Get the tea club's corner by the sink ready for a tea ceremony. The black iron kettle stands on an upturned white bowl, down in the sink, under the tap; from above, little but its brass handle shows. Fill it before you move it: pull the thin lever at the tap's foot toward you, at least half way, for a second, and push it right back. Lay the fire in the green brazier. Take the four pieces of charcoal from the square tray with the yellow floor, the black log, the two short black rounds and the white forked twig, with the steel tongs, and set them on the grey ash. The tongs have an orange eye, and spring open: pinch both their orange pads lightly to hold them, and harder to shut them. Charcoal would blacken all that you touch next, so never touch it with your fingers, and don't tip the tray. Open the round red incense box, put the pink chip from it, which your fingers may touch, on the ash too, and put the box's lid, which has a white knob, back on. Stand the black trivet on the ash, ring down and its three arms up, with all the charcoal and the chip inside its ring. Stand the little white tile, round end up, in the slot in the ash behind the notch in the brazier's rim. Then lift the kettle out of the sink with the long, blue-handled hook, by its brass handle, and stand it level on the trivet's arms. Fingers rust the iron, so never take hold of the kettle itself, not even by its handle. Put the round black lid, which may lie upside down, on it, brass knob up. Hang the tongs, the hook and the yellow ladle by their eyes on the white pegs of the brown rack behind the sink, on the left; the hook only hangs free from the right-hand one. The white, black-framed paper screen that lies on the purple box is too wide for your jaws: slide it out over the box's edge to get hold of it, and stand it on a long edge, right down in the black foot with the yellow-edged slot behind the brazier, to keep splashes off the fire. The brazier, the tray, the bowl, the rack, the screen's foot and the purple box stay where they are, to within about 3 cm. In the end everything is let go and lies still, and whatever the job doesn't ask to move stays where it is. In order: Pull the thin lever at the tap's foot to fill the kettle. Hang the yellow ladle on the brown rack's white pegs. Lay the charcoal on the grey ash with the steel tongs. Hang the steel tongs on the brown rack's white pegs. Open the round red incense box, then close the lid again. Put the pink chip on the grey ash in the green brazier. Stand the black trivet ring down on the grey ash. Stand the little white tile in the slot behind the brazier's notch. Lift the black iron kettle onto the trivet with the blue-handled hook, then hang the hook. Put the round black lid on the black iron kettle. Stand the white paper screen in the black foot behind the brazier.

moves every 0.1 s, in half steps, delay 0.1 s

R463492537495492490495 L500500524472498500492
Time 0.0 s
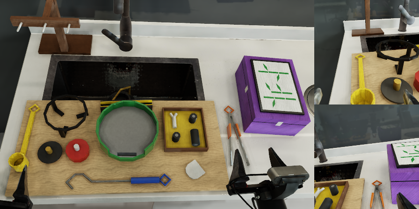C557 R569649318485495599598513516088 L429657305509509599599505491088

R427482573491484479495 L499502546444496500492
R415454590502482474491 L498484558436492501487
R417440594508484475493 L498488558432492503491
R415450594504482474490 L496498554428492501487
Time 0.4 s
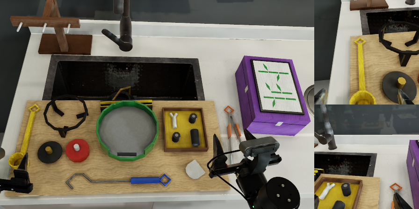C557 R552648334472510595596501528078 L429656315506549587600502492073

R415460594498482472493 L496504550428492501491
R411468592498482472491 L499502548426492501487
R409480590496480472493 L499502546426492501491
R409490590498482472490 L497502542424492501487
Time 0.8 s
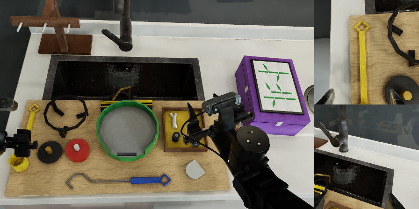C557 R535643352462518591590486540066 L429655327502584554600500496057

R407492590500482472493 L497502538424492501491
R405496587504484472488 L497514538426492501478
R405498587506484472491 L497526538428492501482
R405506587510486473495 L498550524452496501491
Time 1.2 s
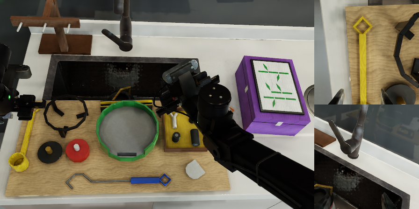C557 R516643371456525586581470550052 L429657341501599510600499500032

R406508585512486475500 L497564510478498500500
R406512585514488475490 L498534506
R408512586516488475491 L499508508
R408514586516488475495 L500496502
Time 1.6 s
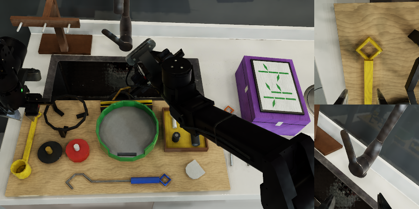C557 R497647388452526584570455555044 L429666342500600500600500501031

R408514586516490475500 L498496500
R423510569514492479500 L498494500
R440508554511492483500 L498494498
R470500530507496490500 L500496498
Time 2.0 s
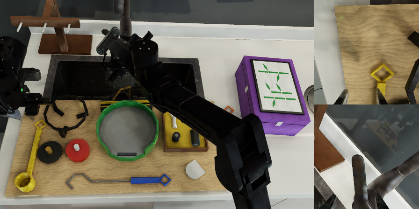C557 R481650403449526582560441555043 L429665342500600501600500501031

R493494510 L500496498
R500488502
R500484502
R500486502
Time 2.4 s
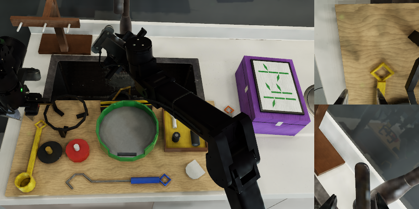C557 R480651404450527582558440555043 L429665342500600500600500501031

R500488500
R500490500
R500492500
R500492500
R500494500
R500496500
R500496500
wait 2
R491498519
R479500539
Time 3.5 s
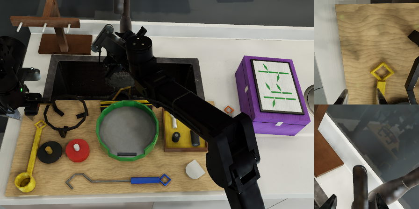C557 R479648405449524583559439554043 L429665342500600500600500501031

R479518541
R486538533494502496500
R492532522494502496500
R495522512
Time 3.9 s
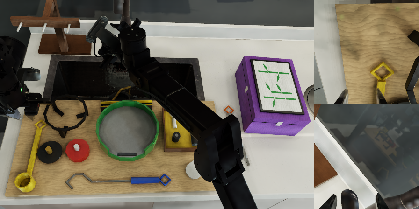C557 R475649412449524583559439554043 L429665342500600500600500501031

R500516506
R502516504
R502516502
R502516502
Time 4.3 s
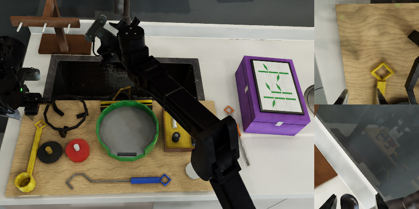C557 R475649412449524583559439554043 L429665342500600500600500501031

R502516502498500498460
R502516502498500498460
R504514504498502498473
R506506504500504500482
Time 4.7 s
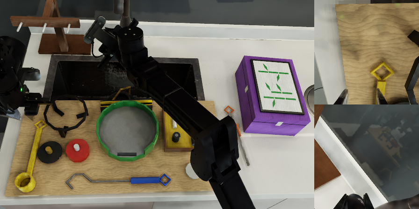C557 R474650412448525582558439555019 L429665342500600500600500501031

R506506504500502500482
R506506504500504500482
R506506504
R508506507
R506506504
R506506504
R506506504
R506506504
R506506504
R506506504
R510510497504502494490
R513512487507500486490
R517516481507500482490
R521520481508502478490
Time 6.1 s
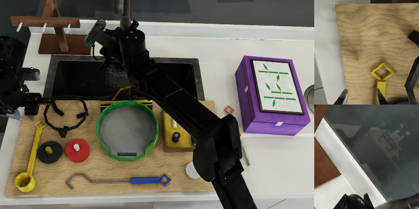C557 R474651409447524582554435554019 L429665342500600500600500501031

R521520481508502478490
R523522484508502478490
R521518491505504484490
R514512499501504490490
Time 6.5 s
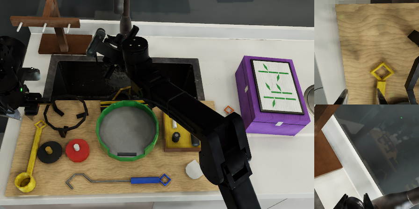C557 R476653406447523582546427551019 L429665342500600500600500501031

R512512501499506492490
R512512501499506492490
R512512503498506494490
R512510503498506494490
R510510503498506494490
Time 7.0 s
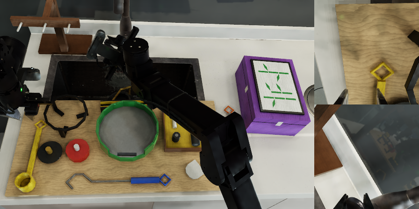C557 R476653406448523582546427550019 L429665342500600500600500501031

R510510503498504494490
R510510503498504496490
R508508503
R508508503
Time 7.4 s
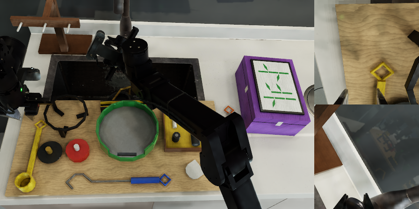C557 R477653406449524582545426550019 L429665342500600500600500501031

R508508503
R508506505
R506506504
R506506504
R506504504
R506504502
R506504502
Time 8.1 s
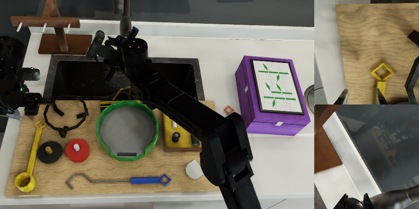C557 R477653405449525582545426550019 L429665342500600500600500501031

R501498512496504506490
R495494520491506513490
R492490527489506519490
R490488529490504523490
R492490529492504525490
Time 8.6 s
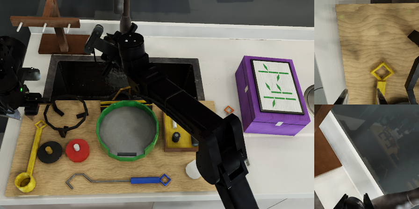C557 R475652409451527583551432553019 L429665342500600500600500501031

R492490529492504525490
R494490526492502524490
R496494522495500520490
R499496514497500516490
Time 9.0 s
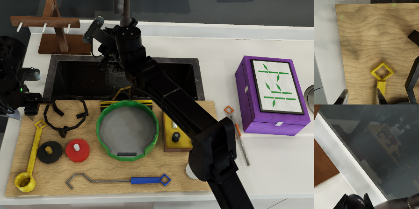C557 R474651412451528583558440555019 L429665342500600500600500501031

R499492514501498514490
R499492512503498514527
R499492512505498514527
R493490508505496514521
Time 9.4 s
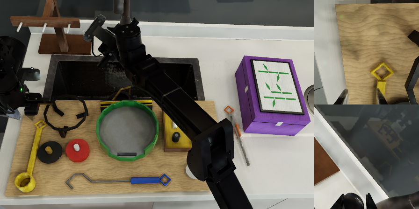C557 R479656416457532585561440553041 L429665342500600500600500501031

R463462489507486517505
R451460480507482515500
R471474486505488508500
R490492495502494504500
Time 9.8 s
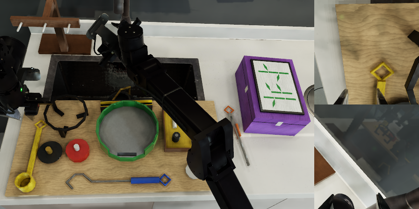C557 R474652414451526583561443554045 L429665342500600500600500501031

R498494498
R500490500
R500492500
R498494498
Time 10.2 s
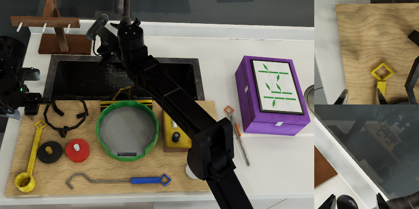C557 R475652415451526583562443554045 L429665342500600500600500501031

R498494498
R498496498
hold
hold
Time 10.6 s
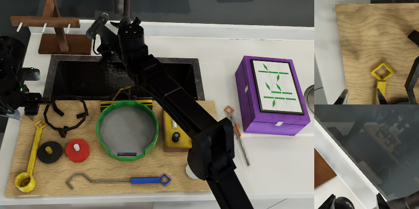C557 R475651415450525583562443554045 L429665342500600500600500501031

hold
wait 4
R511496481 L514500479
R523490462 L529500458
R534474450500502502500 L536500452
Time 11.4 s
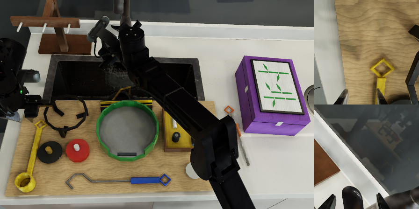C557 R477653410451528582561443556045 L431665337500600500600500502031

R542470445500504506500 L533504456
R567476433491510509500 L518512475
R588482424483514511500 L506516494
R600478423479518513500 L502532504
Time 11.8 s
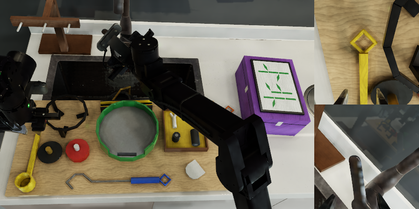C557 R488648395452531582565450557045 L435666332501600500600499501031

R604478423479520513500 L500544504
R604490419475520512500 L500542504
R602496419473520510500 L500536504
R602502419471522510500 L500526502
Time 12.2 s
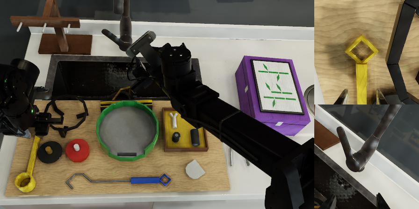C557 R508641379458537583575463555045 L435672332501600501600499501031

R604508419469524510500 L500520502
R608520420465526508500 L498514502
R610528422461528507500 L498512502
R612542424458530505500 L500510500
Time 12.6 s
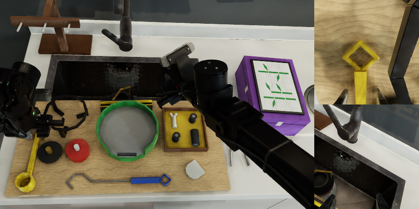C557 R528640363468549581585479547045 L435674332501600502600499501031

R612550424454532505500 L498508500
R610564426448534504500 L498508500500498500469
R609570428446536504500 L498508500500498500469
R608578428444538504500 L500506500500500500484
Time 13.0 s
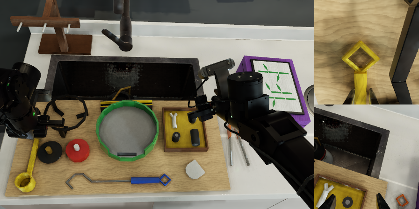C557 R549648349482569570595494531045 L435674332501600501600499502010

R608578428442540504500 L500504500500500500491
R599586439446536502500 L500502500500500500491
R590594450450532502500 L500502500500500500491
R551592482466518502500
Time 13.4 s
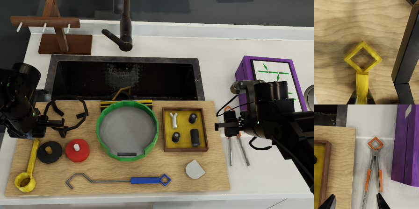C557 R569661338495587548600502507045 L435674332501600501600499502010

R518586507482506501500
R499552514
R500522506
R502508500
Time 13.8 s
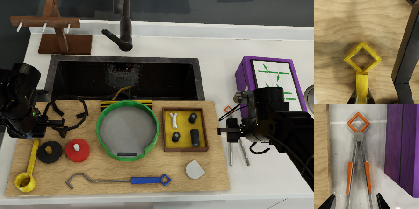C557 R571671339495590543600504504045 L435674332501600501600499502010

R502510496
R502510496
R502510496
R502508496
R502506496
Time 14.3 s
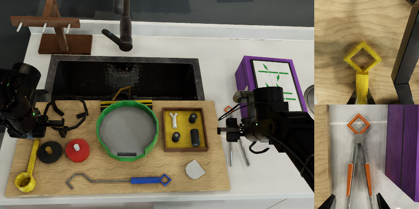C557 R571672339495590542600504504045 L435674332501600501600499502010

R500504496
hold
hold
L494452502504500500491
L488404503508500501491
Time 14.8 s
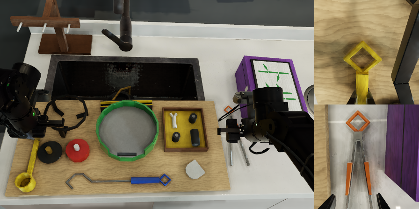C557 R571672339495591542600504504045 L435673332501600502600499502010

L483382517532500502491
L482390525552500504491
L483408537564500505491
L485418547568498503491
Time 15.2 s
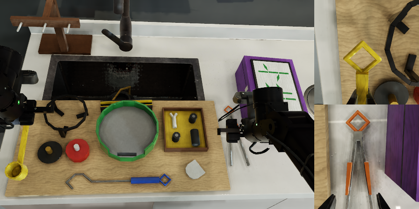C557 R571672339495591541600504504045 L432654336499596530600500503010

L486420553572498503491
L488418557574498503491
L491420564576500505491
L493424568576500505491
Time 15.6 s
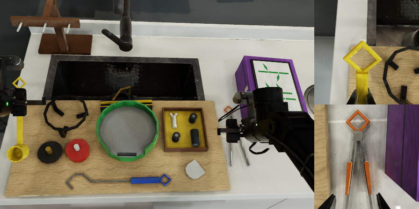C557 R571672339495591541600504504045 L430643344497574567600500504011

L499430574576500505491
L504432579578498504490
L510440585580498504490
L518446590580500504490
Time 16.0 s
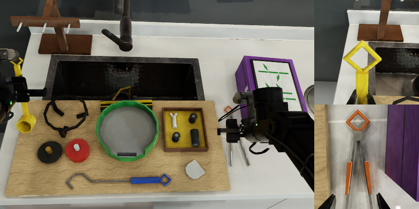C557 R571672339495591541600503504045 L430637358495537593600500505011

L527460592576500503491
L534464591576500503490
L541482565552500502490
L543494541528500502491
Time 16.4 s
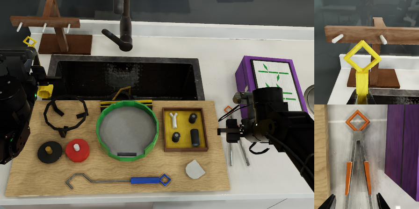C557 R571672339495591541600503504045 L436641374495502600600501505011

L527480520516500501490
L508478507510498501490
L500476502508498499490
L500478502506498498490
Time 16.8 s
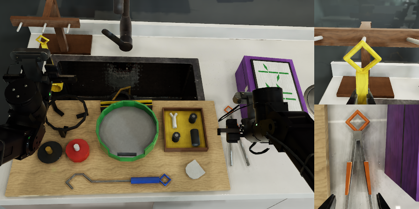C557 R571672339495591541600503504045 L440641377495497600600501505011

L500480502
L500482502
L500486500
L500488500
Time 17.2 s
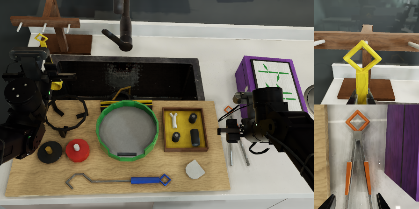C557 R571672339495591541600503504045 L440640377495496600600501505011

L500492500
L500494500
L500496500
hold
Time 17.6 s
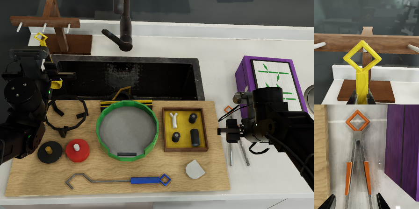C557 R571672339495591541600503504045 L440639377494495600600500506011

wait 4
L499502510498502500490
L501504520
L502512524494502500490
L502524524492502499490
L500522526494502500490
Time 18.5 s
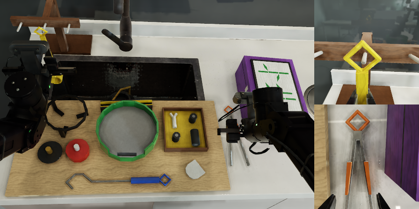C557 R571672339495591541600503504045 L440637381494495600600500506011

L500520528
L502520528
L502520530
L501518520
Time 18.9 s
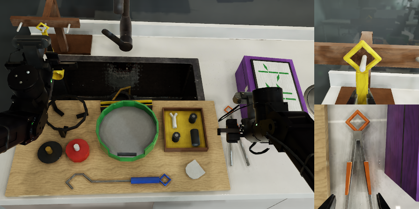C557 R571672339495591541600503504045 L440638386494495600600500506011

L501516508
L502514502
L504514502
L504514502
L504514502
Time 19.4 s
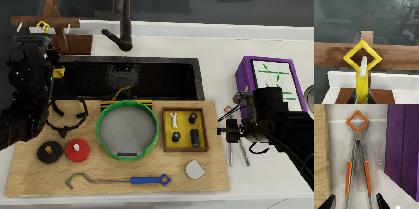C557 R571672339495591541600503504045 L440639387495495600600500505011

L502510502
L500506500
hold
hold
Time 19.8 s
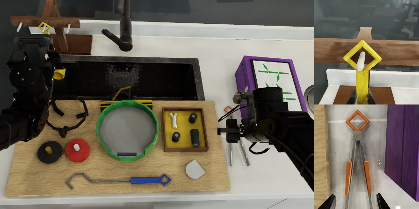C557 R571672339495591541600503504045 L440640387495497600600500505011

R499520510 L500502500500500500522
R501540518 L500502500500500500522
R500542522 L502502478500500500516
R500530524 L501504454
R499516518 L508494416500504500500
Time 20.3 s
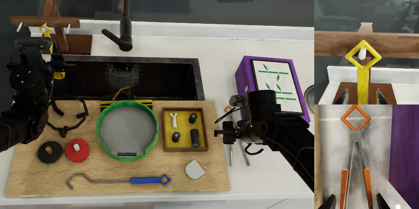C557 R571680341496592540600503504045 L439643383495499600600500505031

R499508512 L516482389500510502500
R499502508 L533474378492526505500
R500500506 L547474379483538511500
L557482380477546514509
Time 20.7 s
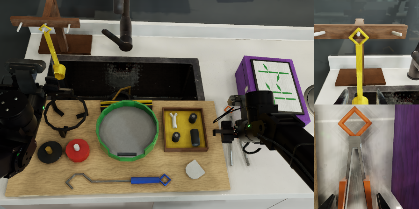C557 R571681342495591541600503504045 L444637360509503600600502491031

L559494380473550516509
R500498504502500500481 L559498378471550516505
R500498504502500500481 L559500374471550516500
R500500502502500500489 L557502374471550516500
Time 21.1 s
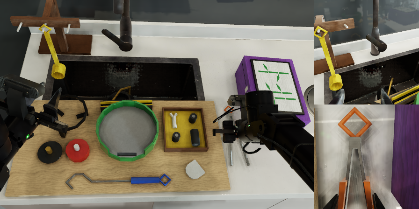C557 R571681343496591541600503504029 L454632336539519590591506459040

L555502374471550516500
L555496372471550516500
L554496370471550516500
L544500391475542514500
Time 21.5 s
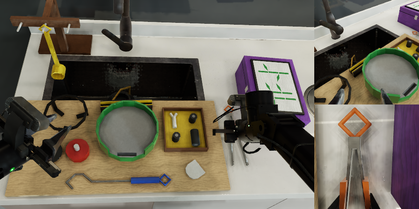C557 R571681343496591542600503504028 L464628312563537569573504432040

L535502410479536513500
L518506449487520509500
L508506478496508504500
L502504496
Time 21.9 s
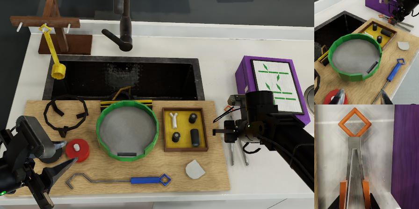C557 R571681343496591542600503504028 L468628301570545555562501421040

hold
hold
hold
hold
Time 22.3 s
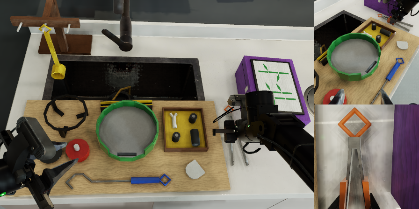C557 R571681343496591542600503504028 L468628301570545555562501421040

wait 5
R501498490500496500500
R499496480500494500500
R499496464498488500500
R497496454498484498500
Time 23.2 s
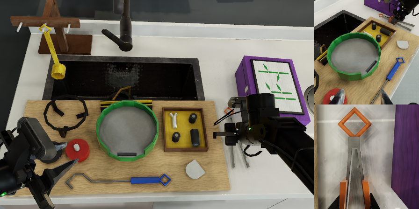C557 R571681339494591541600503507028 L468628301570545555562501421040

R495498452500482498500
R495498456502484500500
R496498470502488500500
R499500482500490500500
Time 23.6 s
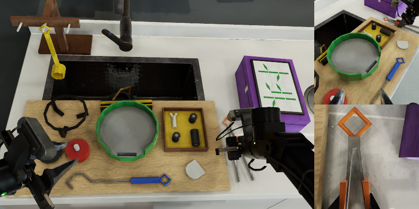C557 R570681330491591541599503517028 L468628301570545555562501421040

R501500492
R500500496
R500500498500500500514
R500500498500500500514
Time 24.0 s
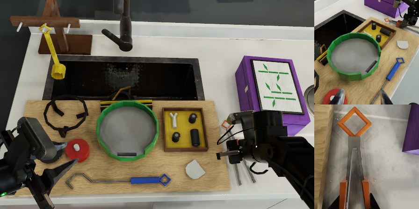C557 R570681330490591541598503519034 L468628301570545555562501421040

R500498498500500500508
hold
hold
hold
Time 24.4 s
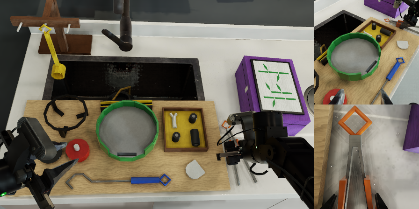C557 R570681329490591540598503519042 L468628301570545555562501421040

hold
R500498500480500497500
R500498498462500493500
R503502490451500490500
R503504482447502488500
R503502482445502488500
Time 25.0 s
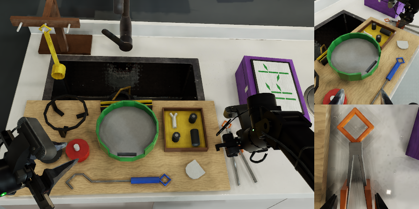C557 R570680330493599515598504519042 L468628301570545555562501421040

R503502480445502488500
R505502480465502491500
R505502482484502495500
R503500490494500498500
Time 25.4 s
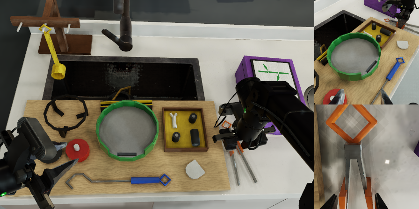C557 R570680328498600493598504518042 L468628301570545555562501421040

R502500494
R502502494
R502502496
R502502496
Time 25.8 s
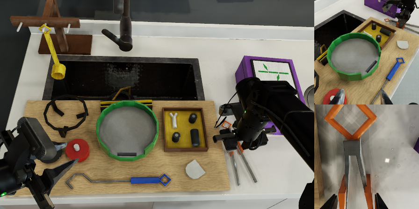C557 R570680328498600492598503518042 L468628301570545555562501421040

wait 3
R500502500
R500506500
R502508500
R502508500
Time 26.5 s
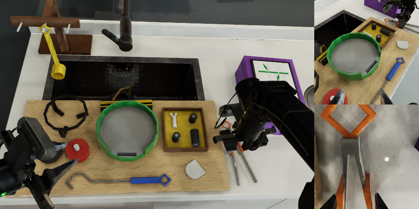C557 R571680327498600491598503518042 L468628301570545555562501421040

R500506502
R500504502
hold
hold
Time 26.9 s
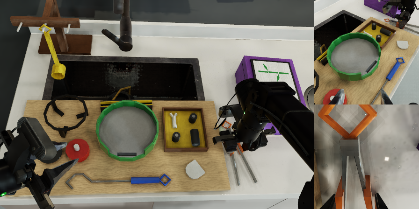C557 R571681327498600491598503518042 L468628301570545555562501421040

R500502502500502500484
R500502502500502500484
R500500500500500500491
hold
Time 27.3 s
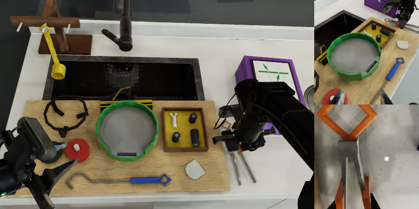C557 R571681327499600491598503517029 L468628301570545555562501421040

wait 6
R498452502506500500500
R496404502510500503500
R485384507532502506500
R473398508549502510500
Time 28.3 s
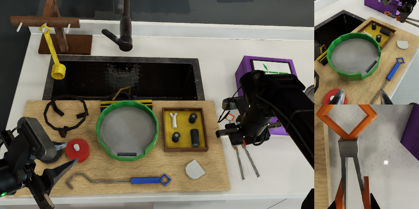C557 R570667329498600502598502518029 L468628301570545555562501421040

R467414516561504510500
R466420526567504513500
R464424531569504513500
R461424535569504513500
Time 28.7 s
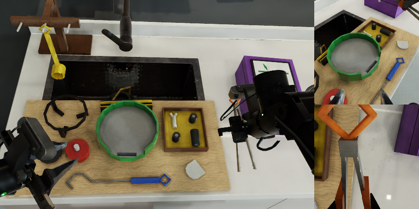C557 R563652331490591541598503518029 L468628301570545555562501421040

R453428543569508511500
R447430546572510509500
R432438553574512509500
R424442557575514511500
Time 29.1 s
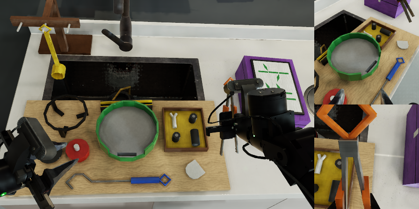C557 R551643338487566574599500517029 L468628301570545555562501421040

R413446562577516512500
R407446563577516514500
R412464558573516513500
R420480550569516513500
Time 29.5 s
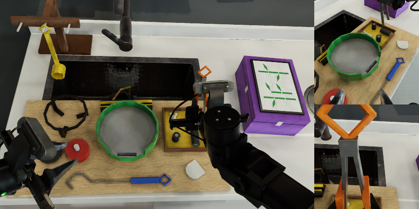C557 R532640349490529595599498511029 L468628301570545555562501421040

R458504531547512511500
R491518513527508512500
R506504504513506509500
R504490502508504507500
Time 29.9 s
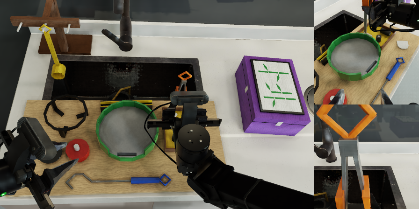C557 R526647353493512599600499508029 L468628301570545555562501421040

R504482502508502505500
R504484502506502504500
R502484502506502504500
R502486502506502504500
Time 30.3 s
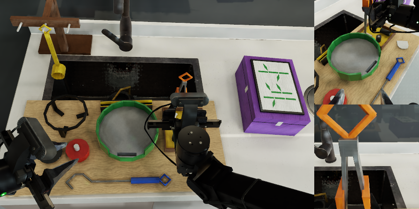C557 R526646353493511599600500507029 L468628301570545555562501421040

R502486502506502504500
R502490502
R502496502
hold
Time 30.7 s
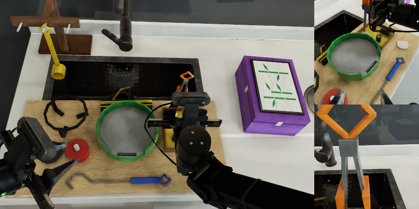C557 R527644353493509599600501506029 L468628301570545555562501421040

hold
hold
hold
R498512500
R496524500498500500500
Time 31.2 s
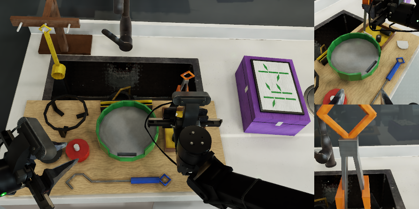C557 R527644353494508599600502506029 L468628301570545555562501421040

R498536498
R500540498
R500534498
R500524498
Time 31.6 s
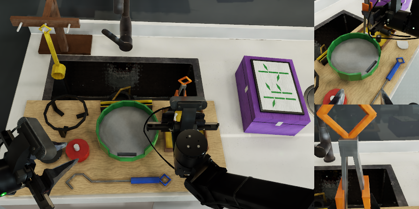C557 R526651353494509599600500506029 L468628301570545555562501421040

R500516498
R500512498
R500508498
R500506498
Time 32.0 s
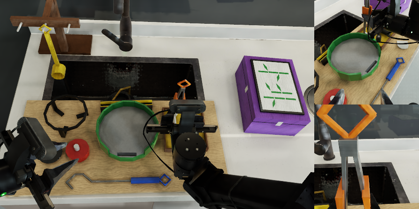C557 R526653353494508599600501506029 L468628301570545555562501421040

R500506498498500500481
R500506498498500500481
R500506498498500500489
R500506500498500500493
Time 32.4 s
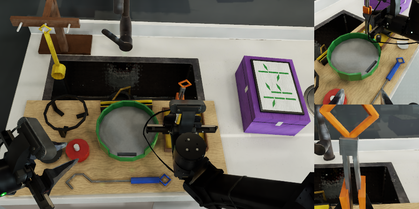C557 R526653353494508599600501506017 L468628301570545555562501421040

R500506500498500500493
R500506500498500500493
R500504500
R500504498
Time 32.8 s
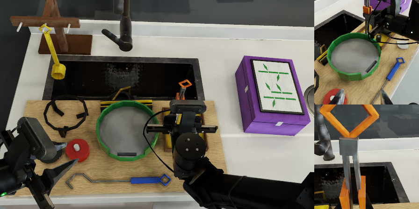C557 R527653353494509599600502506017 L468628301570545555562501421040

R500506498
R500504500
R500504500
R498504498
R498504498
R500504500
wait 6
R500460500
R500414498
R498378500504498502490
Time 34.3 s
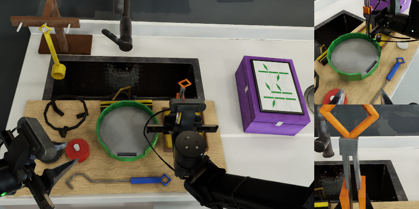C557 R527649353494513599600499506017 L468628301570545555562501421040

R494366500508496507490
R463404487506470504490
R432434475506446504490
R412458468506430504490
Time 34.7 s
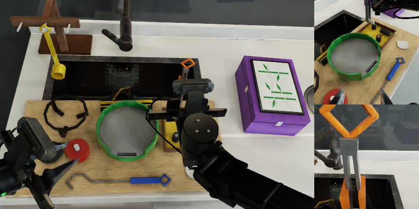C557 R521634350477514596597500523017 L468628301570545555562501421040

R410462465508428507490
R410464465509430509490
R410464465509428509490
R412460466511430509490
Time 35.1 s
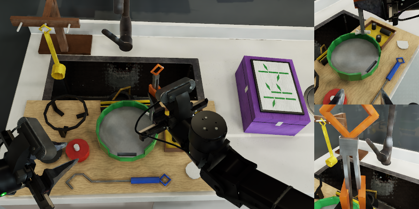C557 R503634343436516575577503564017 L468628301570545555562501421040

R416458466511434509490
R426464469511440509490
R436470473511446509490
R459486483511466509490
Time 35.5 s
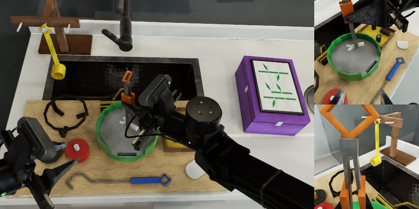C557 R489634337412515544546505589017 L468628301570545555562501421040

R480494493513484509490
R494498502515496509490
R496502504515498509490
R496502506513500509490
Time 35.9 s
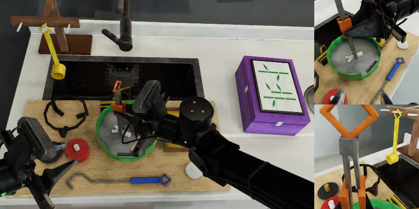C557 R487641335409516538539506592017 L468628301570545555562501421040

R498502506513500509490
R498490506513500509490
R500492506512500507490
R500490506508502505490
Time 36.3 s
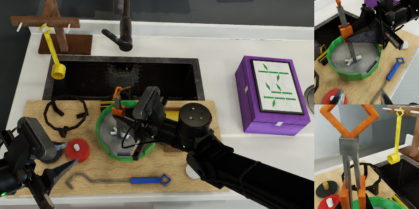C557 R486643335408511537538504593017 L468628301570545555562501421040

R500490506506502502490
R500492506506502502490
R500492506506502502490
R500490506506502502490
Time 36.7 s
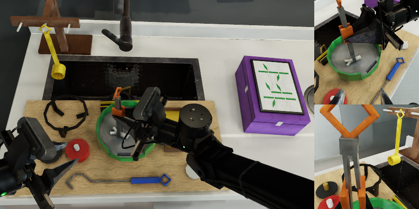C557 R486643335408511537537503593017 L468628301570545555562501421040

R500490506506502502490
R500492504
R502492504
R502492504
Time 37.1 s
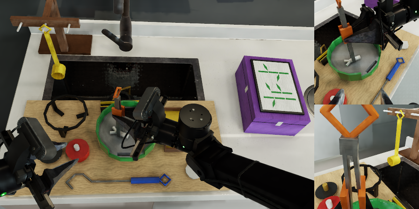C557 R486643335408510537538503593017 L468628301570545555562501421040

R502492504
R500492502
R500494500
R500494500
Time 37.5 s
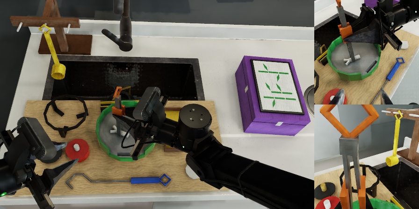C557 R486643336408510538539502592017 L468628301570545555562501421040

R498494498
R498494498
R498496498
R498496498
hold
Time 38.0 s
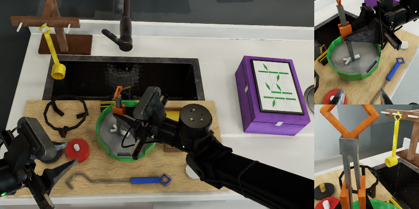C557 R486642336408509539539502592017 L468628301570545555562501421040

hold
hold
R500496500500500500514
R500494500500500500509
R500494500
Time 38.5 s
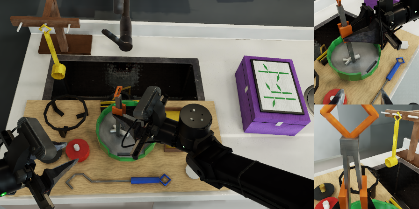C557 R486642336408509539539501592028 L468628301570545555562501421040

hold
hold
hold
R500474500
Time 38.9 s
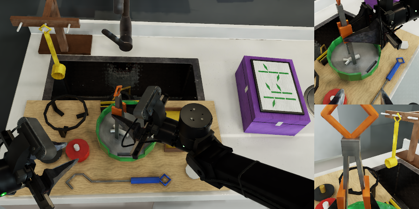C557 R486642336408509539539501592028 L468628301570545555562501421040

R502450500
R526430500500516500500
R550430502498530498500
R586466508496554498500
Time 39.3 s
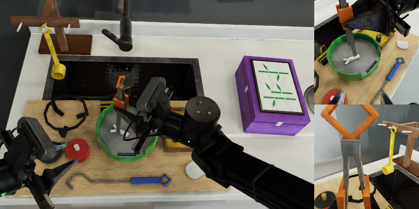C557 R491629336412508546546500589028 L468628301570545555562501421040

R609504512496568500500
R621528513494576500500
R623524515496578500500
R625518513498578500500
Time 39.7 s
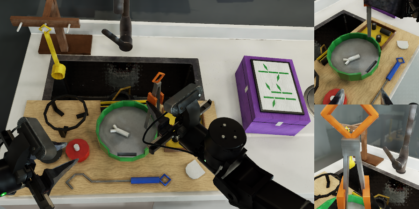C557 R513629338441508580581501559028 L468628301570545555562501421040

R628522511496578500500
R624534509496576500500
R620546507498574500500
R574564503500546502500
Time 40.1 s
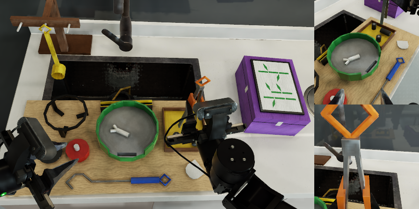C557 R537635339486510598599500514028 L468628301570545555562501421040

R530572502502518502500
R504546500
R500510500
R500496502
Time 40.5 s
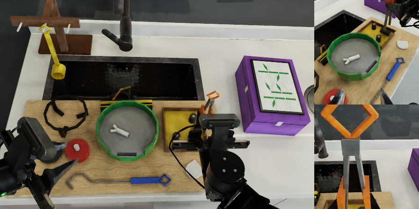C557 R540643339493509599600501507028 L468628301570545555562501421040

hold
hold
R500504500
hold
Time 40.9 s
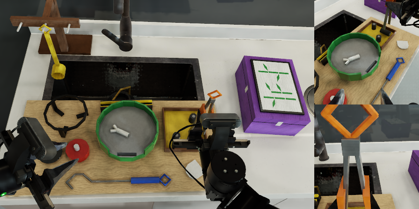C557 R540643339493509599600501507028 L468628301570545555562501421040

R500514500
R498524498502500498500
R500534498
R500534500
R500526500
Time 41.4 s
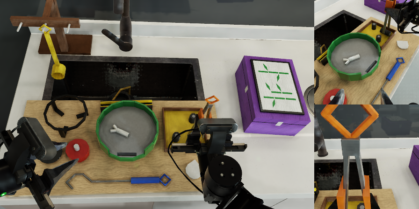C557 R540650339493509599600500507028 L468628301570545555562501421040

R500520500
R500512500
R500508500
hold
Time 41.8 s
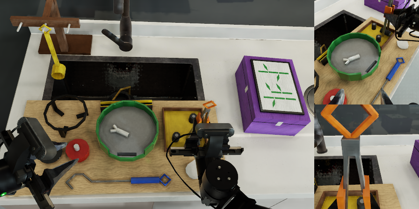C557 R540653339493508599600501507028 L468628301570545555562501421040

hold
R500500500500502498484
R500502500500502498484
R502500500500502500491
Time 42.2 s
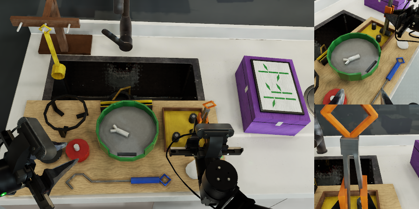C557 R540653339494508599600501506022 L468628301570545555562501421040

R502500500500500500491
R502500500500500500491
R500502498
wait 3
R500456500
R500410500
R494388502
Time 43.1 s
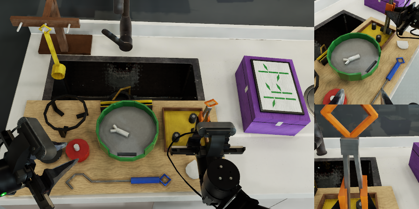C557 R541644339494506600600502506022 L468628301570545555562501421040

R488400499496500496490
R439440506494496494490
R397470513496492496490
R373494515496488496490
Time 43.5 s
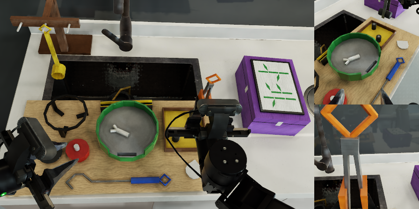C557 R529630341490507599600500510022 L468628301570545555562501421040

R373492515500492500490
R377488515502492504490
R383488516502492504490
R407492513502494504490
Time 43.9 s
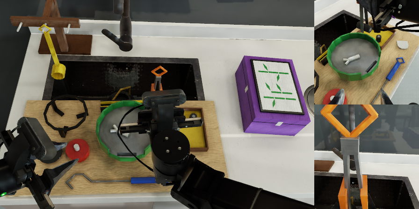C557 R504630344483509598599498517022 L468628301570545555562501421040

R427496509
R459510507
R480522505502500504490
R496530504
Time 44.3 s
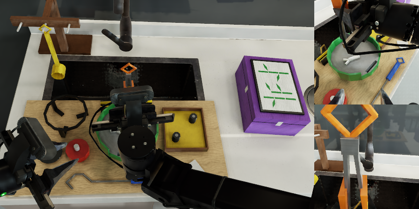C557 R494633345481509598598498519022 L468628301570545555562501421040

R500536502
R498536500
R498536502
R498522502
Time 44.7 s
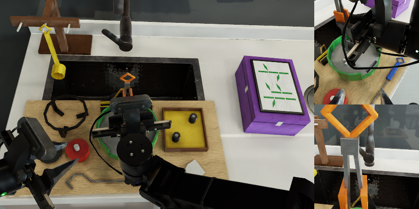C557 R493641345481509598598498519022 L468628301570545555562501421040

R500512502
R500500500
hold
hold
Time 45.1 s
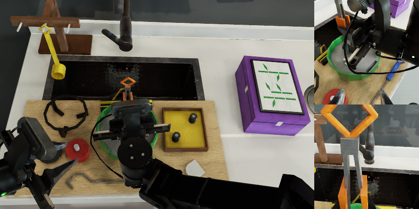C557 R494643345481508598598499519022 L468628301570545555562501421040

hold
hold
hold
hold
hold
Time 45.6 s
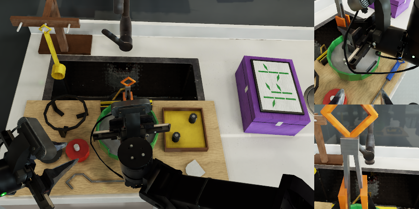C557 R494642345481508598598500519022 L468628301570545555562501421040

hold
R498498500500500502514
hold
hold
R500498502500500498492
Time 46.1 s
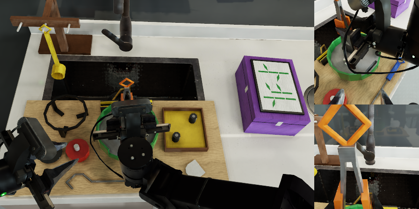C557 R493642345481507598598501519034 L468628301570545555562501421040

R500500500500500498491
R500502500500500498495
R500482500
R500460500
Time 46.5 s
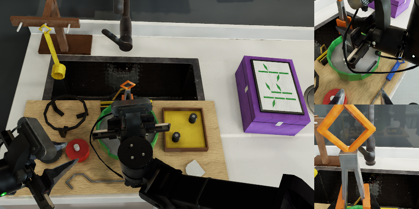C557 R493642345481508598598500519029 L468628301570545555562501421040

R514430497500494500500
R527412494500488500500
R561448488500466498500
R590494480500448496500
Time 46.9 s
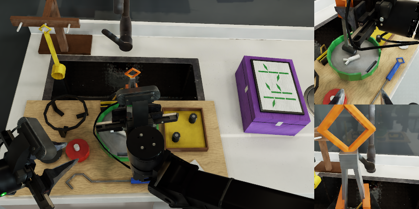C557 R499628344472507596596501528029 L468628301570545555562501421040

R602520477500438496500
R596518471502434498500
R578532470502438500500
R562552468502444498500
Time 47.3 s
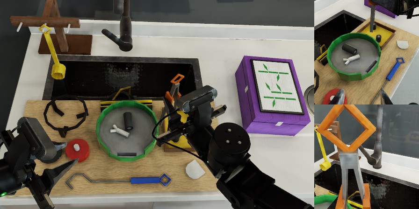C557 R522633341441508580580501560029 L468628301570545555562501421040

R528558478502464498500
R501550486504482500500
R494522496506494502500
R498500498506498502500
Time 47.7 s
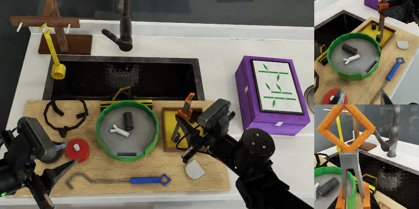C557 R525645338429511570570502571029 L468628301570545555562501421040

R498488500508498503500
R498494498
hold
R500496498
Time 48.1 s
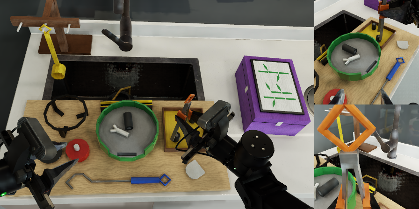C557 R525644338429508570570501571029 L468628301570545555562501421040

hold
hold
hold
hold
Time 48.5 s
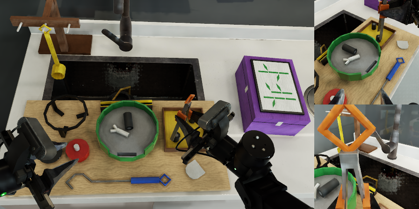C557 R525644338428508569570501572029 L468628301570545555562501421040

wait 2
R498504504498502500500
R498508506
R498524506496504500500
R500534506
R500534504
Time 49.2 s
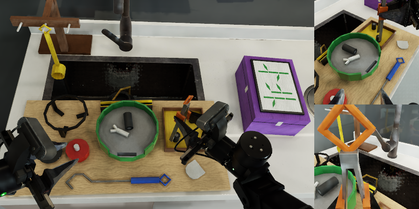C557 R524648338429509570570501571029 L468628301570545555562501421040

R500524502
R502512502
R500510502
R500506502
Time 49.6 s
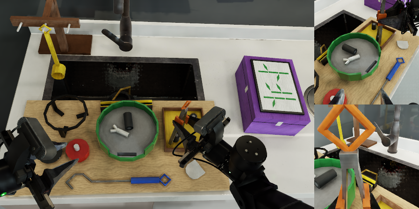C557 R524651338429509570570501571029 L468628301570545555562501421040

R500504502
R502502502500502500484
R500504502498500500484
R500504502498500500490
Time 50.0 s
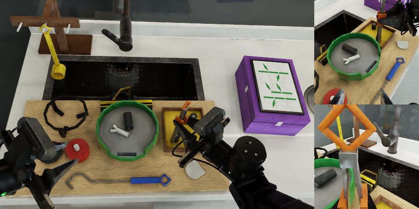C557 R524651338429508570570501571021 L468628301570545555562501421040

R500504502498500500492
R500504502498502500492
R500502500498500500492
hold
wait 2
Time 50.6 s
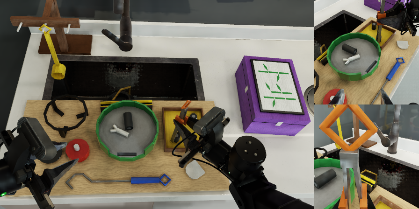C557 R524651339429508570570501571021 L468628301570545555562501421040

hold
R500460500
R500418498
R498390500
R494396498500498500490
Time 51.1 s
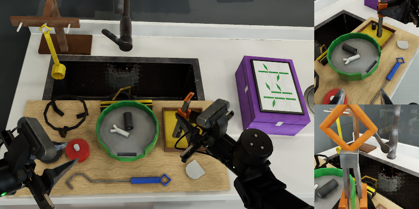C557 R524638339429508570570501571021 L468628301570545555562501421040

R452430503498476498490
R411454508498456498490
R393482504498444498490
R400488501502446500490
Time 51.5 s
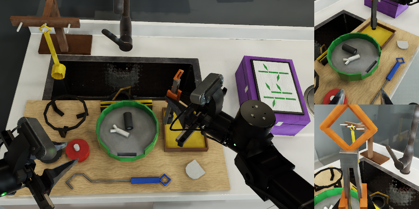C557 R511628341416510553554503584021 L468628301570545555562501421040

R420496500506458500490
R436500497506466502490
R462508499508480503490
R482516497508488503490
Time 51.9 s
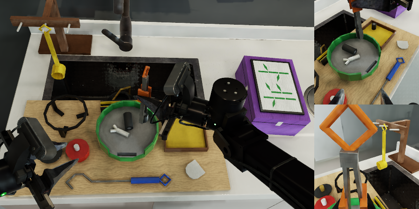C557 R498631341406511533534504594021 L468628301570545555562501421040

R494522498508496503490
R498530498508496503490
R498530500508498503490
R498526498508498503490
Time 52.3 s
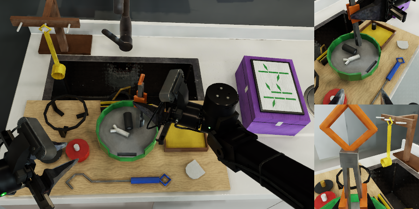C557 R497638341406510532532504595021 L468628301570545555562501421040

R498512498508498503490
R498504498506498502490
R500496498506498500490
R500494498
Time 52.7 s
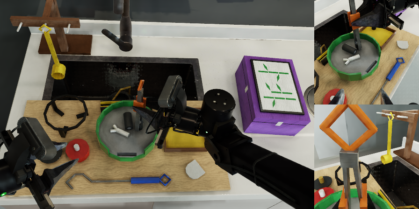C557 R497641341406510532532503595021 L468628301570545555562501421040

R500496498
R500496498
R500496500
R500496500
R500496498
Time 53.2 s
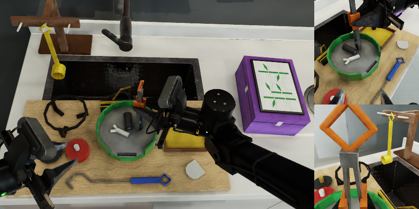C557 R497641341406510531532502595021 L468628301570545555562501421040

R498496498
R498496500
R500496500
hold
R500496500
hold
R500502500502500502514
R500506500502500502505
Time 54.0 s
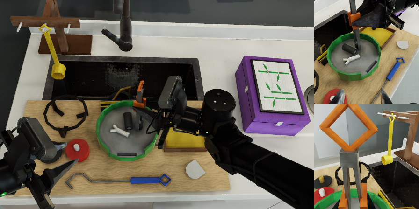C557 R497640341405509531531501595026 L468628301570545555562501421040

R500508500
R500512500
R500514500
R500514500
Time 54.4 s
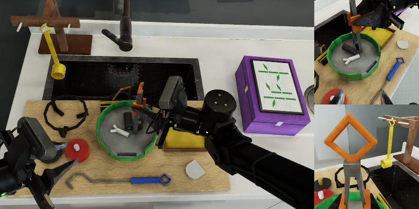C557 R497640341405507531531499595029 L468628301570545555562501421040

R502488500494502498500
R502464500494502498507
R506430500496506498500
R510402503500508500500
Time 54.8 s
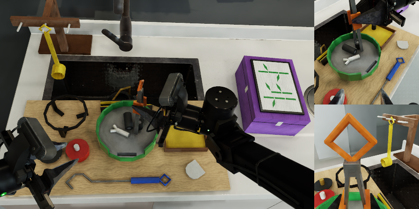C557 R498635341406509532532501595029 L468628301570545555562501421040

R539434513500534502500
R567480523498560502500
R582506534498576500500
R586504536500578502500
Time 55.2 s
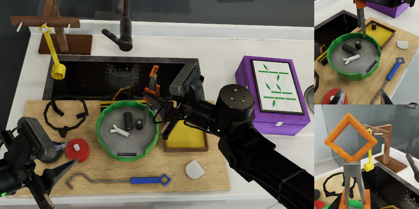C557 R508628344420510559559501581029 L468628301570545555562501421040

R590500537502578502500
R592500535504578504500
R592498533506578504500
R592498531506578504500
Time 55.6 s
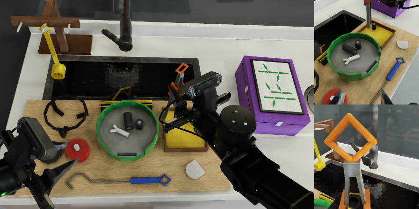C557 R525631350457511590590501543029 L468628301570545555562501421040

R592508529506576504500
R590524527504574504500
R555546514504546502500
R524558504504520504500
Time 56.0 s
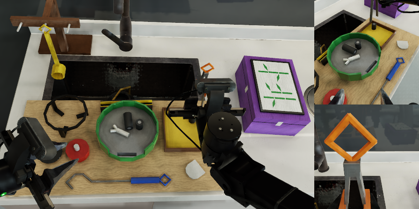C557 R540638355499511599600499501029 L468628301570545555562501421040

R504532500506504504500
R500498502506502504500
R500482502508502507500
R502488502504502504500
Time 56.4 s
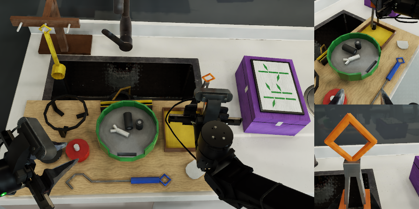C557 R540644355500510599600500500029 L468628301570545555562501421040

R502488502
R502490502
R502490500
R500492500
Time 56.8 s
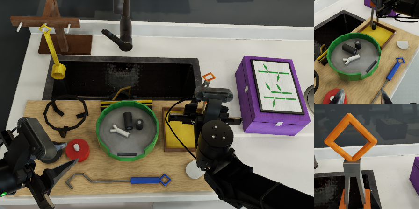C557 R540643355500510600600501500029 L468628301570545555562501421040

R500494500
hold
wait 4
R500514500502500498500
R500528500
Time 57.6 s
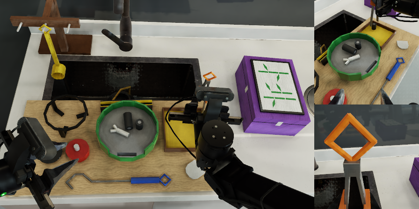C557 R540642355500508600600502499029 L468628301570545555562501421040

R500538498
R500536498
R500524500
R500518500
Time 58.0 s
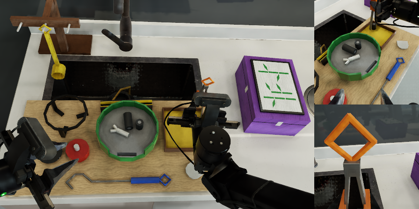C557 R540648355500508600600502499029 L468628301570545555562501421040

R500512500
R502510498
R502510498498500496490
R502510498
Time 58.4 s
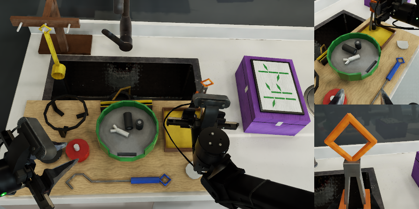C557 R540649355500507600600502499026 L468628301570545555562501421040

R502508500498500496486
R500510500498500496489
R500508498498500498491
R500508498498500498491
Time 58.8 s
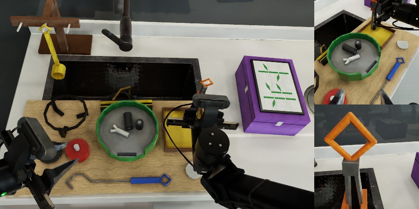C557 R540649355501507600600502499021 L468628301570545555562501421040

R500508498496500498491
R500506500
R502508500
R500508500
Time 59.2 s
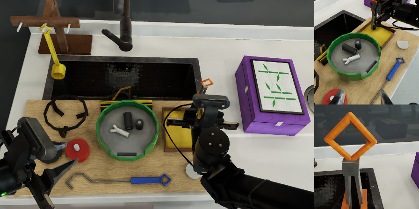C557 R540649355501507600600501499021 L468628301570545555562501421040

R500506498
R500506498
R500506500
R500506500
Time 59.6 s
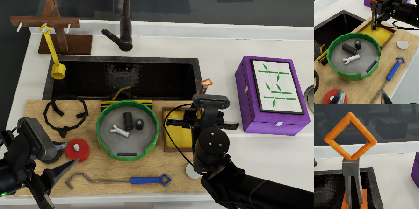C557 R540649355500507600600501499021 L468628301570545555562501421040

R502504500
hold
hold
hold
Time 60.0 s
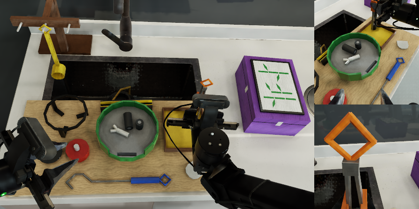C557 R540649355500508600600501499021 L468628301570545555562501421040

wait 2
R500456500
R500412498
R494376498506498502490
R488364497508496505490
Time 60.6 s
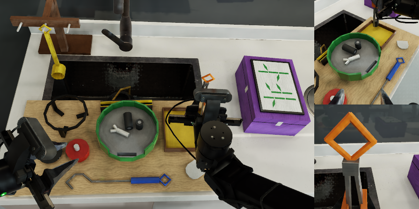C557 R540638355500511599600499500021 L468628301570545555562501421040

R446404476506480504490
R407438455506464504490
R380464443506454504490
R374464443508452507490
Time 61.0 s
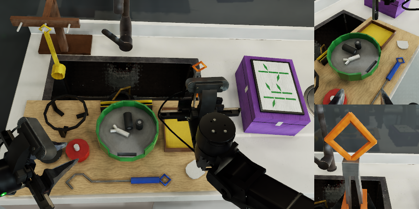C557 R525630347481513597598498519021 L468628301570545555562501421040

R382464445509454509490
R387464448509456511490
R407466459509464511490
R424464468509470513490
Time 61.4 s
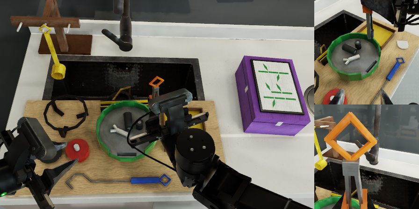C557 R503630336455514588589497546021 L468628301570545555562501421040

R455478483509482513490
R476490492509490513490
R490500497509496513490
R492504499509498513490
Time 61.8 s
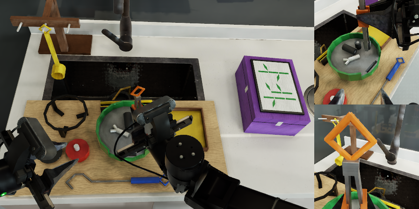C557 R498635334448514584585498553021 L468628301570545555562501421040

R494502502509498513490
R494500502509498513490
R494488502509498513490
R494492502507500509490
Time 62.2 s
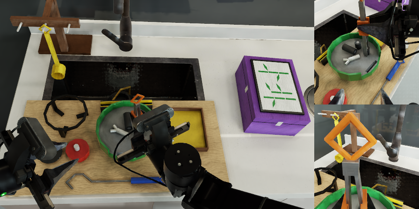C557 R498639334448511585585499552021 L468628301570545555562501421040

R494492502504498506490
R496490500
R496490500
R498492500
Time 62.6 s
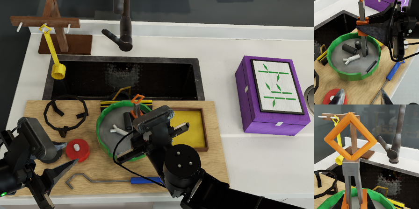C557 R498639334448509585585500552021 L468628301570545555562501421040

R498490500
R498490500
R498492500
R498492500
R498492500
R498492500
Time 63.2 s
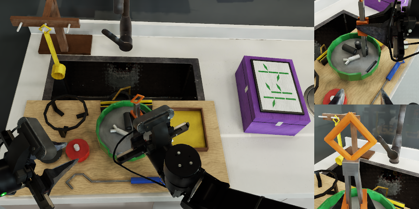C557 R498639334447509585585500553021 L468628301570545555562501421040

R498492500
R498492500
R500494500
R500494500
R500494500
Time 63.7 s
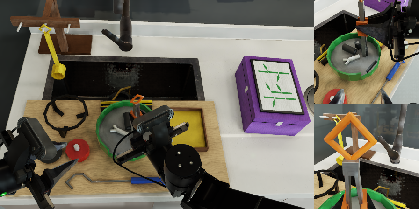C557 R497639334447509584585500553021 L468628301570545555562501421040

R500494502
R500496500
hold
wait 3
R500506500502502500514
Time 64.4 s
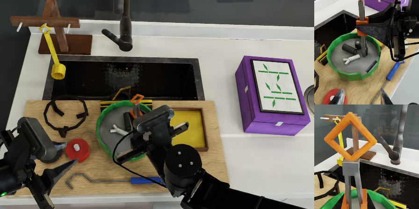C557 R497639334447509584585500553021 L468628301570545555562501421040

R500512500502502500506
R502514502
R504512502
R502512500
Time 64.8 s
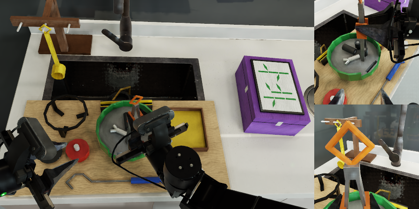C557 R497639334447506585585501553029 L468628301570545555562501421040

R502512500
R502512500
R502512500
R502512500
R502512500
R502512500
R502510500
R502510500
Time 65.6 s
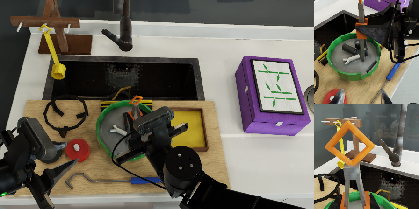C557 R497639334447506584585501553029 L468628301570545555562501421040

R502510500
R502510500
R502510500
R502510500
R502508500
R502508500
R502508500
R502486500
R502464500
R502440500
R500416502
R495392492507482513500 L511486511505520486500
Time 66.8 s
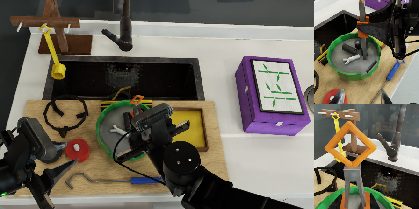C557 R498636334449514585585497552029 L468628301570545555562501421040

R493384481507466515500 L522472522510540473500
R486418467507444515500 L534462525515552465494
R483454457509432515500 L537454521519556463494
R482474451509424513500 L537450521521556461500
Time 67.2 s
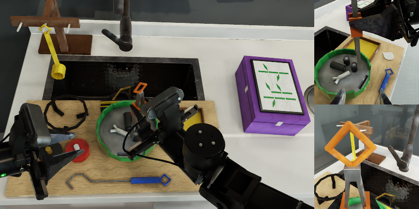C557 R498628331428514568569501573029 L472624307589527535538495408035

R482470447509422515500 L535450521521556461500
R484462445511422517500 L549454518519550465500
R484464443513422515500 L563456515516544469500
R488466445515424515500 L566466507511526481500
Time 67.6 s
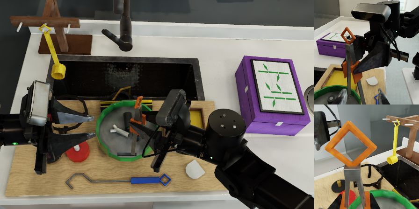C557 R496631323405513529530507595029 L481618313600503506506499400035

R490462445517424517500 L562478500505510490500
R493460461517450515500 L536486501
R498460476517474511500 L512494507
R499460490517490509500 L500496506
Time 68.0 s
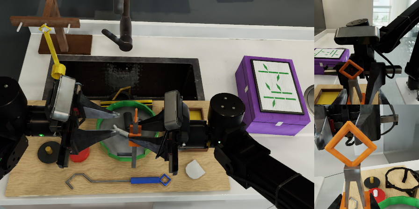C557 R495631316400509499500507600029 L489616312600499500500501400035

R498464494513494509500 L500498504
R496466494513494509500 L500498504
R496464494513494509500 L500498504
R498472494510496507500
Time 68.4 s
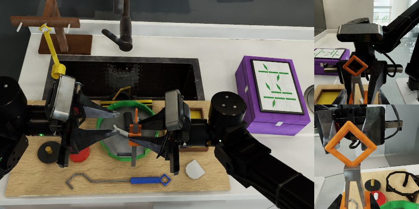C557 R495628316400506498498503600029 L489616313600499501501501400035

R500484496506498504500
R500490498
R500494498
hold
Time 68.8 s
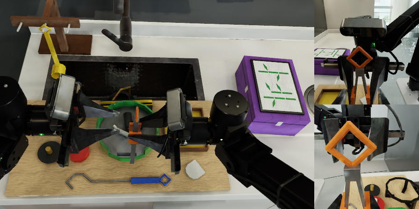C557 R495627316400505497497501600029 L489616313600499501501501400035

hold
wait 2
L522500502500500502500
L546500505500500504500
L550502504
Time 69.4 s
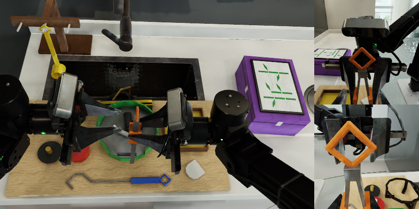C557 R495626316400505497497501600029 L493615314600500501501501400035

L540504503
L524504500
L516502499
L508502499
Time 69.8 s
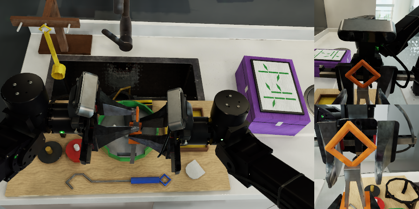C557 R495626316400505497497501600029 L498616314600501502502501400035

L504502498
hold
hold
L500502498502500500466
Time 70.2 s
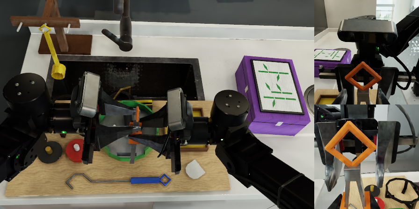C557 R495626316400505497497501600029 L499616314600501502502501400035

L500502498502500500466
L500500498500500500481
L500500500500500500489
L500500500500500500489
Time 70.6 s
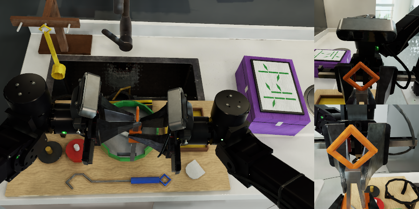C557 R495626316400504497497500600027 L499616314600501502502501400012

L500500500500500500489
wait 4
R500502500500500500515
R500502500500500500515
R500502500500500500509
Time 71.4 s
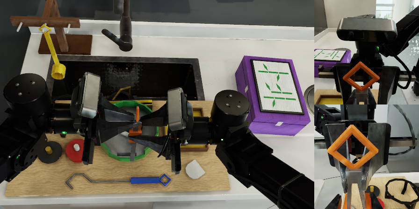C557 R495626316400504497497500600040 L499616314600501502502501400012

hold
hold
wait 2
R524500502
R550498502
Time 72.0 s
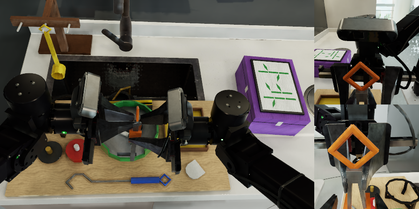C557 R496626316400504497497500600042 L499616314600501502502501400012

R552498500498500498500 L453498519500474500490
R540502497498500496500 L403496537500446498490
R498520496488518477500 L378488553502430496490
R462534497481534461500 L378488557502428496490
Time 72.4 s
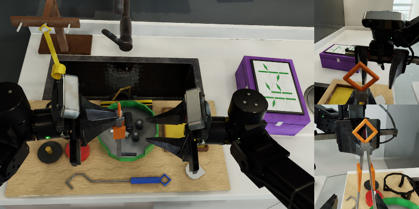C557 R503626315400509499499503600042 L485616319596501529529501404012

R440548504476544450500 L379494563502428496490
R437556509474548446500 L381496568502426496490
R437554507472550446494 L381500572504426496490
R441552508472552446494 L381498572506426496490
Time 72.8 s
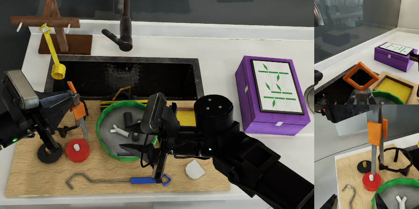C557 R489635314411541521528513595040 L463617330572499570570502428012

R443552508474552446500 L380496574506426496490
R445552506474552446500 L380494574508426497490
R446554504474552446500 L382498578508426497490
R448554504474552446500 L382502578510428497490
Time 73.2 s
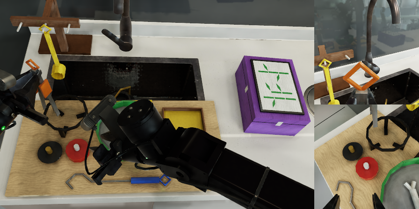C557 R475644314439572533559513580037 L443619345532498595595503468012

R453570519478546450500 L395508587510438497490
R458584529481540457500 L409512592512446499490
R477580538490526473500 L443530596510468499490
R493568542497512488500 L469542600510484501490
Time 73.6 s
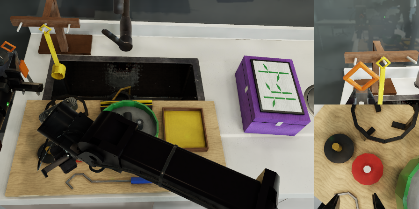C557 R465659318468589533577504563037 L427627364498497600600503502012

R498528528 L488536583510496501490
R499504518 L493524566510498501490
R500496504 L494496534510498499490
R502496502 L495484510508498499490
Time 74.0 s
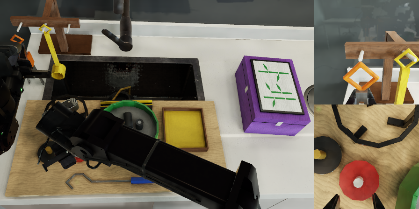C557 R464663322469589534579504561037 L426637377496497600600503504012

R502496502 L496478502508500501490
R502496502 L496480500508500501490
R502496502 L496482500506500500490
R502496502 L498484500
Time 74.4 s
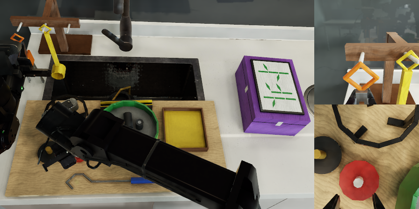C557 R464663322469589534579503562037 L426636377496495600600503504012

L498488500
L500490500
L500492500
L500496500
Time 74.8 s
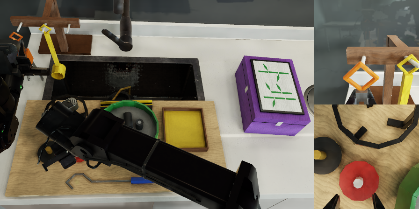C557 R464663322469589535579503561037 L425635377496494600600503504012

hold
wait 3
L499502508
L499506518
L498512524
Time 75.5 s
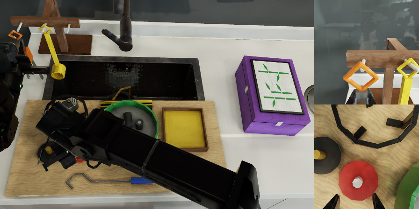C557 R465663322470589535579503561037 L425633379496492600600503504012

L498518524
L498514526
L498514528
L498518530
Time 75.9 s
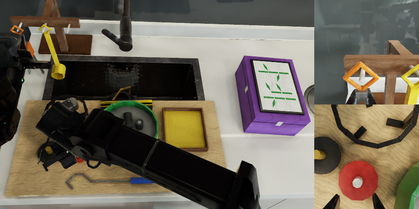C557 R465663322470589535579503561037 L425634383496491600600503504012

L500520530
L501518520
L499516508
L500514504
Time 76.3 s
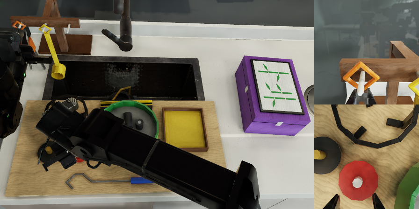C557 R465663322470589535579503561037 L425635387496492600600503504012

L500514502
L500514502
L500514502
L500512502
L500506500
L500504500
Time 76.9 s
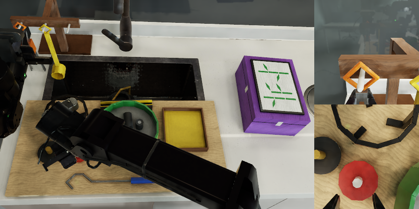C557 R465663322470589535579503561037 L425636387496493600600503504012

L500502500
hold
R493520508 L500500500502500500531
R487540515 L500502500500500500531
R483550517 L502502478500500500522
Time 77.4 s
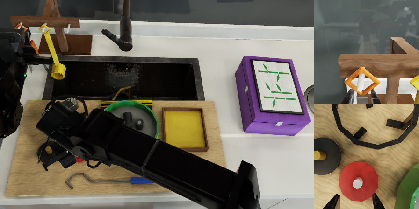C557 R463664323469588535579503561037 L425636387496492600600503504037

R485552515 L501508458500500500505
R489534511 L503502426494502500500
R492522505 L503496402490502499500
R494516502 L503496402468506502492
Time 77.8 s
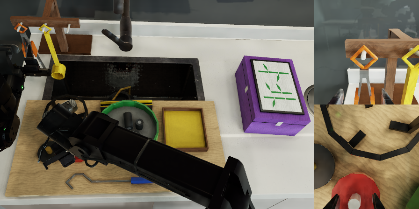C557 R462670325470588536579503561037 L425637374497496600600503503042

R496514500 L500506412444508502492
R496514498 L498516416430510503495
R496512498 L498526418426510503500
R496512498498500500464 L500530416423512504491
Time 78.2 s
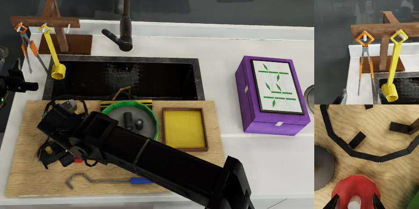C557 R462671326470588536579503561037 L424633358502531595600504496034

R498510498498500500464 L500528412425512505491
R498506498500500500479 L499524408426512503495
R500504498500500500489 L499522406426510503500
R500504498500500500489 L501522410430510503500
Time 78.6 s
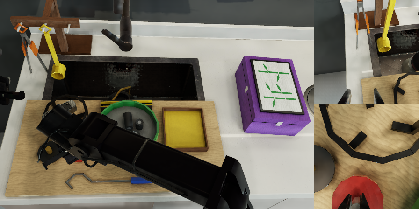C557 R462671326469588536579503561012 L423632344507568573599503488026

R500504498498500500489 L500524414432510503500
L500518442456506501500
L502516468478504500500
L503510486492502499500
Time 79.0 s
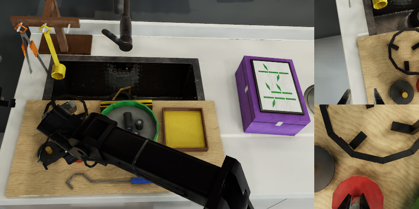C557 R462671326469588536579503561012 L423634334508585551599500483026

L500506494
L500504494
L500504494
L502504496
hold
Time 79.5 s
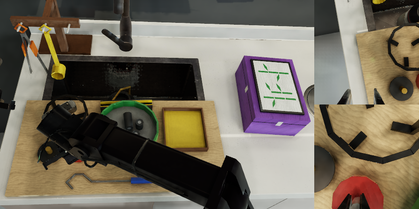C557 R462671326469588536579503561012 L423634333509586550599500483026

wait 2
R502488500
R502476500
R509442489502498500490
R515410483506496502490
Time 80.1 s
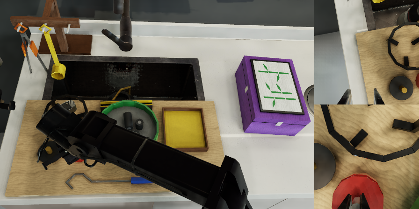C557 R463670324471590533579503562012 L423634333509586550599500483026

R544414451510492507490
R570432425513488511490
R582454424515486513490
R585460438517486515490
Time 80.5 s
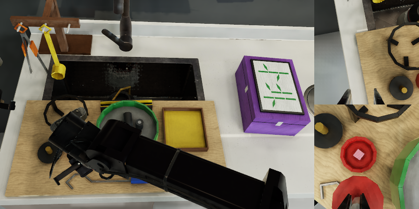C557 R475660310466588532573503568012 L423634333509586550599500483026

R597466459517490515490 L541520485492494501500
R604472473515492513490 L584542472484490501500
R609480486513494513490 L603552463478484500500
R613484492513496513490 L597550463478478502500
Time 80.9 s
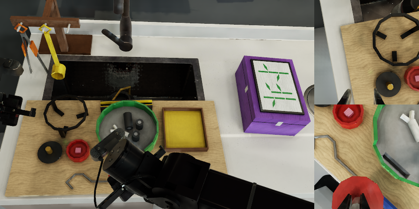C557 R498658302460584535569503572012 L438640329508590542599498485026

R615486494513496511490 L597552463478478502500
R615488492513494511490 L597556463478478502500
R595490495511494509490 L587564466480478503500
R573492495510494507490 L578572470482480503500
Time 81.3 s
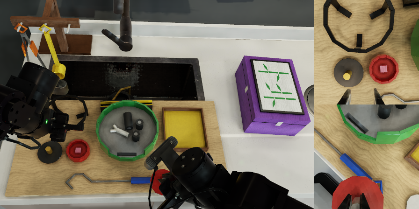C557 R520657300454580539568504573012 L458651322504596529600498494026

R536492499506496502490 L543572483490486503500
R512492501 L512568499500492502500
R500492504 L495538508504494502500
R498490504 L495510510504496502500
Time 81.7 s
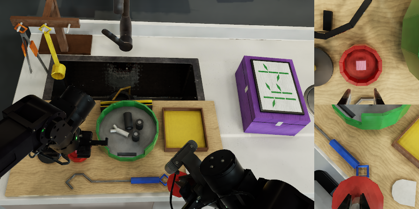C557 R525658299454580539567503574012 L464663319502597523600499499026

R498490504 L495498508
R498490506 L494498506
R498490504 L494500504
R498492504 L494498504
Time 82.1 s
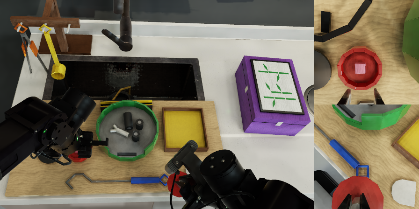C557 R525657299453579539567503574012 L464663320501597524600499500026

R498492504 L496498504
R498494504
hold
hold
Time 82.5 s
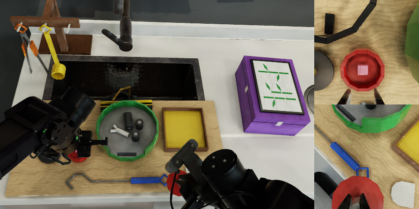C557 R525656300452579540567503574012 L464663320500597524600500500026

hold
L500522506
L501544512500498500500
L501550512
L501540510
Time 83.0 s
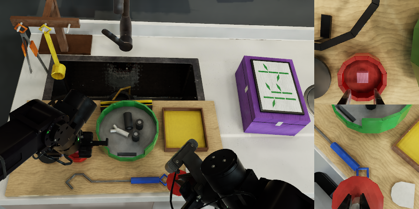C557 R525656300453579540567503574012 L464669322500597524600500501026

L501526508
L500518504
L500508502
L500504500
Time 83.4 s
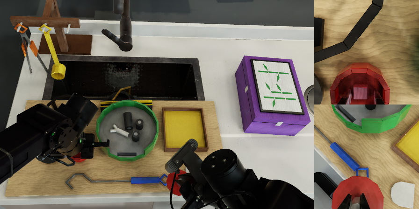C557 R525656300453579540567503574012 L464673323500597525600499502026

hold
hold
L500502498500500500475
L500502498500500500475
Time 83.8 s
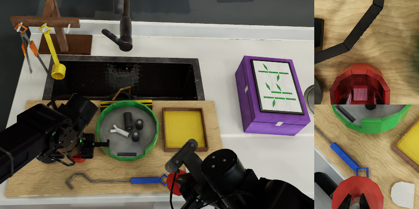C557 R525656300453579540567503574012 L464673323500597525600499502012

L500502498500500500489
L500502498500500500489
L500502498500500500489
hold
hold
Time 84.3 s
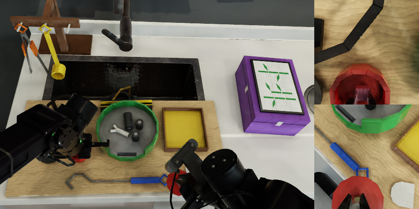C557 R525656300453579540567503574012 L464673323500597525600499502013

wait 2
L498478500
L498454498
L500412498
L500382498
L534394500500518500490
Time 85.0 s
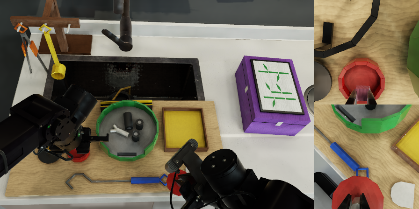C557 R525656300453579540567503574012 L464659324501597526600499502013

L568422501498536502490
L602466503498552502490
L616492506498558502490
L598514507498550500490
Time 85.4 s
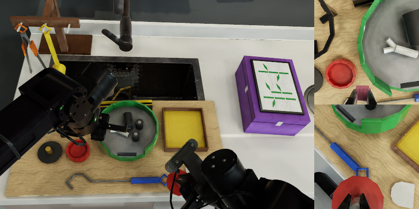C557 R525656300453579540567503574012 L481650326507597525597500474013

L576526505500540500490
L540514505502522498490
L518498505502508496490
L506490502
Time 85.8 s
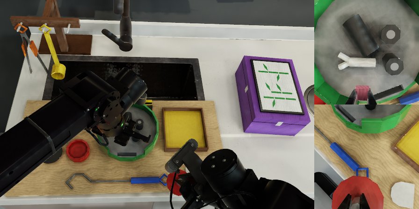C557 R525656300453579540567502574012 L490654326510597523591501459013

L506490502
L506492500
L504494500
L502496498
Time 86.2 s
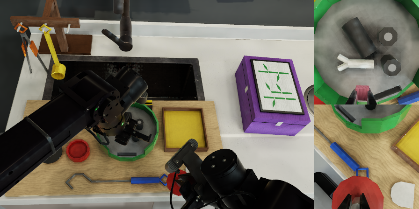C557 R525656300453579540567502574012 L490654326511597523591500458013

L502496500
hold
hold
hold
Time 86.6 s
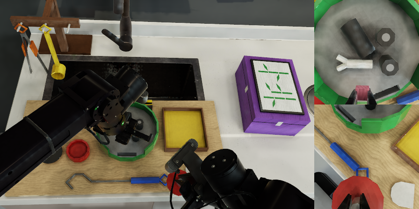C557 R525656300453579540567502574012 L491653326511597523591499458013

hold
L500518500500502500490
L500536500
L502542502
L504534504
L504520504
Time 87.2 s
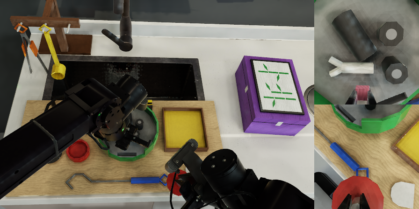C557 R525656300453579540567502574012 L490661326510597521590500457013

L504510504
L502502504
hold
hold
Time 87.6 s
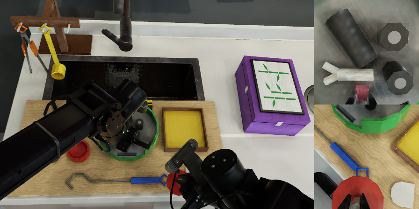C557 R525656300453579540567502574012 L491663326511597522590500457013

hold
hold
hold
hold
hold
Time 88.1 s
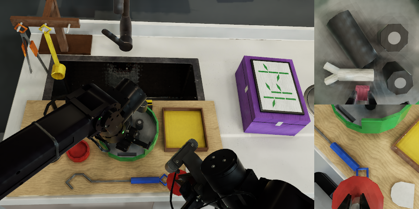C557 R525656300453579540567502574012 L491663326511597523590499457013

L500500500500502500514
L500500500500502500513
L500500500500500500509
hold
hold
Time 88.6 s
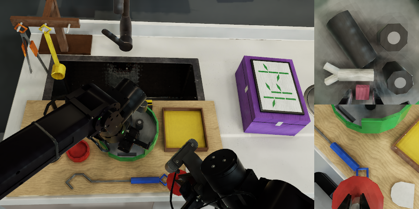C557 R525656300453579540567502574012 L491663326512597523590499456024

hold
L500478498
L500456498
L498430500510500497500
L496418498519500493500
L455428517512504497500
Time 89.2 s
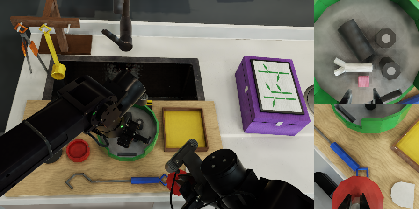C557 R525656300453579540567502574012 L490651326515595528590499456024

L415444534504508500500
R454498505498500498490 L382472548493512508500
R405496509496502496490 L380480545489516509500
R381494515496506498490 L384494546487520509500
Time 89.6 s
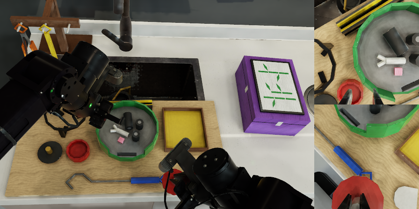C557 R516656300454580538565502576012 L471641336515595529588500453024

R382492518496510498490 L384506546487520509500
R384492520494510498490 L386518550487518507500
R386494518494510496490 L390526552490516505500
R392500526494510494490 L394538554492514505506
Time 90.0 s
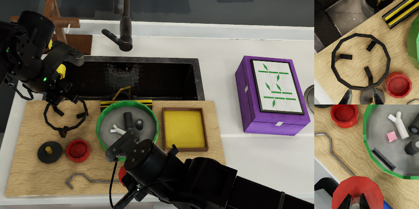C557 R491654304457582537568503573012 L448643347513597522584501446024

R397506535493510491490 L396544557494514504506
R410514554493512491490 L416538548496514502500
R419518566493514489490 L433532537496512502500
R430528577493514489490 L471516518496508500500
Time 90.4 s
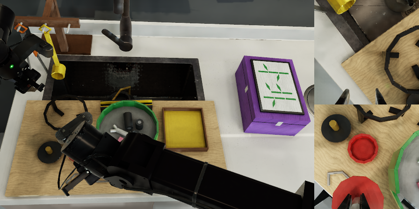C557 R470656314462585536572503569012 L429650357512597520581502442029

R440534580493514489490 L496510502496506498500
R468546550495510492490 L506504496
R493556520496506494490 L506504496
R502534502 L504504496
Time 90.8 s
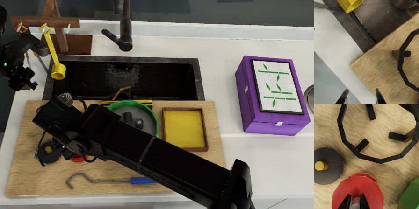C557 R462665325469588536577502564012 L427651358512598519580501440029

R500512502 L504504498
L504502498
hold
hold
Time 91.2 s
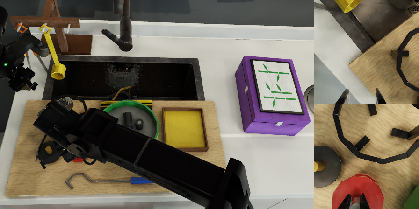C557 R461666325468588536577502564012 L428651357513597518580500440029

hold
hold
hold
hold
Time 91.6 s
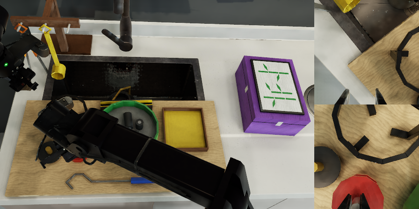C557 R461666325469588536577501563012 L428651357513598518580500440029

hold
R502508498
R502516498
R500516500
R498510502
R498506502
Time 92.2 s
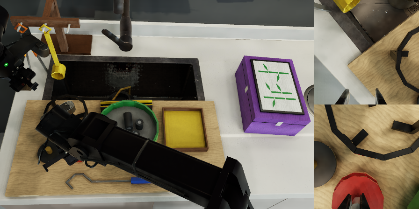C557 R462671325470589535577501563012 L428651357513598518580500440029

R498504502
hold
hold
hold
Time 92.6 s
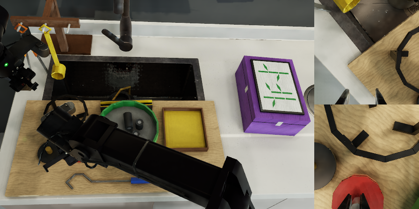C557 R462671325469588536577501563012 L428651357513598518580500440029

hold
R500498500
R500496500
hold
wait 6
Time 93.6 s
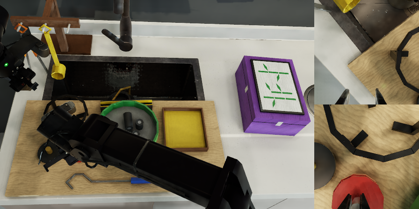C557 R462671325469588536577501563012 L428651357513598518580500440029

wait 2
R500500498500500500519
R500500498500500500519
R500500500500500500514
hold
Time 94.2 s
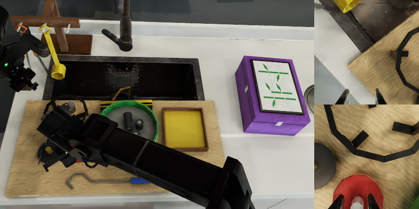C557 R462671325469588536577501563029 L428651357513598518580500440029

hold
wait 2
R507478488
R516454479
R539424467501500510500 L525500488
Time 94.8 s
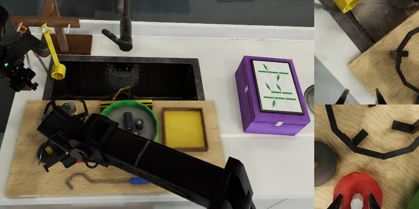C557 R463667323469588535577501564029 L428651357513598518580500440029

R559410460503500518500 L550502476
R583420464504498534500 L562504476
R595440469505496548500 L555508484
R598446475508496557500 L530526498504496502500
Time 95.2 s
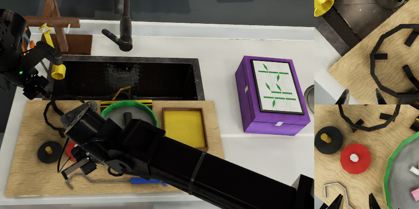C557 R480653315453581536575515564029 L439654352514598515578498438029

R592442477510494561500 L511538509504494502500
R590440472510492561500 L497524510504494502500
R592440473510492559500 L495504508
R576450475509492549500 L496494506
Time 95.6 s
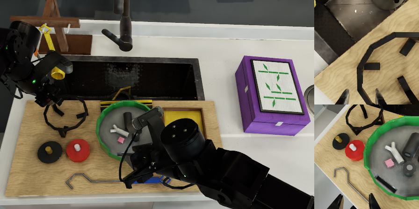C557 R501642309426555539564538567029 L441659353514598516579499439029

R558460480505492538500 L496494502
R527480488502494522500 L494494502
R502492496501496508500 L494494502
R494500502 L496496502
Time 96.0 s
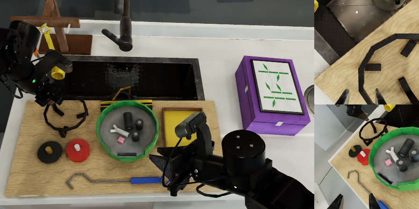C557 R508636307417541539555547569029 L441659353513598517580499440029

R496502502
R496500502
R496500502
R496500502
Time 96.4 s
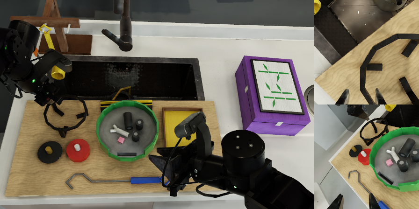C557 R508636307417541538555547569029 L441659353513598517580500440029

hold
hold
hold
hold
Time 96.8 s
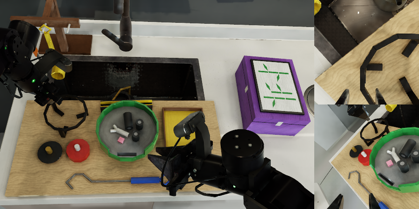C557 R508636307417541538555547569029 L441659353513598517580500440029

L504520504
L505542508
L505548510
L505542512
L505530510
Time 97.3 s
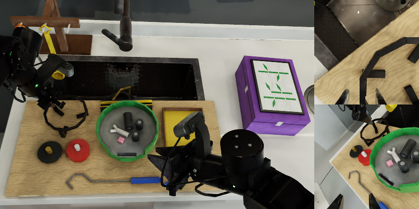C557 R508636307417541538555547569029 L441665354513598518580500440029

L506522506
L504512502
L502510500
L502508500
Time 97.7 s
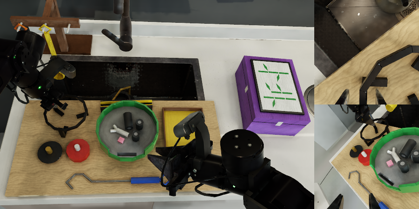C557 R508636307417541538555547569029 L441667355513597518580501440029

L502508500
L502508500498502500471
L502508500498502500471
L502506500498500500485
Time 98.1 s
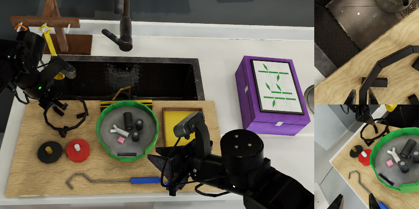C557 R508636307417541538555547569029 L442668355513598518580500440007

L500504500500500500494
L500504500500500500494
L500504500500502500494
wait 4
R506494504489496513500 L498454494502498496494
R510486507478494526500 L499404488505496492494
R510484505474490532500 L528386502516488475494
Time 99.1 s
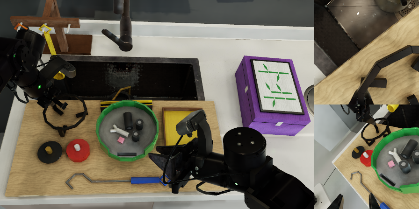C557 R509635308414536535550555567029 L442661355514597519580500440007

R508482501471488534500 L557394516525480458494
R510482503471488534500 L574414529530476446494
R510480503471488534500 L580422536532476442494
R510480503471490534500 L584422528532480440494
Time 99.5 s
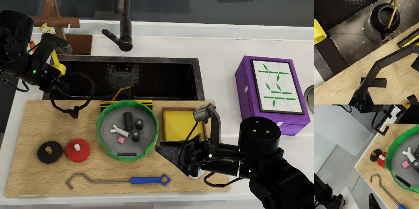C557 R510631309405522524532575558029 L452646358535586538586486451007

R510478503471490534500 L583418522533484438494
R512478503471490534500 L582418506531490434494
R512478505471488534500 L579418494529494432494
R512476505471488534500 L576422473527502432494
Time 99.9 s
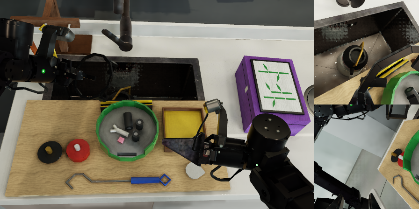C557 R512628310401504516510590543029 L466637359558561554581462456007

R512474505471490534500 L573422461527506432494
R502472506473492534500 L566428443523514433494
R493470508473492534500 L559434430521520437494
R479472509482496525500 L549446407518526443494
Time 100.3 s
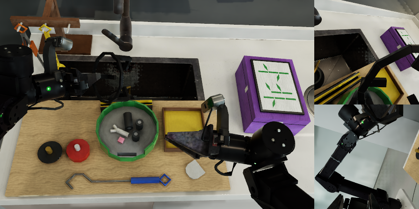C557 R512624311402485509488596526029 L478630348579527555558438447007

R468476506489498515500 L542456391518530445494
R463482509494502506500 L531460400517530455494
R463488513 L524462418515526463494
R477496512 L511466453512514477494
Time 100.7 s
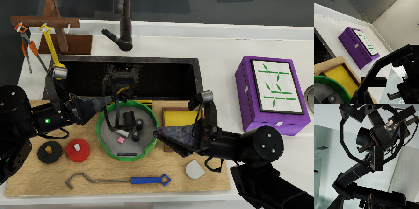C557 R505619311402479507481596522029 L484627331591500542529429436007

R491502509 L505474480509506489494
R499502508 L498480496506500496494
R501500508 L498486498
R501500508 L498488498
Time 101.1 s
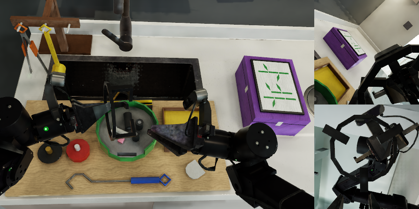C557 R504620311402480508482596521029 L484625328592496539525429434007

R500500506 L498488498
R500500504 L500490498
L500492500
L500494500
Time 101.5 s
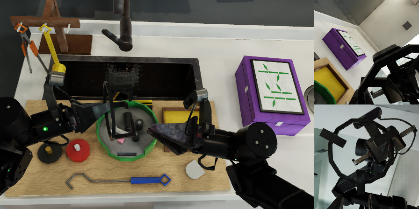C557 R504620312403480510482596521029 L484625328592495539524429434007

L500496500
hold
hold
hold
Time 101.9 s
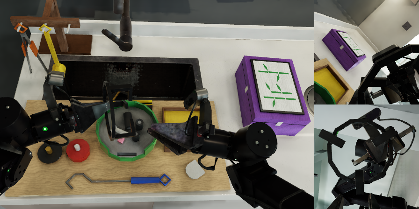C557 R504620312403480510482596521029 L484624328592494539524430433007

R478498502
R456496505
R453498507
R461498507
R475498506
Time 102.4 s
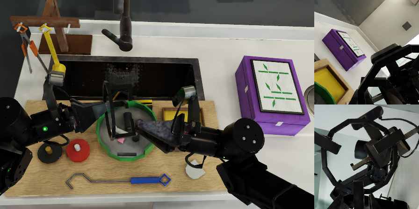C557 R496618313403480510482596522029 L484624328592494539524430433007

R486500505
R494502504
R496502500
hold
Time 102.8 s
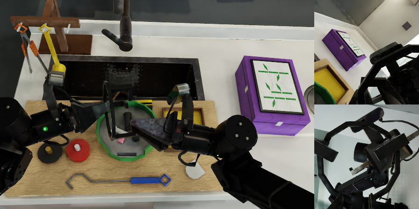C557 R495618313403480510482596522029 L484624328592494539524430433007

hold
R500502500500500500471
R500502500500500500471
R500502500500500500485
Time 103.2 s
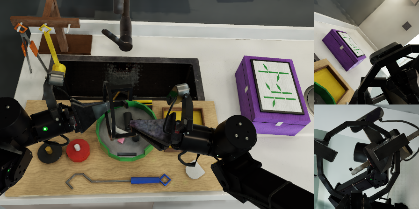C557 R495618313403480510482596522011 L484624328592494539524430433007

R500502500500500500491
R500502500500500500491
R500502500500500500491
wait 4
L500500500500500500522
L500500500500500500522
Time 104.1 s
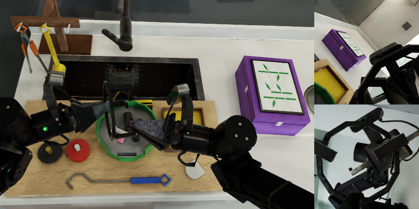C557 R495619313403480510482596522011 L484624328592494539524430433013

L500500500500500500515
R500496500
R500496500
R500496500
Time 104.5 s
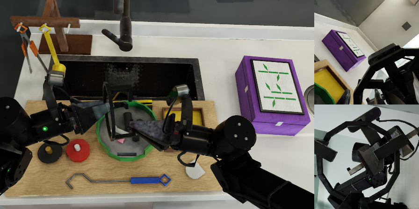C557 R494619313403480510483596521011 L484624328592494539524430433027

hold
L477504490
L453506481
L424510464502502504500
L407514453503502510500
R509508513510512479491 L427516455512502527500
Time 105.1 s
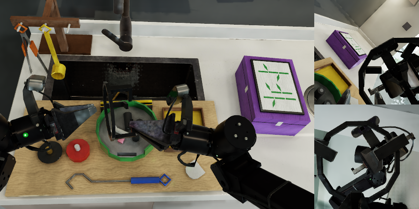C557 R494619313403480510482596521011 L471624323591495541527433431027

R516518523519524457491 L455522459517502539500
R522532532524528444491 L474526466519500545507
R522548534525526436491 L480528470521498548507
R518550529523516431491 L480528474521498548500
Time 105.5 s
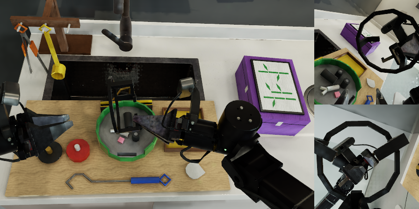C557 R497622319403507525515592535011 L464625316590513542543453423033

R514546523525506432491 L478528474521498548500
R511546517523496431491 L480526472521498548500
R509550515521490429491 L480524472523498548500
R509546515519484431491 L480522474523496548500
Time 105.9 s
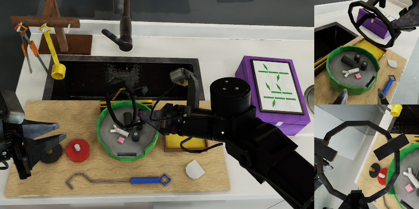C557 R500628325415542531553570548011 L460628311581532549556482419034

R507544513517478433490 L480520474521498546500
R505542508513474435490 L487516485512498529500
R506540506511470437490 L494512494503500512500
R506540504508466438490 L498508498
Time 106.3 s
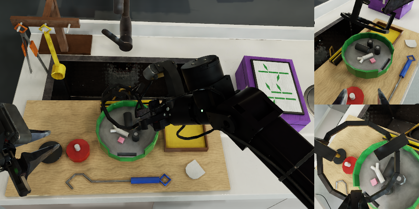C557 R501634329435571527567538563011 L458630309573542554559503419034

R506538504506464440490 L500508496
R506538502506462440490 L502506496
R506538502504462440490 L502506496
R508552499501472456490 L500506498
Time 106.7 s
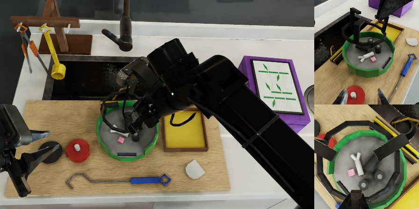C557 R500640332460589520560509579011 L458630308573543554558503419034

R510568495498482472490 L500504498
R508546495497492486490 L502504498
R500518498
R498504496
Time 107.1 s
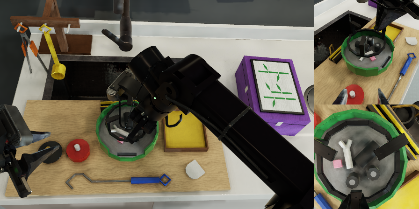C557 R502648332470594518555501584011 L458631308573543553558502419034

R500504496
R500504496
R500504496
R500504496
R500502496
R500502496
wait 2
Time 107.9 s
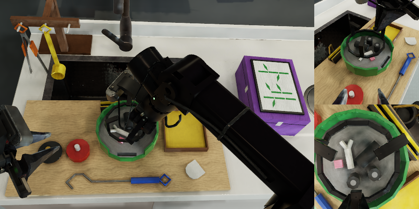C557 R502648332470594517554502584011 L458631308573543553558502419034

hold
R502510498
R500520500
R500526502
R498526504
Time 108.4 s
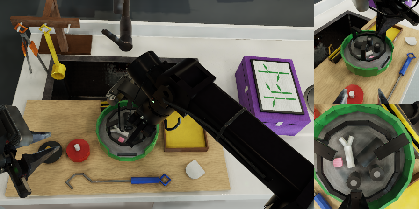C557 R502653331472595515554503584011 L458631308573543553558502419034

R496522504
R496518504
R498508504
R498504504
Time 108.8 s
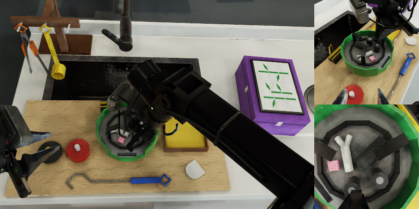C557 R502657331471594516554503584011 L458631308573543553558502419034

hold
hold
hold
hold
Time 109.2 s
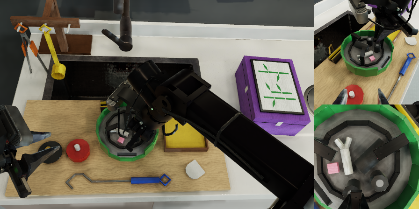C557 R501658332470594516554503584011 L458631308573543553558502419034

R502498500
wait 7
R502498498500500500520
R500498500500500500520
R500498500500500500515
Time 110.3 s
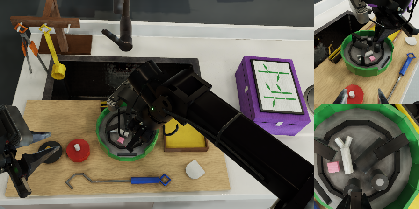C557 R502657331470594516554503584027 L458631308573543553558502419034

hold
hold
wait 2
R500474500
R500446500
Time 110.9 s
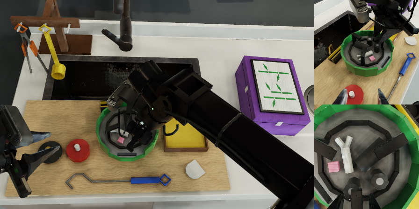C557 R502655331470594516554503584029 L458631308573543553558502419034

R523452486500478494510
R546476471497458484510
R563498462498442478505
R563508458499434480500
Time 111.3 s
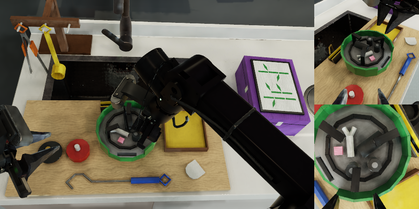C557 R509648329474596511536498593039 L458631308573543553558502419034

R565516457497430480510
R563518458497430480510
R563516458497430480506
R565516459500430478500
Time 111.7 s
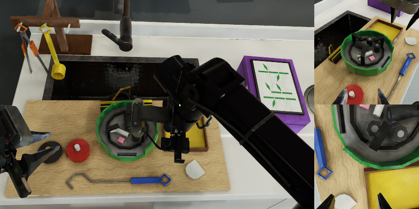C557 R521651322484599502493497600048 L458631308573543553558502419034

R569520461500430478508
R569522461500430478508
R564550469499442482500
R558574474497452484500
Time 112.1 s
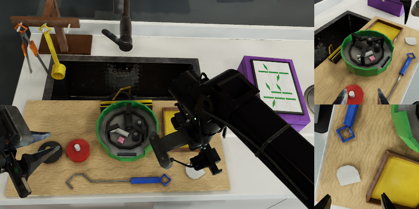C557 R534656315498600498454501589055 L458631308573543553558502419034

R537580491499472492500
R518572501502486498500
R506540504
R500514502
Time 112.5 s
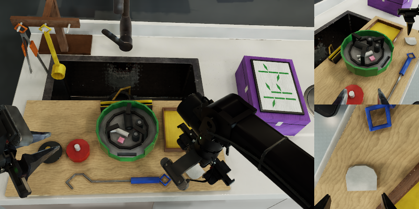C557 R540669314502600497443504582055 L458631308573543553558502419034

hold
R502504496
R502504496
R502504496
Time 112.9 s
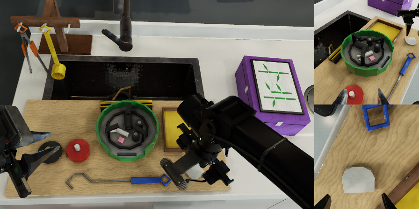C557 R539669314502600498443503582055 L458631308573543553558502419034

hold
hold
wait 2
R500522500
R500544500
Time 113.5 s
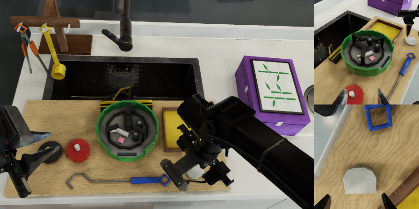C557 R540670314502600497443504582055 L458631308573543553558502419034

R498548502
R496542506
R496526506
R498516504
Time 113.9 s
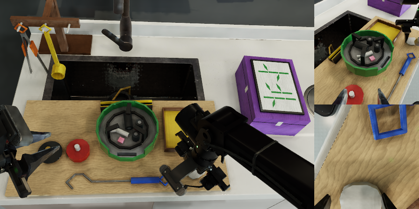C557 R540678314502600497443504582055 L458631308573543553558502419034

R498508504
R500504502
hold
hold
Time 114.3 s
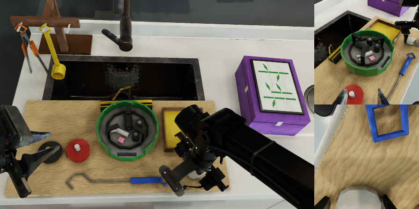C557 R540679314502600498443503582055 L458631308573543553558502419034

R500502502500500500475
R500502502500500500475
R500502500500500500486
R500502500500500500488
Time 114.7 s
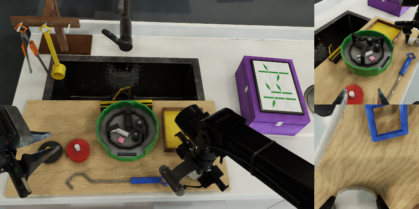C557 R540679314502600498443503582043 L458631308573543553558502419034

R500502500500500500488
R500502500500500500488
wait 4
R496450500500506504490
R494396500500510506490
R482398495500530522490
R477430486499548536490
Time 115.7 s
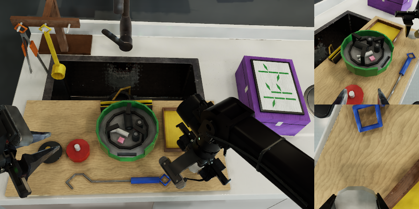C557 R538666315496600500449498586043 L458631308573543553558502419034

R469458490499558544490
R464468495501562546490
R460472499503562548490
R460468503503562548490
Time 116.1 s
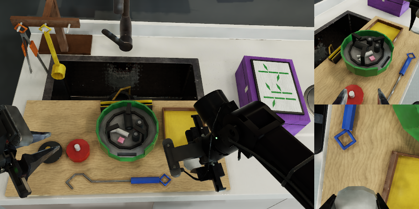C557 R533661313470595508486488598043 L458631308573543553558502419034

R460466505504562550490
R460466505504562550490
R458464505504562550490
R457462509504562550490
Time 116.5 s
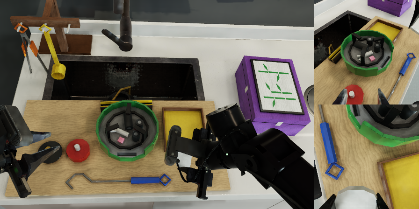C557 R526657313450583526528487595043 L458631308573543553558502419034

R457464513509564549490
R457466515514564549490
R457470519519560545490
R458470521523558542490
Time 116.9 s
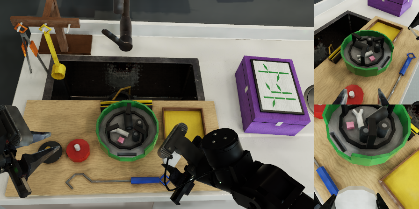C557 R517654313444566551562493578043 L458631308573543553558502419034

R462472521525554536490
R464472521528550532490
R464476521530546528490
R464478521532544526490
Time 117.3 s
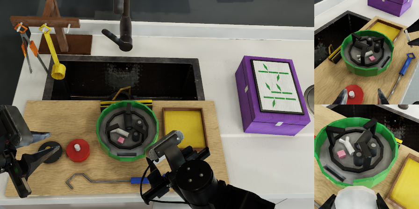C557 R509654315453548575582493556043 L458631308573543553558502419034

R465478519534544525490
R465478519536544525490
R465478517536542525490
R467478516536542525490
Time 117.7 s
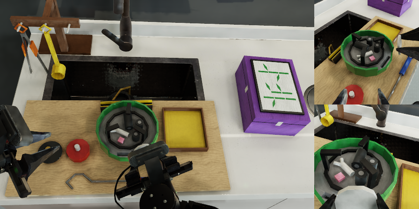C557 R502655318471526592594491533043 L458631308573543553558502419034

R465478514536542525490
R465480512536542525490
R477502506528532522490
R490522503519522517490
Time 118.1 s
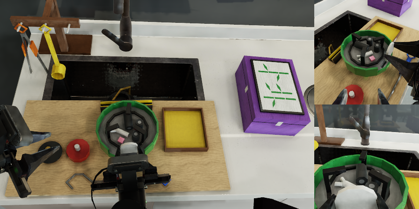C557 R495657321491504600600496509043 L458631308573543553558502419034

R498512502509512513490
R498492500505504508490
R498484500503500508490
R496490498
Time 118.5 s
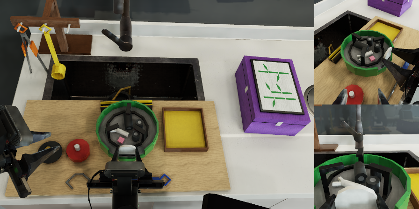C557 R495659321496500600600499504043 L458631308573543553558502419034

R498492498
R498494498
R498494500
R498496500
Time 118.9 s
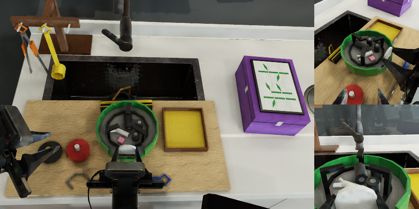C557 R495658321496500600600500504043 L458631308573543553558502419034

hold
hold
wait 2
R500504500
R498508500
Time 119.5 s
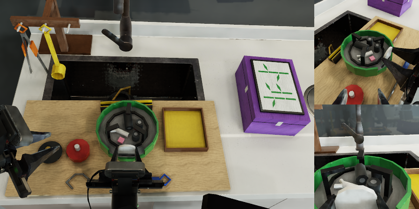C557 R494658321496499600600501504043 L458631308573543553558502419034

R498514502
R500516502
R500518502
R502520500
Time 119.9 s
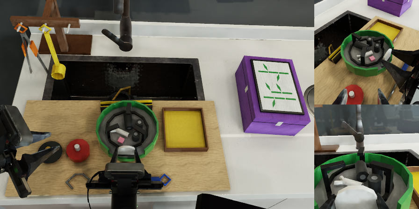C557 R494661321496499600600501504043 L458631308573543553558502419034

R502520500
R502516502
R502514502
R502512502
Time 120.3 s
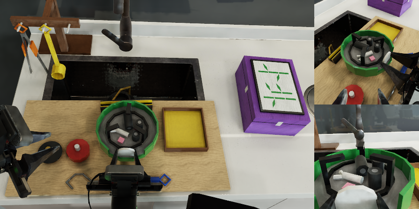C557 R494663321496499600600501504043 L458631308573543553558502419034

R502508500
R502506500
R504504502
R502504502
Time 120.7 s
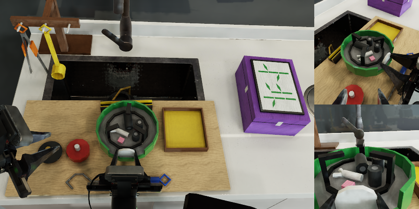C557 R494664321496499600600502504043 L458631308573543553558502419034

R502504502
R502504500
R502504500
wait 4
R500500500502502500516
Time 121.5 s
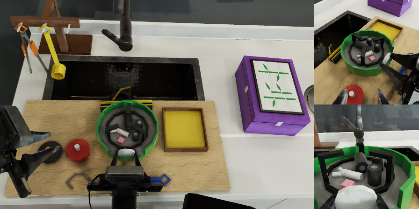C557 R494664321496499600600501504043 L458631308573543553558502419034

R500500500502502500516
R500500500500500498511
hold
hold
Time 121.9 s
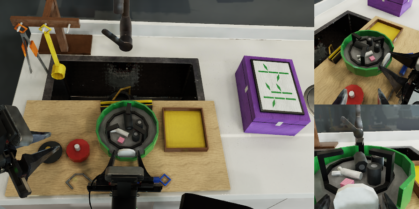C557 R494665321496499600600500504057 L458631308573543553558502419034

hold
hold
R501484484
R502470470
R506430470498498500500
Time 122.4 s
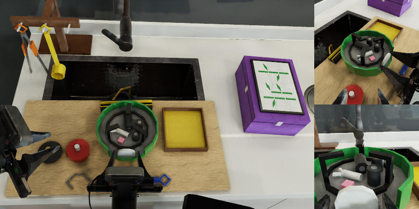C557 R494662319496499600600502504057 L458631308573543553558502419034

R513400481496496498500
R540412507490480495500
R562446525483466489500
R575474538477456488500 L537514493492510522500
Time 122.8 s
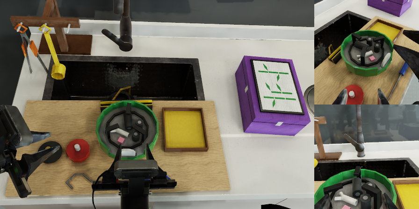C557 R503643319487503599599502513057 L458631308573543553558502419034

R575486538473450488500 L573528485487520545500
R575492538473444486500 L586538482484522559500
R574494533473440484500 L581542484485520563500
R572500531473434480492 L579544484485522565500
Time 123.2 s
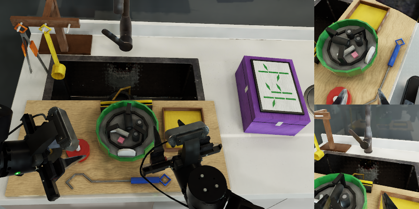C557 R521637328458518589590501543057 L475635305563569535541509409034

R568498531475428480492 L577542484485522565500
R562496527479424480486 L575542483485522565500
R559496522481422483490 L574540481485522563500
R551498516485430485495 L574546481485522563500
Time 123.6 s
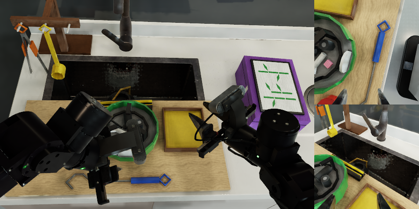C557 R537635338431537562566500575042 L494642302535592518519512403034

R545498511487440489500 L573550483485522563500
R520500497492462493500 L557576494488516549500
R501502488498480498500 L538596505491510535500
R493498489500490502500 L521582518499502518500
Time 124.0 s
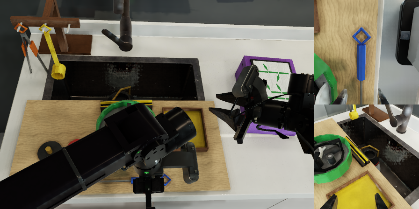C557 R543636339421545541547501588042 L509656301507600506503506400034

R494496496500494504500 L513564521503500508500
R494498496 L505530514
R494498498 L497510508
R496498498 L494500504
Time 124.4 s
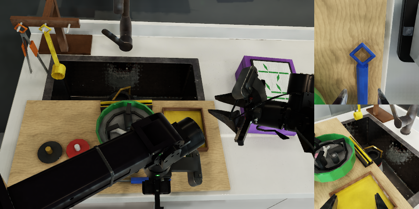C557 R543636339419544540545502589042 L511665303504600507503507400034

L494498502
L492498501
L492498503
L494498502
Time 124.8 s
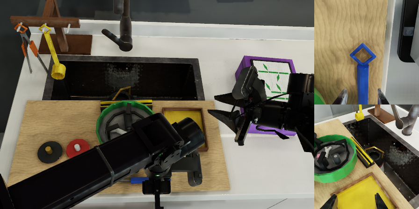C557 R543635339419544539544502590042 L511665303504600507503507400034

L496496500
L498496500
L498496500
hold
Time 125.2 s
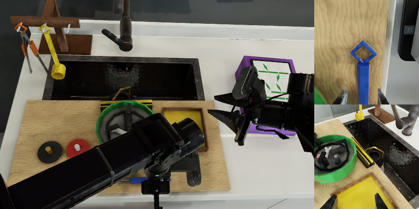C557 R543635339419543539544502590042 L510665303503600508503507400034

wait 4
L502524502
L502546504
L504552506
L508544507
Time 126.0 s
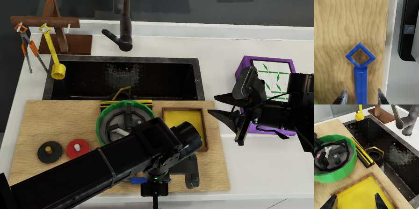C557 R543635339419543539544502590042 L510670303503600507503507400034

L506530506
L504522504
L502516504
L502512502
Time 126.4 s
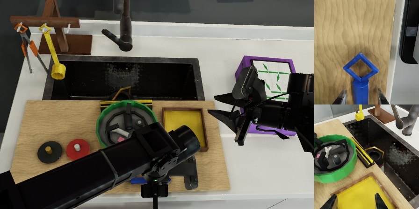C557 R543635339419543539544502590042 L510673304504600508503508400034

L502510500
L502510500
L500510500500500500466
L500510502500500500466
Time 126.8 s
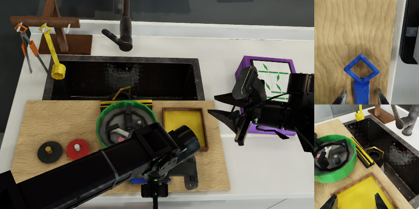C557 R543635339419543539544502590042 L510674304504600508503508400019

L502506500500500500481
L502504500500500500486
L502504502500500500486
L502502502500500500486
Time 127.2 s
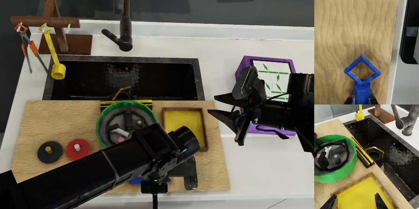C557 R543635339419543539544502590042 L510674304503600508503508400015

hold
hold
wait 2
L500452500500500496490
L496400500
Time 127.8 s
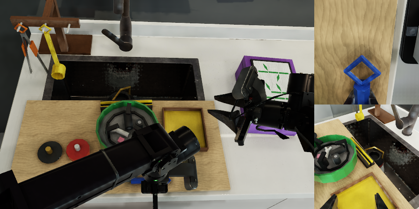C557 R543635339419543539544502590042 L511673305504600508503508400015

L474368496500496476490
L455368489499492460490
L446370494500486444490
L452378497503486434490
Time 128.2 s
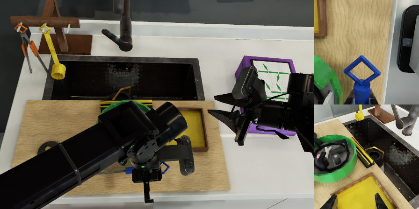C557 R543635339419543539544502590042 L504649305526596511511508401015

L452382501507484432490
L451384509509482430490
L449394518515478433490
L446400526519474435490
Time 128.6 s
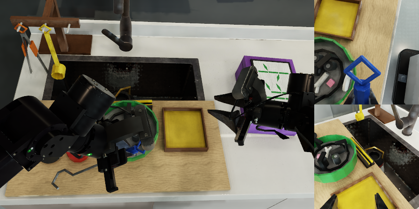C557 R543635339419543539544502590042 L492630307561576523528506404015

L443408536524470440490
L443412544528466442490
L442418554530462446490
L440422560532460446490
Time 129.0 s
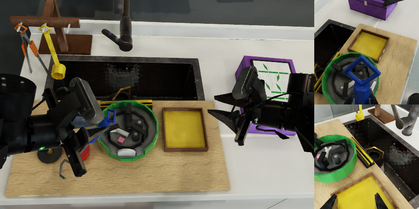C557 R543635339419543539544502590042 L480617316573546550553508415015

L441428574532458450490
L444430586534456452490
L452442607531452462490
L461452620526452468490
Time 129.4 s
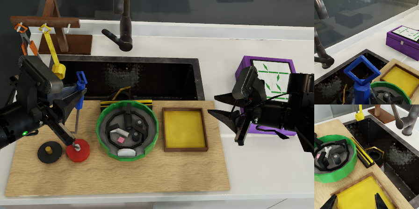C557 R543635339419543539544502590042 L471610333563515576577504436015

L477470627520456479490
L487476627517460487490
L495480626515462491490
L499484622515464491490
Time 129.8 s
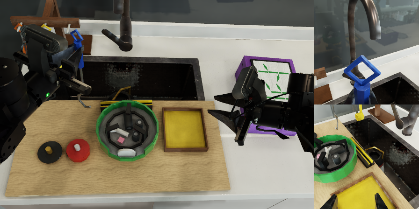C557 R543635339419543539544502590041 L469611359540506591591502459015

L508500607513470493490
L513514595511472493490
L525530572509478493490
L530538554508482495490
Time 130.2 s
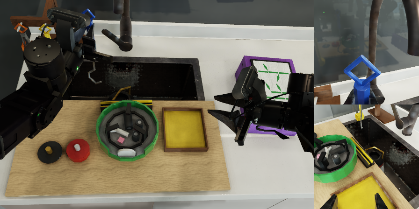C557 R543635339419543539544502590041 L472619379523503597597502476015

L535540543508488495490
L533542539508488495490
L521536522508492495490
L512532507508496497490
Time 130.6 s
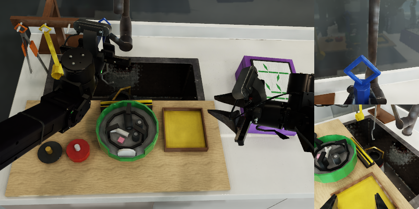C557 R543635339419543539544502590041 L479634387517503599599502483015

L504504500508498497490
L500488500506498496490
L500478498506500496490
L500478498504500496490
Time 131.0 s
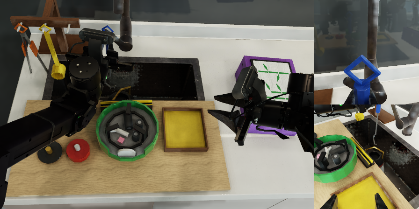C557 R543635339419543539544502590041 L479637387516501599599502484015

L500480498
L500480498
L500482498
L500482498
L500486498
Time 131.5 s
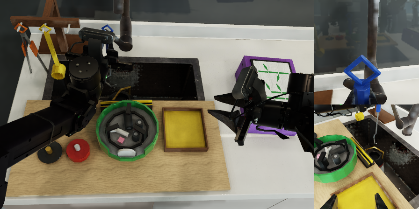C557 R543635339419543539544502590041 L479636387516500599599502484015

L500492498
hold
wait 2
L504520496500518500490
L511540493500536500490
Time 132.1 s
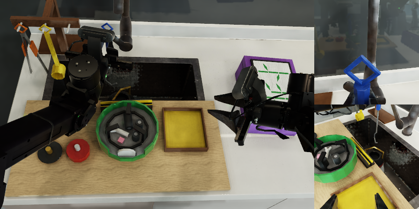C557 R543635339419543539544502590041 L480635387519499598598501481015

L523540484500548500490
L532528474502550500490
L540514469502546500490
L542502467500542500490
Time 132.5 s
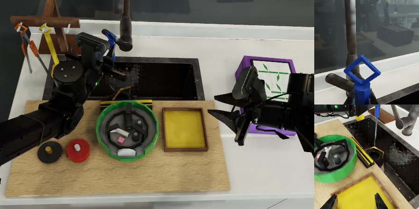C557 R543635339419543539544502590041 L483640383546499589589500454015

L526486480500526500490
L511474491500512500490
L498470500
L498470500
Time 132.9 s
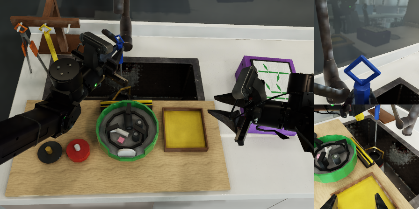C557 R543635339419543539544502590041 L487635380555498583583500445015

L500474500
L500474500
L500468498
L500458498
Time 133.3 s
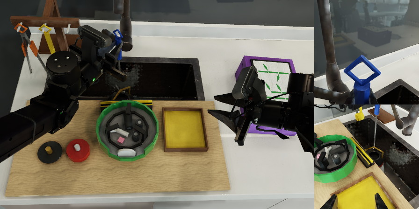C557 R543635339419543539544502590041 L486633380555502583583499445015

L500460498506502498490
L500460498510502497490
L500458498512502497490
L500458498512502497490
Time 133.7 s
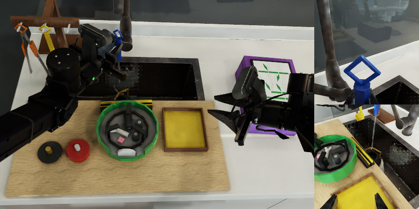C557 R543635339419543539544502590041 L486634380555505583583498445015

L500458498512502497490
L500458498512502495490
L500462498512502495490
L500468500510502497490
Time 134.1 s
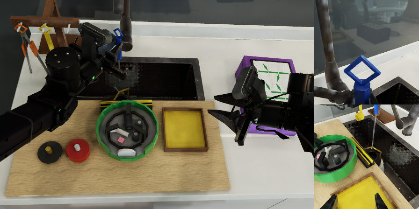C557 R543635339419543539544502590041 L486631380556503583583499444015

L500480500506500498490
L500490500
hold
hold
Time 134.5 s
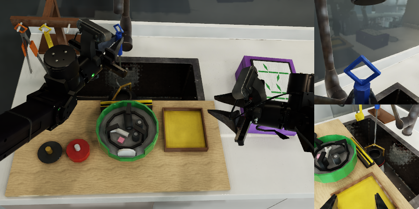C557 R543635339419543539544502590041 L487629380557500582582500443015

hold
hold
hold
hold
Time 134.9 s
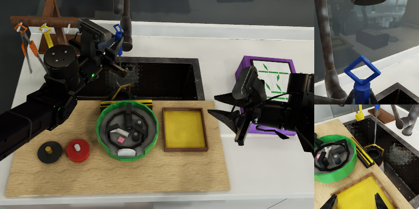C557 R543635339419543539544502590041 L487629380557500582582500443015

hold
hold
hold
hold
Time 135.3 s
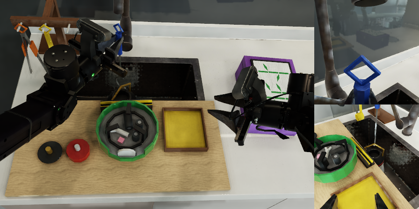C557 R543635339419543539544502590041 L487629380556500583583500444015

hold
hold
hold
hold
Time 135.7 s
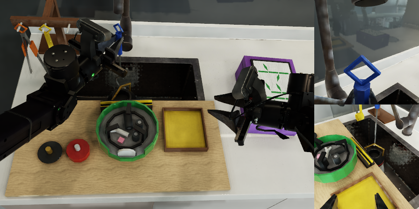C557 R543635339419543539544502590041 L487629380556500583583500444015

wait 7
L492498499500496500490
L484494501500494500490
L470486500500488500490
L460484499500484500490
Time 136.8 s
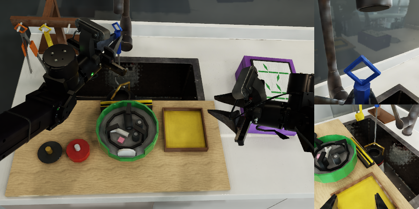C557 R543635339419543539544502590041 L484627380554499584584500446015

L452474501498478500490
L446468502498476500490
L452454501498476500490
L458442501498478500490
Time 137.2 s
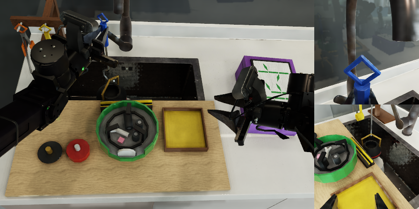C557 R543635339419543539544502590041 L475620381541499591591500459015

L470426502498482500490
L478414500500486500490
L488406501500490500490
L494404500498492500490
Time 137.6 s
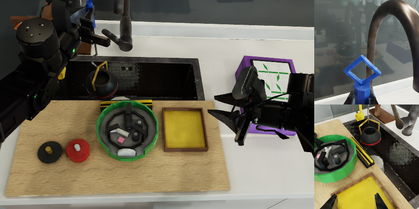C557 R543635339419543539544502590041 L470602382530498595595500470015

L500410496496492500490
L504416494496492502490
L509426489494490502490
L513438483492488501490
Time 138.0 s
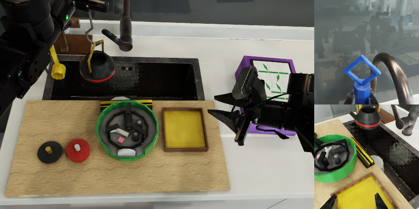C557 R543635339419543539544502590041 L471580380525495597597499475015

L520452467492486501490
L523462456492484501490
L530478444492484503490
L533484434494482502490
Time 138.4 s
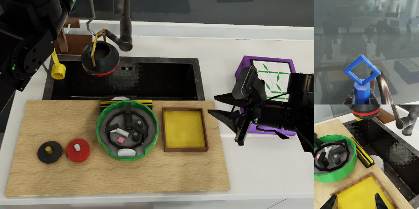C557 R543635339419543539544502590041 L476568371515497599599499484015

L535492428494482502490
L534494424496480500490
L533504426496482502490
L535516430496482502490
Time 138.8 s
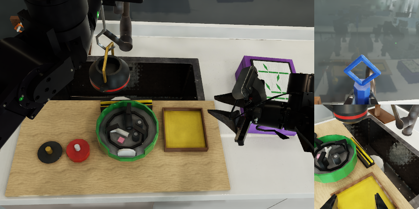C557 R543635339419543539544502590041 L483564356505497600600498495015

L537520432496482504490
L539520431496482504490
L535516438496486502490
L528516450496488502490
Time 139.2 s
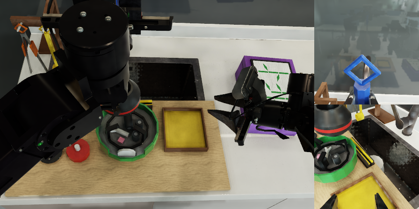C557 R543635339419543539544502590041 L491565341495498600600498505015

L523518464496490504490
L518520475496492506490
L513520489496496506490
L510522501495498508490
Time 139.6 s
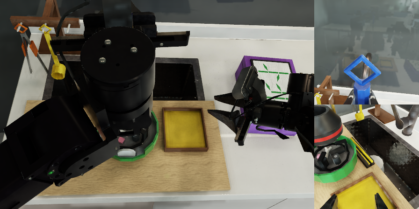C557 R543635339419543539544502590041 L493565335490498599599496510015

L510522505495500508490
L512520505495502508490
L512518505496502506490
L512518505496502506490
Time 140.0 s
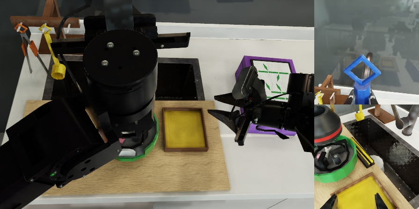C557 R543635339419543539544502590041 L493565335489498599599497511015

L512518505497502508490
L510516505498502506490
L506508502
hold
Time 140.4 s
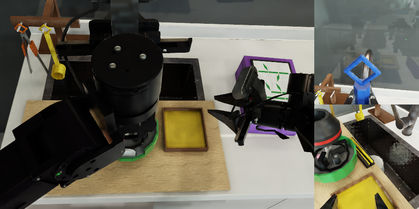C557 R543635339419543539544502590041 L494568336490499599599500510015

hold
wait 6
L500504498
L502510498
L500512496
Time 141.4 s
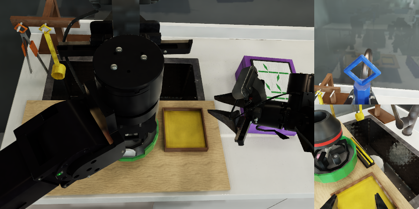C557 R543635339419543539544502590041 L495569336490500600599501510015

L498510496
L496510496
L496512498
L496514498
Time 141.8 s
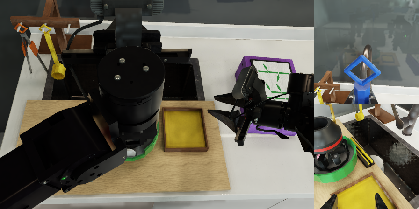C557 R543635339419543539544502590041 L495573336490500600600501510015

L496514498
L498526500
L502540502
L506536504
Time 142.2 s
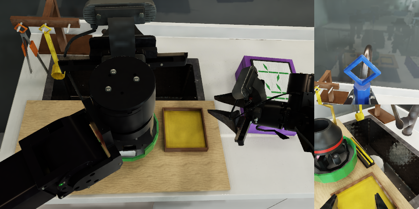C557 R543635339419543539544502590041 L494575335490497599599497510015

L506526504496498506490
L504518502496498506490
L504520502496498506490
L504520502496498506490
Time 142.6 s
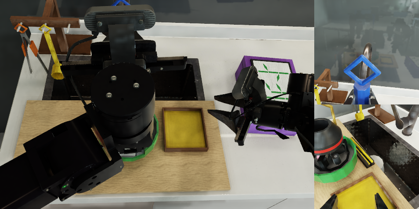C557 R543635339419543539544502590041 L494575335490497599599496510015

L504520502495498508490
L504516502496500506490
L502512502496500506490
L502510502
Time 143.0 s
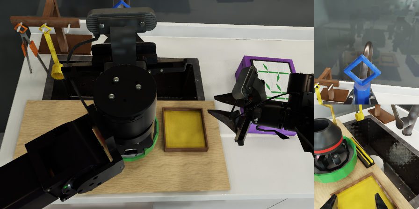C557 R543635339419543539544502590041 L494577335490498599599499510015

L502506502
hold
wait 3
L486510503
L474518504
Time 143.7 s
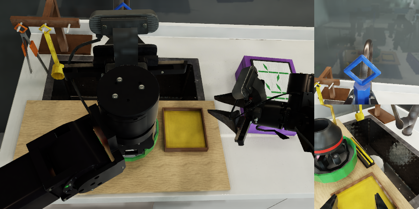C557 R543635339419543539544502590041 L494580335490500600599501510015

L454504501
L442484496504502496490
L454446495504502496490
L474418496
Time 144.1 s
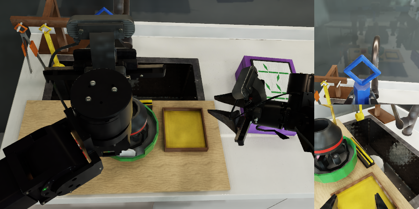C557 R543635339419543539544502590041 L485578336489499599599500511015

L457426509
L436450523
L409482540
L397498543
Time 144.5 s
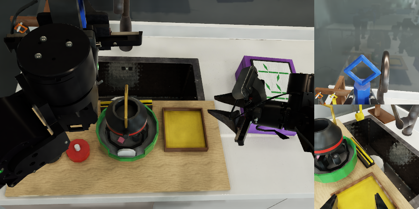C557 R543635339419543539544502590041 L473567340489499599599501511015

L406528557
L427550567
L462572575
L485576575506504498490
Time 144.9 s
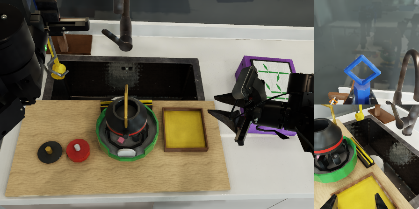C557 R543635339419543539544502590041 L456578353488502599599502512015

L499580576508504497490
L501584576506504496490
L499586564508502497490
L500590554508502497490
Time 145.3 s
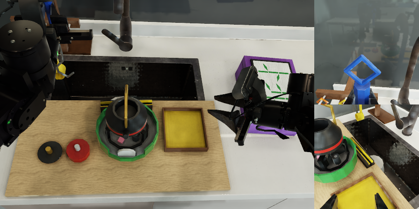C557 R543635339419543539544502590041 L456599367490502599599501510015

L501594540508502499490
L500596528508502497490
L501600516508500497490
L501602510508500497490
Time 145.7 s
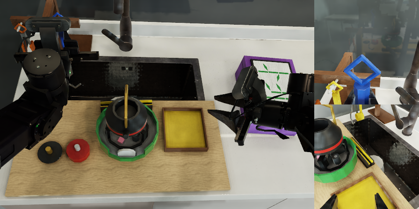C557 R543635339419543539544502590041 L456623373490503599600501510015

L499576520508500497490
L498548534510500497490
L498512524510500497490
L501490510508502499490
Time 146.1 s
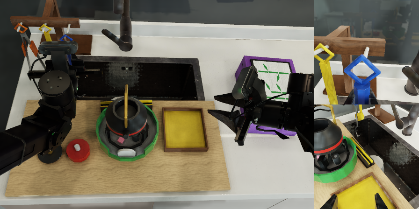C557 R543635339419543539544502590041 L455639378489502599599501511015

L502476502508502499490
L502480500506502498490
L500484500
L500484500
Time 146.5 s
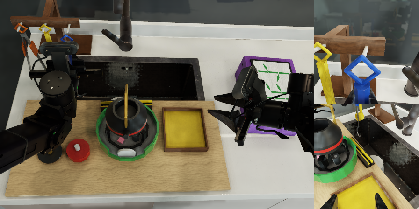C557 R543635339419543539544502590041 L456638378490501600600501510015

L500486500
L500488500
L500492500
L500494500
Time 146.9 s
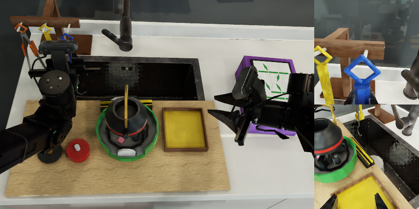C557 R543635339419543539544502590041 L456636378491499600600500509015

hold
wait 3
L499504510
L499508518
L498514524
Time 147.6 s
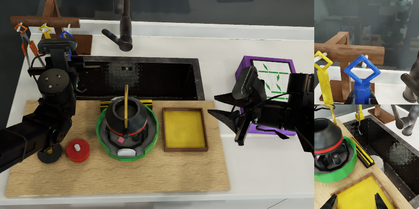C557 R543635339419543539544502590041 L455634380490498600600499510015

L500520524
L500516526
L500516528
L500518530
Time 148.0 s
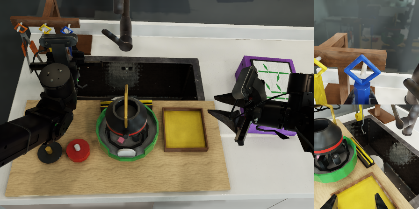C557 R543635339419543539544502590041 L455635385490497600600499510015

L500520530
L501518518
L501516508
L502512502
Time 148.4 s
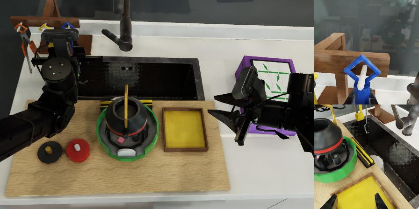C557 R543635339419543539544502590041 L455636388490498600600499510015

L502514502
L502514502
L502514502
L502510500
L500506500
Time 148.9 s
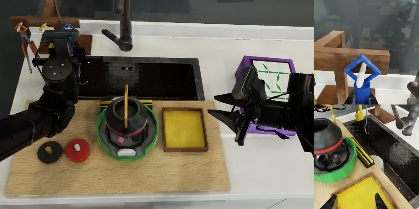C557 R543635339419543539544502590041 L455638388490499600600500510015

hold
hold
L500502500500500500522
L500502500500500500522
L500502500500500500516
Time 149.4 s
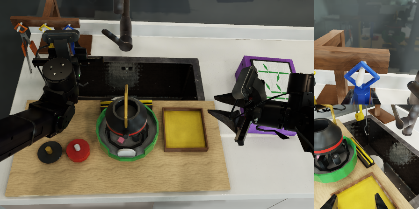C557 R543635339419543539544502590041 L455638388490499600600500510033

hold
hold
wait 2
L502502476
L503502454
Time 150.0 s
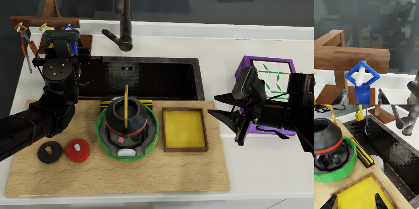C557 R543635339419543539544502590041 L455640387491500600600500509035

L502496416498506502500
L498492388496512502500
L481504378485532509500
L471518380475548514500
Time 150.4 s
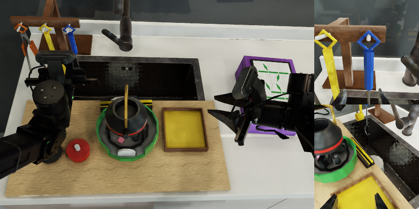C557 R543635339419543539544502590041 L454640367501505600600503499035

L462530381467558518500
L467540377465562517500
L471548374463564519500
L471550372461564519500
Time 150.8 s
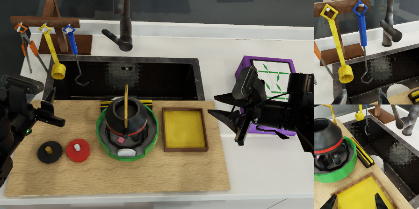C557 R543635339419543539544502590041 L443644343534526590592508462035

L471552368461566519500
L472550364461566519500
L488568387467558516500
L504590410471552510500
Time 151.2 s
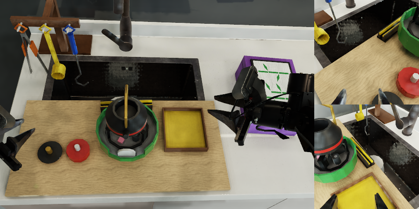C557 R543635339419543539544502590041 L435652321559550564571505430035

L519590455484532505500
L529572492496516502500
L520536507504506500500
L506512506
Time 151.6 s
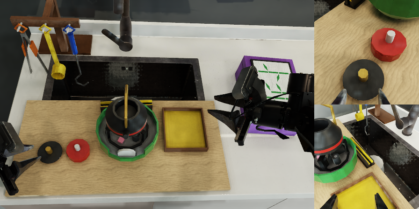C557 R543635339419543539544502590041 L439667316566555551560501420035

hold
L502502496
L500502496
L500502496
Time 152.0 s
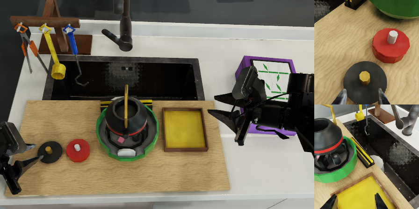C557 R543635339419543539544502590041 L439667317566555552560502420035

L502502496
L502502496
hold
hold
hold
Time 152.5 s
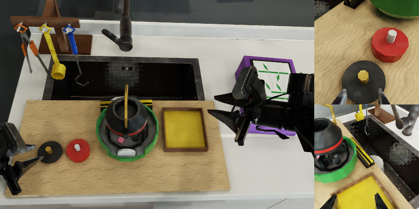C557 R543635339419543539544502590041 L439667317566555551560502420035

hold
L515512511
L530524522
L528526528
L522520528
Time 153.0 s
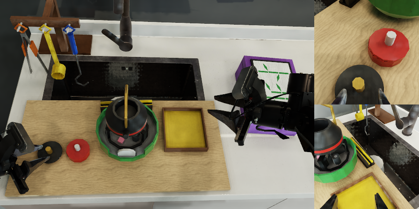C557 R543635339419543539544502590041 L443671319567555550560500420035

L515512519
L507506515
L501502510
L500500506
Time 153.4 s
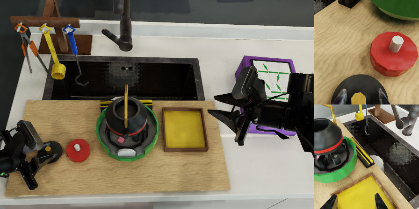C557 R543635339419543539544502590041 L445673321566555551561501420035

L500498504
hold
L500500504502500500465
L500500504502500500465
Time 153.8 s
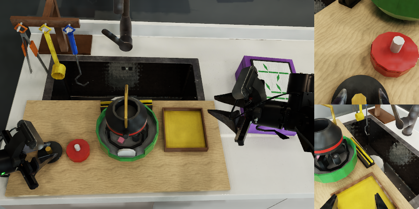C557 R543635339419543539544502590041 L445672321566555551561501420021

L500500502500500500480
L500500500500500500488
L500500500500500500488
L500500502500500500488
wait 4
L500448500
L500396498
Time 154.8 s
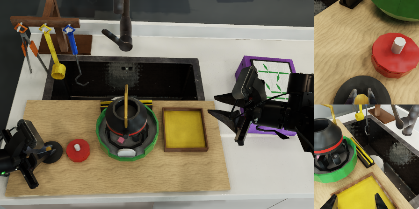C557 R543635339419543539544502590041 L445670322565556551561501421014

L512368501500508498490
L524376498496516498490
L552390506494536498490
L573400515496554498490
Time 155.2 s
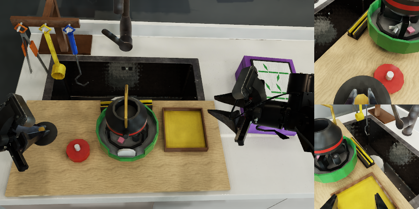C557 R543635339419543539544502590041 L448644326570555546553503415014

L589418520496566498490
L595426521498572498490
L601452513498560496490
L604472504496546496490
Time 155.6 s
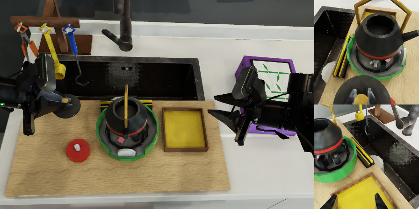C557 R543635339419543539544502590041 L465631334581556514515503401014

L602492497496526496490
L597508493498512494490
L556504498
L518496501
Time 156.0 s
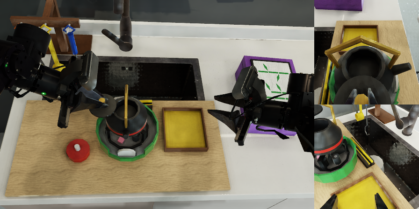C557 R543635339419543539544502590041 L483632334583555502501502400014

L498494502
L498494498
L498494498
L498494498
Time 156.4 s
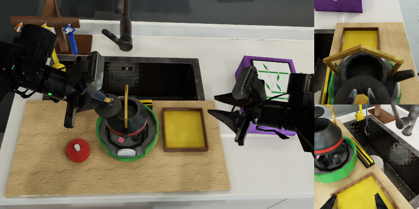C557 R543635339419543539544502590041 L483632334583555503502502400014

L500494496
L500494496
L500494496
L500496498
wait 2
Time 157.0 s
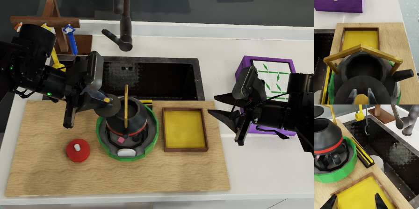C557 R543635339419543539544502590041 L482632334583555503502501400014

hold
L514500501
L526504502498500500490
L536504503
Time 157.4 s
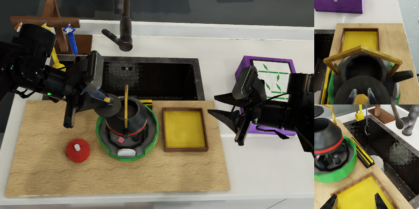C557 R543635339419543539544502590041 L484632334584554503502501400014

L540504505
L537508509
L533510510
L521510512
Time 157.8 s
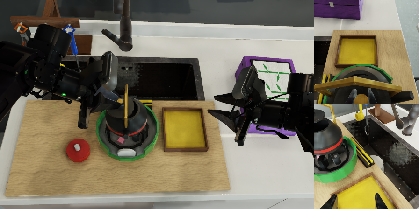C557 R543635339419543539544502590041 L491631333584554501502500400014

L511512511
L503514510
L501518508
L502520506
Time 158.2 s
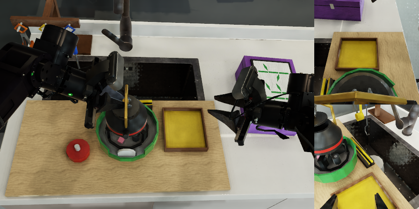C557 R543635339419543539544502590041 L493632334584554502502500400014

L502518506
L502514506
L500512506
L500508506
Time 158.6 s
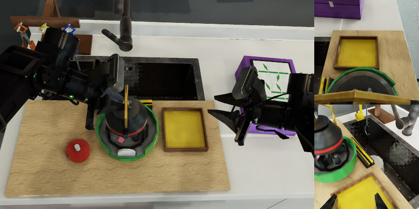C557 R543635339419543539544502590041 L493634334584554502502500400014

L500508506
L500508506
L500508506
L500506504
L502504502
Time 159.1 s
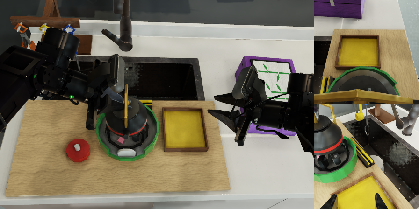C557 R543635339419543539544502590041 L493634334584555503503501400014

L502504502
hold
hold
hold
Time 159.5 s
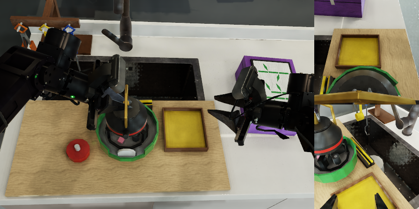C557 R543635339419543539544502590041 L493634335584555503503501400014

hold
R549506522490522493492 L500500500500500500518
R597510541481542487492 L500500500500500500518
R625516551473554482488 L480488499500500500513
R625520547471556484492 L462476497
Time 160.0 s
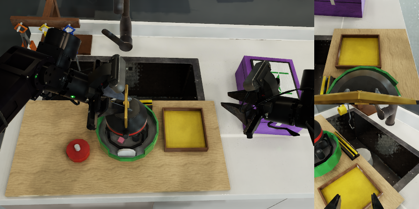C557 R557636345432552551562506578031 L493634335583555503503500400030

R625522547471556484489 L426466495
R625520547471556484492 L403462489
R625520547471556484488 L389468488500492496500
R625520545471556484492 L387474488503482492500
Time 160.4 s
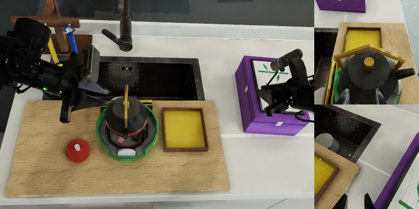C557 R582639355459568560586509550017 L475629335583555506507500400030

R627520543471556484489 L388486494505466488510
R627520541471556484493 L390496500505452484510
R621534543477548486500 L391498508507444482506
R613550544481538491500 L393496512509440483500
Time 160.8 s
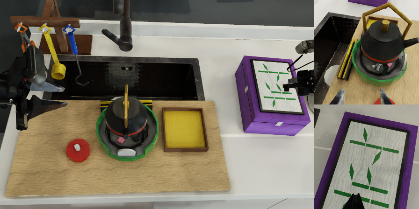C557 R606643365486580558598504517003 L453629334581549532536502407039

R585554538488522495500 L411496512507450484500
R560552530494510498500 L431494511507460486500
R531524518 L463496507503480492500
R515504509 L488494505502494496500
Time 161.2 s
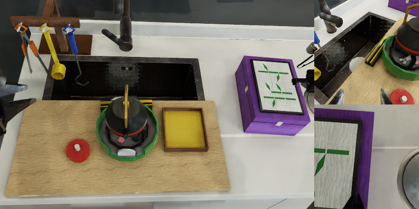C557 R618654370493584553600504507003 L439629336572542555560501420040

R506494502
R504496502
R504496500
R502496500
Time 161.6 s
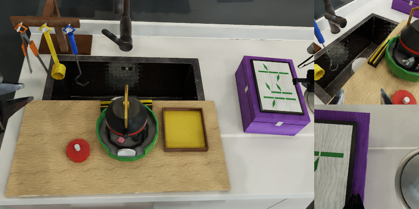C557 R618653371493584554600504507003 L439629336572542556561501421040

hold
hold
hold
hold
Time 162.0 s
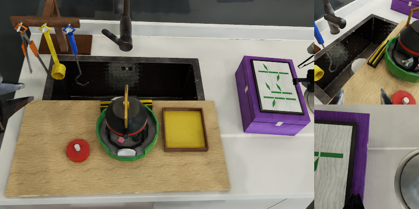C557 R619653371493584554600504507003 L439629336572541555560501420040

R502512500
R502524500
R500528500
R500524500
R494512502
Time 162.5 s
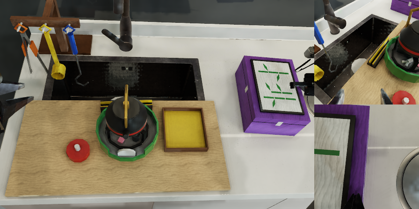C557 R619658371493584554600503507003 L439629336572541555560501420040

R490506501
R474502502
R458502503
R452500503
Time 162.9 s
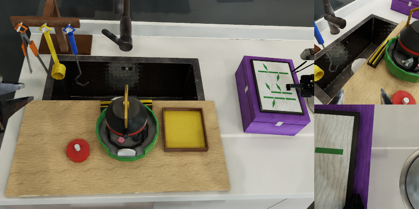C557 R615659371495584555600502507003 L439629336572541555560501420040

R448504502
R450504500
R450504500
R468502502
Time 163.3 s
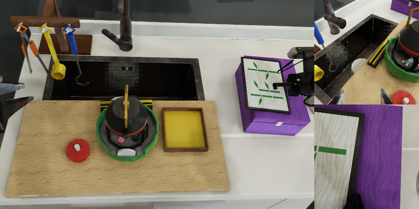C557 R606659371494584554600502508003 L439629336572541555560501420040

R486502501
R496502500
R496502498
R496502498
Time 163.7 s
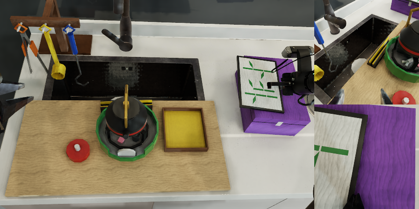C557 R604659372494584554600502508003 L439629336572541555560501420040

R496504498
hold
hold
hold
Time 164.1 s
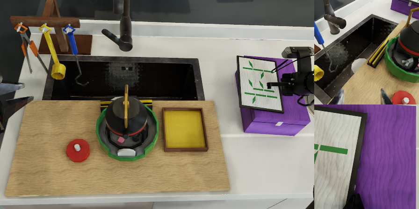C557 R604659371494584554600503507003 L439629336572541555560501420040

hold
R502478500502500500500
R504456498502498498500
R485452479512490475508
R467464458518484451508
R457470457525480438514
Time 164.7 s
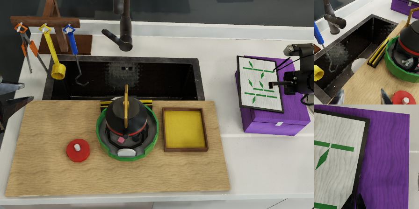C557 R601652366502581558599489512009 L439629336572541555560501420040

R463472463529478436511
R469472464529480434515
R469470464529480434510
R468474468529480434514
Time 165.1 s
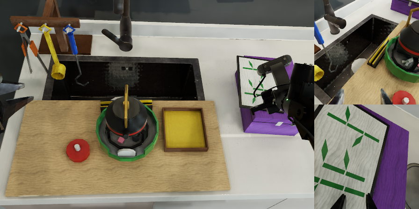C557 R592648357520565573584450522028 L439629336572541555560501420040

R468480468531480434511
R470490472531480436512
R470492474531478436507
R470502478533476438500
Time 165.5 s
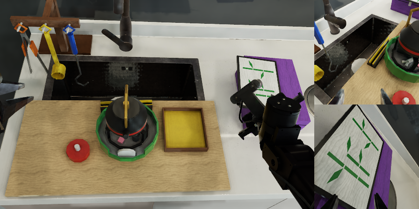C557 R584648350527542587553418523043 L439629336572541555560501420040

R471508480535474438500
R469514484534472440500
R467512486534470440500
R475512508527482456500
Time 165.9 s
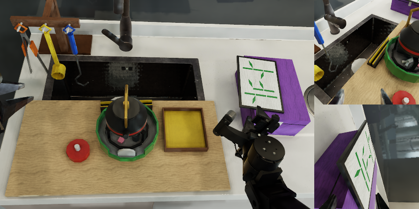C557 R578655346520517596515402514043 L439629336572541555560501420040

R488508531522496470500
R498498526515502485500
R503486510510504495500
R506486502506504498500
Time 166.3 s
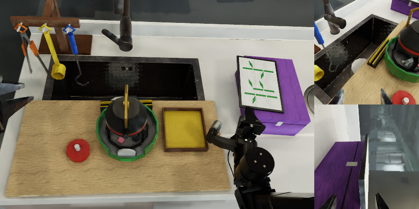C557 R575656350518506598503400506043 L439629336572541555560501420040

R506496500
R504498500
R504498500
hold
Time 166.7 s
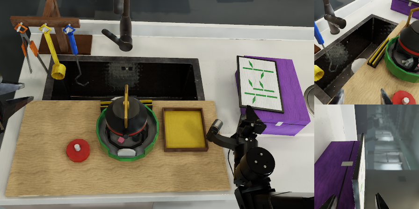C557 R576656350519506598502400505043 L439629336572541555560501420040

hold
hold
hold
R504500522500504500500
R507498545500510500500
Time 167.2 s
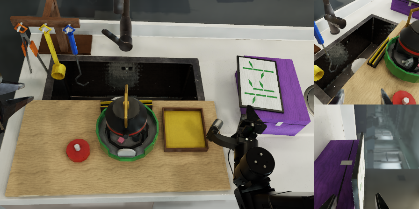C557 R576656352520505598502400505043 L439629336572541555560501420040

R507498543500512500500
R508504533500510500500
R505506520498506500500
R503502512
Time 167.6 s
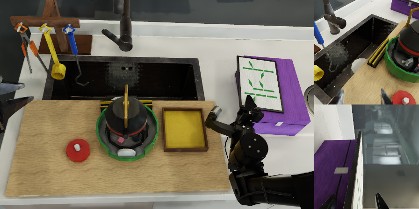C557 R577656359526504596502400504043 L439629336572541555560501420040

R504502506
R500506502
R500504500
R500504500
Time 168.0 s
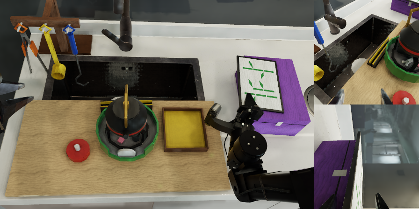C557 R577655360526504596502400503043 L439629336572541555560501420040

R500504500498502500460
R500504500498502500460
R502504500498500500472
R500502500500500500492
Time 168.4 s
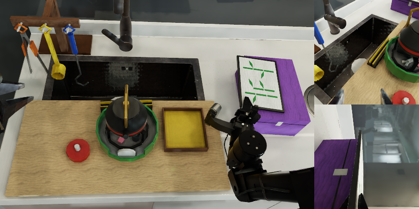C557 R577656360527505596502400504006 L439629336572541555560501420040

R498502500500500500495
R500500500500500500495
R500500500500500500495
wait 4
R492450499497494510495
R484398501497486520495
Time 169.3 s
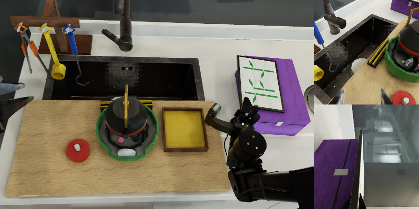C557 R578654359527507596504400506006 L439629336572541555560501420040

R464396503497472546495
R448430502489458565495
R438460502479452575495
R434458503478452579495
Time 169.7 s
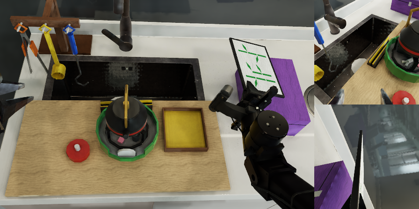C557 R569636361501516599536408514006 L439629336572541555560501420040

R425462505472452576495
R421468504467452574495
R417478504459450567495
R415488504453450563495
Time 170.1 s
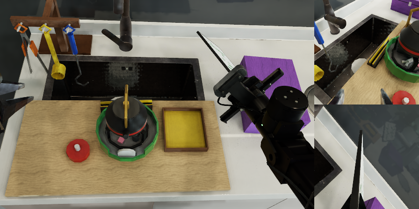C557 R554631362462527588563438546006 L439629336572541555560501420040

R412496504450446557495
R408500503450442553495
R410506501457436543495
R410510497465434538495
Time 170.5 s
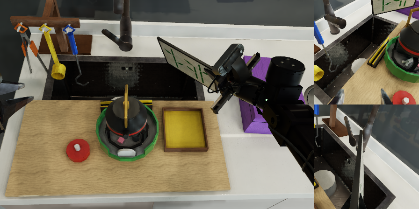C557 R537634365425533558554479581006 L439629336572541555560501420040

R412516496476428530495
R412520494484424527495
R417522488492428522495
R421520482495434520495
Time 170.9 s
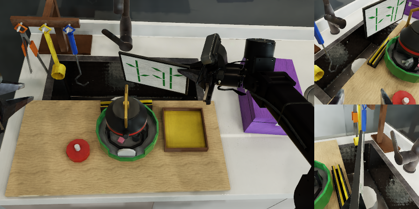C557 R520640366404525516516499599006 L439629336572541555560501420040

R427516479497446518495
R432514473497456516495
R460500477499474512495
R485488481499488510495
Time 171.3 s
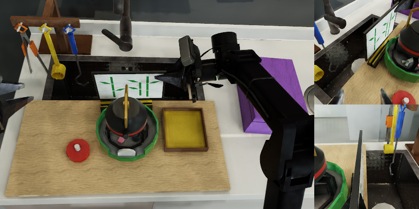C557 R508646364402520490490500599006 L439629336572541555560501420040

R497484488497496508495
R499484492499496508495
R501482492500496506495
R501482492500496506495
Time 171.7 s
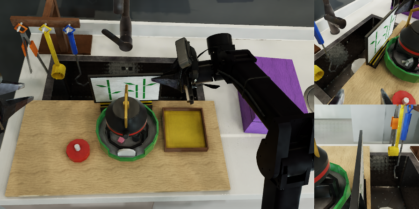C557 R507645364402519489489501599006 L439629336572541555560501420040

R499486492500496506495
R500490496
R500494498
R500496498
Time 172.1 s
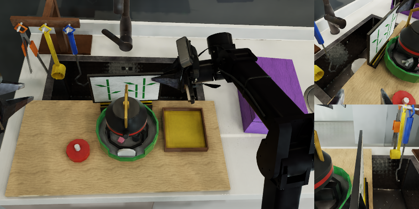C557 R507644363402517488488501599006 L439629336572541555560501420040

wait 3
R500506500
R500512500500498500495
R500520500
R500526500
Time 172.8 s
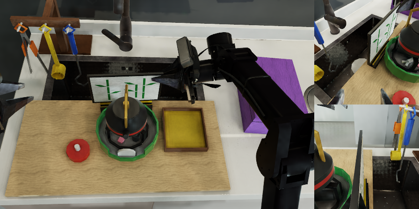C557 R507645362402516487487500599006 L439629336572541555560501420040

R500526500
R500526502
R500524502
R500522502
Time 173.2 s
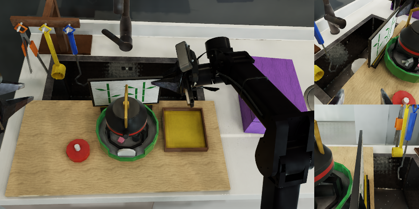C557 R507648362402516486486501599006 L439629336572541555560501420040

R500522502
R500522502
R500516502
R500510502
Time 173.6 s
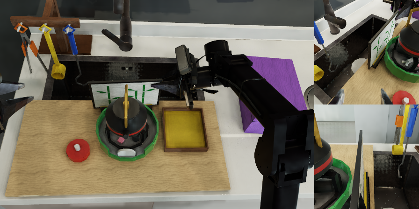C557 R507651362402516486486501599006 L439629336572541555560501420040

R500508502
R500508502
R500508500
R500506500
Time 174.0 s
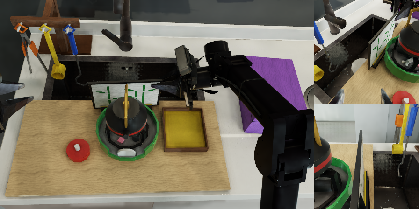C557 R507651362402516486486501599006 L439629336572541555560501420040

hold
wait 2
R500502500500500500531
R500502500500500500531
R500502502500500498522
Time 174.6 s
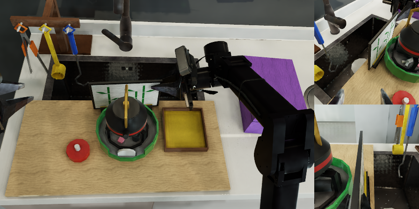C557 R507651362402515486486500599031 L439629336572541555560501420040

R500504502498500498505
hold
hold
hold
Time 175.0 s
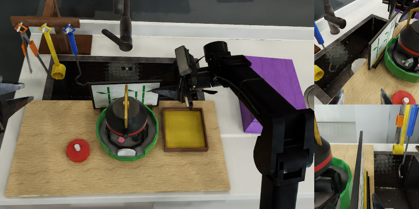C557 R507651362402515486486501599035 L439629336572541555560501420040

R524498504
R548494505
R567488495499512492500
R570482479497520486500
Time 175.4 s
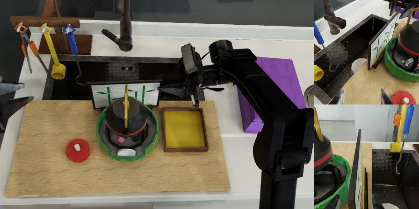C557 R515652363402517488489503599035 L439629336572541555560501420040

R566466469500536474500
R567460461498550466500
R560462470498552466500
R554470476498548470500
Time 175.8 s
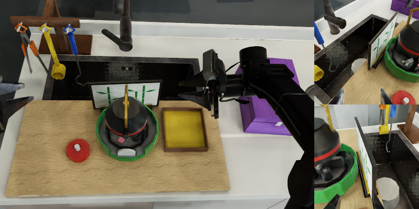C557 R528644355408536514516502599035 L439629336572541555560501420040

R533490488495528482500
R514498501497512492500
R504506504
R502502502
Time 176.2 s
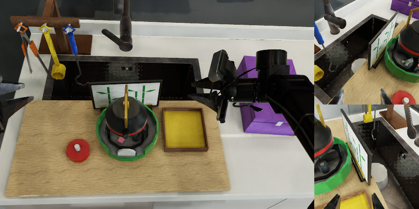C557 R532643353413543524527502596035 L439629336572541555560501420040

hold
hold
hold
hold
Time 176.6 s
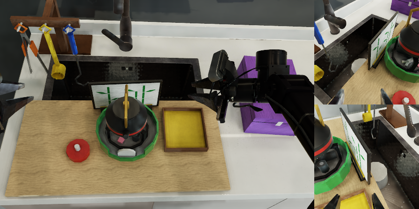C557 R532643353413544524528502596035 L439629336572541555560501420040

hold
hold
hold
hold
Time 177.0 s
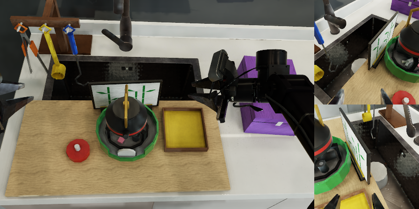C557 R532643354413544524528502596035 L439629336572541555560501420040

hold
hold
hold
hold
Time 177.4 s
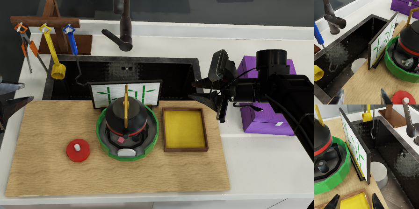C557 R532643354413544524528502596035 L439629336572541555560501420040

done
